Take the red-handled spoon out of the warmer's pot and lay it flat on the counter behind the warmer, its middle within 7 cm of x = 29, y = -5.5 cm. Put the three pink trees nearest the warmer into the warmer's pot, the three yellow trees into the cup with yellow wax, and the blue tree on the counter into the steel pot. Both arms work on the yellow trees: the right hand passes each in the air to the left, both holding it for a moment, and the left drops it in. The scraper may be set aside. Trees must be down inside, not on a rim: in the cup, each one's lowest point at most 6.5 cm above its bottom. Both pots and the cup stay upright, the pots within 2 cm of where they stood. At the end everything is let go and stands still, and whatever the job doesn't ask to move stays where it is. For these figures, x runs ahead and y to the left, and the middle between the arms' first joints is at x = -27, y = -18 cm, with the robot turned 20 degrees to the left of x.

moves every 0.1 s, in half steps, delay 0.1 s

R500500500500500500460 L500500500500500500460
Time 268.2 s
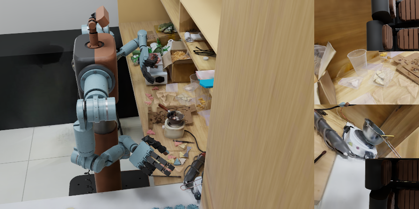C534 R509782550579560511487500599145e432779546 L500781762592536514514500401147e431767782

R497502504500500502460 L497502504500500502460
R497502504500500502460 L497502504500500502460
R499502504500498500460 L500500502500500500460
R499502504500498500480 L500500502500500500474
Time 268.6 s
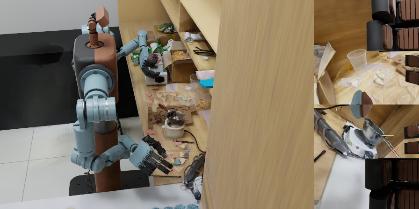C534 R509782550579560511487500599060e432779546 L500781762592536513514500401061e431767782

R498502502500500500487 L498500502500500500482
hold
R497502504
hold
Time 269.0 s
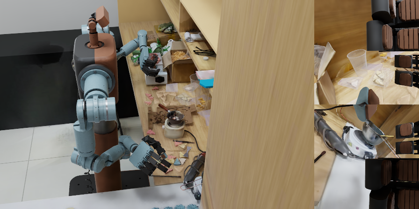C534 R509782550579560511487500599047e433779546 L500781762592536513514500401042e431767782

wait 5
R507500505500498502500e504500501
R525500522501490504500e514502502
R546500547503480506500e526502502
R563498569503472510500e538502505
R576494593502464512500e550500507
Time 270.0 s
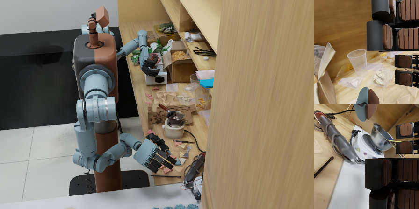C534 R519783560573565522473497596047e438779547 L500781762592536513514500401042e431767783

R581486618500456512500e559498508
R580478640494448511500e565494509
R569472659488440511500e572490508
R551466673481436507500e576486508
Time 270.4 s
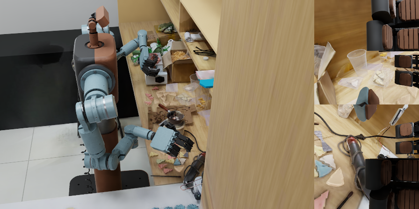C534 R536779591551574544438496578047e451778549 L500781762592536513514500401042e431767783

R529462682475432505500e577480511
R507464683469430502500e577476511
R482468675464430497500e577470513
R460478662459432492500e573466512
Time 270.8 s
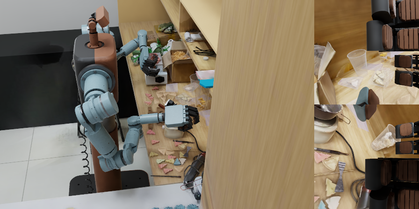C534 R537773632523587544406508534047e467773551 L500781762592536513514500401042e431767783

R442490643457434488500e569462512
R431502622458438486500e563460509
R426512599458442484500e557460508
R427522575460446484500e552460507
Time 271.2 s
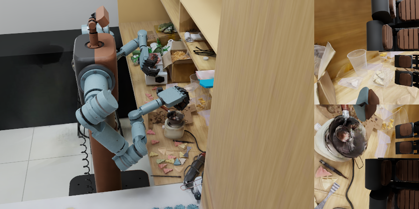C534 R522773660516596521404520481047e481765553 L500781762592536513514500401042e431767783

R434528554462454485500e544464504
R443528535468462485500e536468505
R453524522475468489500e528472502
R468520512483478492500e520480501
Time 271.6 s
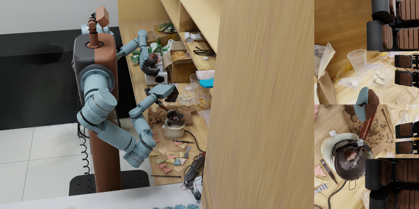C534 R509780669523597502418520447047e489758554 L500781762592536513514500401042e431767783

R483512506491488495500e510488501
R494504501496496497500e504496501
hold
hold
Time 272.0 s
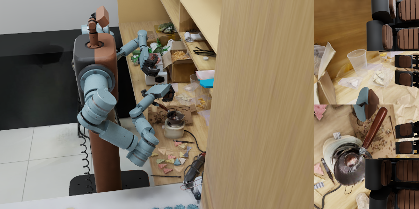C534 R507781669525597499421520442047e491756555 L500781762592536513514500401042e431767783

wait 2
R508508499
R514514500
R516516500
R516518498
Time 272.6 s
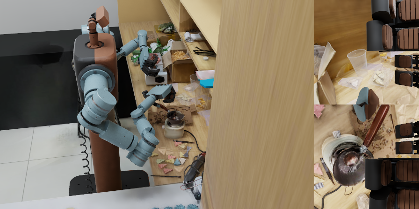C534 R509784669524597499421519442047e491756554 L500781762592536513514500401042e431767783

R518518498500500500495
R518516498500500500495
R516516498
R516518500
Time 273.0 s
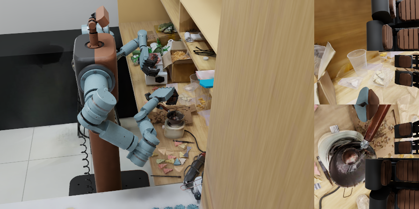C534 R512787669524597500421519442043e492756554 L500781762592536513514500401042e431767783

R510520499
R504520499
R502522500
R500524500
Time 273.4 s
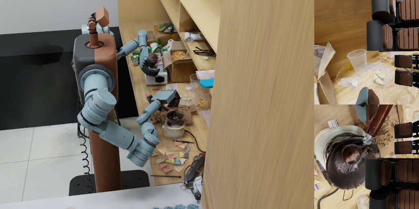C534 R515791669524597500421520442043e491756554 L500781762592536513514500401042e431767783

R500516500498498498491
R502508500498498498491
R502504500500500500489
R502502502500500500490
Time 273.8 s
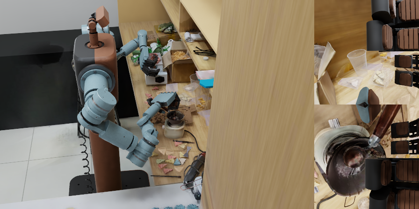C534 R515794669525597499421520442024e491756554 L500781762592536513514500401042e431767783

R500500502500500500491
R500500500500500500492
R500500500500500500495
hold
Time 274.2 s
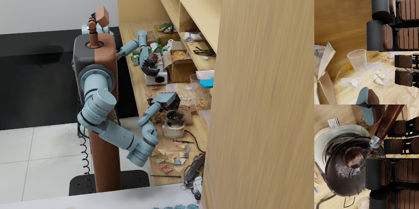C534 R515794669525597499421520442014e491756555 L500781762592536513514500401042e431767783

hold
hold
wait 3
R500496500
R500494500
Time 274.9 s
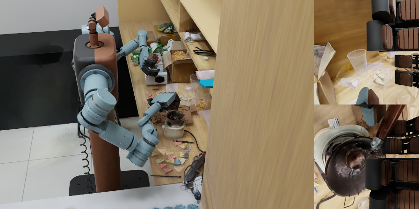C534 R515794669525597499421520441012e491756555 L500781762592536513514500401042e431767783

R500488500
R502480500
R500476500
R500474500
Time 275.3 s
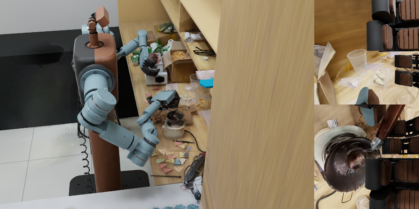C534 R514790670526597499422520441012e492755554 L500781762592536513514500401042e431767783

R500474500
R500474500
R500476500
R500476500
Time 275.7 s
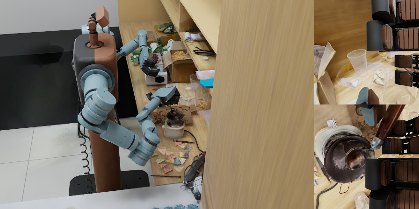C534 R514785669525597499422520441012e493754554 L500781762592536513514500401042e431767783

R498474500
R498474502
R500486502
hold
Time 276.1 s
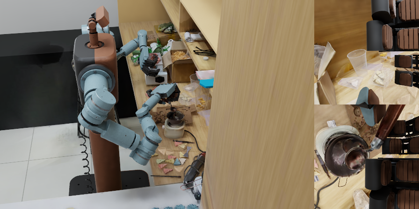C534 R514781669525597499422520441012e494753553 L500781762592536513514500401042e431767783

hold
hold
R512498500500504500500e498502502
R545496498502514498500e495504509
R584492493502528498500e491508519
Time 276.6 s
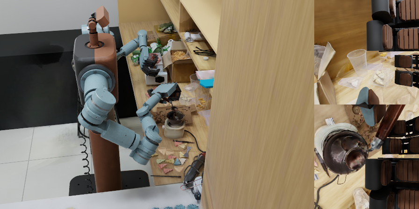C534 R519780669526597498419521445012e493753555 L500781762592536513514500401042e431767783

R614494481500538500500e486512526
R630500465502546502500e481514532
R637514442499554506500e477516535
R628534423496558514500e474516539
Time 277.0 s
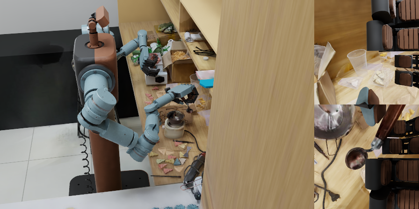C534 R548780660523597489405520477012e490756561 L500781762592536513514500401042e431767783

R605552410494556517500e472514539
R578568402491552521500e473514537
R550578402491548525500e473512533
R524576414491540523500e478510527
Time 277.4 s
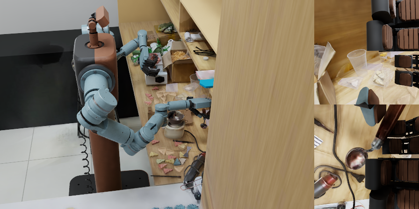C534 R567794639500597477402504517012e485759568 L500781762592536513514500401042e431767783

R507562434493528519500e483508520
R499538462496516512500e488506511
R498514488499506504500e495502503
hold
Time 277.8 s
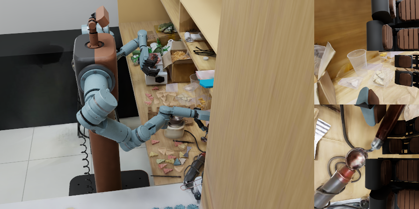C534 R567803629488596474405496531012e482760572 L500781762592536513514500401042e431767783

hold
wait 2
R502512502
R503522505
R504524503
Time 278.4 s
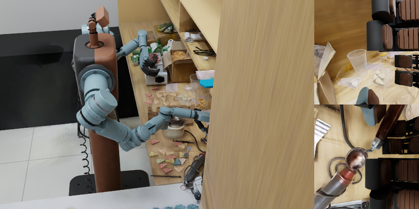C534 R568806629487596475405495532012e481760573 L500781762592536513514500401042e431767783

R504524503
R503524505
R503524505
R504522503
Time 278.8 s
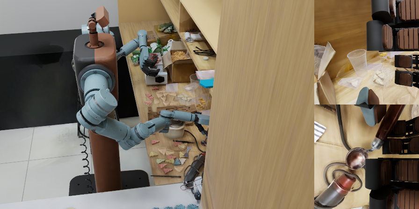C534 R568811630487596475405495532012e481759575 L500781762592536513514500401042e431767783

R504522503
R503524505
R503524505
R503522505
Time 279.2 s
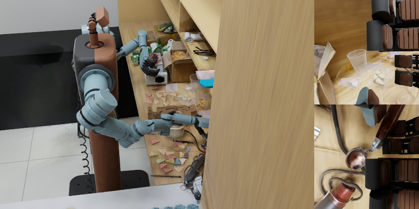C534 R569816631487596476405495532012e479758580 L500781762592536513514500401042e431767783

R504522503
R504516503
R502510502
R500504500e488496514
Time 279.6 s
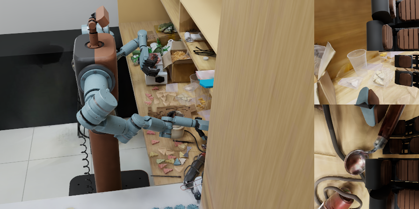C534 R570821632487596476405495531011e475755588 L500781762592536513514500401042e431767783

hold
hold
hold
hold
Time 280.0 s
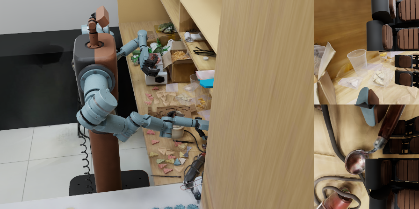C534 R570820632487596475405496531011e474754590 L500781762592536513514500401042e431767783

hold
R496500499
R494500499
R496504501
R498504500e503504490
R500502498500498500512e503504492
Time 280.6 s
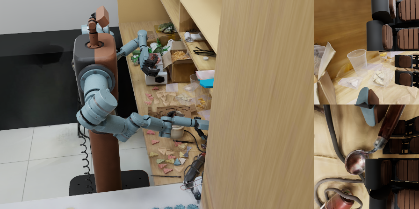C534 R569821633487596475405496531011e474755589 L500781762592536513514500401042e431767783

R500502500500498500513
R500502500500502500505e495496507
hold
Re505502495
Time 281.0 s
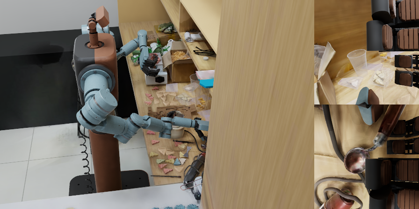C534 R569821632488596474405496531021e474755588 L500781762592536513514500401042e431767783

Re507502491
R502500498498498500510
R502498498500500500510
hold
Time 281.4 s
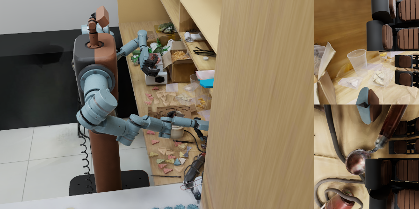C534 R569821632487596475405495531029e475755588 L500781762592536513514500401042e431767783

hold
hold
hold
R498492498
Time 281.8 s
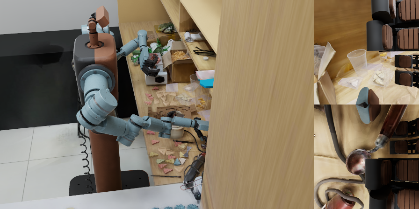C534 R569821632487596475405495531030e476756586 L500781762592536513514500401042e431767783

R496482497
R499480496e513512467
R499480496e503512476
R494482497502500502506
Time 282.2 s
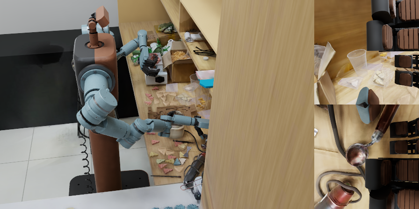C534 R569817631487596474405496531030e479757580 L500781762592536513514500401042e431767783

R496480497502500500506
R499480496502502500506
R496480497500500500505
R496480497502500500506
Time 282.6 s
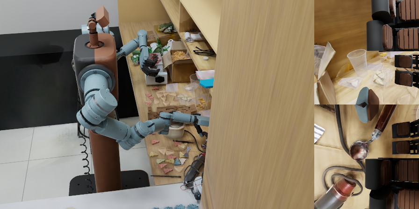C534 R568812631488596474405496530038e481759576 L500781762592536513514500401042e431767783

R497480495502500500505
R496480497500500500506
R496480497500500500505
R498490498
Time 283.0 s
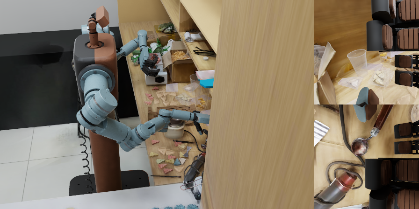C534 R567807630488596474405496530045e481759573 L500781762592536513514500401042e431767783

hold
hold
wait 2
R502498500500498498500e501502496
R506492497505496493500e503508478
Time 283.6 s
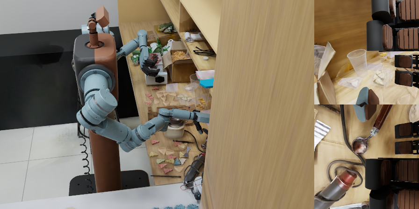C534 R567807630488596474405496530045e482760570 L500781762592536513514500401042e431767783

R505486493510490485500e504514454
R499484490511484479500e505520432
R486484488513478478500e502520415
R463484489515470478500e496518400
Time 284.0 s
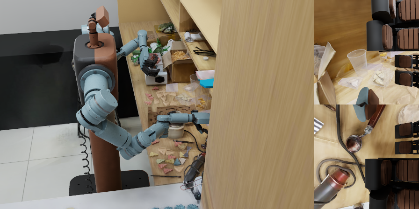C534 R566802629505599485402508519045e482763558 L500781762592536513514500401042e431767783

R437488489517464480500e489514391
R411492488516462486500e483506387
R387496484515460492500e477498388
R369496482516458498500e473490389
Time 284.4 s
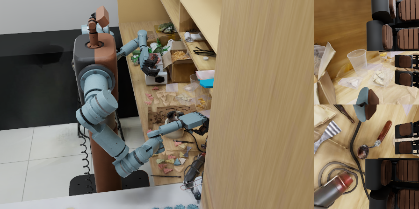C534 R550799629518598502402518495046e480765538 L500781762592536513514500401042e431767783

R364496477516460504500e471482399
R368492474513466506500e470478413
R384490476509472507500e473478430
R412492480507478507500e479482449
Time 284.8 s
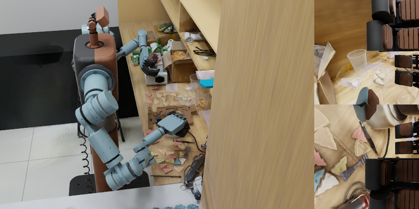C534 R518797625511597520407517466046e474761517 L500781762592536513514500401042e431767783

R452494485503488505500e488488470
R485498494e495496489
hold
hold
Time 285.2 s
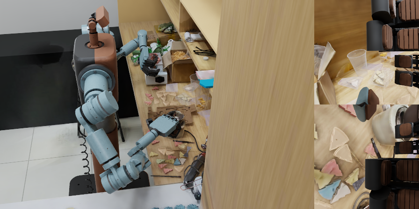C534 R512796623508597522409516461046e472759512 L500781762592536513514500401042e431767783

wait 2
R470514524493482493500e515498510
R412552565469444476500e546492533
R386590565449422461500e566484549
R421580530458442466500e555482540
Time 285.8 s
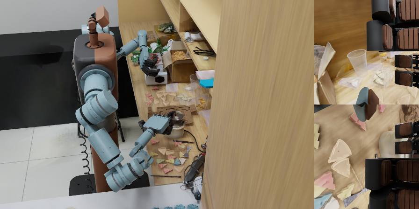C534 R495808633519598504433516428046e477758516 L500781762592536513514500401042e431767783

R475534507484478486500e524492517
R498504502
hold
hold
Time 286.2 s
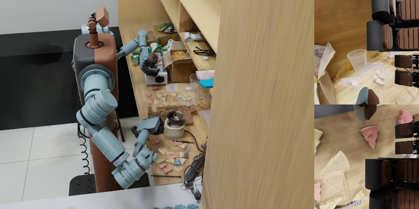C534 R492812634525597499441515421046e484756520 L500781762592536513514500401043e431767783

hold
R508506499500494500500
R514512498500490500500
R521514497498488498500
R519514497498488498500
R521514497498488498500
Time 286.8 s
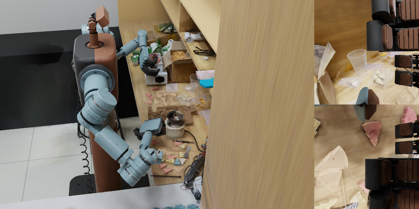C534 R494815634524597501447514416046e488752522 L500781762592536513514500401043e431767783

R518514498500488500500
R514516498500492498500
R510518499498496498500
R504520501
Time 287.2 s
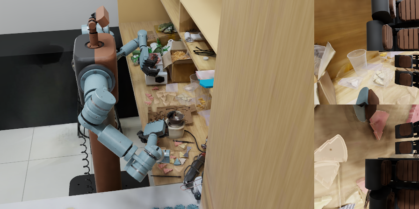C534 R498818633524597503453514413046e492750526 L500781762592536513514500401043e431767783

R500520500
R500516500
R500512500
R500508500500500500494
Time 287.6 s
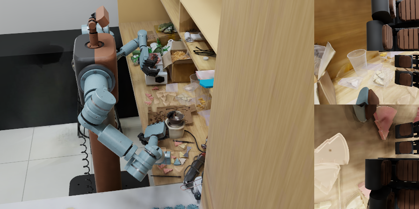C534 R498822634524597503453514413045e492751528 L500781762592536513514500401043e431767783

R500506500500500500494
R500506500500500500493
R500504500500500500495
R500504502500500500494
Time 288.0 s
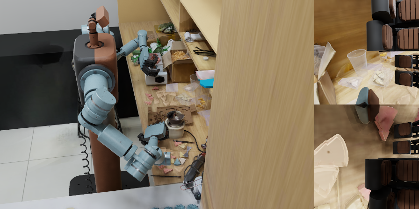C534 R498822634524597503454515413036e492752529 L500781762592536513514500401043e431767783

R500504502500500500495
R500504500500500500494
R500502500500498500495
hold
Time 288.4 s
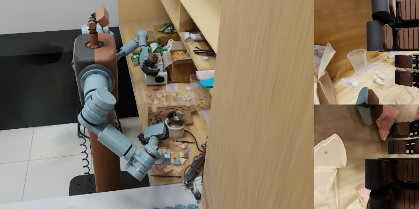C534 R498823634525597504454515412025e492752530 L500781762592536513514500401043e431767783

R500498498e493504493
Re493504491
R500496500
R500494500500502500494
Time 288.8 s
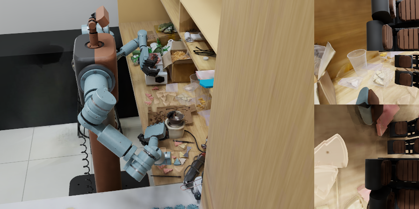C534 R498823634525597503455514412024e491752529 L500781762592536513514500401043e431767783

R500494500500502500494
R500492500
R502490500
R500484500
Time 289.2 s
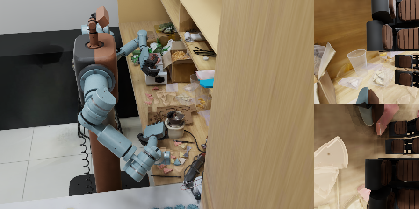C534 R497821634524597503454514412020e491751527 L500781762592536513514500401043e431767783

R500476500
R502474500
R502474500
R500474500
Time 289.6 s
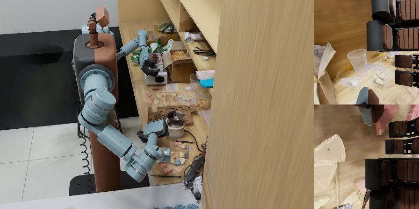C534 R497817634524597503454514412020e492750526 L500781762592536513514500401043e431767783

R500474498
R500486498
hold
hold
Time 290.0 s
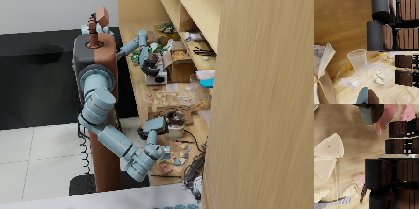C534 R497813634524597503454514412020e493748524 L500781762592536513514500401043e431767783

hold
R501498504e502500502
R504486515504500499500e503500508
R506472527510504497500e504502513
R509460540515506496500e503506519
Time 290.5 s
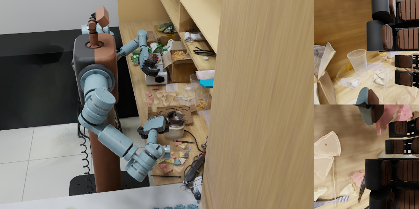C534 R499809637526596506453518414020e493748525 L500781762592536513514500401043e431767783

R514448548517508496500e505506523
R519438555519512497500e506506529
R522432558523514497500e505508535
R531426557523518497500e505508537
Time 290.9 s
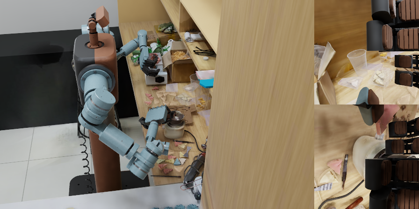C534 R503796648531593518446533422020e494749531 L500781762592536513514500401043e431767783

R537424554521522497500e504508541
R542424550520526499500e504508545
R545430542518530500500e501508549
R548440535516532500500e501508551
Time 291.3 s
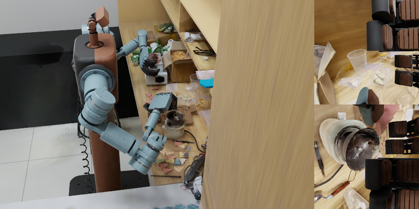C534 R514780658538589524433545441020e495751541 L500781762592536513514500401043e431767783

R549450525512534502500e499506550
R548462517505534505500e497504550
R545476508499536508500e497502550
R540490501495536509500e495502552
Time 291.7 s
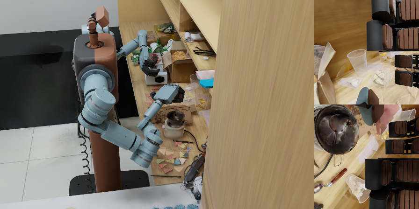C534 R526771661543589515418545465020e495752552 L500781762592536513514500401043e431767783

R531502496490534513500e493502550
R521512491486532514500e491500547
R510520487484528514500e490500545
R502526484480524513500e490500541
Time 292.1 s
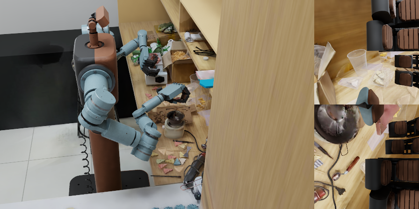C534 R532773659536593497408535481020e493752561 L500781762592536513514500401043e431767783

R494528483478520515500e489498539
R488528482478518515500e489498537
R484526484480514513500e489498533
R482522487482510512500e490498527
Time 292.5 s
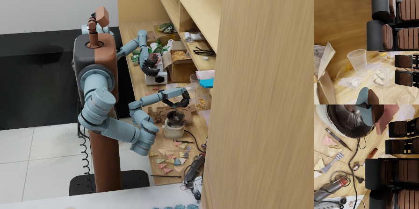C534 R531780653523594473403521492020e491752570 L500781762592536513514500401043e431767783

R483518490485508508500e491498523
R487512492489506507500e494498517
R493506495493502505500e497498510
R496502499e499500504
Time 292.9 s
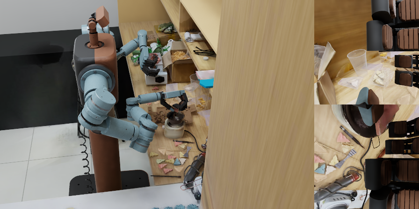C534 R528783651516592463401515494020e490751573 L500781762592536513514500401043e431767783

hold
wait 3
R498510502
R497520504
R497522504
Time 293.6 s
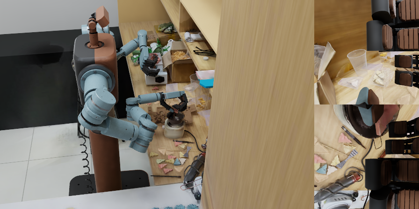C534 R527786652516592463401515495020e489752574 L500781762592536513514500401043e431767783

R497520504
R498512502
R498512500
R498516502
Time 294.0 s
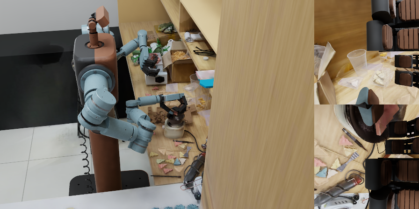C534 R527789652516592463401515495020e488753574 L500781762592536513514500401043e431767783

R498514502
R498508502500500498512
R500506500500500500512
R500504500500500500513
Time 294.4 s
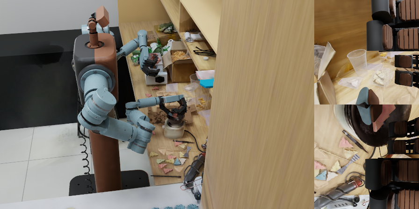C534 R527791653516592464401515495028e487754574 L500781762592536513514500401043e431767783

R500502500500502500510
hold
hold
hold
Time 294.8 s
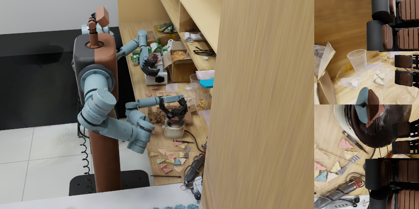C534 R526791653516592464401515495036e487754575 L500781762592536513514500401043e431767783

hold
R500500500500500500505
R500500500500500500505
hold
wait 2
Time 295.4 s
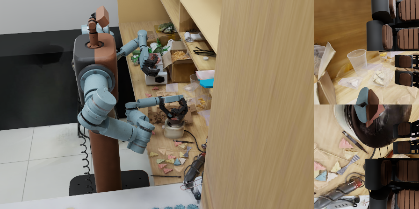C534 R526791653516592464401515495040e487754575 L500781762592536513514500401043e431767783

hold
R500490500
R500482500
R500478500
R500476500
R500474502500498500506
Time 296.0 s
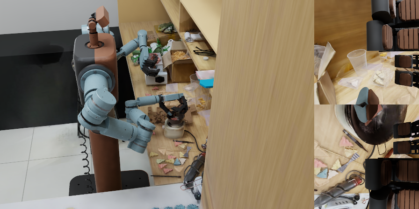C534 R526787652516592463401515495040e488753575 L500781762592536513514500401043e431767783

R500474502500500500506
R502486500
hold
hold
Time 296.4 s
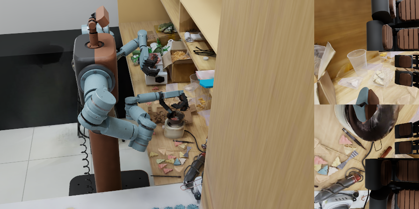C534 R526784653516592463401515495045e489752575 L500781762592536513514500401043e431767783

hold
R495500505500496498500e502498498
R483498522505488493500e506494501
R465498538508478487500e509488505
R449506546508468485500e513484506
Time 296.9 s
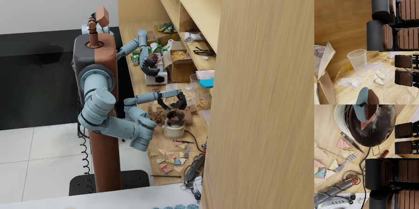C534 R522784657523592469403520487045e490750576 L500781762592536513514500401043e431767783

R433520549508460487500e515480506
R418538539504454488500e515478508
R410556522499452492500e517478506
R411572500496452499500e516478504
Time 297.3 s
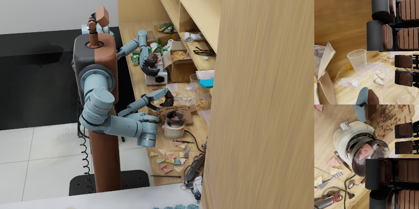C534 R504792667538591484414528457045e493746577 L500781762592536513514500401043e431767783

R418582479491456505500e516478502
R431582462487462506500e514482502
R446574454487468506500e512484502
R464558457487478506500e510488501
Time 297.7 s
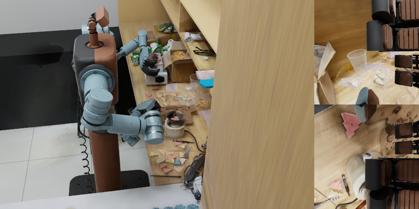C534 R488809660536593490430520431045e495742578 L500781762592536513514500401043e431767783

R482532471491488505500e506494499
R495510489e502498498
hold
hold
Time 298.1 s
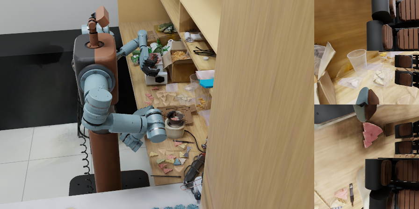C534 R486813657535593488434516427045e497741578 L500781762592536513514500401043e431767783

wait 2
R508506497
R515510496500502500500
R519512495e502522468
R517512494500502500500e502526458
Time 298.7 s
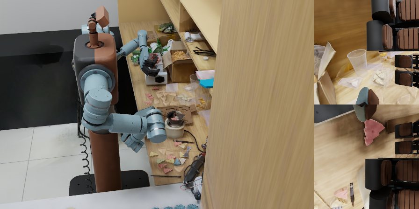C534 R488815656535593488434516427045e497742576 L500781762592536513514500401043e431767783

R521512493
R519512495500504500500
R515514496e495520475
R506516499e494526471
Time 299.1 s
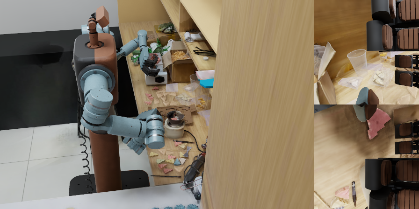C534 R492818655535593487432516428045e497745571 L500781762592536513514500401043e431767783

R504520499
R502522498
R500516500
R500512500e493518481
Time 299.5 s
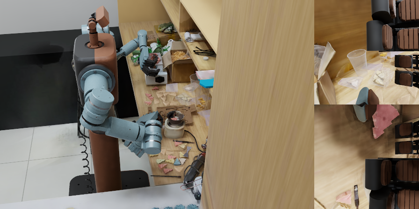C534 R493821655535593487432516429045e495749567 L500781762592536513514500401043e431767783

R500508500500500500492e493518477
R502506498500502502493
R500506500500500500492
R500506500500500500495
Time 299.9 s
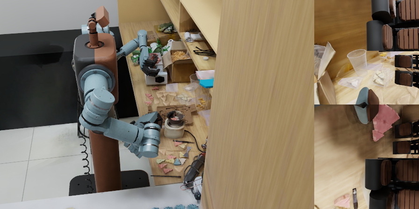C534 R492822656535593489432517429036e494752565 L500781762592536513514500401043e431767783

R502506500498500500495e496510485
R502504500e494512483
R500504498500500502495
R498504498
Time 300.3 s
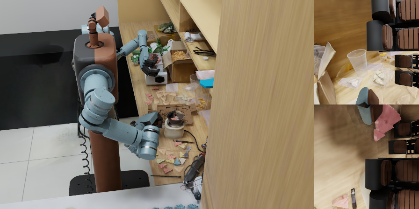C534 R493822656535593489432517429028e493753564 L500781762592536513514500401043e431767783

R499506496
hold
R498498498500500500496e496510485
Re494510483
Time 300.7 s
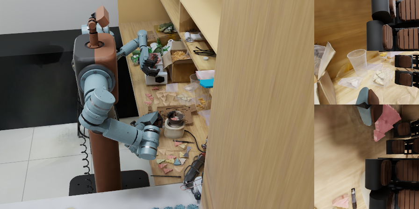C534 R493822656536593488433517428024e493753563 L500781762592536513514500401043e431767783

R500498498
R500494500
R500492500
R500490500
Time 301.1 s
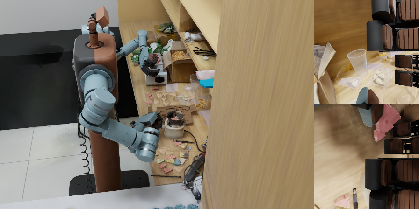C534 R492822655535593488432516428022e493754561 L500781762592536513514500401043e431767783

R500484500e500502484
R500476500e503502480
R500476498
R500476500
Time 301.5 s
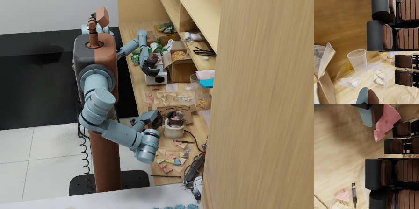C534 R492818655535593487432516428022e494753558 L500781762592536513514500401043e431767783

R502474500
R502474500
R500486500e498506486
Re493510489
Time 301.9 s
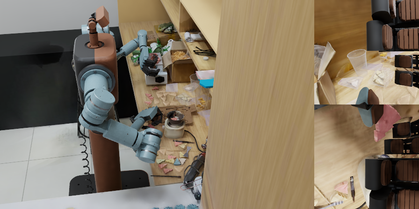C534 R492812655535593487432516428022e495752557 L500781762592536513514500401043e431767783

hold
hold
hold
R505492507500502498500e497504504
R515468524505508493500e490510511
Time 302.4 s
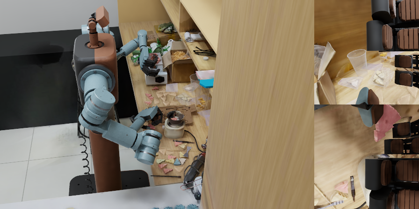C534 R493812655536593487432516429022e494753556 L500781762592536513514500401043e431767783

R528440544514516490500e479518517
R541418552517524490500e470524524
R556406546516532490500e464528527
R569406530513540494500e457532530
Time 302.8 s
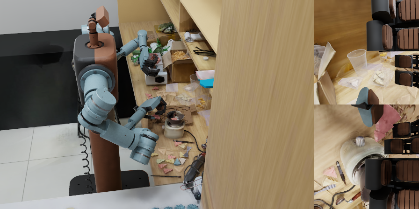C534 R501798664542590489424528441022e490757560 L500781762592536513514500401043e431767783

R574418506510546501500e451532532
R575440482505546509500e450532529
R570468463498546514500e450528527
R557492451494542517500e452524526
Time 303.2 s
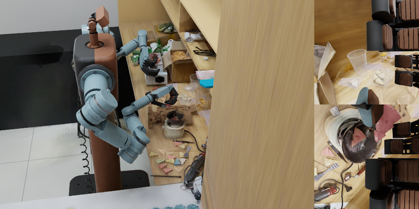C534 R521781661534591476407528476022e479764566 L500781762592536513514500401043e431767783

R539508451495534522500e457520518
R524518459495524520500e466514513
R511514477496512512500e481508507
R503506492499504504500e493502505
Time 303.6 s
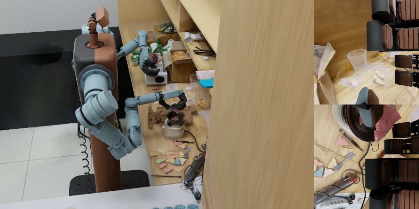C534 R527784652517593467401516493022e472767570 L500781762592536513514500401043e431767783

hold
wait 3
R498508500
R500518500
R500522500
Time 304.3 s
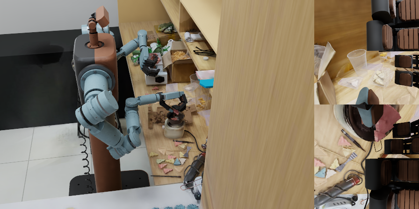C534 R527786652516593467401515494022e471768570 L500781762592536513514500401043e431767783

R500524500
R500522500
R500518498
R500512498
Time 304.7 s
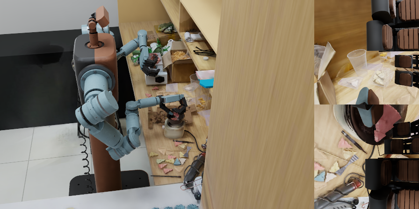C534 R527790652516593467401515494022e470768569 L500781762592536513514500401043e431767783

R500508498498500500509
R500508500498500500509
R500504500500500500511
R500500500500500500509
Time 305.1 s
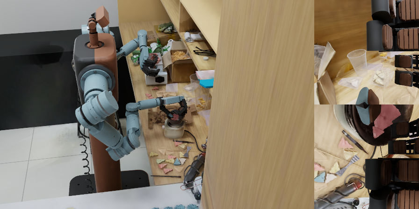C534 R527792652516593466401515494032e470769569 L500781762592536513514500401043e431767783

hold
hold
hold
hold
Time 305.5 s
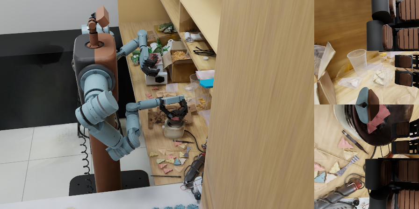C534 R527792652516593466401515494035e470769569 L500781762592536513514500401043e431767783

R500500500500500500505
R500500500500500500505
hold
hold
hold
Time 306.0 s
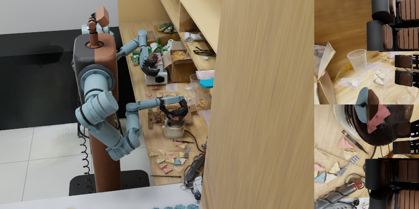C534 R527792652516593466401515494038e470768569 L500781762592536513514500401043e431767783

hold
R500492500
R500482500
R500476502
R500476502
R500476500502500500508
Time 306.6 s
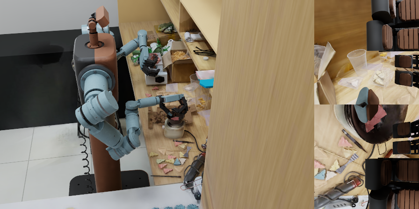C534 R527788652517593466401515493038e471768570 L500781762592536513514500401043e431767783

R500474500502500500508
R500486502
hold
hold
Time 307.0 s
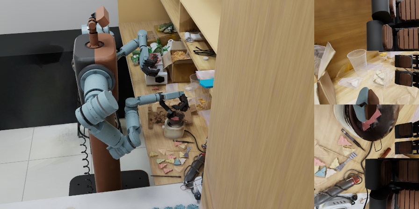C534 R527784652517593467401515494045e471768569 L500781762592536513514500401043e431767783

hold
R498500488502500500500
R493500477504500501500
R495502477504500501500
R495502477506498501500
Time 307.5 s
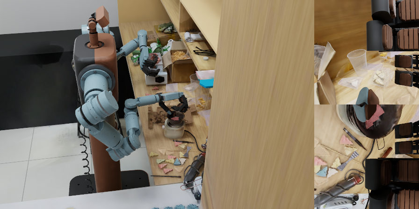C534 R526784649516594469401515494045e471769566 L500781762592536513514500401043e431767783

R493502475506498501500
R494502473506500501500
R494502473506500501500
R494502471506498501500
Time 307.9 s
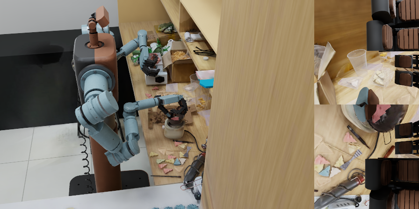C534 R524785643516595474401515494045e470771559 L500781762592536513514500401043e431767783

R494502473506498501500
R495502475
R495504477504498501500
R495506475508498501500
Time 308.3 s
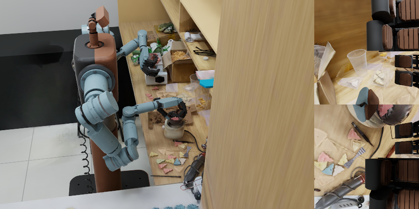C534 R523785638516596478401515493045e469772552 L500781762592536513514500401043e431767783

R496508471506500501500
R494508471504500501500
R494508473506498501500
R496508473506498501500
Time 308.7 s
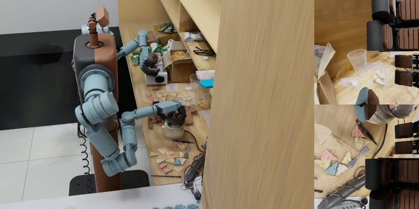C534 R522786633515597483401514493045e467773545 L500781762592536513514500401043e431767783

R497504481
R499514490
R503524494502500502500
R505526493
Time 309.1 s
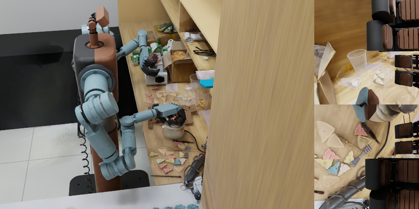C534 R522788630515598486401514493045e466773540 L500781762592536513514500401043e431767783

R503526492502500500500
R503528492
R503526492
R503524496
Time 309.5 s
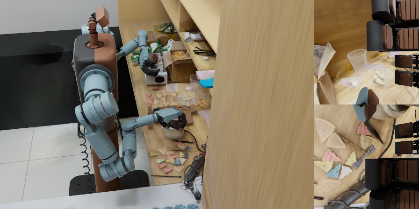C534 R522794628514598487401514493045e466773537 L500781762592536513514500401043e431767783

R504526501
R504526501
R504526501
R504524501
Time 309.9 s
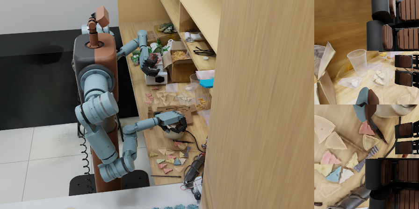C534 R523800628514598487401514493045e466773537 L500781762592536513514500401043e431767783

R504520501
R504518503
R502516502
R502514500
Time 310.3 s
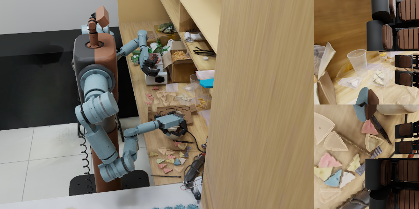C534 R524805628514598487401513493045e466773538 L500781762592536513514500401043e431767783

R502512500
R502512502
R500512502
R500510502
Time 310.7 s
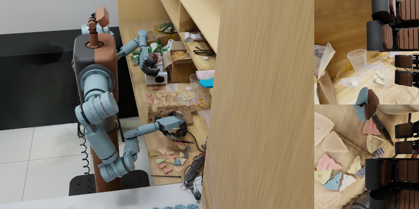C534 R524807629514598487401513493045e466773538 L500781762592536513514500401043e431767783

R502508502
R502508500
R500506500
R500506502
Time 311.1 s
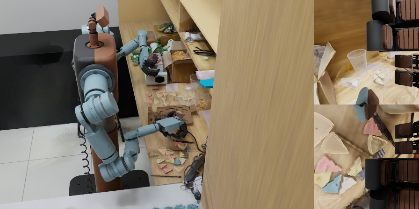C534 R524809629514598487401513493045e466773539 L500781762592536513514500401043e431767783

R500506502
R500506500
R500506500
R502504500
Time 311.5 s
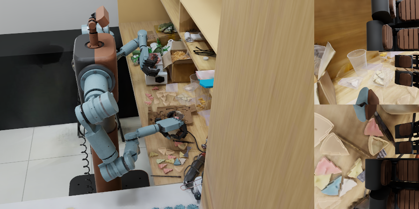C534 R524810629514598487401513493045e466773539 L500781762592536513514500401043e431767783

hold
R500502500
R500504502
R500504502
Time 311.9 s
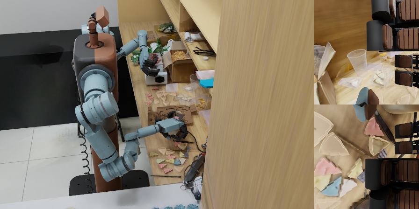C534 R524811629514598487401513493045e466773539 L500781762592536513514500401043e431767783

R500504502
R500504500
R500504500
R500504502
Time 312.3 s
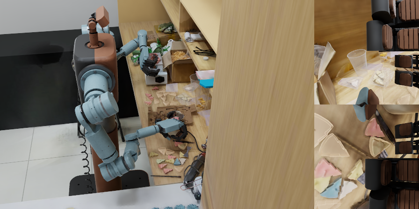C534 R524812629514598487401513493045e466773540 L500781762592536513514500401043e431767783

R500504502
hold
hold
hold
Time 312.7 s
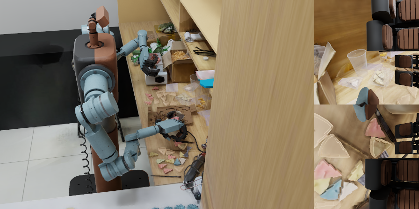C534 R524813630514598487401513493045e466773540 L500781762592536513514500401043e431767783

hold
R510502497500502498500
R519504497501504496500
R523504497501506496508
R523504497501506496508
R523504497501506496508
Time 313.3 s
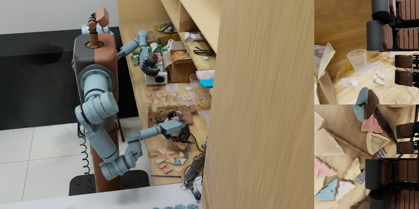C534 R529814629516598487401516497052e467773542 L500781762592536513514500401043e431767783

R525504497501506496505
R524504499499506496506
R523504497499506496505
R516510498500504498500
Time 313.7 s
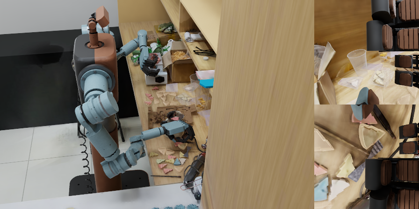C534 R534815628519597486402519502060e468773546 L500781762592536513514500401043e431767783

R510516499500504498500
R504518501
R500518500
R496514497
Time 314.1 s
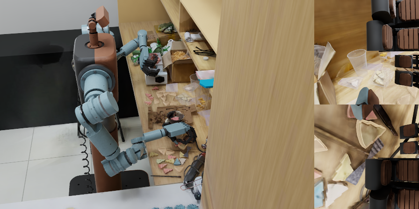C534 R536818628519597486402520504060e468773548 L500781762592536513514500401043e431767783

R492510499
R484506498
R476502495
R480502495
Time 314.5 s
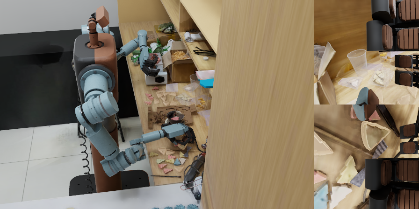C534 R533818628520597486402521504057e467774548 L500781762592536513514500401043e431767783

R480502495
R476500495
R482502496
R482502500
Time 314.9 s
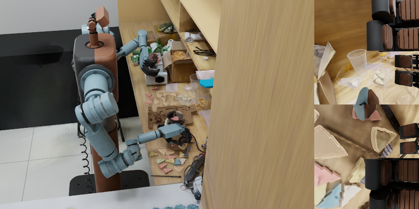C534 R528818627520597487402521504058e464775547 L500781762592536513514500401043e431767783

R474500498
R480502499
R482502500
R476500501
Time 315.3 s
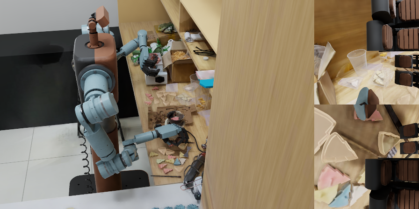C534 R525819627520597486402521504057e462775546 L500781762592536513514500401043e431767783

R480502501
R480502499500500500505
R476500499500500500505
R482500502
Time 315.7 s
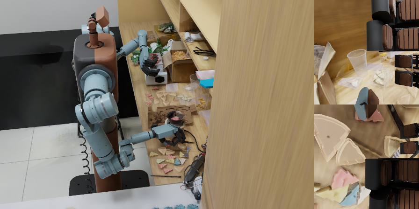C534 R520819627521597486402521504058e460776546 L500781762592536513514500401043e431767783

R480502501
R474502500
R480502499
R480502499
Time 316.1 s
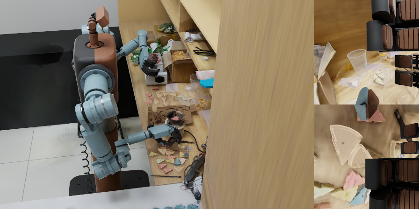C534 R515819627520597486402521504058e457777546 L500781762592536513514500401043e431767783

R476500501
R482500502
R480502499
R474502498
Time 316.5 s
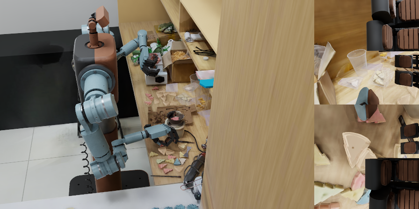C534 R511819627521597486402521504058e455777546 L500781762592536513514500401043e431767783

R480502501
R488494500
R490486501
R494482501
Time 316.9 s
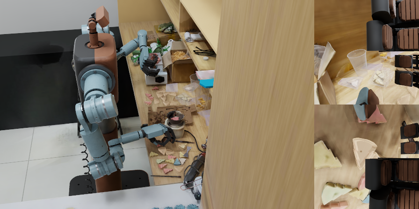C534 R507818627520597486402521504060e453778545 L500781762592536513514500401043e431767783

R498480500500498500500
R494486499498482500500
R488494500498468502500
R488498496496468501500
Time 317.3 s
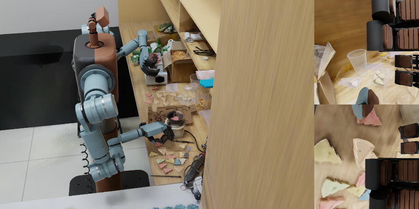C534 R505815627521597487402520491062e456776538 L500781762592536513514500401043e431767783

R488498496496468499500
R488498498498466500495
R490498497496466499495
R490496497494466499500
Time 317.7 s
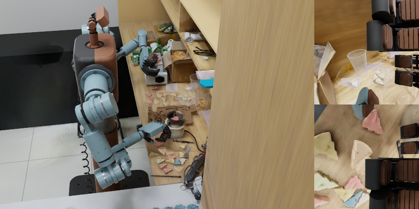C534 R502814628523597491407519468060e464772528 L500781762592536513514500401043e431767783

R490496497496468499500
R499498496498482498500
R499500496496484497500
R492498501498476500500
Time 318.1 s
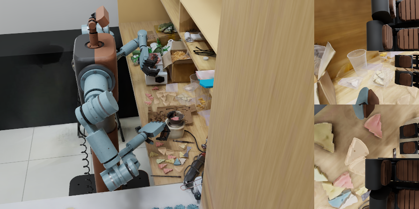C534 R499814628524597494417518447059e472764521 L500781762592536513514500401043e431767783

R496496499498478500500
R496498497496480497494
R496498497498482498494
R498498500498484500500
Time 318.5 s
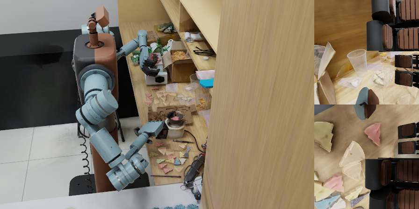C534 R498813628525597497425518436053e478760519 L500781762592536513514500401043e431767783

R498498500498484500500
R498498500498486498500
R498498500498488498500
R496498499498488500500
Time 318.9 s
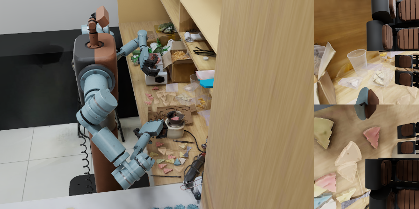C534 R496813629525597500434517427052e484755518 L500781762592536513514500401043e431767783

R498500500498490498500
R498500500498490498500
R498498500498488500500
R500498500500494500500
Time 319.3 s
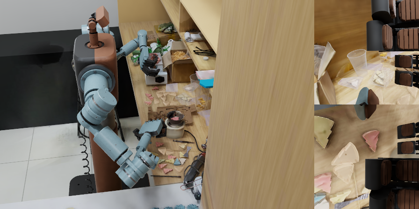C534 R495813629525597501440516422052e487752519 L500781762592536513514500401043e431767783

R500498500500494498500
R496500499498490500500
R498500500498490500500
R498498500500490500500
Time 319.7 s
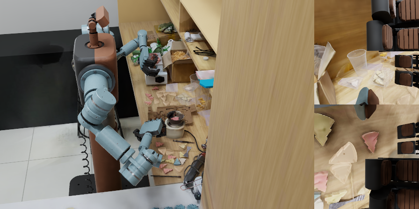C534 R494813629525597502446515417052e490748520 L500781762592536513514500401043e431767783

R498498500498490500500
R498500502498490498500
hold
hold
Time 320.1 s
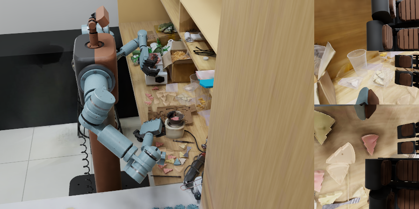C534 R494812629525597503451515414052e493746521 L500781762592536513514500401043e431767783

hold
hold
R508504499
R518508498500502500500
R520510499500504500500
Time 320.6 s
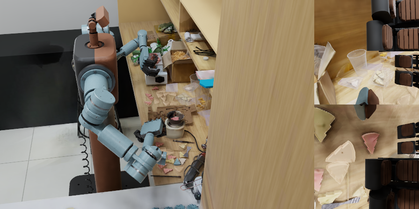C534 R496813629525597502451515414052e493746521 L500781762592536513514500401043e431767783

R518512498500504500500
R518512500500504500495
R518512500500504500495e492510499
R518510500498504500500e490510499
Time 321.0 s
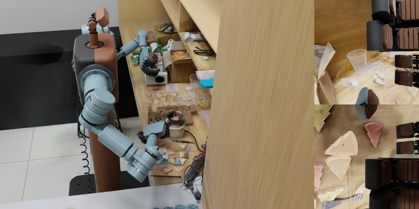C534 R500816629525597502448515416047e493747523 L500781762592536513514500401043e431767783

R520510499
R514514500500502502500
R510516501
R504518501
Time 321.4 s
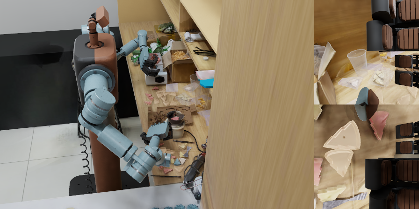C534 R503819629525597501447514417047e492748524 L500781762592536513514500401043e431767783

R500522500
R500516500
R500512500
R500508500500500500493e490510499
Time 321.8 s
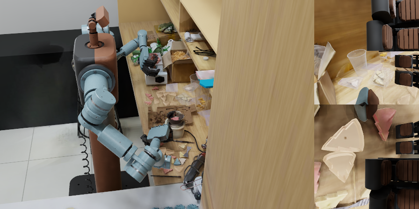C534 R503822629524597501446514417045e492750525 L500781762592536513514500401043e431767783

R498506500500500500494e490510497
R500506500500502498493
R500504500500500500495
R500504500500500502494
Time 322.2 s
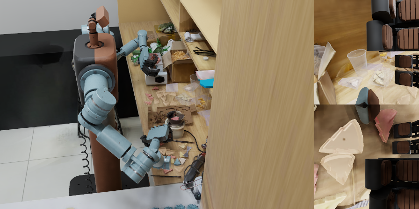C534 R503822629525597502447515417036e491751526 L500781762592536513514500401043e431767783

R502504500500500498495
R500504500
hold
R500502500498500502495
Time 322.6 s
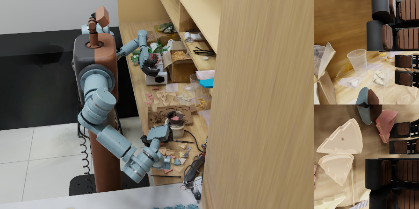C534 R503823630525597502447516417030e491752526 L500781762592536513514500401043e431767783

R500500500498500502495
R500498498
R500496498
R500496498
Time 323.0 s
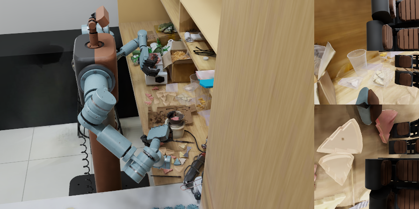C534 R503822629525597501447515417029e491751526 L500781762592536513514500401043e431767783

R500496500
R500492500
R500490500
R500482500
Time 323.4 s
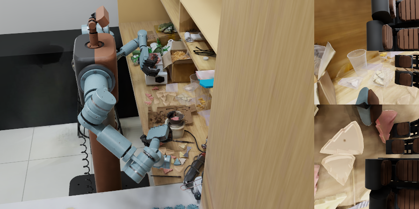C534 R503822629525597501447514416025e491750525 L500781762592536513514500401043e431767783

R500476500
R500474500
R500474500
R502474498
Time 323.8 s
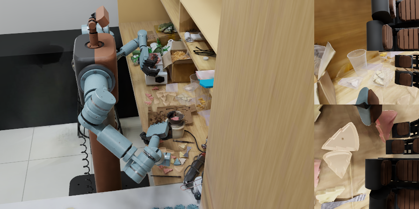C534 R502817629525597500447514416025e492748523 L500781762592536513514500401043e431767783

R502474498
R500486500
Re493506495
hold
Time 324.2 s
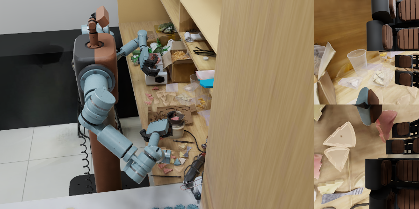C534 R503813629525597501447514416025e492746521 L500781762592536513514500401043e431767783

hold
hold
hold
R497492510502500498500e499504504
R487472539508502499500e502508516
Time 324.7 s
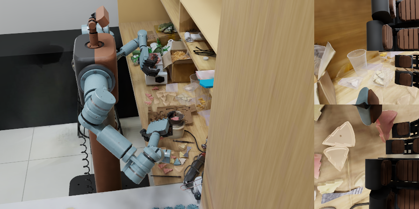C534 R503812629526597501447515417025e492748522 L500781762592536513514500401043e431767783

R472448571516502502500e507514535
R457432589518500504500e508516545
R449424592517500506500e507518551
R446424587517500508500e505516553
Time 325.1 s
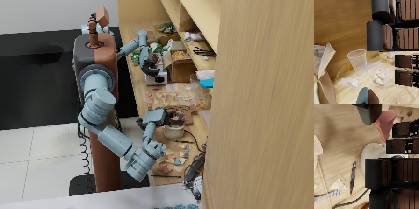C534 R495799647524596512445524420025e493750529 L500781762592536513514500401043e431767783

R447434574513498508500e503514551
R456448555509498507500e502510541
R473468533505500507500e501506524
R488488513e499502510
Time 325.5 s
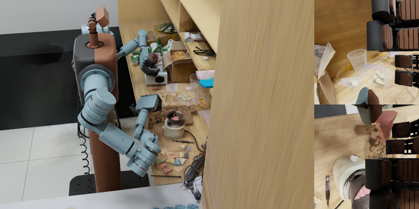C534 R487788659519596519444527421025e493753537 L500781762592536513514500401043e431767783

hold
hold
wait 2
R508500501500502498500e502498500
R530496502498508498500e504496503
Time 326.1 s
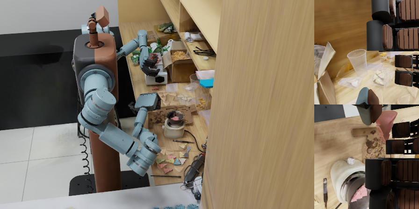C534 R487787659519596519444527422025e494753538 L500781762592536513514500401043e431767783

R554490501496516497500e506494503
R574486502494522497500e507492507
R587488500492526499500e509490509
R592490494490526501500e509490509
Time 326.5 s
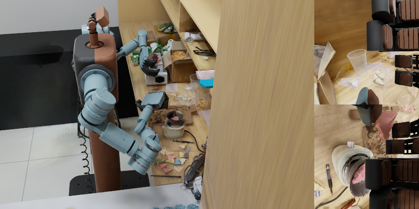C534 R500786659523596512434525429025e494752539 L500781762592536513514500401043e431767783

R588492488488526500500e509488507
R583492483488526500500e509488509
R571496484488522502500e509490509
R556500486488518502500e507492507
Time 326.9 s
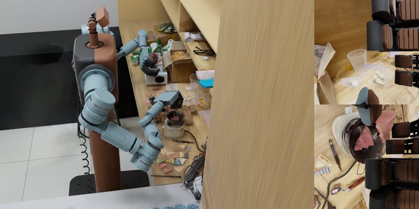C534 R522784656524597495420518443025e496749541 L500781762592536513514500401043e431767783

R540500487492512503500e505494505
R521500493495506503500e504496501
R508500497e502498500
hold
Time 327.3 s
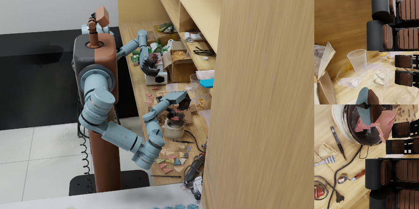C534 R527784654523597489416514448025e497748542 L500781762592536513514500401043e431767783

hold
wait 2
R500508500
R500518500
R500524500
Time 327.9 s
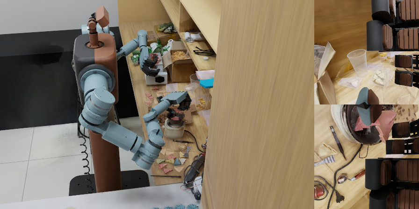C534 R528786654522597490416514448025e497749542 L500781762592536513514500401043e431767783

R500524500e484522498
R500522500e482522498
R500520500
R500512498
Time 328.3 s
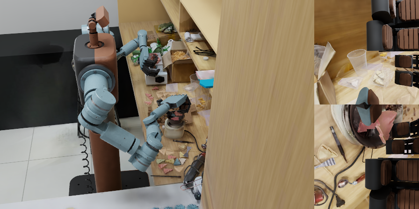C534 R528790654522597490416514448025e495752542 L500781762592536513514500401043e431767783

R500508498500500500506
R500508500500500500506
R500504500500500500510
R500500500500500500508
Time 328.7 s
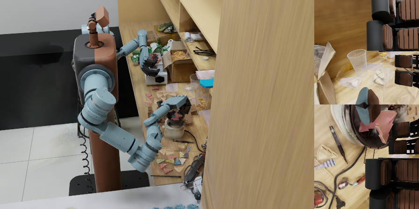C534 R528792654522597490416514448034e494753542 L500781762592536513514500401043e431767783

hold
hold
hold
hold
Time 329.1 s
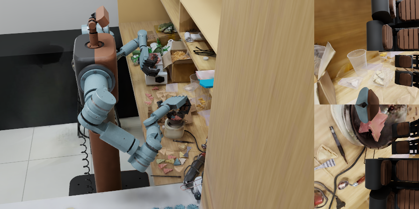C534 R528792654522597490416514448036e494753542 L500781762592536513514500401043e431767783

R500500500500500500505
R500500500500500500505
hold
hold
hold
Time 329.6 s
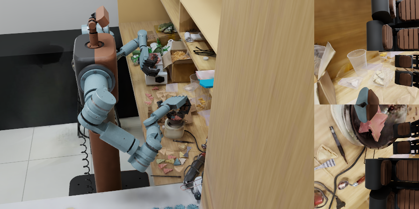C534 R528792654522597490416514448039e494752542 L500781762592536513514500401043e431767783

hold
R500492500
R500484500
R500478500
R500474500
R500474500500500500507
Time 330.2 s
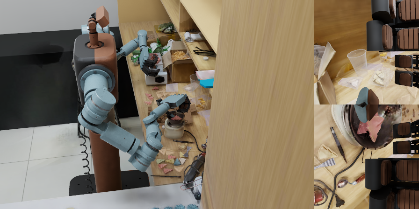C534 R527788654522597489416514447039e495752542 L500781762592536513514500401043e431767783

R500474500500500500507e496504497
R500486500e494508497
R498498502
hold
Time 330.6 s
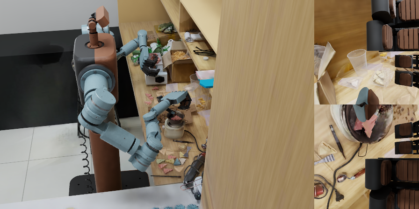C534 R528784654523597489416514448045e495752541 L500781762592536513514500401043e431767783

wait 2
R500500498e498500498
R503498496502500498500e499500494
R505496493505500495500e499498490
R508496487505500493500e500498484
R508496483505498493500e499496480
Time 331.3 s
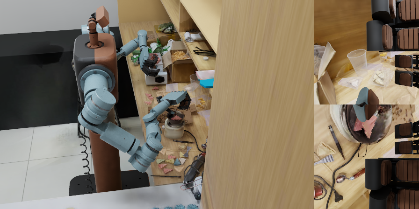C534 R528783653525596493417518448045e495751539 L500781762592536513514500401043e431767783

R505496480507498491500e499496476
R503496478507496491500e500494474
R499498476505494491500e498494469
R496500473506492489500e496494467
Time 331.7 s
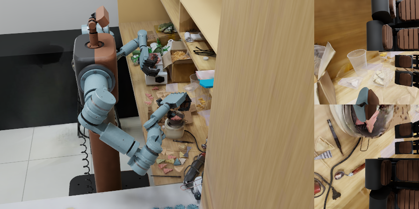C534 R529782649531595499419525447045e494750535 L500781762592536513514500401043e431767783

R490504472508490489500e497492465
R484508470506488489500e495490463
R476514466503484490500e493490461
R471520464501482492500e493488461
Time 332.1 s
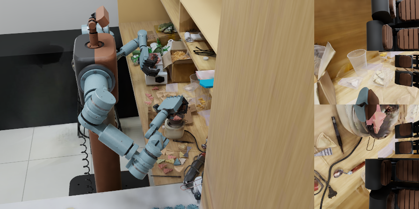C534 R523784642538592509428535440045e493748526 L500781762592536513514500401043e431767783

R463526461499480494500e491488460
R457532460499478496500e489488462
R454536455496476497500e489486462
R450542451492476499500e489486462
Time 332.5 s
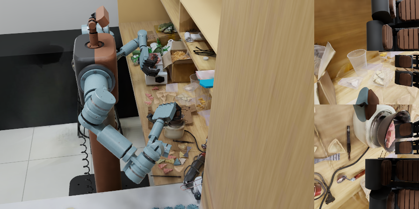C534 R515789635538591515439537429045e491746519 L500781762592536513514500401043e431767783

R451546447490478501500e487486466
R449548445490478503500e486488468
R451548443489478505500e486488470
R453546443487480504500e488488472
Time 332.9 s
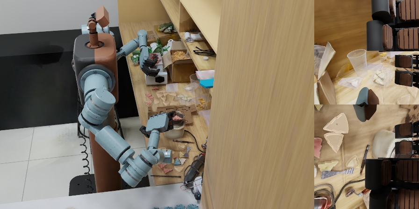C534 R501801622532594515455529416045e488743511 L500781762592536513514500401043e431767783

R457544446487484504500e489488476
R461540448487486506500e489490478
R466534453489486505500e490492483
R475526462492490503500e492494487
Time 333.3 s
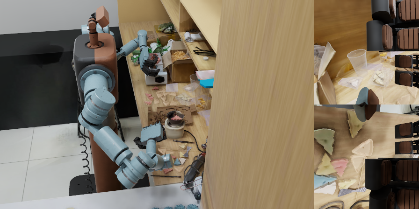C534 R492809611526596510464519408045e486741506 L500781762592536513514500401043e431767783

R481520473494494503500e495494489
R490510484e497496494
R499502494e498498498
hold
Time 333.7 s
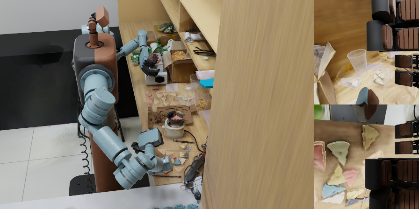C534 R489812608524597508467516407045e485740505 L500781762592536513514500401043e431767783

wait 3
R508508501
R514514504
R515514506
R518514504
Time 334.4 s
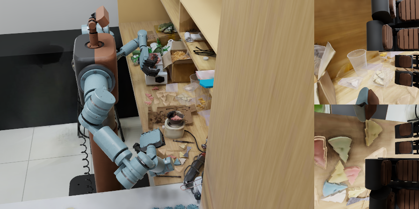C534 R493814608525596508467516407045e486741507 L500781762592536513514500401043e431767783

R518514504500500500496e517500521
R515514506e517502523
R512516504
R508518501
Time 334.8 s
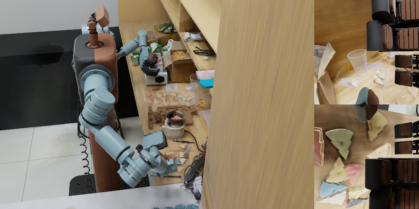C534 R496817609525596508467516407043e489743511 L500781762592536513514500401043e431767783

R504522503
R500522502
R498516500
R500512500
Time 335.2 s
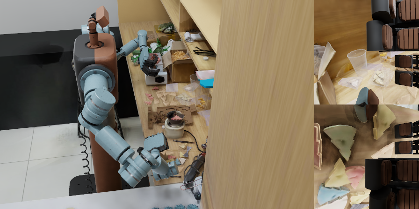C534 R496821609525597508467516407043e489745513 L500781762592536513514500401043e431767783

R500508500500500500493
R500506500500500500494
R500506500500500500493
R500504502500500500494e509498509
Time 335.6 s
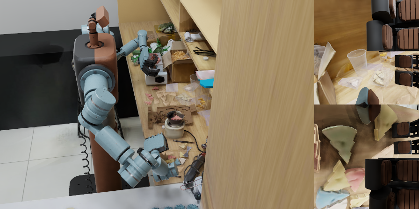C534 R496822609525596509467517407034e489746514 L500781762592536513514500401043e431767783

R500504502500500500494e511496510
R502504500
R502504500498500500495
hold
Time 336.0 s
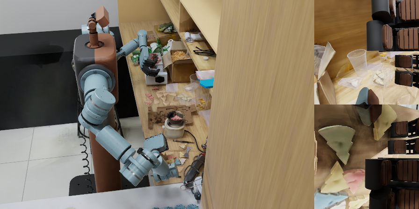C534 R496823610524597509467517407024e490746516 L500781762592536513514500401043e431767783

R500500500
hold
R500498498500500500496
R500496500
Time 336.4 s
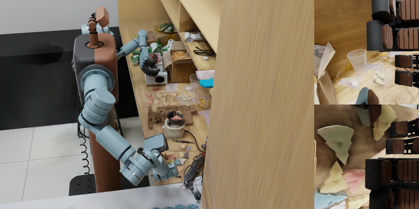C534 R496823610524597508467516407020e490745516 L500781762592536513514500401043e431767783

R502496500
R500494500
R500492500
R500490500
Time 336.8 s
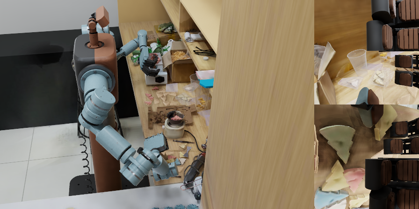C534 R496822610525597508467516407018e490744515 L500781762592536513514500401043e431767783

R500482500
R500476500
R500474500
R500474500
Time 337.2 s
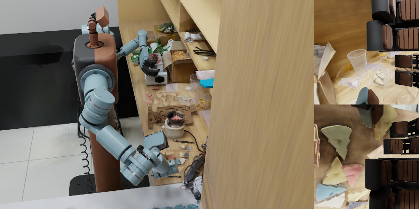C534 R496818609524597508467516407018e491742513 L500781762592536513514500401043e431767783

R502476498
R502476498
R502486500
R500496500
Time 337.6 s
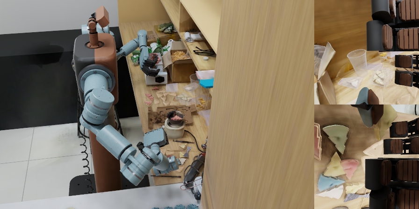C534 R496813609524597508467516407018e491739510 L500781762592536513514500401043e431767783

hold
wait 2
L505504495502500500500e503500496
L513516482508504503500e509502493
L521532465516508504500e520500487
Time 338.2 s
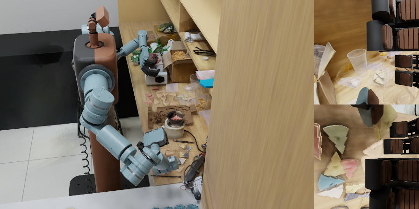C534 R496813609524597508467516407018e491739510 L501783761592537513513503401043e433767782

L529540448526514504500e527500481
L535544438534518503500e535498479
L541542435539520497500e540494475
L546536432544524490500e542492473
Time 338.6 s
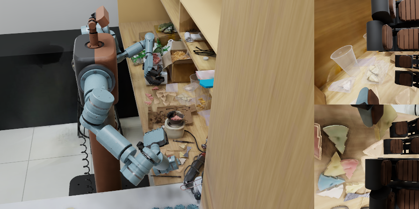C534 R496813609524597508467516407018e491739510 L509793748593535511501528404043e439767777

L551526434549526482500e544488472
L555512441550528477500e544486474
L556496445548528470500e544482476
L556482447545526466500e538482477
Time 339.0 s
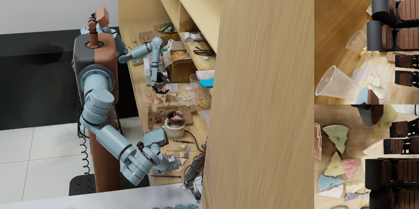C534 R496813609524597508467516407018e491739510 L520797735599515501491563423043e448764772

L553474453539524467500e535482481
L544468460532520470500e528484486
L532472470523516477500e520486489
L519482482512510486500e511492493
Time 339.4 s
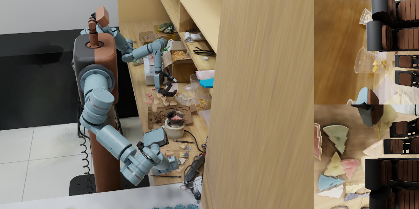C534 R496813609524597508467516407018e491739510 L529792728599496489496580441043e454761769

L505492493505504495500e504498499
hold
hold
hold
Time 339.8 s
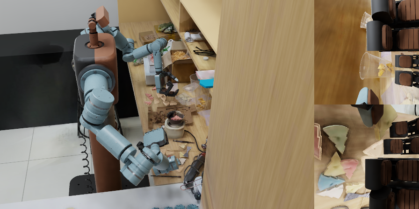C534 R496813609524597508467516407018e491739510 L531790726599492485498583444043e455760768

hold
L500502498502500498500e500500498
L501508490508506497500e501502494
L501514478519512493500e504502486
L500514468526516487500e504502482
L500512458533524482500e507502479
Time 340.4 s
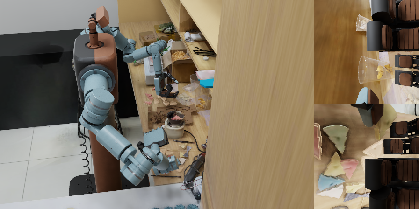C534 R496813609524597508467516407018e491739510 L531792723597490478499588453043e456760766

L503506450538528477500e508500475
L504494442538532473500e510500473
L503482434539534469500e510498473
L502472430535536464500e510498473
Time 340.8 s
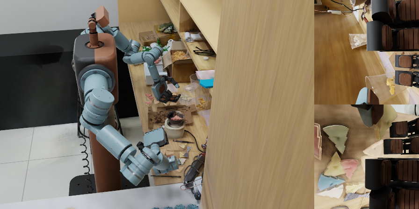C534 R496813609524597508467516407018e491739510 L532792710584481450512598484044e458760760

L498464425533536464500e509498477
L492458424529532464500e511496475
L490454428525532465500e509496481
L488460438520528470500e508496485
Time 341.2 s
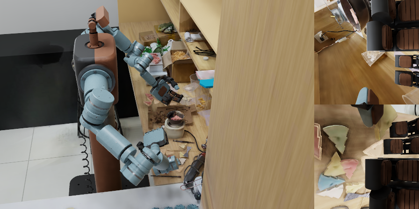C534 R496813609524597508467516407018e491739510 L531784696564475428534594499043e459760755

L488468454513520478500e506496489
L492482473508510487500e503498492
L495494489e503498496
hold
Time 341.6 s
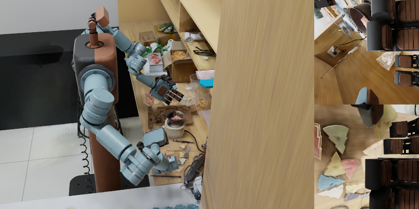C534 R496813609524597508467516407018e491739510 L529778687550474418548588501043e460759753

hold
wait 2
R506484527507500495500e505506511
R522444592520502485500e513518536
R527396653536506477500e519532565
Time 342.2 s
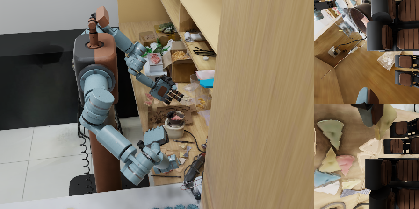C534 R499807618531594514467524409018e492741515 L529778687550474418548588502043e461759753

R521366672543508478500e519538579
R510370649538508485500e512534574
R501410593525506493500e505522551
R497464534510502499500e501508520
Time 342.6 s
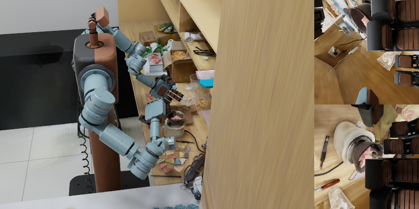C534 R502781648545582536467552421018e495746527 L529778687550474418548588502043e461759753

R497496506
hold
hold
hold
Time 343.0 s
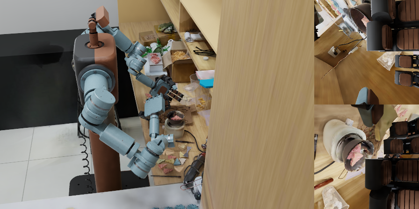C534 R502781649544582536467553422018e495748530 L529778687550474418548588502043e461759753

hold
R511498510500504498500e501504508
R534492533503512492500e502512529
R560484561504522488500e501520555
R578476579504530486500e498526576
R583470588506534489500e490528589
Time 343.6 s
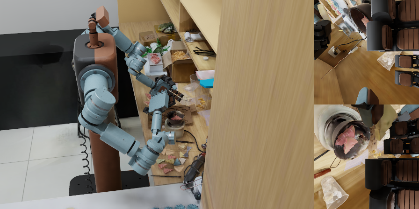C534 R516778660558576529459558429018e494751540 L529778687550474418548588502043e461759753

R577470585505536493500e483526597
R566472576503536496500e477522594
R552480562500530500500e474516583
R536488545500522502500e477510565
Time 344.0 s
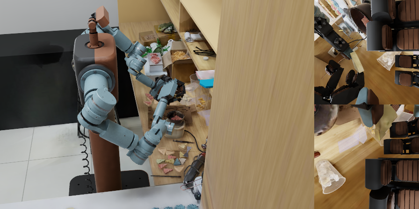C534 R532773676567573512444561443018e491755557 L529778687550474418548588502043e461759753

R519494527500514502500e484504540
R505498511e494502515
hold
hold
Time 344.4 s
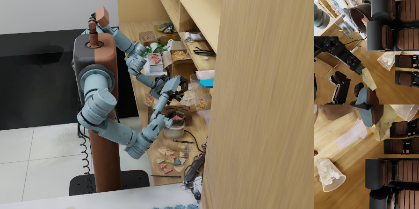C534 R535772679567574508440560447018e489756564 L529778687550474418548588502043e461759753

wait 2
L499500492
L498500486
L498500484
L498498484
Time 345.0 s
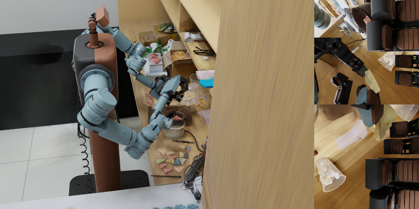C534 R535772679567574508440560447018e489756564 L529778684550474418548588501043e461759751

L498498486
L500500488
L502500488
L504498486
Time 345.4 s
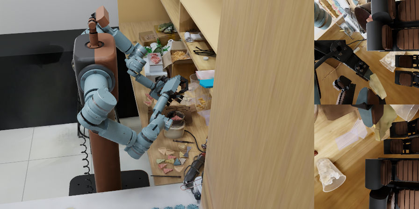C534 R535772679567574508440560447018e489756564 L528777682550474418548588501043e461759748

L503498492
L503498494
L505498493
L505500495
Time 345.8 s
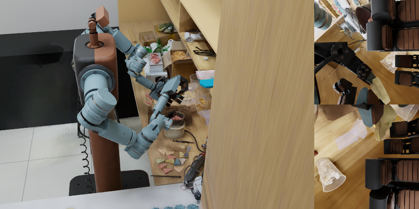C534 R535772679567574508440560447018e489756564 L529778680551474418548588502043e462759746

L505500495
L505498495
L503498496
L503498496
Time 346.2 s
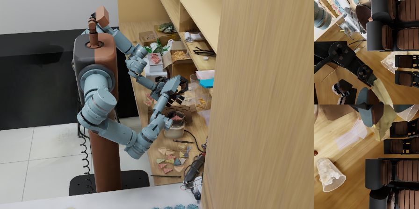C534 R535772679567574508440560447018e489756564 L530778679551474418548588502043e462759745

L505498497
L505500497
L503500496
L503498496
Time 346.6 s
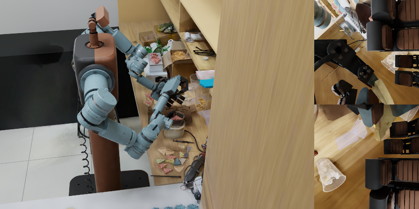C534 R535772679567574508440560447018e489756564 L530777678550474418548588502043e462759744

L503498496
hold
L503500496500500500487
L505498497500500500487
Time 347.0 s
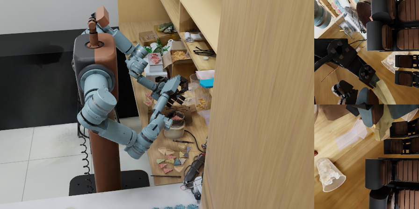C534 R535772679567574508440560447018e489756564 L531777678551474418548588502039e462759744

L503498496
hold
L500498500500500500488
L500498500500500500488
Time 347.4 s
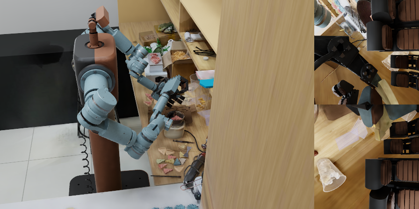C534 R535772679567574507440560447018e489756564 L531777677551474418548588502024e463758743

L500498500500500500489
L498498500500500500491
hold
hold
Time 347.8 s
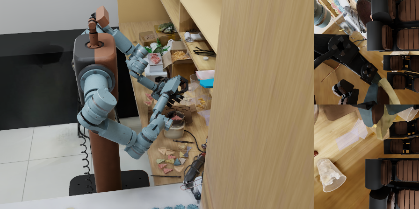C534 R535772679567574507440560447017e489756564 L531777677551474418548588502010e463758743

hold
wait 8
R500500500500500500513
R498500500500500500513
hold
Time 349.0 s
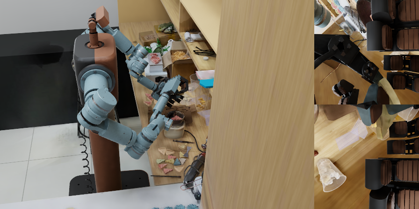C534 R535772679567574507440560447025e489756564 L531777677551474418548588502010e463758743

hold
hold
hold
R500500500500500500512
R502500500500500500512
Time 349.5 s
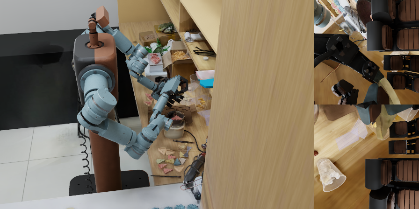C534 R534772679567574507440560447033e489757564 L531777677551474418548588502010e463758743

R500500500500500500505
hold
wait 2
R500494498500500500510 L498500502
R499490496500500500510 L495500505
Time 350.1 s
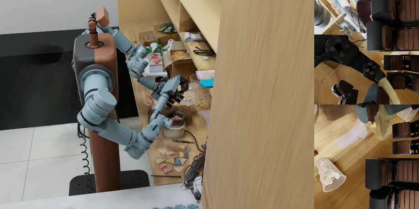C534 R534771679567574508440560447042e489757564 L531776677550474418548588502010e463758743

R499490494 L495500505
R499492494 L495500507
R499492496 L495500507
R499492496 L495500507
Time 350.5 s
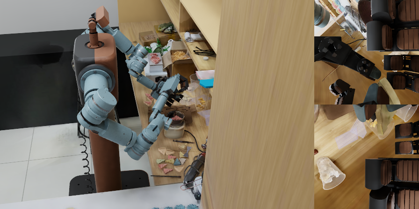C534 R534769678567574508440560447046e489757562 L530776678550474418548587502010e463758744

R499492496 L495500507
R498494498 L495500505
R500496498 L495500505
R500496498 L497500504
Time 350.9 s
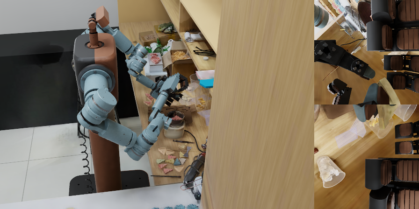C534 R533768677567574508440560447046e489757561 L530775680550474418549587502010e462758745

R497488494 L495492505
R495480489 L493482509
R499488494 L497488506
hold
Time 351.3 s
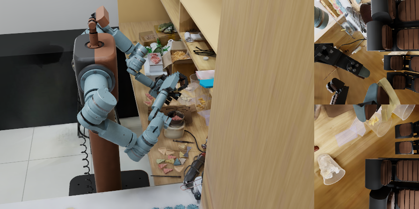C534 R533765676567574508441560447046e489757559 L528774681551474418548588502010e463758746

hold
hold
L506502503506502499500e501498504
L524502513525506491500e509490507
L546500531549510482500e519478511
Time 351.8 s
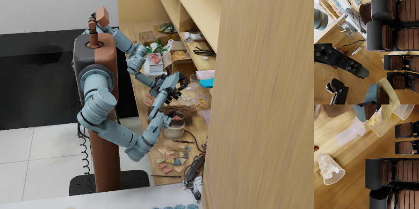C534 R533765676567574508440560447046e490757559 L530774682548480414551586508010e464756747

L562498545567510479500e524470513
L573492558580508477500e527466512
L577480569586506476500e526462514
L574470575584502475500e526460514
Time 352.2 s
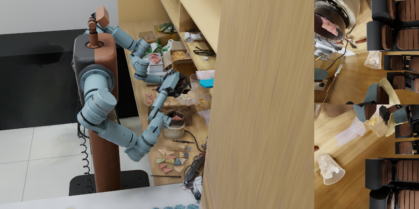C534 R533765676567574508440560447046e490757559 L543773692541520411564563544010e468751749

L567464572576498478500e523464511
L550464559561494484500e515472508
L529474536534496490500e509482505
L511490512510500497500e504494503
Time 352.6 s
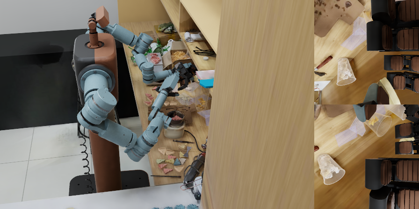C534 R533765676567574508440560447046e490757559 L556767706548556432569524568010e472745752

hold
hold
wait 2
L504506499508502501500e500500498
L514524498529508506500e500498498
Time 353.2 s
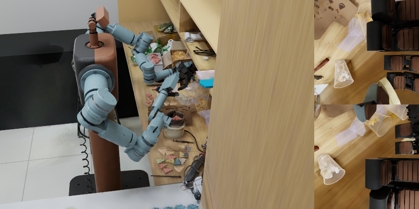C534 R533765676567574508440560447046e490757559 L557766707548559435570520569010e473744752

L524546499553514509500e502496500
L531562506571518512500e502496500
L534568517583520513500e504494503
L534566529585520514500e503492505
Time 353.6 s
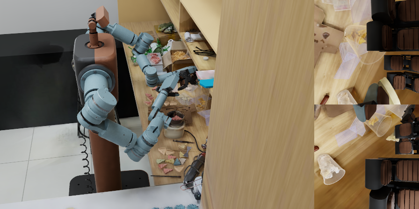C534 R533765676567574508440560447046e490757559 L563778708536586464577495564010e473743752

L531556537577516511500e503494505
L523540536562512506500e502494502
L513522524538506505500e502496502
L505506509514502502500e500498500
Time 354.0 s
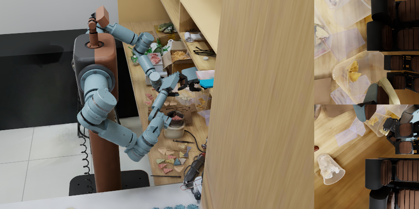C534 R533765676567574508440560447046e490757559 L569789715527596513585470544010e474742753

hold
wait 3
L501500504
L503500510
L505500511
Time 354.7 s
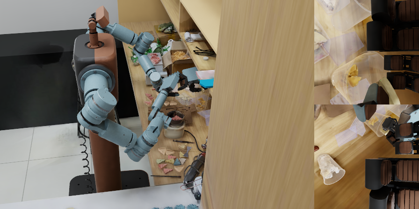C534 R533765676567574508440560447046e490757559 L569789716527595514585470543010e474741753

L503500505
hold
hold
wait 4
L500500500500500500519
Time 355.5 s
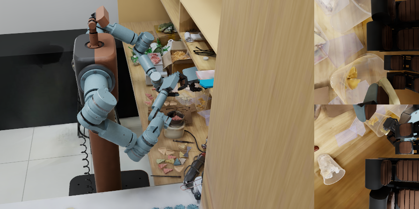C534 R533765676567574508440560447046e490757559 L569789717527595514585470543010e474741754

L500500500500500500519
L498500500500500500507
hold
hold
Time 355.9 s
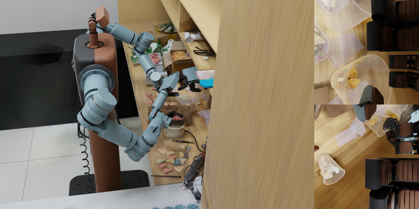C534 R533765676567574508440560447046e490757559 L569789717527595514585470543025e474741754

hold
L500492500500500500511
L500482500498500500511
L502476500498500500512
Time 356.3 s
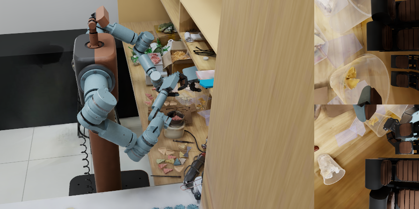C534 R533765676567574508440560447046e490757559 L570787717527595514585469543034e474741755

L502476500500500500509e496498516
L502484500e494506511
L500498502
hold
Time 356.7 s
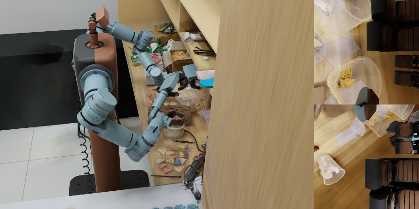C534 R533765676567574508440560447046e490757558 L570784717527595514585469543042e474740757

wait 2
R508508485e506498487
R530524446498500502500e516488454
R556542401495502505500e527478419
R569550368495506507500e528466399
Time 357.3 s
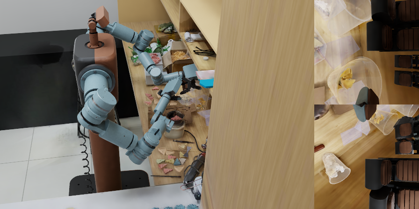C534 R539771664564576507438557446046e492754549 L570784717527595514585469543042e474740757

R566546356497506508500e521460394
R552534370499506508500e511462409
R532520414497506504500e504476442
R513508467e499490478
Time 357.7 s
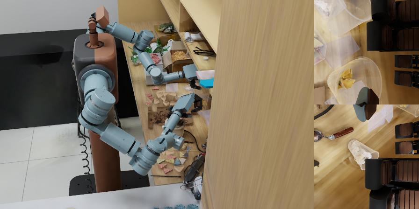C534 R549778640561579504433554448046e496748533 L570784717527595514585469543042e474740757

R503500494
R500500500
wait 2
R481546473492496511500e497494479
R434644406478488539500e485484433
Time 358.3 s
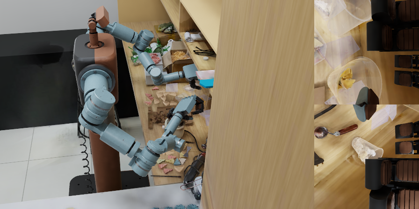C534 R549780637559581504432552447046e495747528 L570784717527595514585469543042e474740757

R392702344469490562500e473476405
R408652358475498551500e474480424
R462558436489502521500e486490468
R495508489
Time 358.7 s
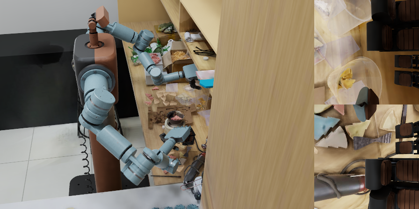C534 R531812612527596491423516438047e491743515 L570784717527595514585469543042e474740757

hold
hold
hold
R509500505500500498500
R519502509501500496500
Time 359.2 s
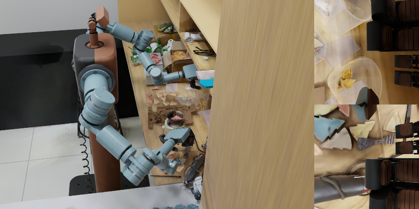C534 R531813612527596490423515438047e491743515 L570784717527595514585469543042e474740757

R523502511501500494505
R525504511499500494505
R525504511499500496506
R522502513501500496500e498512512
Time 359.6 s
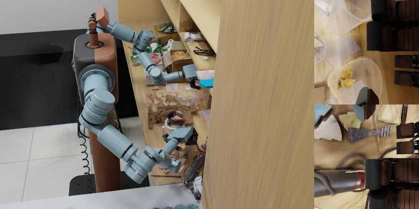C534 R537813615530595490423518438052e493744519 L570784717527595514585469543042e474740757

R522502513501500496505e496516512
R525504511501500496500
R525502511501500494500
R523502511499500494500
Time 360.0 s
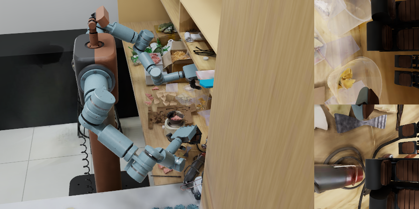C534 R543813617534594491424522439056e493746522 L570784717527595514585469543042e474740757

R523504511499500496506
R524502513501500496506
R515510508
R506518503e492518513
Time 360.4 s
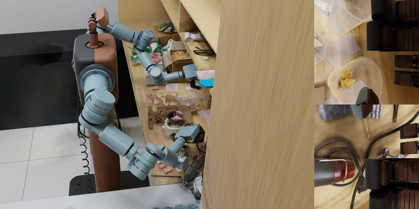C534 R547814619536593491425524439061e494747527 L570784717527595514585469543042e474740757

R502520502e489520509
R500518500
R504512501
R508508501
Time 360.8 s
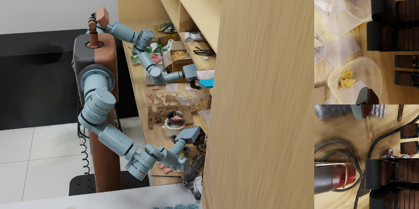C534 R548818620536593491425524439061e493750529 L570784717527595514585469543042e474740757

R512504502
R516502502
R518502502
R518502502
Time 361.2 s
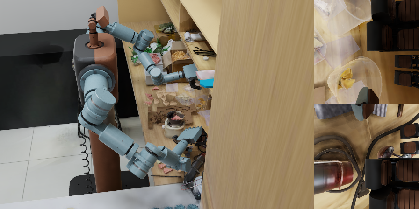C534 R551818620536593492425524439060e494750531 L570784717527595514585469543042e474740757

R514496502
R510492501
R502484500
R498478502
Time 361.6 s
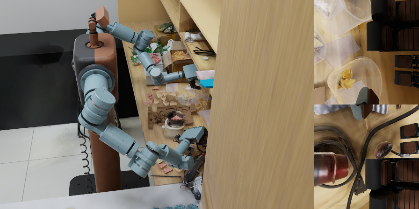C534 R552818621536593491425523438061e495749532 L570784717527595514585469543042e474740757

R492480497500508500500
R489484494502516500500
R479494493503524505500
R473498490503530505500
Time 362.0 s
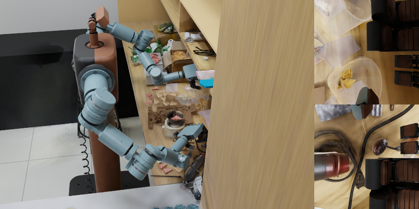C534 R551813620536592486419524447061e491751527 L570784717527595514585469543042e474740757

R478500495505518507500
R478502495505520507496e457538492
R477498489504530503500e438554497
R476504497505518507500
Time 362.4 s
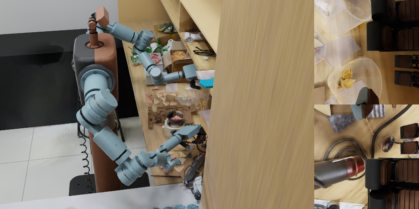C534 R546813617531593482409523465059e482759525 L570784717527595514585469543042e474740757

R478502497503520506500
R477498491503530505500
R478502499505518505500
R482502500504516503500
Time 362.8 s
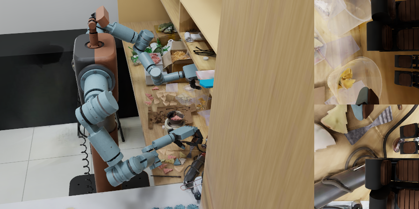C534 R542814616525595479404521480059e472767527 L570784717527595514585469543042e474740757

R481500493504524503500
R478502497503522505500
R480500497503518505494
R482500498503518505494
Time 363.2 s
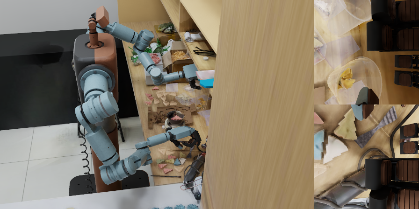C534 R539813614520595477402520496054e466772532 L570784717527595514585469543042e474740757

R484500496502518502500
R486500498504516503500
R492500501502508502500
R492500499502506502500
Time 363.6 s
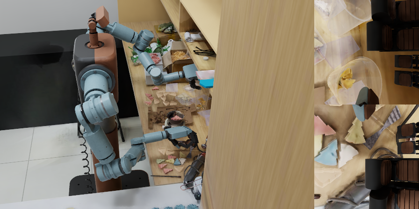C534 R536813613516596476402518507052e462774536 L570784717527595514585469543042e474740757

R492500497502510500500
R490500499500512500500
R490500499502510502500
R492500499502508502500
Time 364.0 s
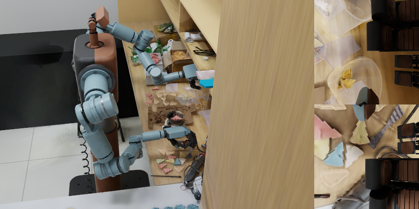C534 R535813612514596476403518514052e460776540 L570784717527595514585469543042e474740757

R494498497500508502500
R494498499502508500500
hold
R496502499500504502500
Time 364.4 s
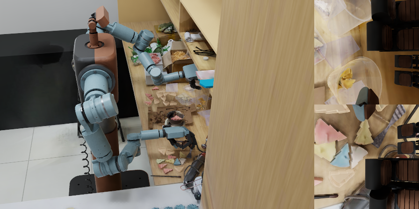C534 R533813612511596476404517521052e458776543 L570784717527595514585469543042e474740757

R496500499500506502500
R496500499502506500500
R494500499
R494500499500504500500
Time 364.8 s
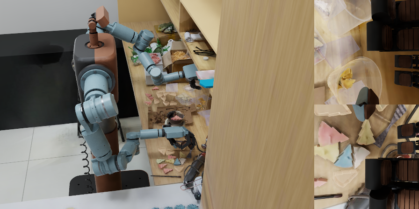C534 R533813611510597476404516524052e457777544 L570784717527595514585469543042e474740757

R496500497500506500500
R496500497500506502500
R496500499500506502500
R496500499502506500500
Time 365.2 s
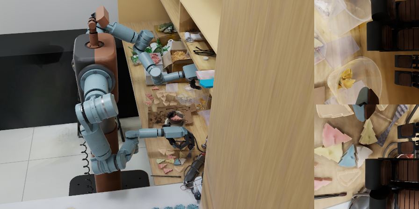C534 R532812611509597475405516528052e456777546 L570784717527595514585469543042e474740757

R496500499
R496500499500504500500
R496498499
hold
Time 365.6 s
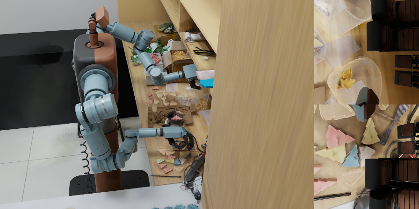C534 R531813611507597476406515532052e455777548 L570784717527595514585469543042e474740757

hold
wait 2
R503506492
R508514483500498502500
R509514481
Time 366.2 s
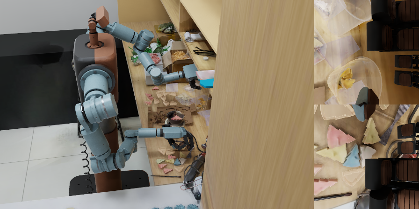C534 R531814609507597476406515531052e455777547 L570784717527595514585469543042e474740757

R509512481500498500500
R508514483500496500495
R509514481500496500495
R506516485
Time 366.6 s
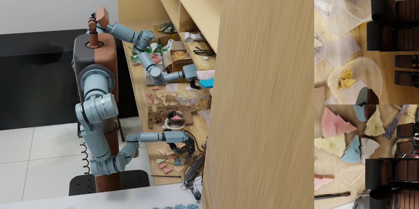C534 R533817605507597477405514529047e456777543 L570784717527595514585469543042e474740757

R504518488
R503520496
R502522500
R500518500
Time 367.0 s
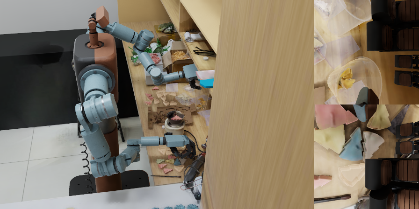C534 R534821603507597477405514530047e456777541 L570784717527595514585469543042e474740757

R500512498
R500508498500498502496
R500506500
R500504500500500500493
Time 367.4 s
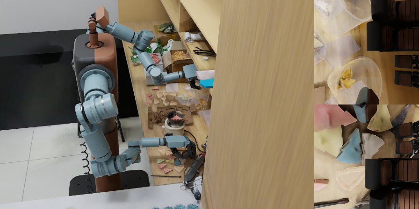C534 R535822604508597477405515529044e456777542 L570784717527595514585469543042e474740757

R500504500500500500494
R494512501500498502494
R500504500
R500504500500500500492
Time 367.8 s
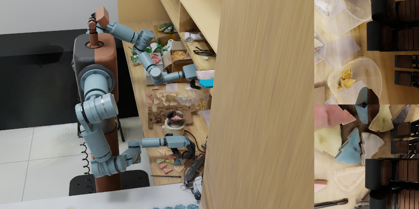C534 R535822604508597477405515528033e457777542 L570784717527595514585469543042e474740757

R496508501500500502494
R498500500
hold
R498498500500500502495
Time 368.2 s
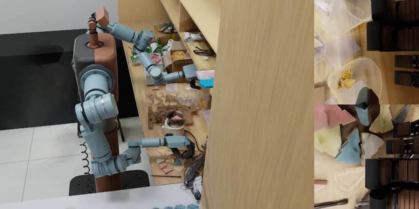C534 R535822604508597477405515529027e457777542 L570784717527595514585469543042e474740757

R500496500500500502494
R500496500
R500496500
R500494500
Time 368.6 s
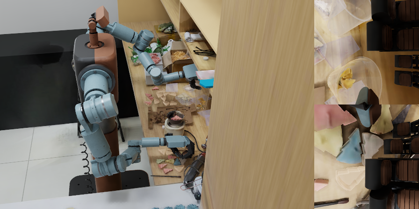C534 R534822604507597477405514528023e457777541 L570784717527595514585469543042e474740757

R500490500
R500482500
R500476500
R500476500
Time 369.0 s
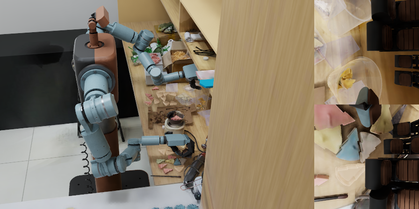C534 R534818604507597476405514528023e457777541 L570784717527595514585469543042e474740757

R500476500
R500476502
R500474502
R500486500
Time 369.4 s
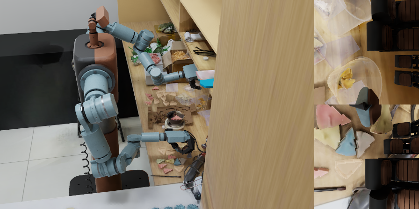C534 R534813604507597476405514528023e457776540 L570784717527595514585469543042e474740757

hold
hold
hold
L493492489488498498500e500502498
L481468461454494496500e499506496
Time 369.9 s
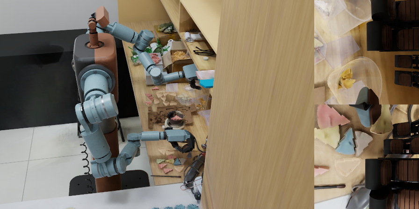C534 R534812604507597477405514528023e457776539 L570783717528595512585470544042e474740757

L468442439418488493500e497510492
L458420438400484492500e495512489
L456414452400482492500e495512489
L462424470418482493500e497510490
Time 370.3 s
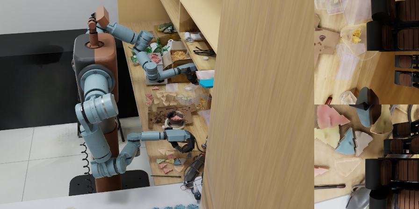C534 R534812604507597477405514528023e457776539 L561766704536578448577506563042e473742755

L474452484450490495500e499506492
L490484497482496498500e500502500
hold
hold
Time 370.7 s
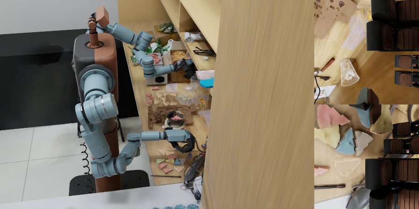C534 R534812604507597477405514528023e457776539 L557760702541564434574519564042e472744754

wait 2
L493508491492502503500e496506499
L474528472470504510500e486524496
L450548453443502516500e471548490
L433558442424498524500e456564484
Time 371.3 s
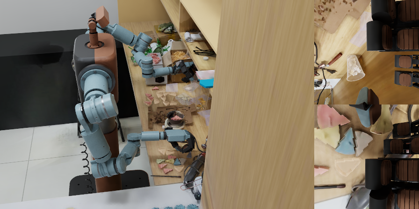C534 R534812604507597477405514528023e457776539 L552766696536548420573539556042e469749753

L423556445414494526500e444572482
L421546455410486526500e436572481
L427536472416480527500e434564481
L439528486426480524500e438552483
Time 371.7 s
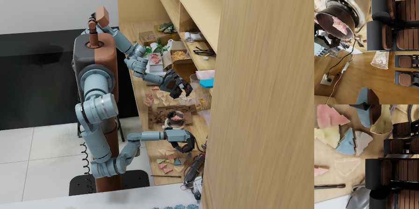C534 R534812604507597477405514528023e457776539 L536775687541494409557580520042e457762749

L454520496445482519500e449538487
L474512500470488512500e471522490
L490506499489496505500e488508496
hold
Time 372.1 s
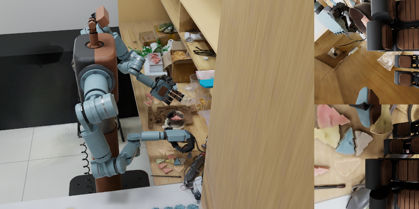C534 R534812604507597477405514528023e457776539 L529778686550474417548588502042e450769747

hold
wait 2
R523462538506490487500e521496507
R565374616517468462500e567482525
R577312662523454447500e596466537
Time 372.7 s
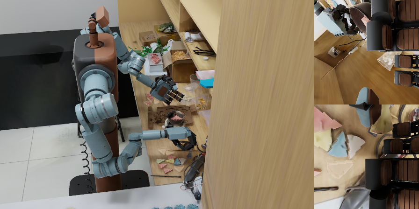C534 R541800615522596485405524519023e462775541 L529778686550474417548588502042e449769747

R547346626516464458500e579468531
R516436549502486482500e532484515
R503490508
hold
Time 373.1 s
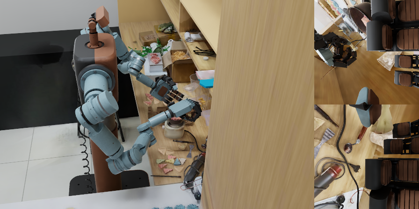C534 R547780632541591496409542506023e473770546 L529778686550474417548588502042e449769747

hold
hold
R495488534499490494500e513494510
R480464616493464481500e541474538
R456450688482440469500e567452568
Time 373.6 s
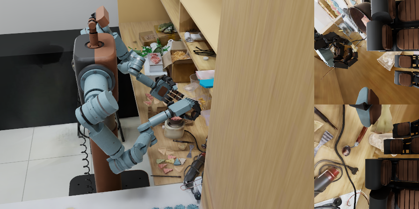C534 R545779639545589498411545498023e476768549 L529778686550474417548588502042e449769747

R442458698473434464500e574434581
R448476656468446465500e563432573
R471490591475468474500e538452550
R492496531489488488500e514480518
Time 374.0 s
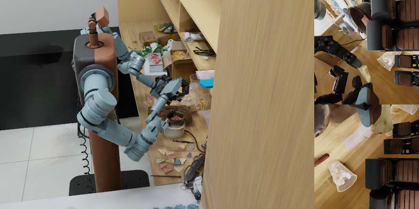C534 R534772678564576506436558451023e489757563 L529778686550474417548588502042e449769747

R499498504
hold
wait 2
L499498492
L500496484
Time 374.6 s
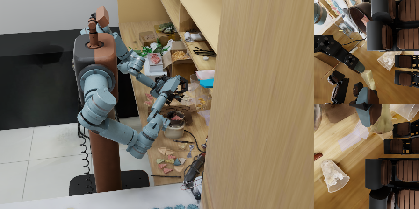C534 R534772678565576506437558449023e490755565 L529778685550473418548588501042e449769747

L500498488
L501498490
L502498488
L502498486
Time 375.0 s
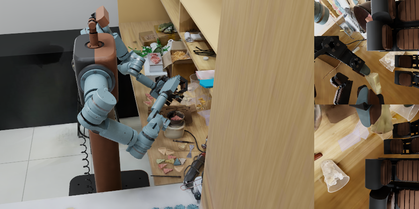C534 R534772678565576506437558449023e490755565 L529777683550473418548588501042e450769744

L501498490
L503498492
L505498493
L505498493
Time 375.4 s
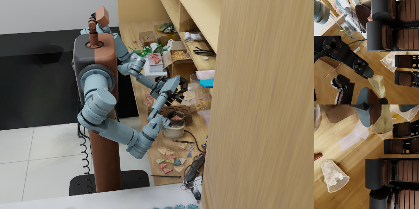C534 R534772678565576506437558449023e490755565 L530777681550473418548588501042e450769742

L505498493
L505498493
L505498497
L505498497
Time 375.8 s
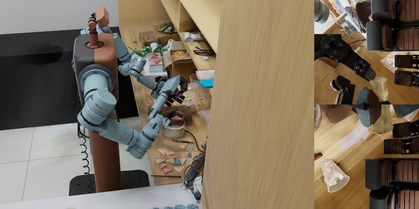C534 R534772678565576506437558449023e490755565 L531777680550473418548588501042e451768741

L503500494
L503500496
L503498496
L503498496
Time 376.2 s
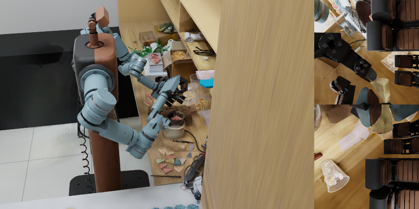C534 R534772678565576506437558449023e490755565 L531777679550473418548588501042e451768740

L503498496
L503500496
L503500496
L503498496500500500488
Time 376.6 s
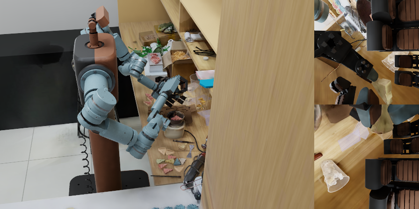C534 R534772678565576506437558449023e490755565 L532776678550474418548588501042e452768739

L504498499500500500488
L505498497
hold
L498500500500500500488
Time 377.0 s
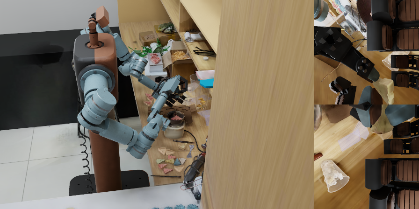C534 R534772678565576506437558449023e490755565 L532776677550474418548588501031e452767738

L498498500500500500488
L500498500500500500489
L500498500500500500491
hold
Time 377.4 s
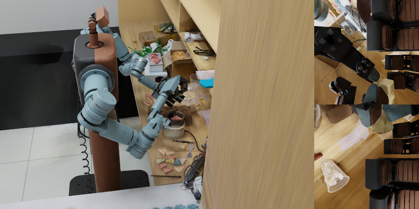C534 R534772678565576506437558449023e490755565 L532776677550474418548588501011e452767738

hold
L500498500500500500495
L500498500500500500495
hold
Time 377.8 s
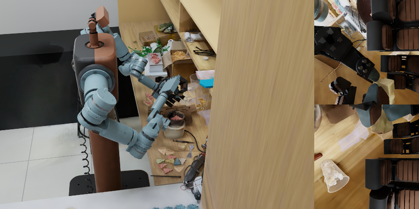C534 R533772678565576506437558449022e490755565 L532776677550474417548588501005e452767738

hold
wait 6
R500500500500500500517
R500500500500500500517
R500500500500500500505
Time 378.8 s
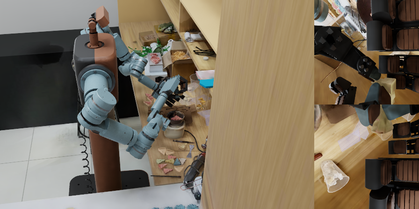C534 R534772678565576506437559449032e490755565 L532776677550474417547588502005e452767738

hold
hold
hold
R500500500500500500512
R500500500500500500512
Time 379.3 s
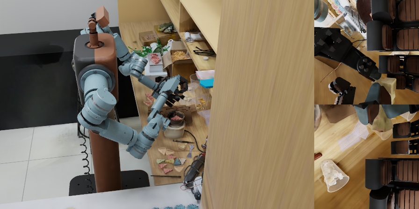C534 R534772678565576506437559450039e490755565 L532776677550475417547588502005e452767738

R502500500500500500507
hold
hold
hold
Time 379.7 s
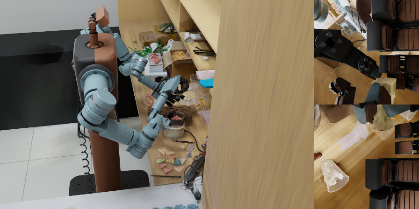C534 R534772678565576506437559450043e490755564 L532776677550475417547588502005e452767738

R498494498500500500507 L498500502
R497490494500500500507 L495500505
R497490494 L495500507
R499492496 L495500507
R499492496 L493502507
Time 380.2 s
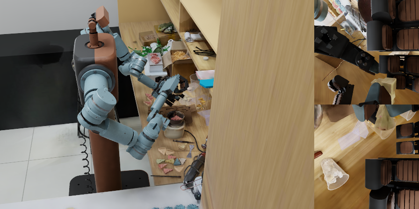C534 R533770677566575506437559449049e490755563 L532775678550474418548588501005e452767739

R499492496 L493502507
R501492496 L495500507
R501494496 L495500505
R498494498 L497500504
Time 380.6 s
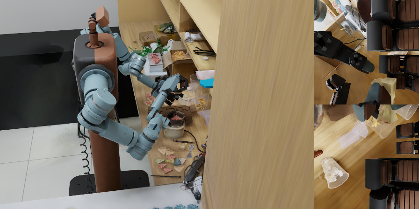C534 R533769677566575506437559449049e491755562 L531775680550473418548587501005e452768740

R498496498 L497500504
R499488494 L495492505
R497480490 L493484509
R497488494 L495488505
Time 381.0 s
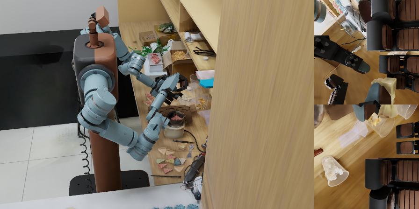C534 R532766675566575506437559449049e491755560 L529774681550474418548588501005e452768741

hold
hold
hold
L509502505509502495500e503498506
L533508521531508482500e511492526
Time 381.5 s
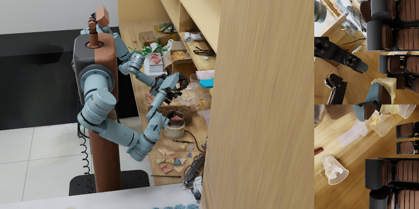C534 R532766675566575506437559449049e491755560 L530773681549474417549587502005e453767744

L561514541559516470500e520482547
L577520559584524463500e524474564
L581524572598528461500e524466574
L576530581604528464500e522460574
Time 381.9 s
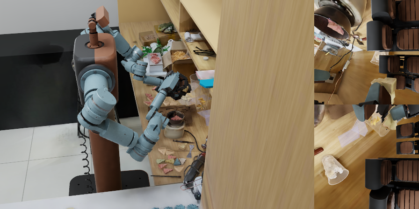C534 R532766675566575506437559449049e491755560 L545777692531519407574557536005e456762754

L565534586601524471500e519460567
L548530577581518481500e513464552
L527518550550510491500e506478533
L511506520519504497500e502492512
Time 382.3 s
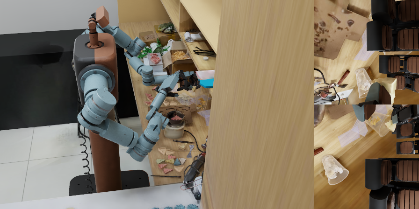C534 R532766675566575506437559449049e491755560 L556784708526566429586518548005e459756765

L501502504
hold
hold
hold
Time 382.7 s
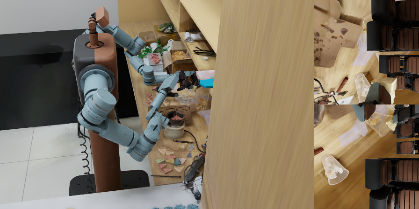C534 R532766675566575506437559449049e491755560 L556784708525567430587516547005e460754767

L508500499515506496500e506494501
L531506498550518489500e518480502
L552514507590530480500e530464504
L561522525610534479500e533454507
L557522542603528482500e529456506
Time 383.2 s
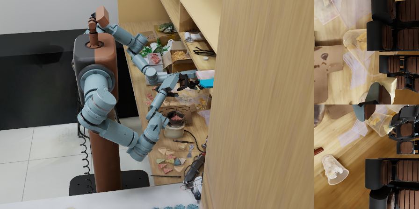C534 R532766675566575506437559449049e491755560 L565788710526594476594481527005e464749767

L537512537568516487500e520470505
L516504518525506495500e508488501
L504500503
hold
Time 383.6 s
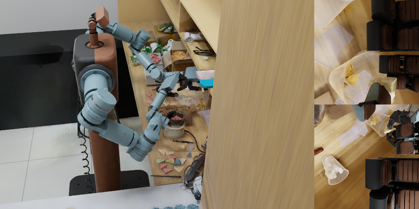C534 R532766675566575506437559449050e491755560 L570790715530595503595470512005e467744768

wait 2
L501500504
L503500508
L503500506
L502500502502498500510
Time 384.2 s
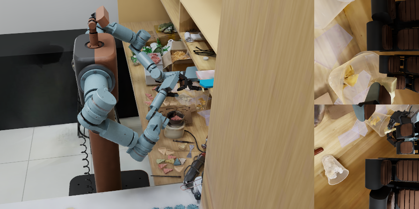C534 R532766675566575506437559449050e491755560 L571789716530595502595469512005e467744768

L500500500502498500510
hold
hold
hold
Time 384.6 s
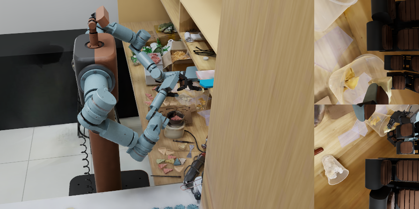C534 R532766675566575506437559449050e491755560 L571790716531595504594469512011e467744768

hold
L500500500500502500517
L500500500500500500517
L500500500500500500506
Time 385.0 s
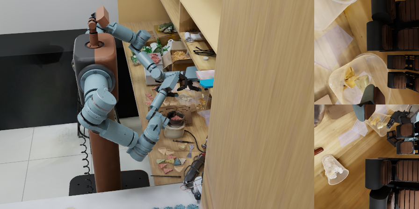C534 R532766675566575506437559449050e491755560 L571790716530595504594469512025e467744768

hold
hold
hold
L500492500500500500511
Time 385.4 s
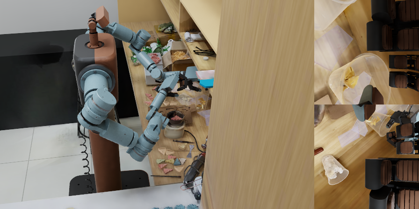C534 R532766675566575506437559449050e491755560 L571790716530595504595470512025e467744768

L500482500500500500511
L500476500500500500512
L500474500500500500508
L500486500
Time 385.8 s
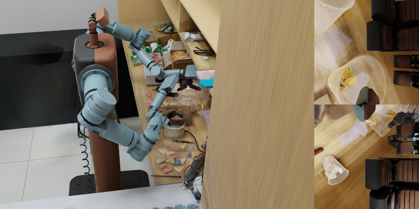C534 R532766675566575506437559449050e491755560 L571785716530595504595469511041e468742770

hold
hold
hold
R501506492e501502490
R502522468499496504500e503504464
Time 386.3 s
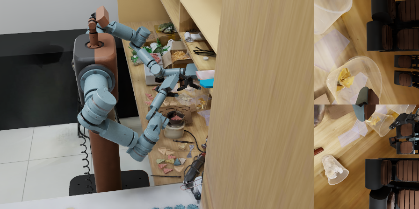C534 R533766675565575506437559449050e491755558 L571785716531595504594469511041e468741771

R501542437499490510500e506504430
R498558411496488512500e501502405
R493564392492488513500e495498390
R486566381490488515500e486490383
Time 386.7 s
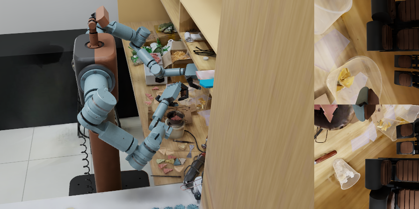C534 R531777657557582511437551442050e491755540 L571785716531595504594469511041e468741771

R480560380490490515500e479484388
R477550392490492515500e477480402
R479538414492496513500e478480426
R487522448493498505500e484488455
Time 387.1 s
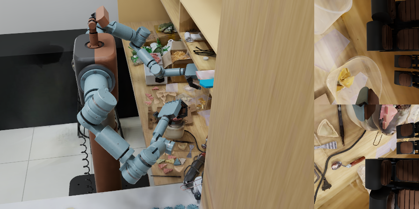C534 R526787635546588509436540435050e487752521 L571785716531595504594469511041e468741771

R495510479e494496483
R501502496
hold
hold
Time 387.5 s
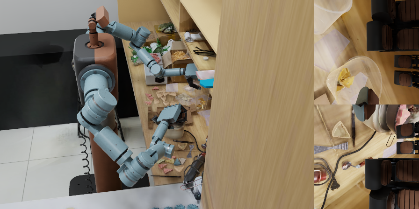C534 R525789632545589508436538434050e484751515 L571785716531595504594469511041e468741771

hold
R497514479497500504500e492498487
R487552430491502509500e472494456
R473588377484502514500e450486426
R456602349479502519500e439474415
R451590354477502517500e442470425
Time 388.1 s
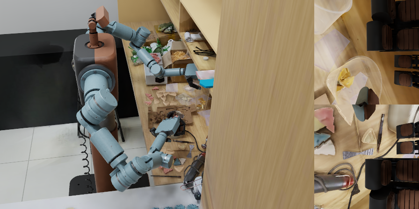C534 R520803614537593500433527431050e479749507 L571785716531595504594469511041e468741771

R463556402484502512500e460476452
R487522462493502505500e484490482
R499504494
hold
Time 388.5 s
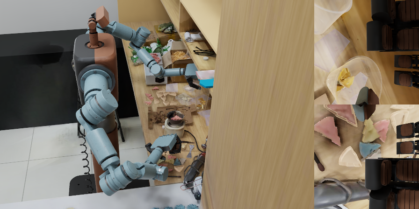C534 R514812597530595491430516430050e471745497 L571785716531595504594469511041e468741771

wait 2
R510500501502502498500
R518502504503504496500
R521502507503504496500
R523502509505504497500
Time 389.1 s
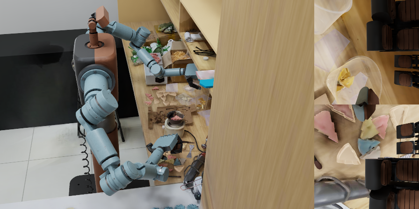C534 R517813598532594492429518431050e472746499 L571785716531595504594469511041e468741771

R521504509503504496507
R521504507502504498507
R523502507504504499507
R523502507503504496505
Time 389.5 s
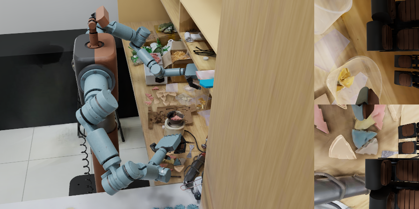C534 R521813599533594493428521434057e473748501 L571785716531595504594469511041e468741771

R517506506503504496500
R514512504
R506518503
R502518502
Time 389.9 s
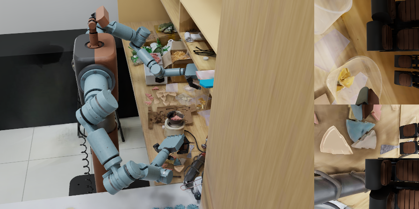C534 R525815600535593494427523436059e474751504 L571785716531595504594469511041e468741771

R500516502
R502514500
R510506503
R516502504
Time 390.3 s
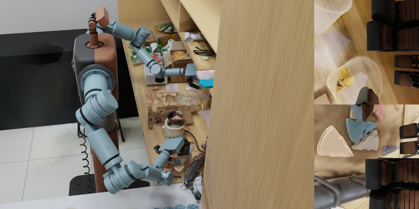C534 R526818601534594495426523436057e475752506 L571785716531595504594469511041e468741771

R518500504500500500505
R518500504
R516500504
R516500504
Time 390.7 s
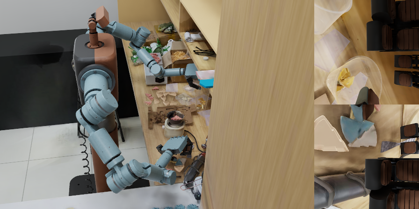C534 R530818602534594495426523437060e477752507 L571785716531595504594469511041e468741771

R510490503
R502478502
R494480497
R491484495500496500500
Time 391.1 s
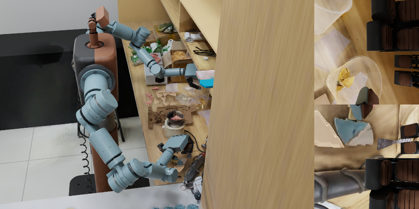C534 R530816602535594494427523436062e477751507 L571785716531595504594469511041e468741771

R485490494498492502495
R481494491496492501495
R483498492498492502500
R485498494498494502500
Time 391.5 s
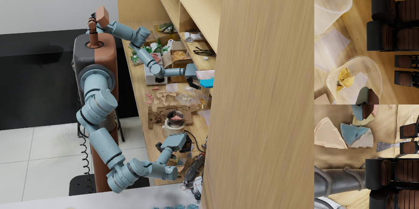C534 R526814601533594495430521431059e477748504 L571785716531595504594469511041e468741771

R485498494498494502500
R487498494498494502500
R489498494498494500500
R492498497
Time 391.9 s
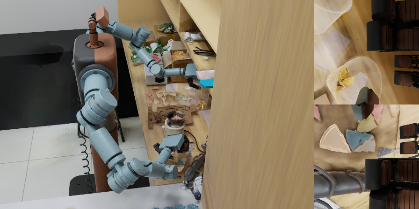C534 R523813600533594495433519428059e478746502 L571785716531595504594469511041e468741771

R494498497500498500493
R490498497500496502493
R491500495
R492498497498496500500
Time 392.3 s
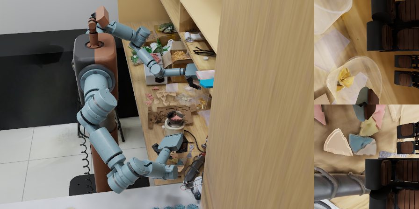C534 R522813599532595495435518427051e478744502 L571785716531595504594469511041e468741771

R492498497
R494498497
R494500497500498500500
hold
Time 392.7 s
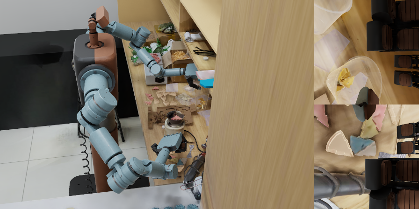C534 R520813598532595495436518425051e478743501 L571785716531595504594469511041e468741771

R496500497498498502500
R496500499
R496500499
R494500497500498500500
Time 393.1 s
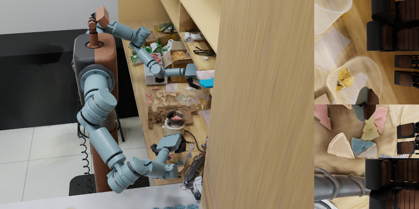C534 R519812598531595495437517424051e478743501 L571785716531595504594469511041e468741771

R496500497
R496500499500498500500
R496498499
R496498497498498500500
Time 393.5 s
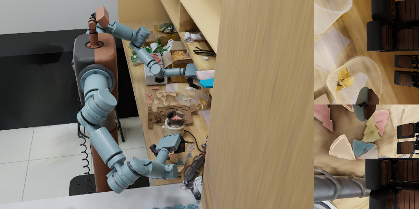C534 R518813598531595495438517423051e478743500 L571785716531595504594469511041e468741771

R496500497
R496500499500498500500
R494498499
R496498497500498500500
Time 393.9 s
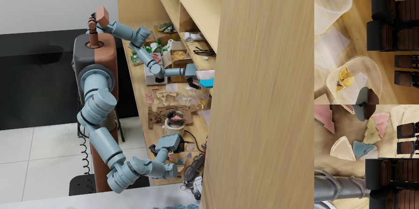C534 R517812597531595495439516422051e478742500 L571785716531595504594469511041e468741771

Re512490504
Re510492503
hold
hold
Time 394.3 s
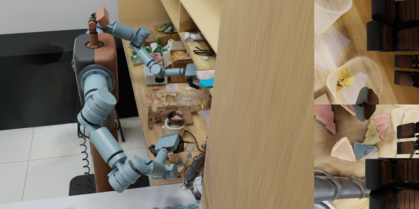C534 R517812597532595495440516422051e480741500 L571785716531595504594469511041e468741771

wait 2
R508506501
R516510502500498502500
R518510502
R518510502
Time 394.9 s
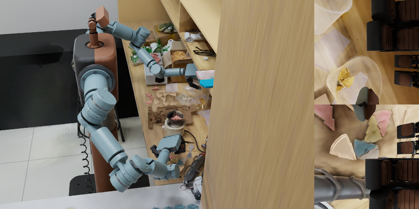C534 R520814597530595496440516422051e481741502 L571785716531595504594469511041e468741771

R518510502498498500500
R518510502
R518510502500498500495
R518510502
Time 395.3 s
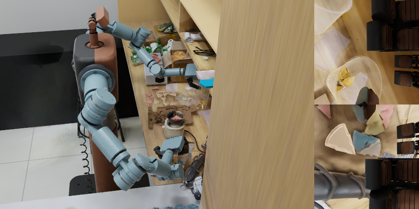C534 R523816598530595495441515421048e484742505 L571785716531595504594469511041e468741771

R514512502
R506518501
R502520500
R500520500
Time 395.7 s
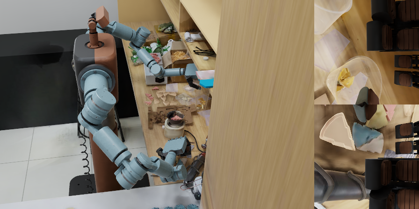C534 R526819598531595495441515420046e485744508 L571785716531595504594469511041e468741771

R500516500
R500512500
R500508500
R500506500
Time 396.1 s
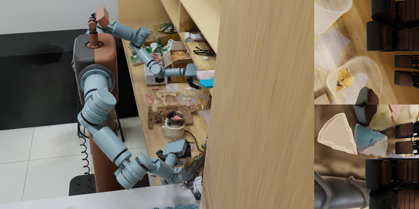C534 R525822598531595496442515420044e485745510 L571785716531595504594469511041e468741771

R500504500500500500492
R500504502500500500492
R500504500498500500492
R500504500498500500495
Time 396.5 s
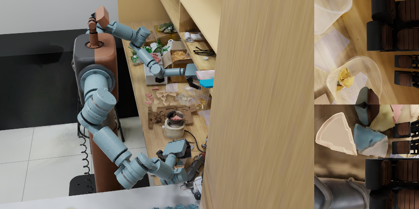C534 R526822599530595496441515420034e485746510 L571785716531595504594469511041e468741771

R500502500500500500492
R500502500500498500494
R500500500
hold
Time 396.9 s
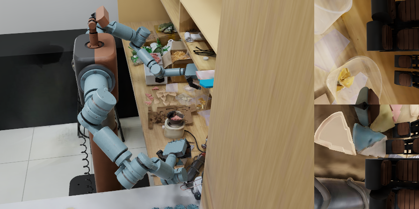C534 R526822599531595496442516420027e485746510 L571785716531595504594469511041e468741771

R500498500500500500495
R500496500500500500494
R500496498
R500494500
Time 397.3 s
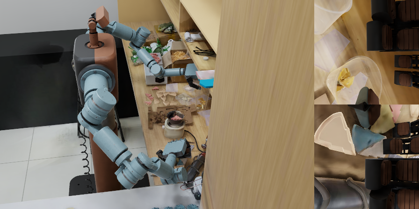C534 R525822599531595496442515420022e486746510 L571785716531595504594469511041e468741771

R500492500
R500490500
R500482500
R500476500
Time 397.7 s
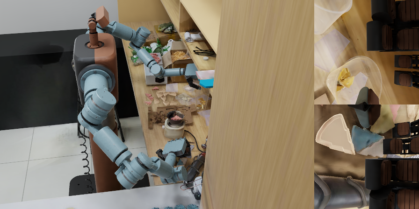C534 R525820599530595496442515420022e485744508 L571785716531595504594469511041e468741771

R500474498
R502474498
R502474500
R500474500
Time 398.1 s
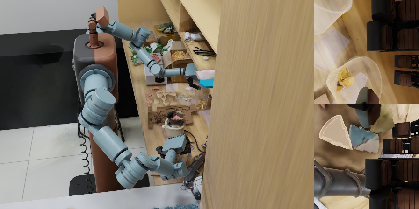C534 R525814599530595496442515420022e485741506 L571785716531595504594469511041e468741771

R500486498
hold
hold
hold
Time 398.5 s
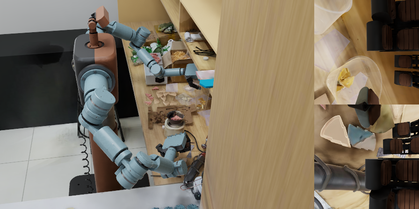C534 R525812599530595496442515420022e485739505 L571785716531595504594469511041e467742770

L494500485490498501500e499508496
L475500446463496507500e492526483
L449498402431494517500e482548469
L430488379404488523500e472566456
L421478382385480531500e460578442
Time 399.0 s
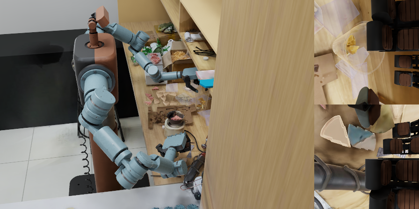C534 R525812599530595496442515420022e485739505 L561782698521588458595490528041e463751764

L416474404375472539500e446582436
L416476436375464545500e437578431
L420482465378460550500e429570430
L425494490388458551500e425560431
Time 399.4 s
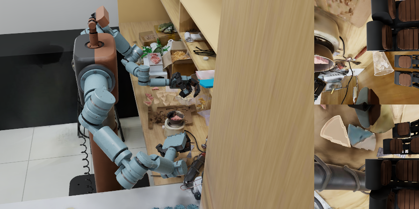C534 R525812598530595496442515420022e485739505 L543776683522522405578554531042e451766751

L429504504405460547500e428546438
L440508514424466540500e438532449
L454510514445474531500e451522461
L472508510469484518500e471512476
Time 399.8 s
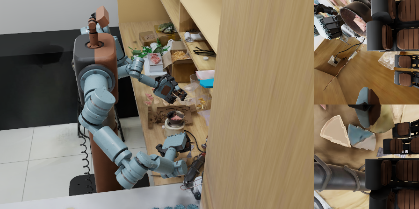C534 R525812598530595496442515420022e485739505 L531777686547477415551586505042e439775740

L490504503489494505500e489504492
hold
hold
hold
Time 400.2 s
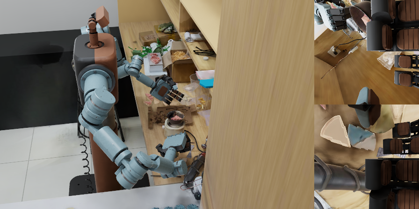C534 R525812598530595496442515420022e486740506 L529778686551474418548587502042e436776738

hold
R511488522505502497500e505506509
R536458574512504486500e518516533
R555422629521506477500e532526563
R559394660530510476500e537532584
R549388656531510480500e532530589
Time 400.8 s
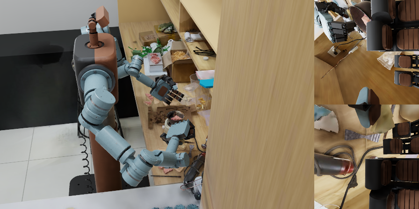C534 R537796622546588507442536427022e490744515 L529778686551474418548587502042e436776738

R531402627526508487500e524524578
R513436579515506494500e513514550
R502476531506502499500e503504519
R499496506
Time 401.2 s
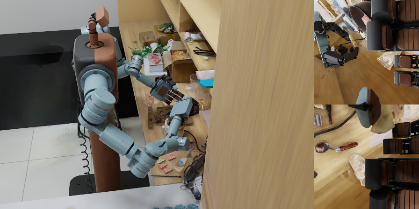C534 R541782640552584516441548435022e494747527 L529778686550474418548587502042e436776738

hold
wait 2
R501500508e499504506
R500496526501504494500e497512522
R497488552502506488500e496524542
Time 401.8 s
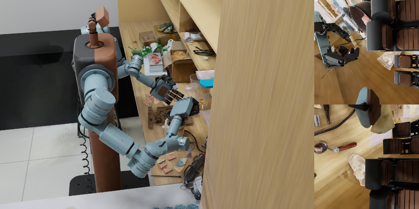C534 R542782642555582514442550436022e494749531 L529778686550474418548587502042e436776738

R490484573504506488500e492532557
R488478585504510488500e484536571
R483476591503512490500e477538580
R478474590505512493500e470536583
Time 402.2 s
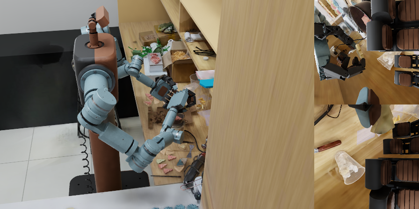C534 R541778657563577511442556441022e491755542 L529778686550474418548587502042e436776738

R472476583503512496500e464532582
R472478575502512498500e463526576
R473480561502510500500e465518566
R478486545500506502500e471512549
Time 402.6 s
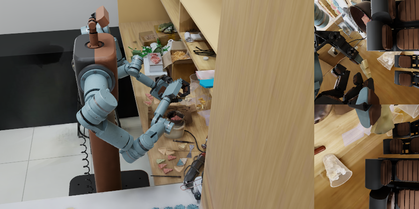C534 R535773675567574505439559448022e484762559 L529778686550474418548587502042e436776738

R486492528e482506528
R494496511e492502511
hold
hold
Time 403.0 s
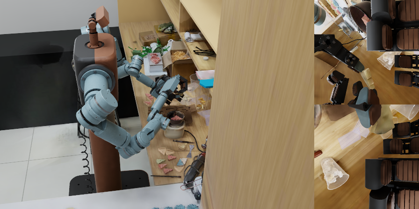C534 R534772678567574504437559449022e481763564 L529778686550474418548587502042e436776737

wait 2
L501498494
L500498488
L498498484
L498498484
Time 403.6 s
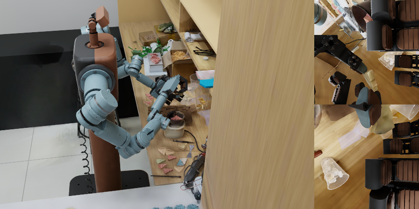C534 R534772678567574504437559449022e481763564 L529777684550473418549587501042e437775736

L500498488
L502496488
L504498488
L506498489
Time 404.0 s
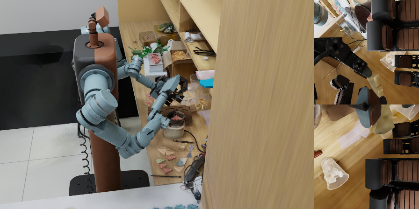C534 R534772678567574504437559449022e481763564 L529777681550473418548588501042e437775733

L503498494
L503498496
L505498495
L505498493
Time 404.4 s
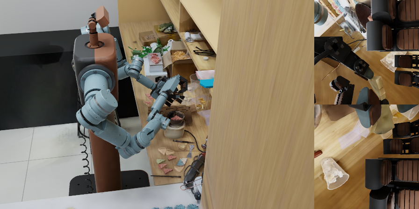C534 R534772678567574504437559449022e481763564 L530777680550473418548588501042e438774732

L505498493
L505498495
L502498498
L502498498
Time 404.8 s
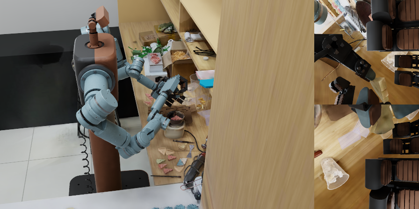C534 R534772678567574504437559449022e481763564 L531777679550473418548588501042e438774731

L505500497
L505500497
L503498496
L503498496
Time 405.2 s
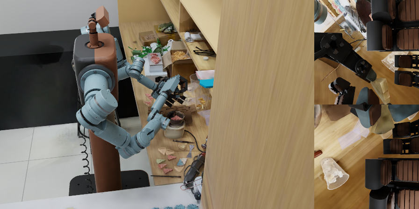C534 R534772678567574504437559449022e481763564 L532776678550473418548588501042e439774730

L503500496
L503500496
L503498496500500500488
L503498496500500500488
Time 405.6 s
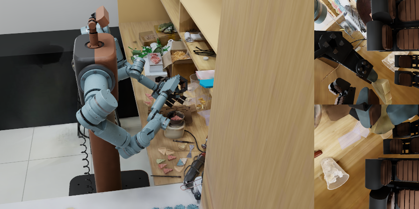C534 R534772678567574504437559449022e481763564 L532776677550473418548588501036e439773729

L503498496
hold
L500498500500500500489
L500498500500500500489
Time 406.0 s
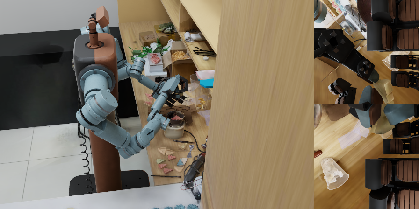C534 R534772678567574504437559449022e481763564 L532776677550473418548588501027e440773729

L498498500500500500489
L498498500500500500490
hold
L500498500
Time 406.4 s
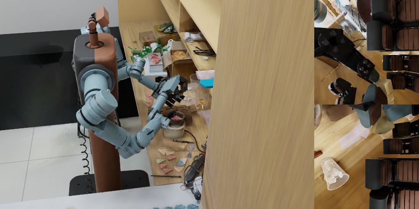C534 R534772678566575504437559449022e481763564 L532776677550474418548588501011e440773729

hold
hold
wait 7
R500500500500500500517
R500500500500500500517
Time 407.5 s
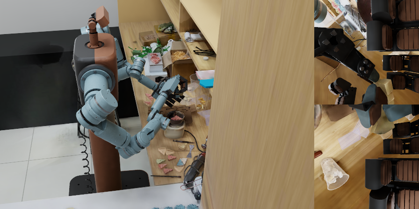C534 R534772678566575504437559449030e481763564 L532776677550474418548588501010e440773729

R500500500500500500505
hold
hold
hold
R500500500500500500513
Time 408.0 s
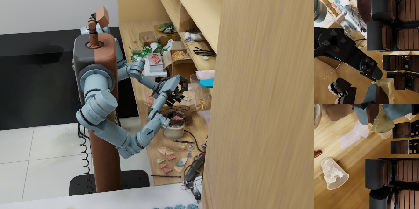C534 R534772678567575504437559449034e481763564 L532776677550474418548588501010e440773729

R500500500500500500513
R500500500500500500506
hold
hold
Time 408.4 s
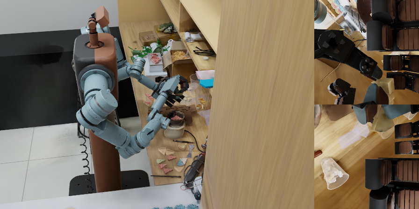C534 R534772678567574504437559449043e481763564 L532776677551474418548588502010e440773729

hold
R499496496500500500506 L498500502
R499490494500500500506 L495500505
R499490496 L495500505
R499492496 L495500507
R499492496 L495500507
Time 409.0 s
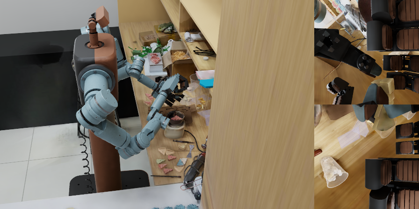C534 R533770678567574504438559448048e481763563 L532775678550473418549587501010e439773729

R499492496 L495502507
R499494496 L495502505
R499494496 L495500505
R499494496 L495500505
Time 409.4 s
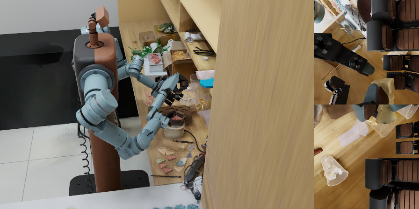C534 R533768677567574504438559448048e481764562 L531775680551473418549587502010e439774731

R500496498 L495502503
R499488494 L495492505
R497480490 L493482509
R497488494 L495488505
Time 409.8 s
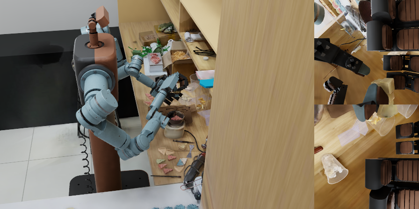C534 R533765675567574504438559448048e481764561 L529773681551474418548588502010e438774731

hold
hold
hold
L508500503504502499500e502500502
L525502511519504493500e507498507
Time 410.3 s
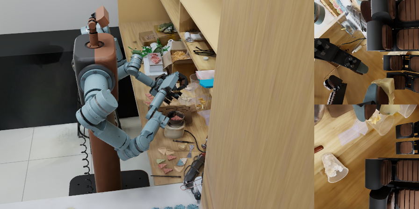C534 R532765675567574504438559449048e481765560 L529773681550474417549587502010e439774732

L545504522539506483500e513496512
L562504533558512478500e516496516
L573508540574516478500e519494521
L578512547586516478500e523490523
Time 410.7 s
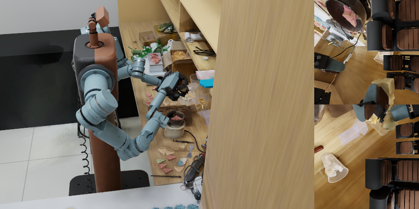C534 R532765675567574504438559449048e481765560 L542774687539506408563571532010e442773735

L579518553600518479500e525490526
L577526557609520483500e526488528
L570532560613520487500e526486528
L564536565612518493500e525486526
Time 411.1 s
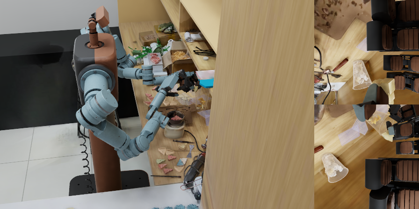C534 R532765675567574504438559449048e481765560 L559779699532570437578518560010e448770740

L555538566607514499500e523486521
L546536565595512501500e522486519
L535530557578510503500e516488518
L524524546560506504500e513492512
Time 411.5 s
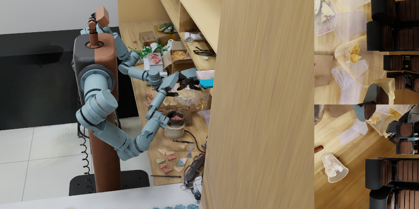C534 R532765675567574504438559449048e481765560 L570787713529596499584475549010e452768745

L514512528534504503500e507494507
L505504511510500501500e501498504
hold
hold
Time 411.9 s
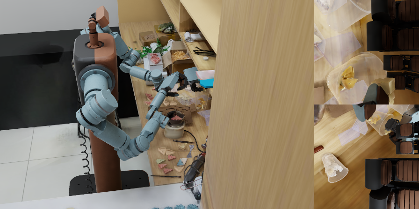C534 R532765675567574504438559449048e481765560 L571789716528595514585469543010e453767746

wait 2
L494500503
L487500506
L491500505
hold
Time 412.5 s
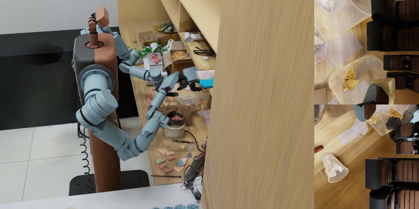C534 R532765675567574504438559449048e481765560 L570789717528595514585469543010e452768747

hold
hold
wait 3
L500500500500500500519
L500500500500500500519
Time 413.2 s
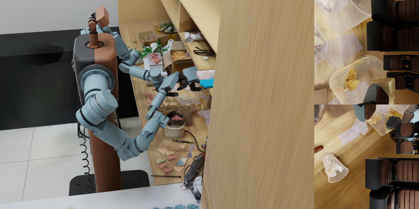C534 R532765675567574504438559449048e481765560 L570789717528595514585469543018e452768748

L500500500500500500507
hold
hold
hold
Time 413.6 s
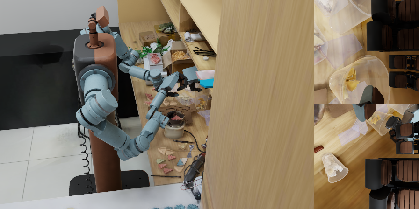C534 R532765675567574504438559449048e481765560 L570789717528595514585469543024e452768748

L500490500500500500512
L500482500500500500512
L500478498498500500512
L500474500498500500508
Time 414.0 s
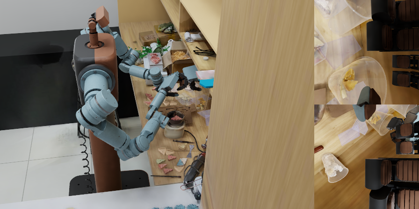C534 R532765675567574504438559449048e481765560 L570786717528595514585469544039e452768749

L500482500
L495484505500502500506
L489480509500500500506
L491484507
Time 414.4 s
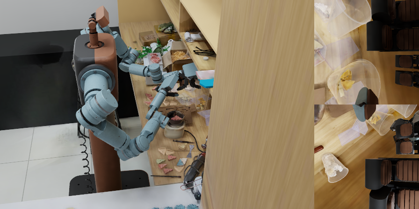C534 R532765675567574504438559449048e481765560 L569782718528595514585469543045e451768751

L491486507500500500510
L488480511500500500510
L486478510
L486478510
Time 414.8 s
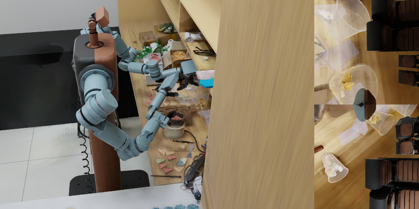C534 R532765675567574504438559449048e481765560 L566777720528595514585469543055e450768755

L488480511
L486484512500502500507
L484486514500502500507
L484484516
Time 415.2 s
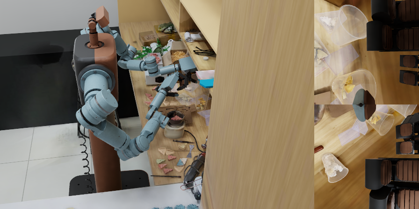C534 R532765675567574504438559449048e481765560 L563773723528595514585469543060e449767760

L484486516
L484486516
L488490511
L489492509500500498505
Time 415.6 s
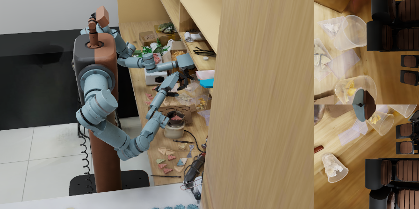C534 R532765675567574504438559449048e481765560 L560771726528595514585469543060e447766765

L486492512500498500505
L486492512
L489492509
L491494509
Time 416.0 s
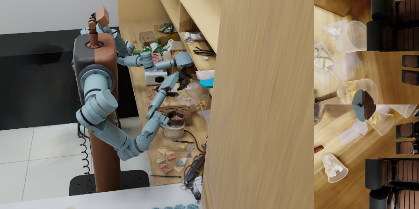C534 R532765675567574504438559449048e481765560 L557769728528595514585469544064e446766768

L491492509
L491494509
L493496507
L493496505
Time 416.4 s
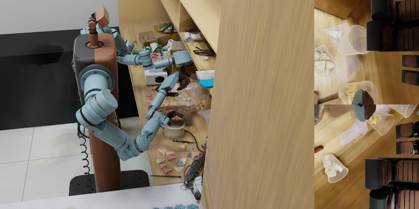C534 R532765675567574504438559449048e481765560 L555768730528595514585469543064e445765771

L493496505
L495496505
L495496503
L495496503
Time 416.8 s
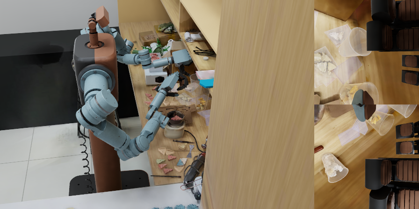C534 R532765675567574504438559449048e481765560 L554767731528595514585469543064e444764772

L495498503
L497498504
L497498504
L495498503
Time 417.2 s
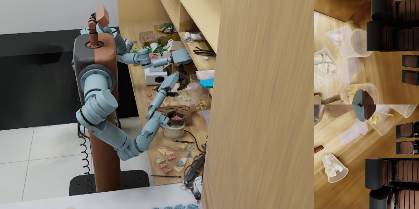C534 R532765675567574504438559449048e481765560 L553766731528595514585469543064e444764773

L495498503
L497498504
L498498502
L498498502
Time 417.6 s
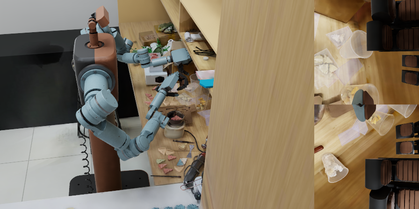C534 R532765675567574504438559449048e481765560 L552766732528595514585469543064e444764774

L497498504
L497498504
L497498504
L496498501
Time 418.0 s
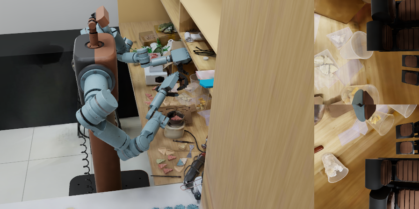C534 R532765675567574504438559449048e481765560 L552766733528595514585469543064e443763775

L498498502
hold
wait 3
R504508488e501502492
R514528459498502502500e505502462
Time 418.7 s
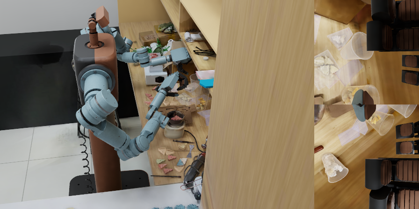C534 R533766674566575504438559448048e481765557 L551765733527595514585469543064e443763776

R521550422495502503500e508502428
R523566392495500507500e508498400
R521572374493500509500e503490387
R512568368491500509500e496482384
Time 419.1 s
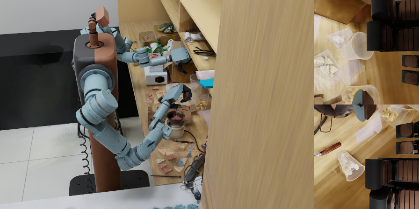C534 R537778653562579502434553447048e482764540 L551765733527595514585469543064e443763776

R505558378493500509500e490478396
R500544401495500509500e489478418
R498526439495500505500e493484451
R499510476e497494481
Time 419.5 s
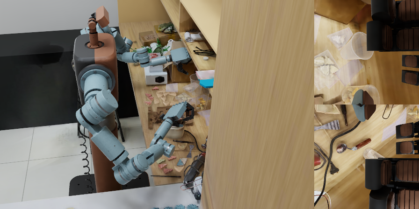C534 R537788632557582499431547445048e480760523 L551765733527595514585469543064e443763776

R501502496
hold
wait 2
R496512483497500504500e496496487
R484546441492500511500e486486456
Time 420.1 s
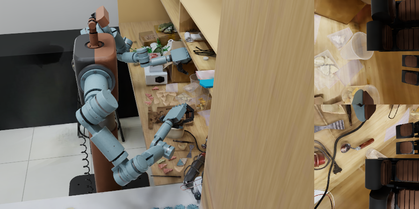C534 R537789631556583499431546444049e479758518 L551765733527595514585469543064e443763776

R468578395485498520500e474470426
R455594361482500528500e464456408
R448588351482502528500e460448410
R447570370484502526500e462450426
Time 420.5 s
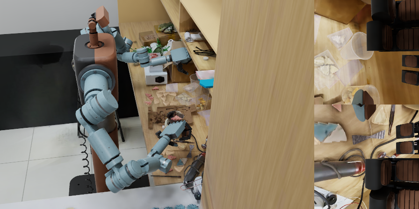C534 R527807604538592490424525440049e473752505 L551765733527595514585469543064e443763776

R465540414490502517500e474466454
R488512468495502505500e490486483
R499502494
hold
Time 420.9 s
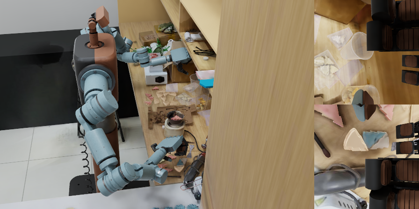C534 R522813593531594485422516440049e469747497 L551765733527595514585469543064e443763776

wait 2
R510500503
R520500505502502498500
R524500505503502494500
R524502503503502496500
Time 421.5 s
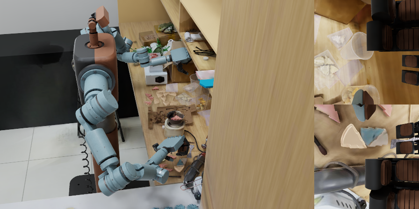C534 R525813594532594485421517441049e470747498 L551765733527595514585469543064e443763776

R524502503502504498507
R525502506503504496507
R525502506503502496507
R525502506503502496505
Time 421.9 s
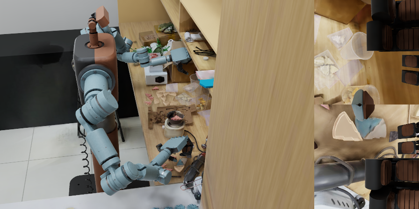C534 R531813595534593486420521443057e472749501 L551765733527595514585469543064e443763776

R525502506503502496505
R524502505503502496500
R516508504
R508516503
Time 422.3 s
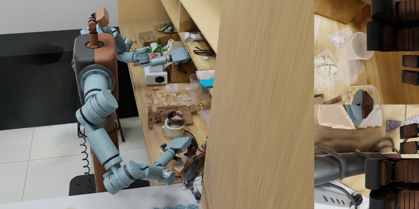C534 R536814596536592488420524445060e474751504 L551765733527595514585469543064e443763776

R504518501
R500518500
R496514501500506500500
R494510501500510500500
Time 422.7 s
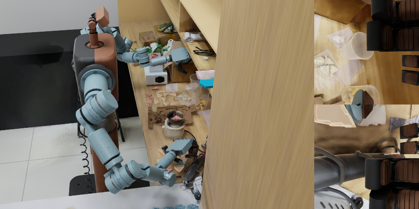C534 R536817596537592487419524446059e473754506 L551765733527595514585469543064e443763776

R484506500502518502500
R478502499502528502500
R472504500502528502500
R470504500502528502500
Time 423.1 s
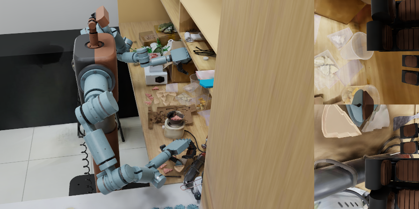C534 R533818595535592480411525462059e464760507 L551765733527595514585469543064e443763776

R472502500501528504500
R469502502503528505500
R482492502504520503500
R492484503504510503500
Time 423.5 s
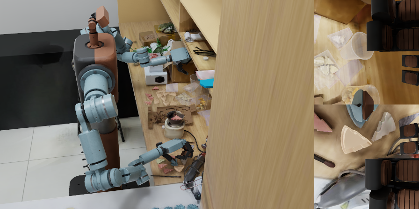C534 R528818595529592474405524480059e453767511 L551765733527595514585469543064e443763776

R496482501502512500500
R494484503502516502500
R489490507503520505500
R485496508503524505500
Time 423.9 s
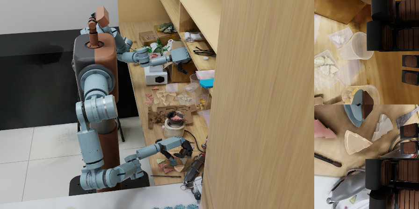C534 R527814594525592471403523492061e448770516 L551765733527595514585469543064e443763776

R484498510503520505500
R486498510503518505493
R489498509504518503493
R490498511504516503500
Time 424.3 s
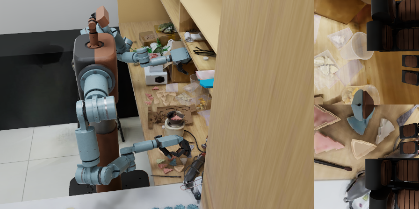C534 R525813596518594470403521507055e442775524 L551765733527595514585469543064e443763776

R491500507502514502500
R495500505502508502500
R495500503502508502500
R494498503502512502500
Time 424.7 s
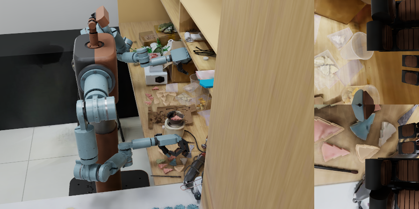C534 R524813597514594469403520516055e439777530 L551765733527595514585469543064e443763776

R493500505502510502500
R493500505502510502500
R495498503500510502500
R495498503502508500500
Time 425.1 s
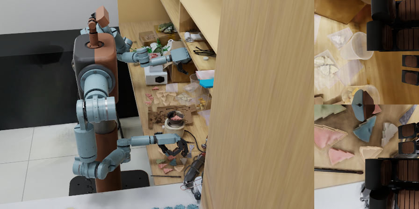C534 R522813597510594468404518523055e437778535 L551765733527595514585469543064e443763776

R495500503502508500500
R495500503502508502493
R495498503502506502493
R495498503500506500500
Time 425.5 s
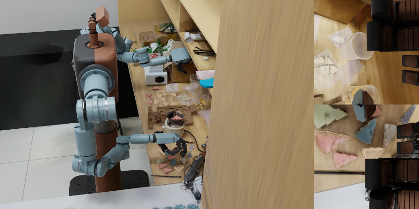C534 R521813598508595469406517529047e436779539 L551765733527595514585469543064e443763776

R495500503500508500500
R495500503502508502500
R497500504502508502500
R497500504500508500500
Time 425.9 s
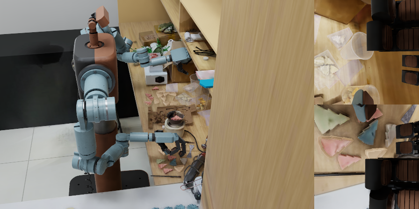C534 R520813598505595469408516535047e435779543 L551765733527595514585469543064e443763776

R495498503500506500500
hold
hold
hold
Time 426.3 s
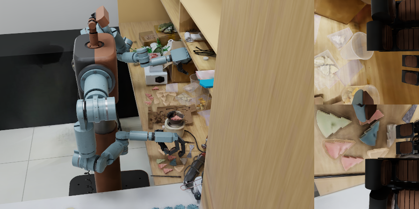C534 R520813599504595469409516537047e434779545 L551765733527595514585469543064e443763776

hold
R501506492500502500500
R502510484
R502510482500502502500
R503512480
R502510482498502500500
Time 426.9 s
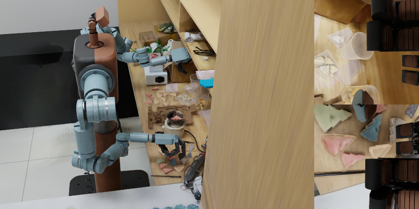C534 R520815595503595469409515539047e434779544 L551765733527595514585469543064e443763776

R502510482
R502512482500502502494
R503512480498502502494
R502514488
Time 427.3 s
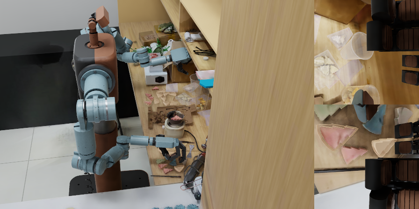C534 R521817591502595468410515540041e434779542 L551765733527595514585469543065e443763776

R501516494
R501518496
R500520498
R500516500
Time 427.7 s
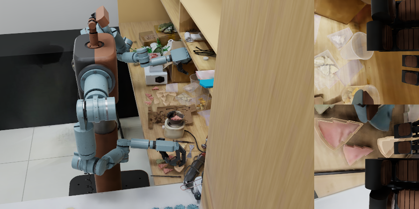C534 R521821590501594467410515540041e435779541 L551765733527595514585469543065e443763776

R500512500
R500508500
R500506500
R500506498500500500493
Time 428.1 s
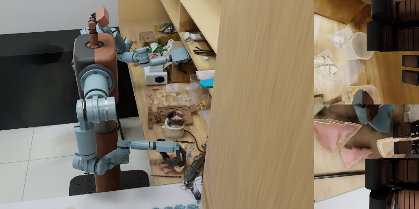C534 R522822590502595468410516541039e435779542 L551765733527595514585469543065e443763776

R500504498500500500493
R496508501500498502493
R500504500
R500504500500500500495
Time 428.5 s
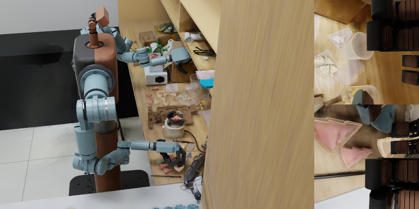C534 R522823590503594467410516540029e436779542 L551765733527595514585469543065e443763776

hold
R500500500
hold
R498498500
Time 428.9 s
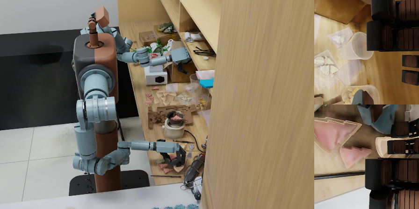C534 R522823590503594467410517540026e436779542 L551765733527595514585469543065e443763776

hold
R500496500500500502495
R500494500500500502495
R500492500
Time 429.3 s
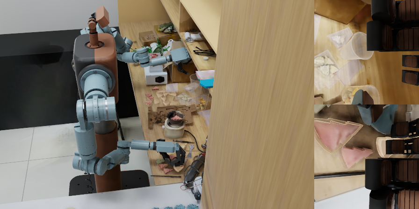C534 R521822590501594467410515540022e435779541 L551765733527595514585469543065e443763776

R500490500
R500484500
R500476500
R500476500
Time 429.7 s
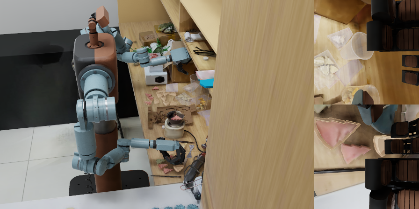C534 R521819590501594467410515540022e435779541 L551765733527595514585469543065e443763776

R500476502
R500476500
R500476500
R500486500
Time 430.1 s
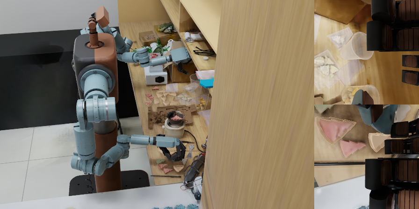C534 R521814590501594467410515540022e434779541 L551765733527595514585469543065e443763776

hold
hold
hold
R523490483498502498500e516500490
R581462438495504493500e554496463
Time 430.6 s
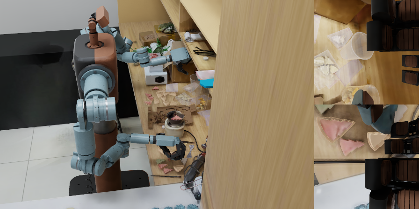C534 R523812589501594467410515540022e438778537 L551765733527595514585469543065e443763776

R636420396491506489500e590486434
R654382378492508483500e604472421
R632370393495506481500e593464428
R582404431496502487500e559470452
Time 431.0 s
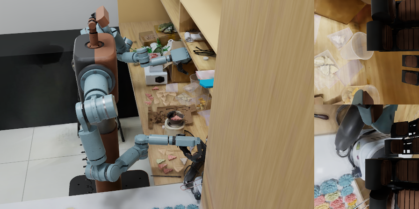C534 R549794568508592462414525543022e451775527 L551765733527595514585469543065e443763776

R530460474e521488481
R505492495
hold
hold
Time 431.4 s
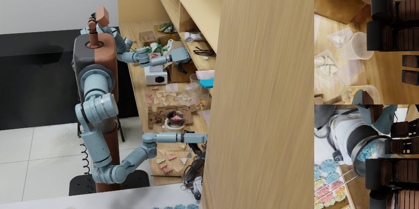C534 R556785562511591461415529544022e457771520 L551765733527595514585469543065e443763776

hold
R512506469501504506500e502494488
R536512400508512515500e504480456
R548504355514514518500e503466434
R536492382511510512500e501470446
R515490450503506505500e501486478
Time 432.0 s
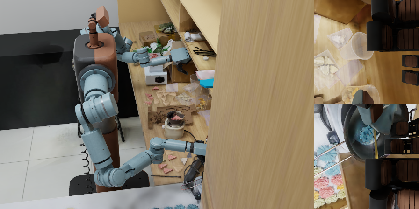C534 R563787541498594467416517551022e457768513 L551765733527595514585469543065e443763776

R503496492
hold
hold
hold
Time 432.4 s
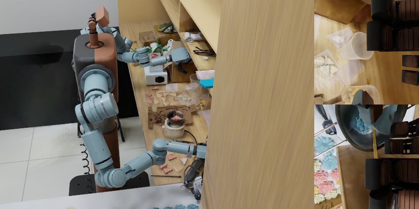C534 R564786537497594467416515552022e458766511 L551765733527595514585469543065e443763776

R500510500
R498520500
R498522500
R498522500
R498512500
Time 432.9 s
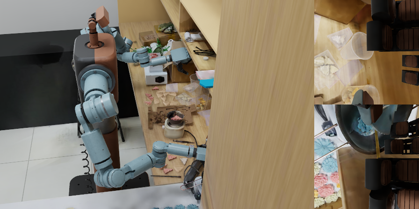C534 R564790537497595468416515553022e457767511 L551765733527595514585469543065e443763776

R498512500
R500516500
R500514498
R500508498500500500510
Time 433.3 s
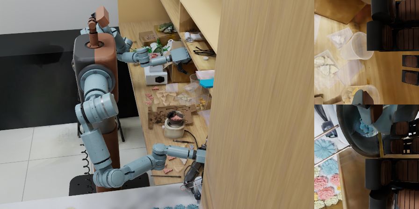C534 R564793537497595468416515553022e456767512 L551765733527595514585469543065e443763776

R500506500500500500510
R500504500500500500511
R500502500500500500509
hold
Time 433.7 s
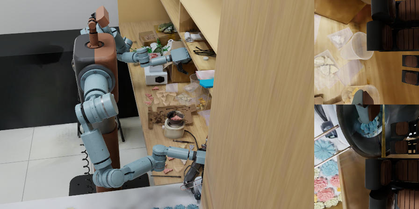C534 R564794537497595468416515553034e456767512 L551765733527595514585469543065e443763776

hold
hold
hold
R500500500500500500505
R500500500500500500505
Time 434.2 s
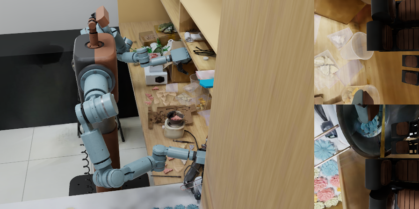C534 R564794537497595468416515553037e456767512 L551765733527595514585469543065e443763776

hold
hold
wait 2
R500490500
R500482500
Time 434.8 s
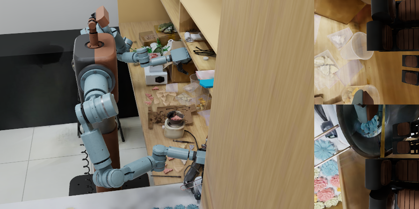C534 R564793537497595468416515553038e456767512 L551765733527595514585469543065e443763776

R500478502
R500474500
R500474500502500500509
R500474502500500500509
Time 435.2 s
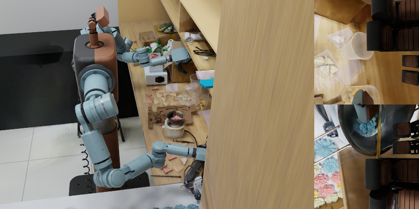C534 R564788537496595468416515552043e457767511 L551765733527595514585469543065e443763776

R500486502
R502496500
hold
hold
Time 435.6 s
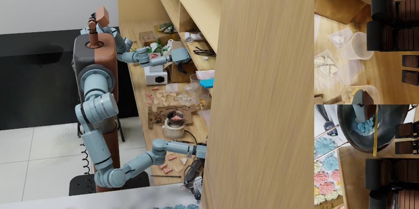C534 R564786537497594467416515552046e457767512 L551765733527595514585469543065e443763776

hold
R492496515e497504506
R469484548498498498500e495514522
R440470583499496496500e491524539
R418460594e489530553
R414458585e488530559
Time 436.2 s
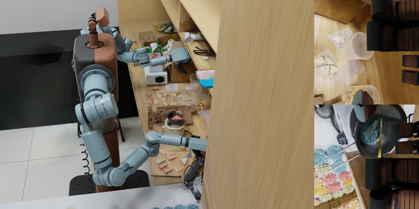C534 R552780551498594465416518551046e456770518 L551765733527595514585469543065e443763776

R423466564506502503500e489524553
R448480537508502503500e493514535
R482492516e496504512
hold
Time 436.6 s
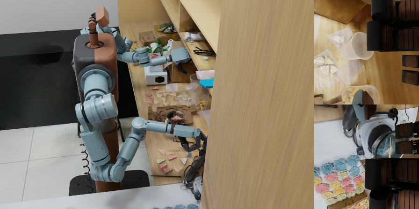C534 R541775560497595468416515552046e454774526 L551765733527595514585469543065e443763776

hold
hold
hold
hold
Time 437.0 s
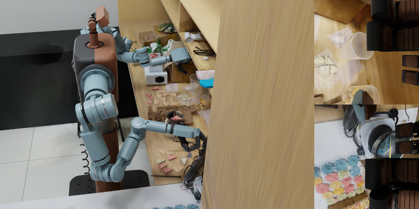C534 R541775560497595468416515552046e454774526 L551765733527595514585469543065e443763776

hold
hold
hold
hold
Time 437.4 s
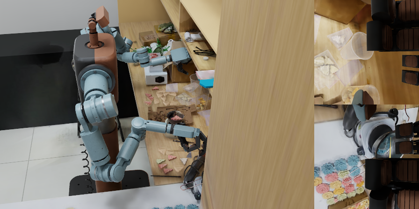C534 R541775560497595468416515552046e454774526 L551765733527595514585469543065e443763776

hold
hold
hold
hold
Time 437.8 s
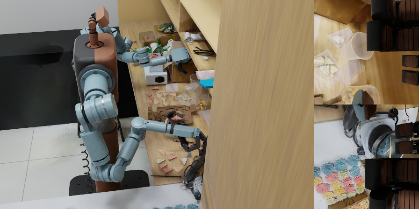C534 R541775560497595468416515552046e454774526 L551765733527595514585469543065e443763776

done
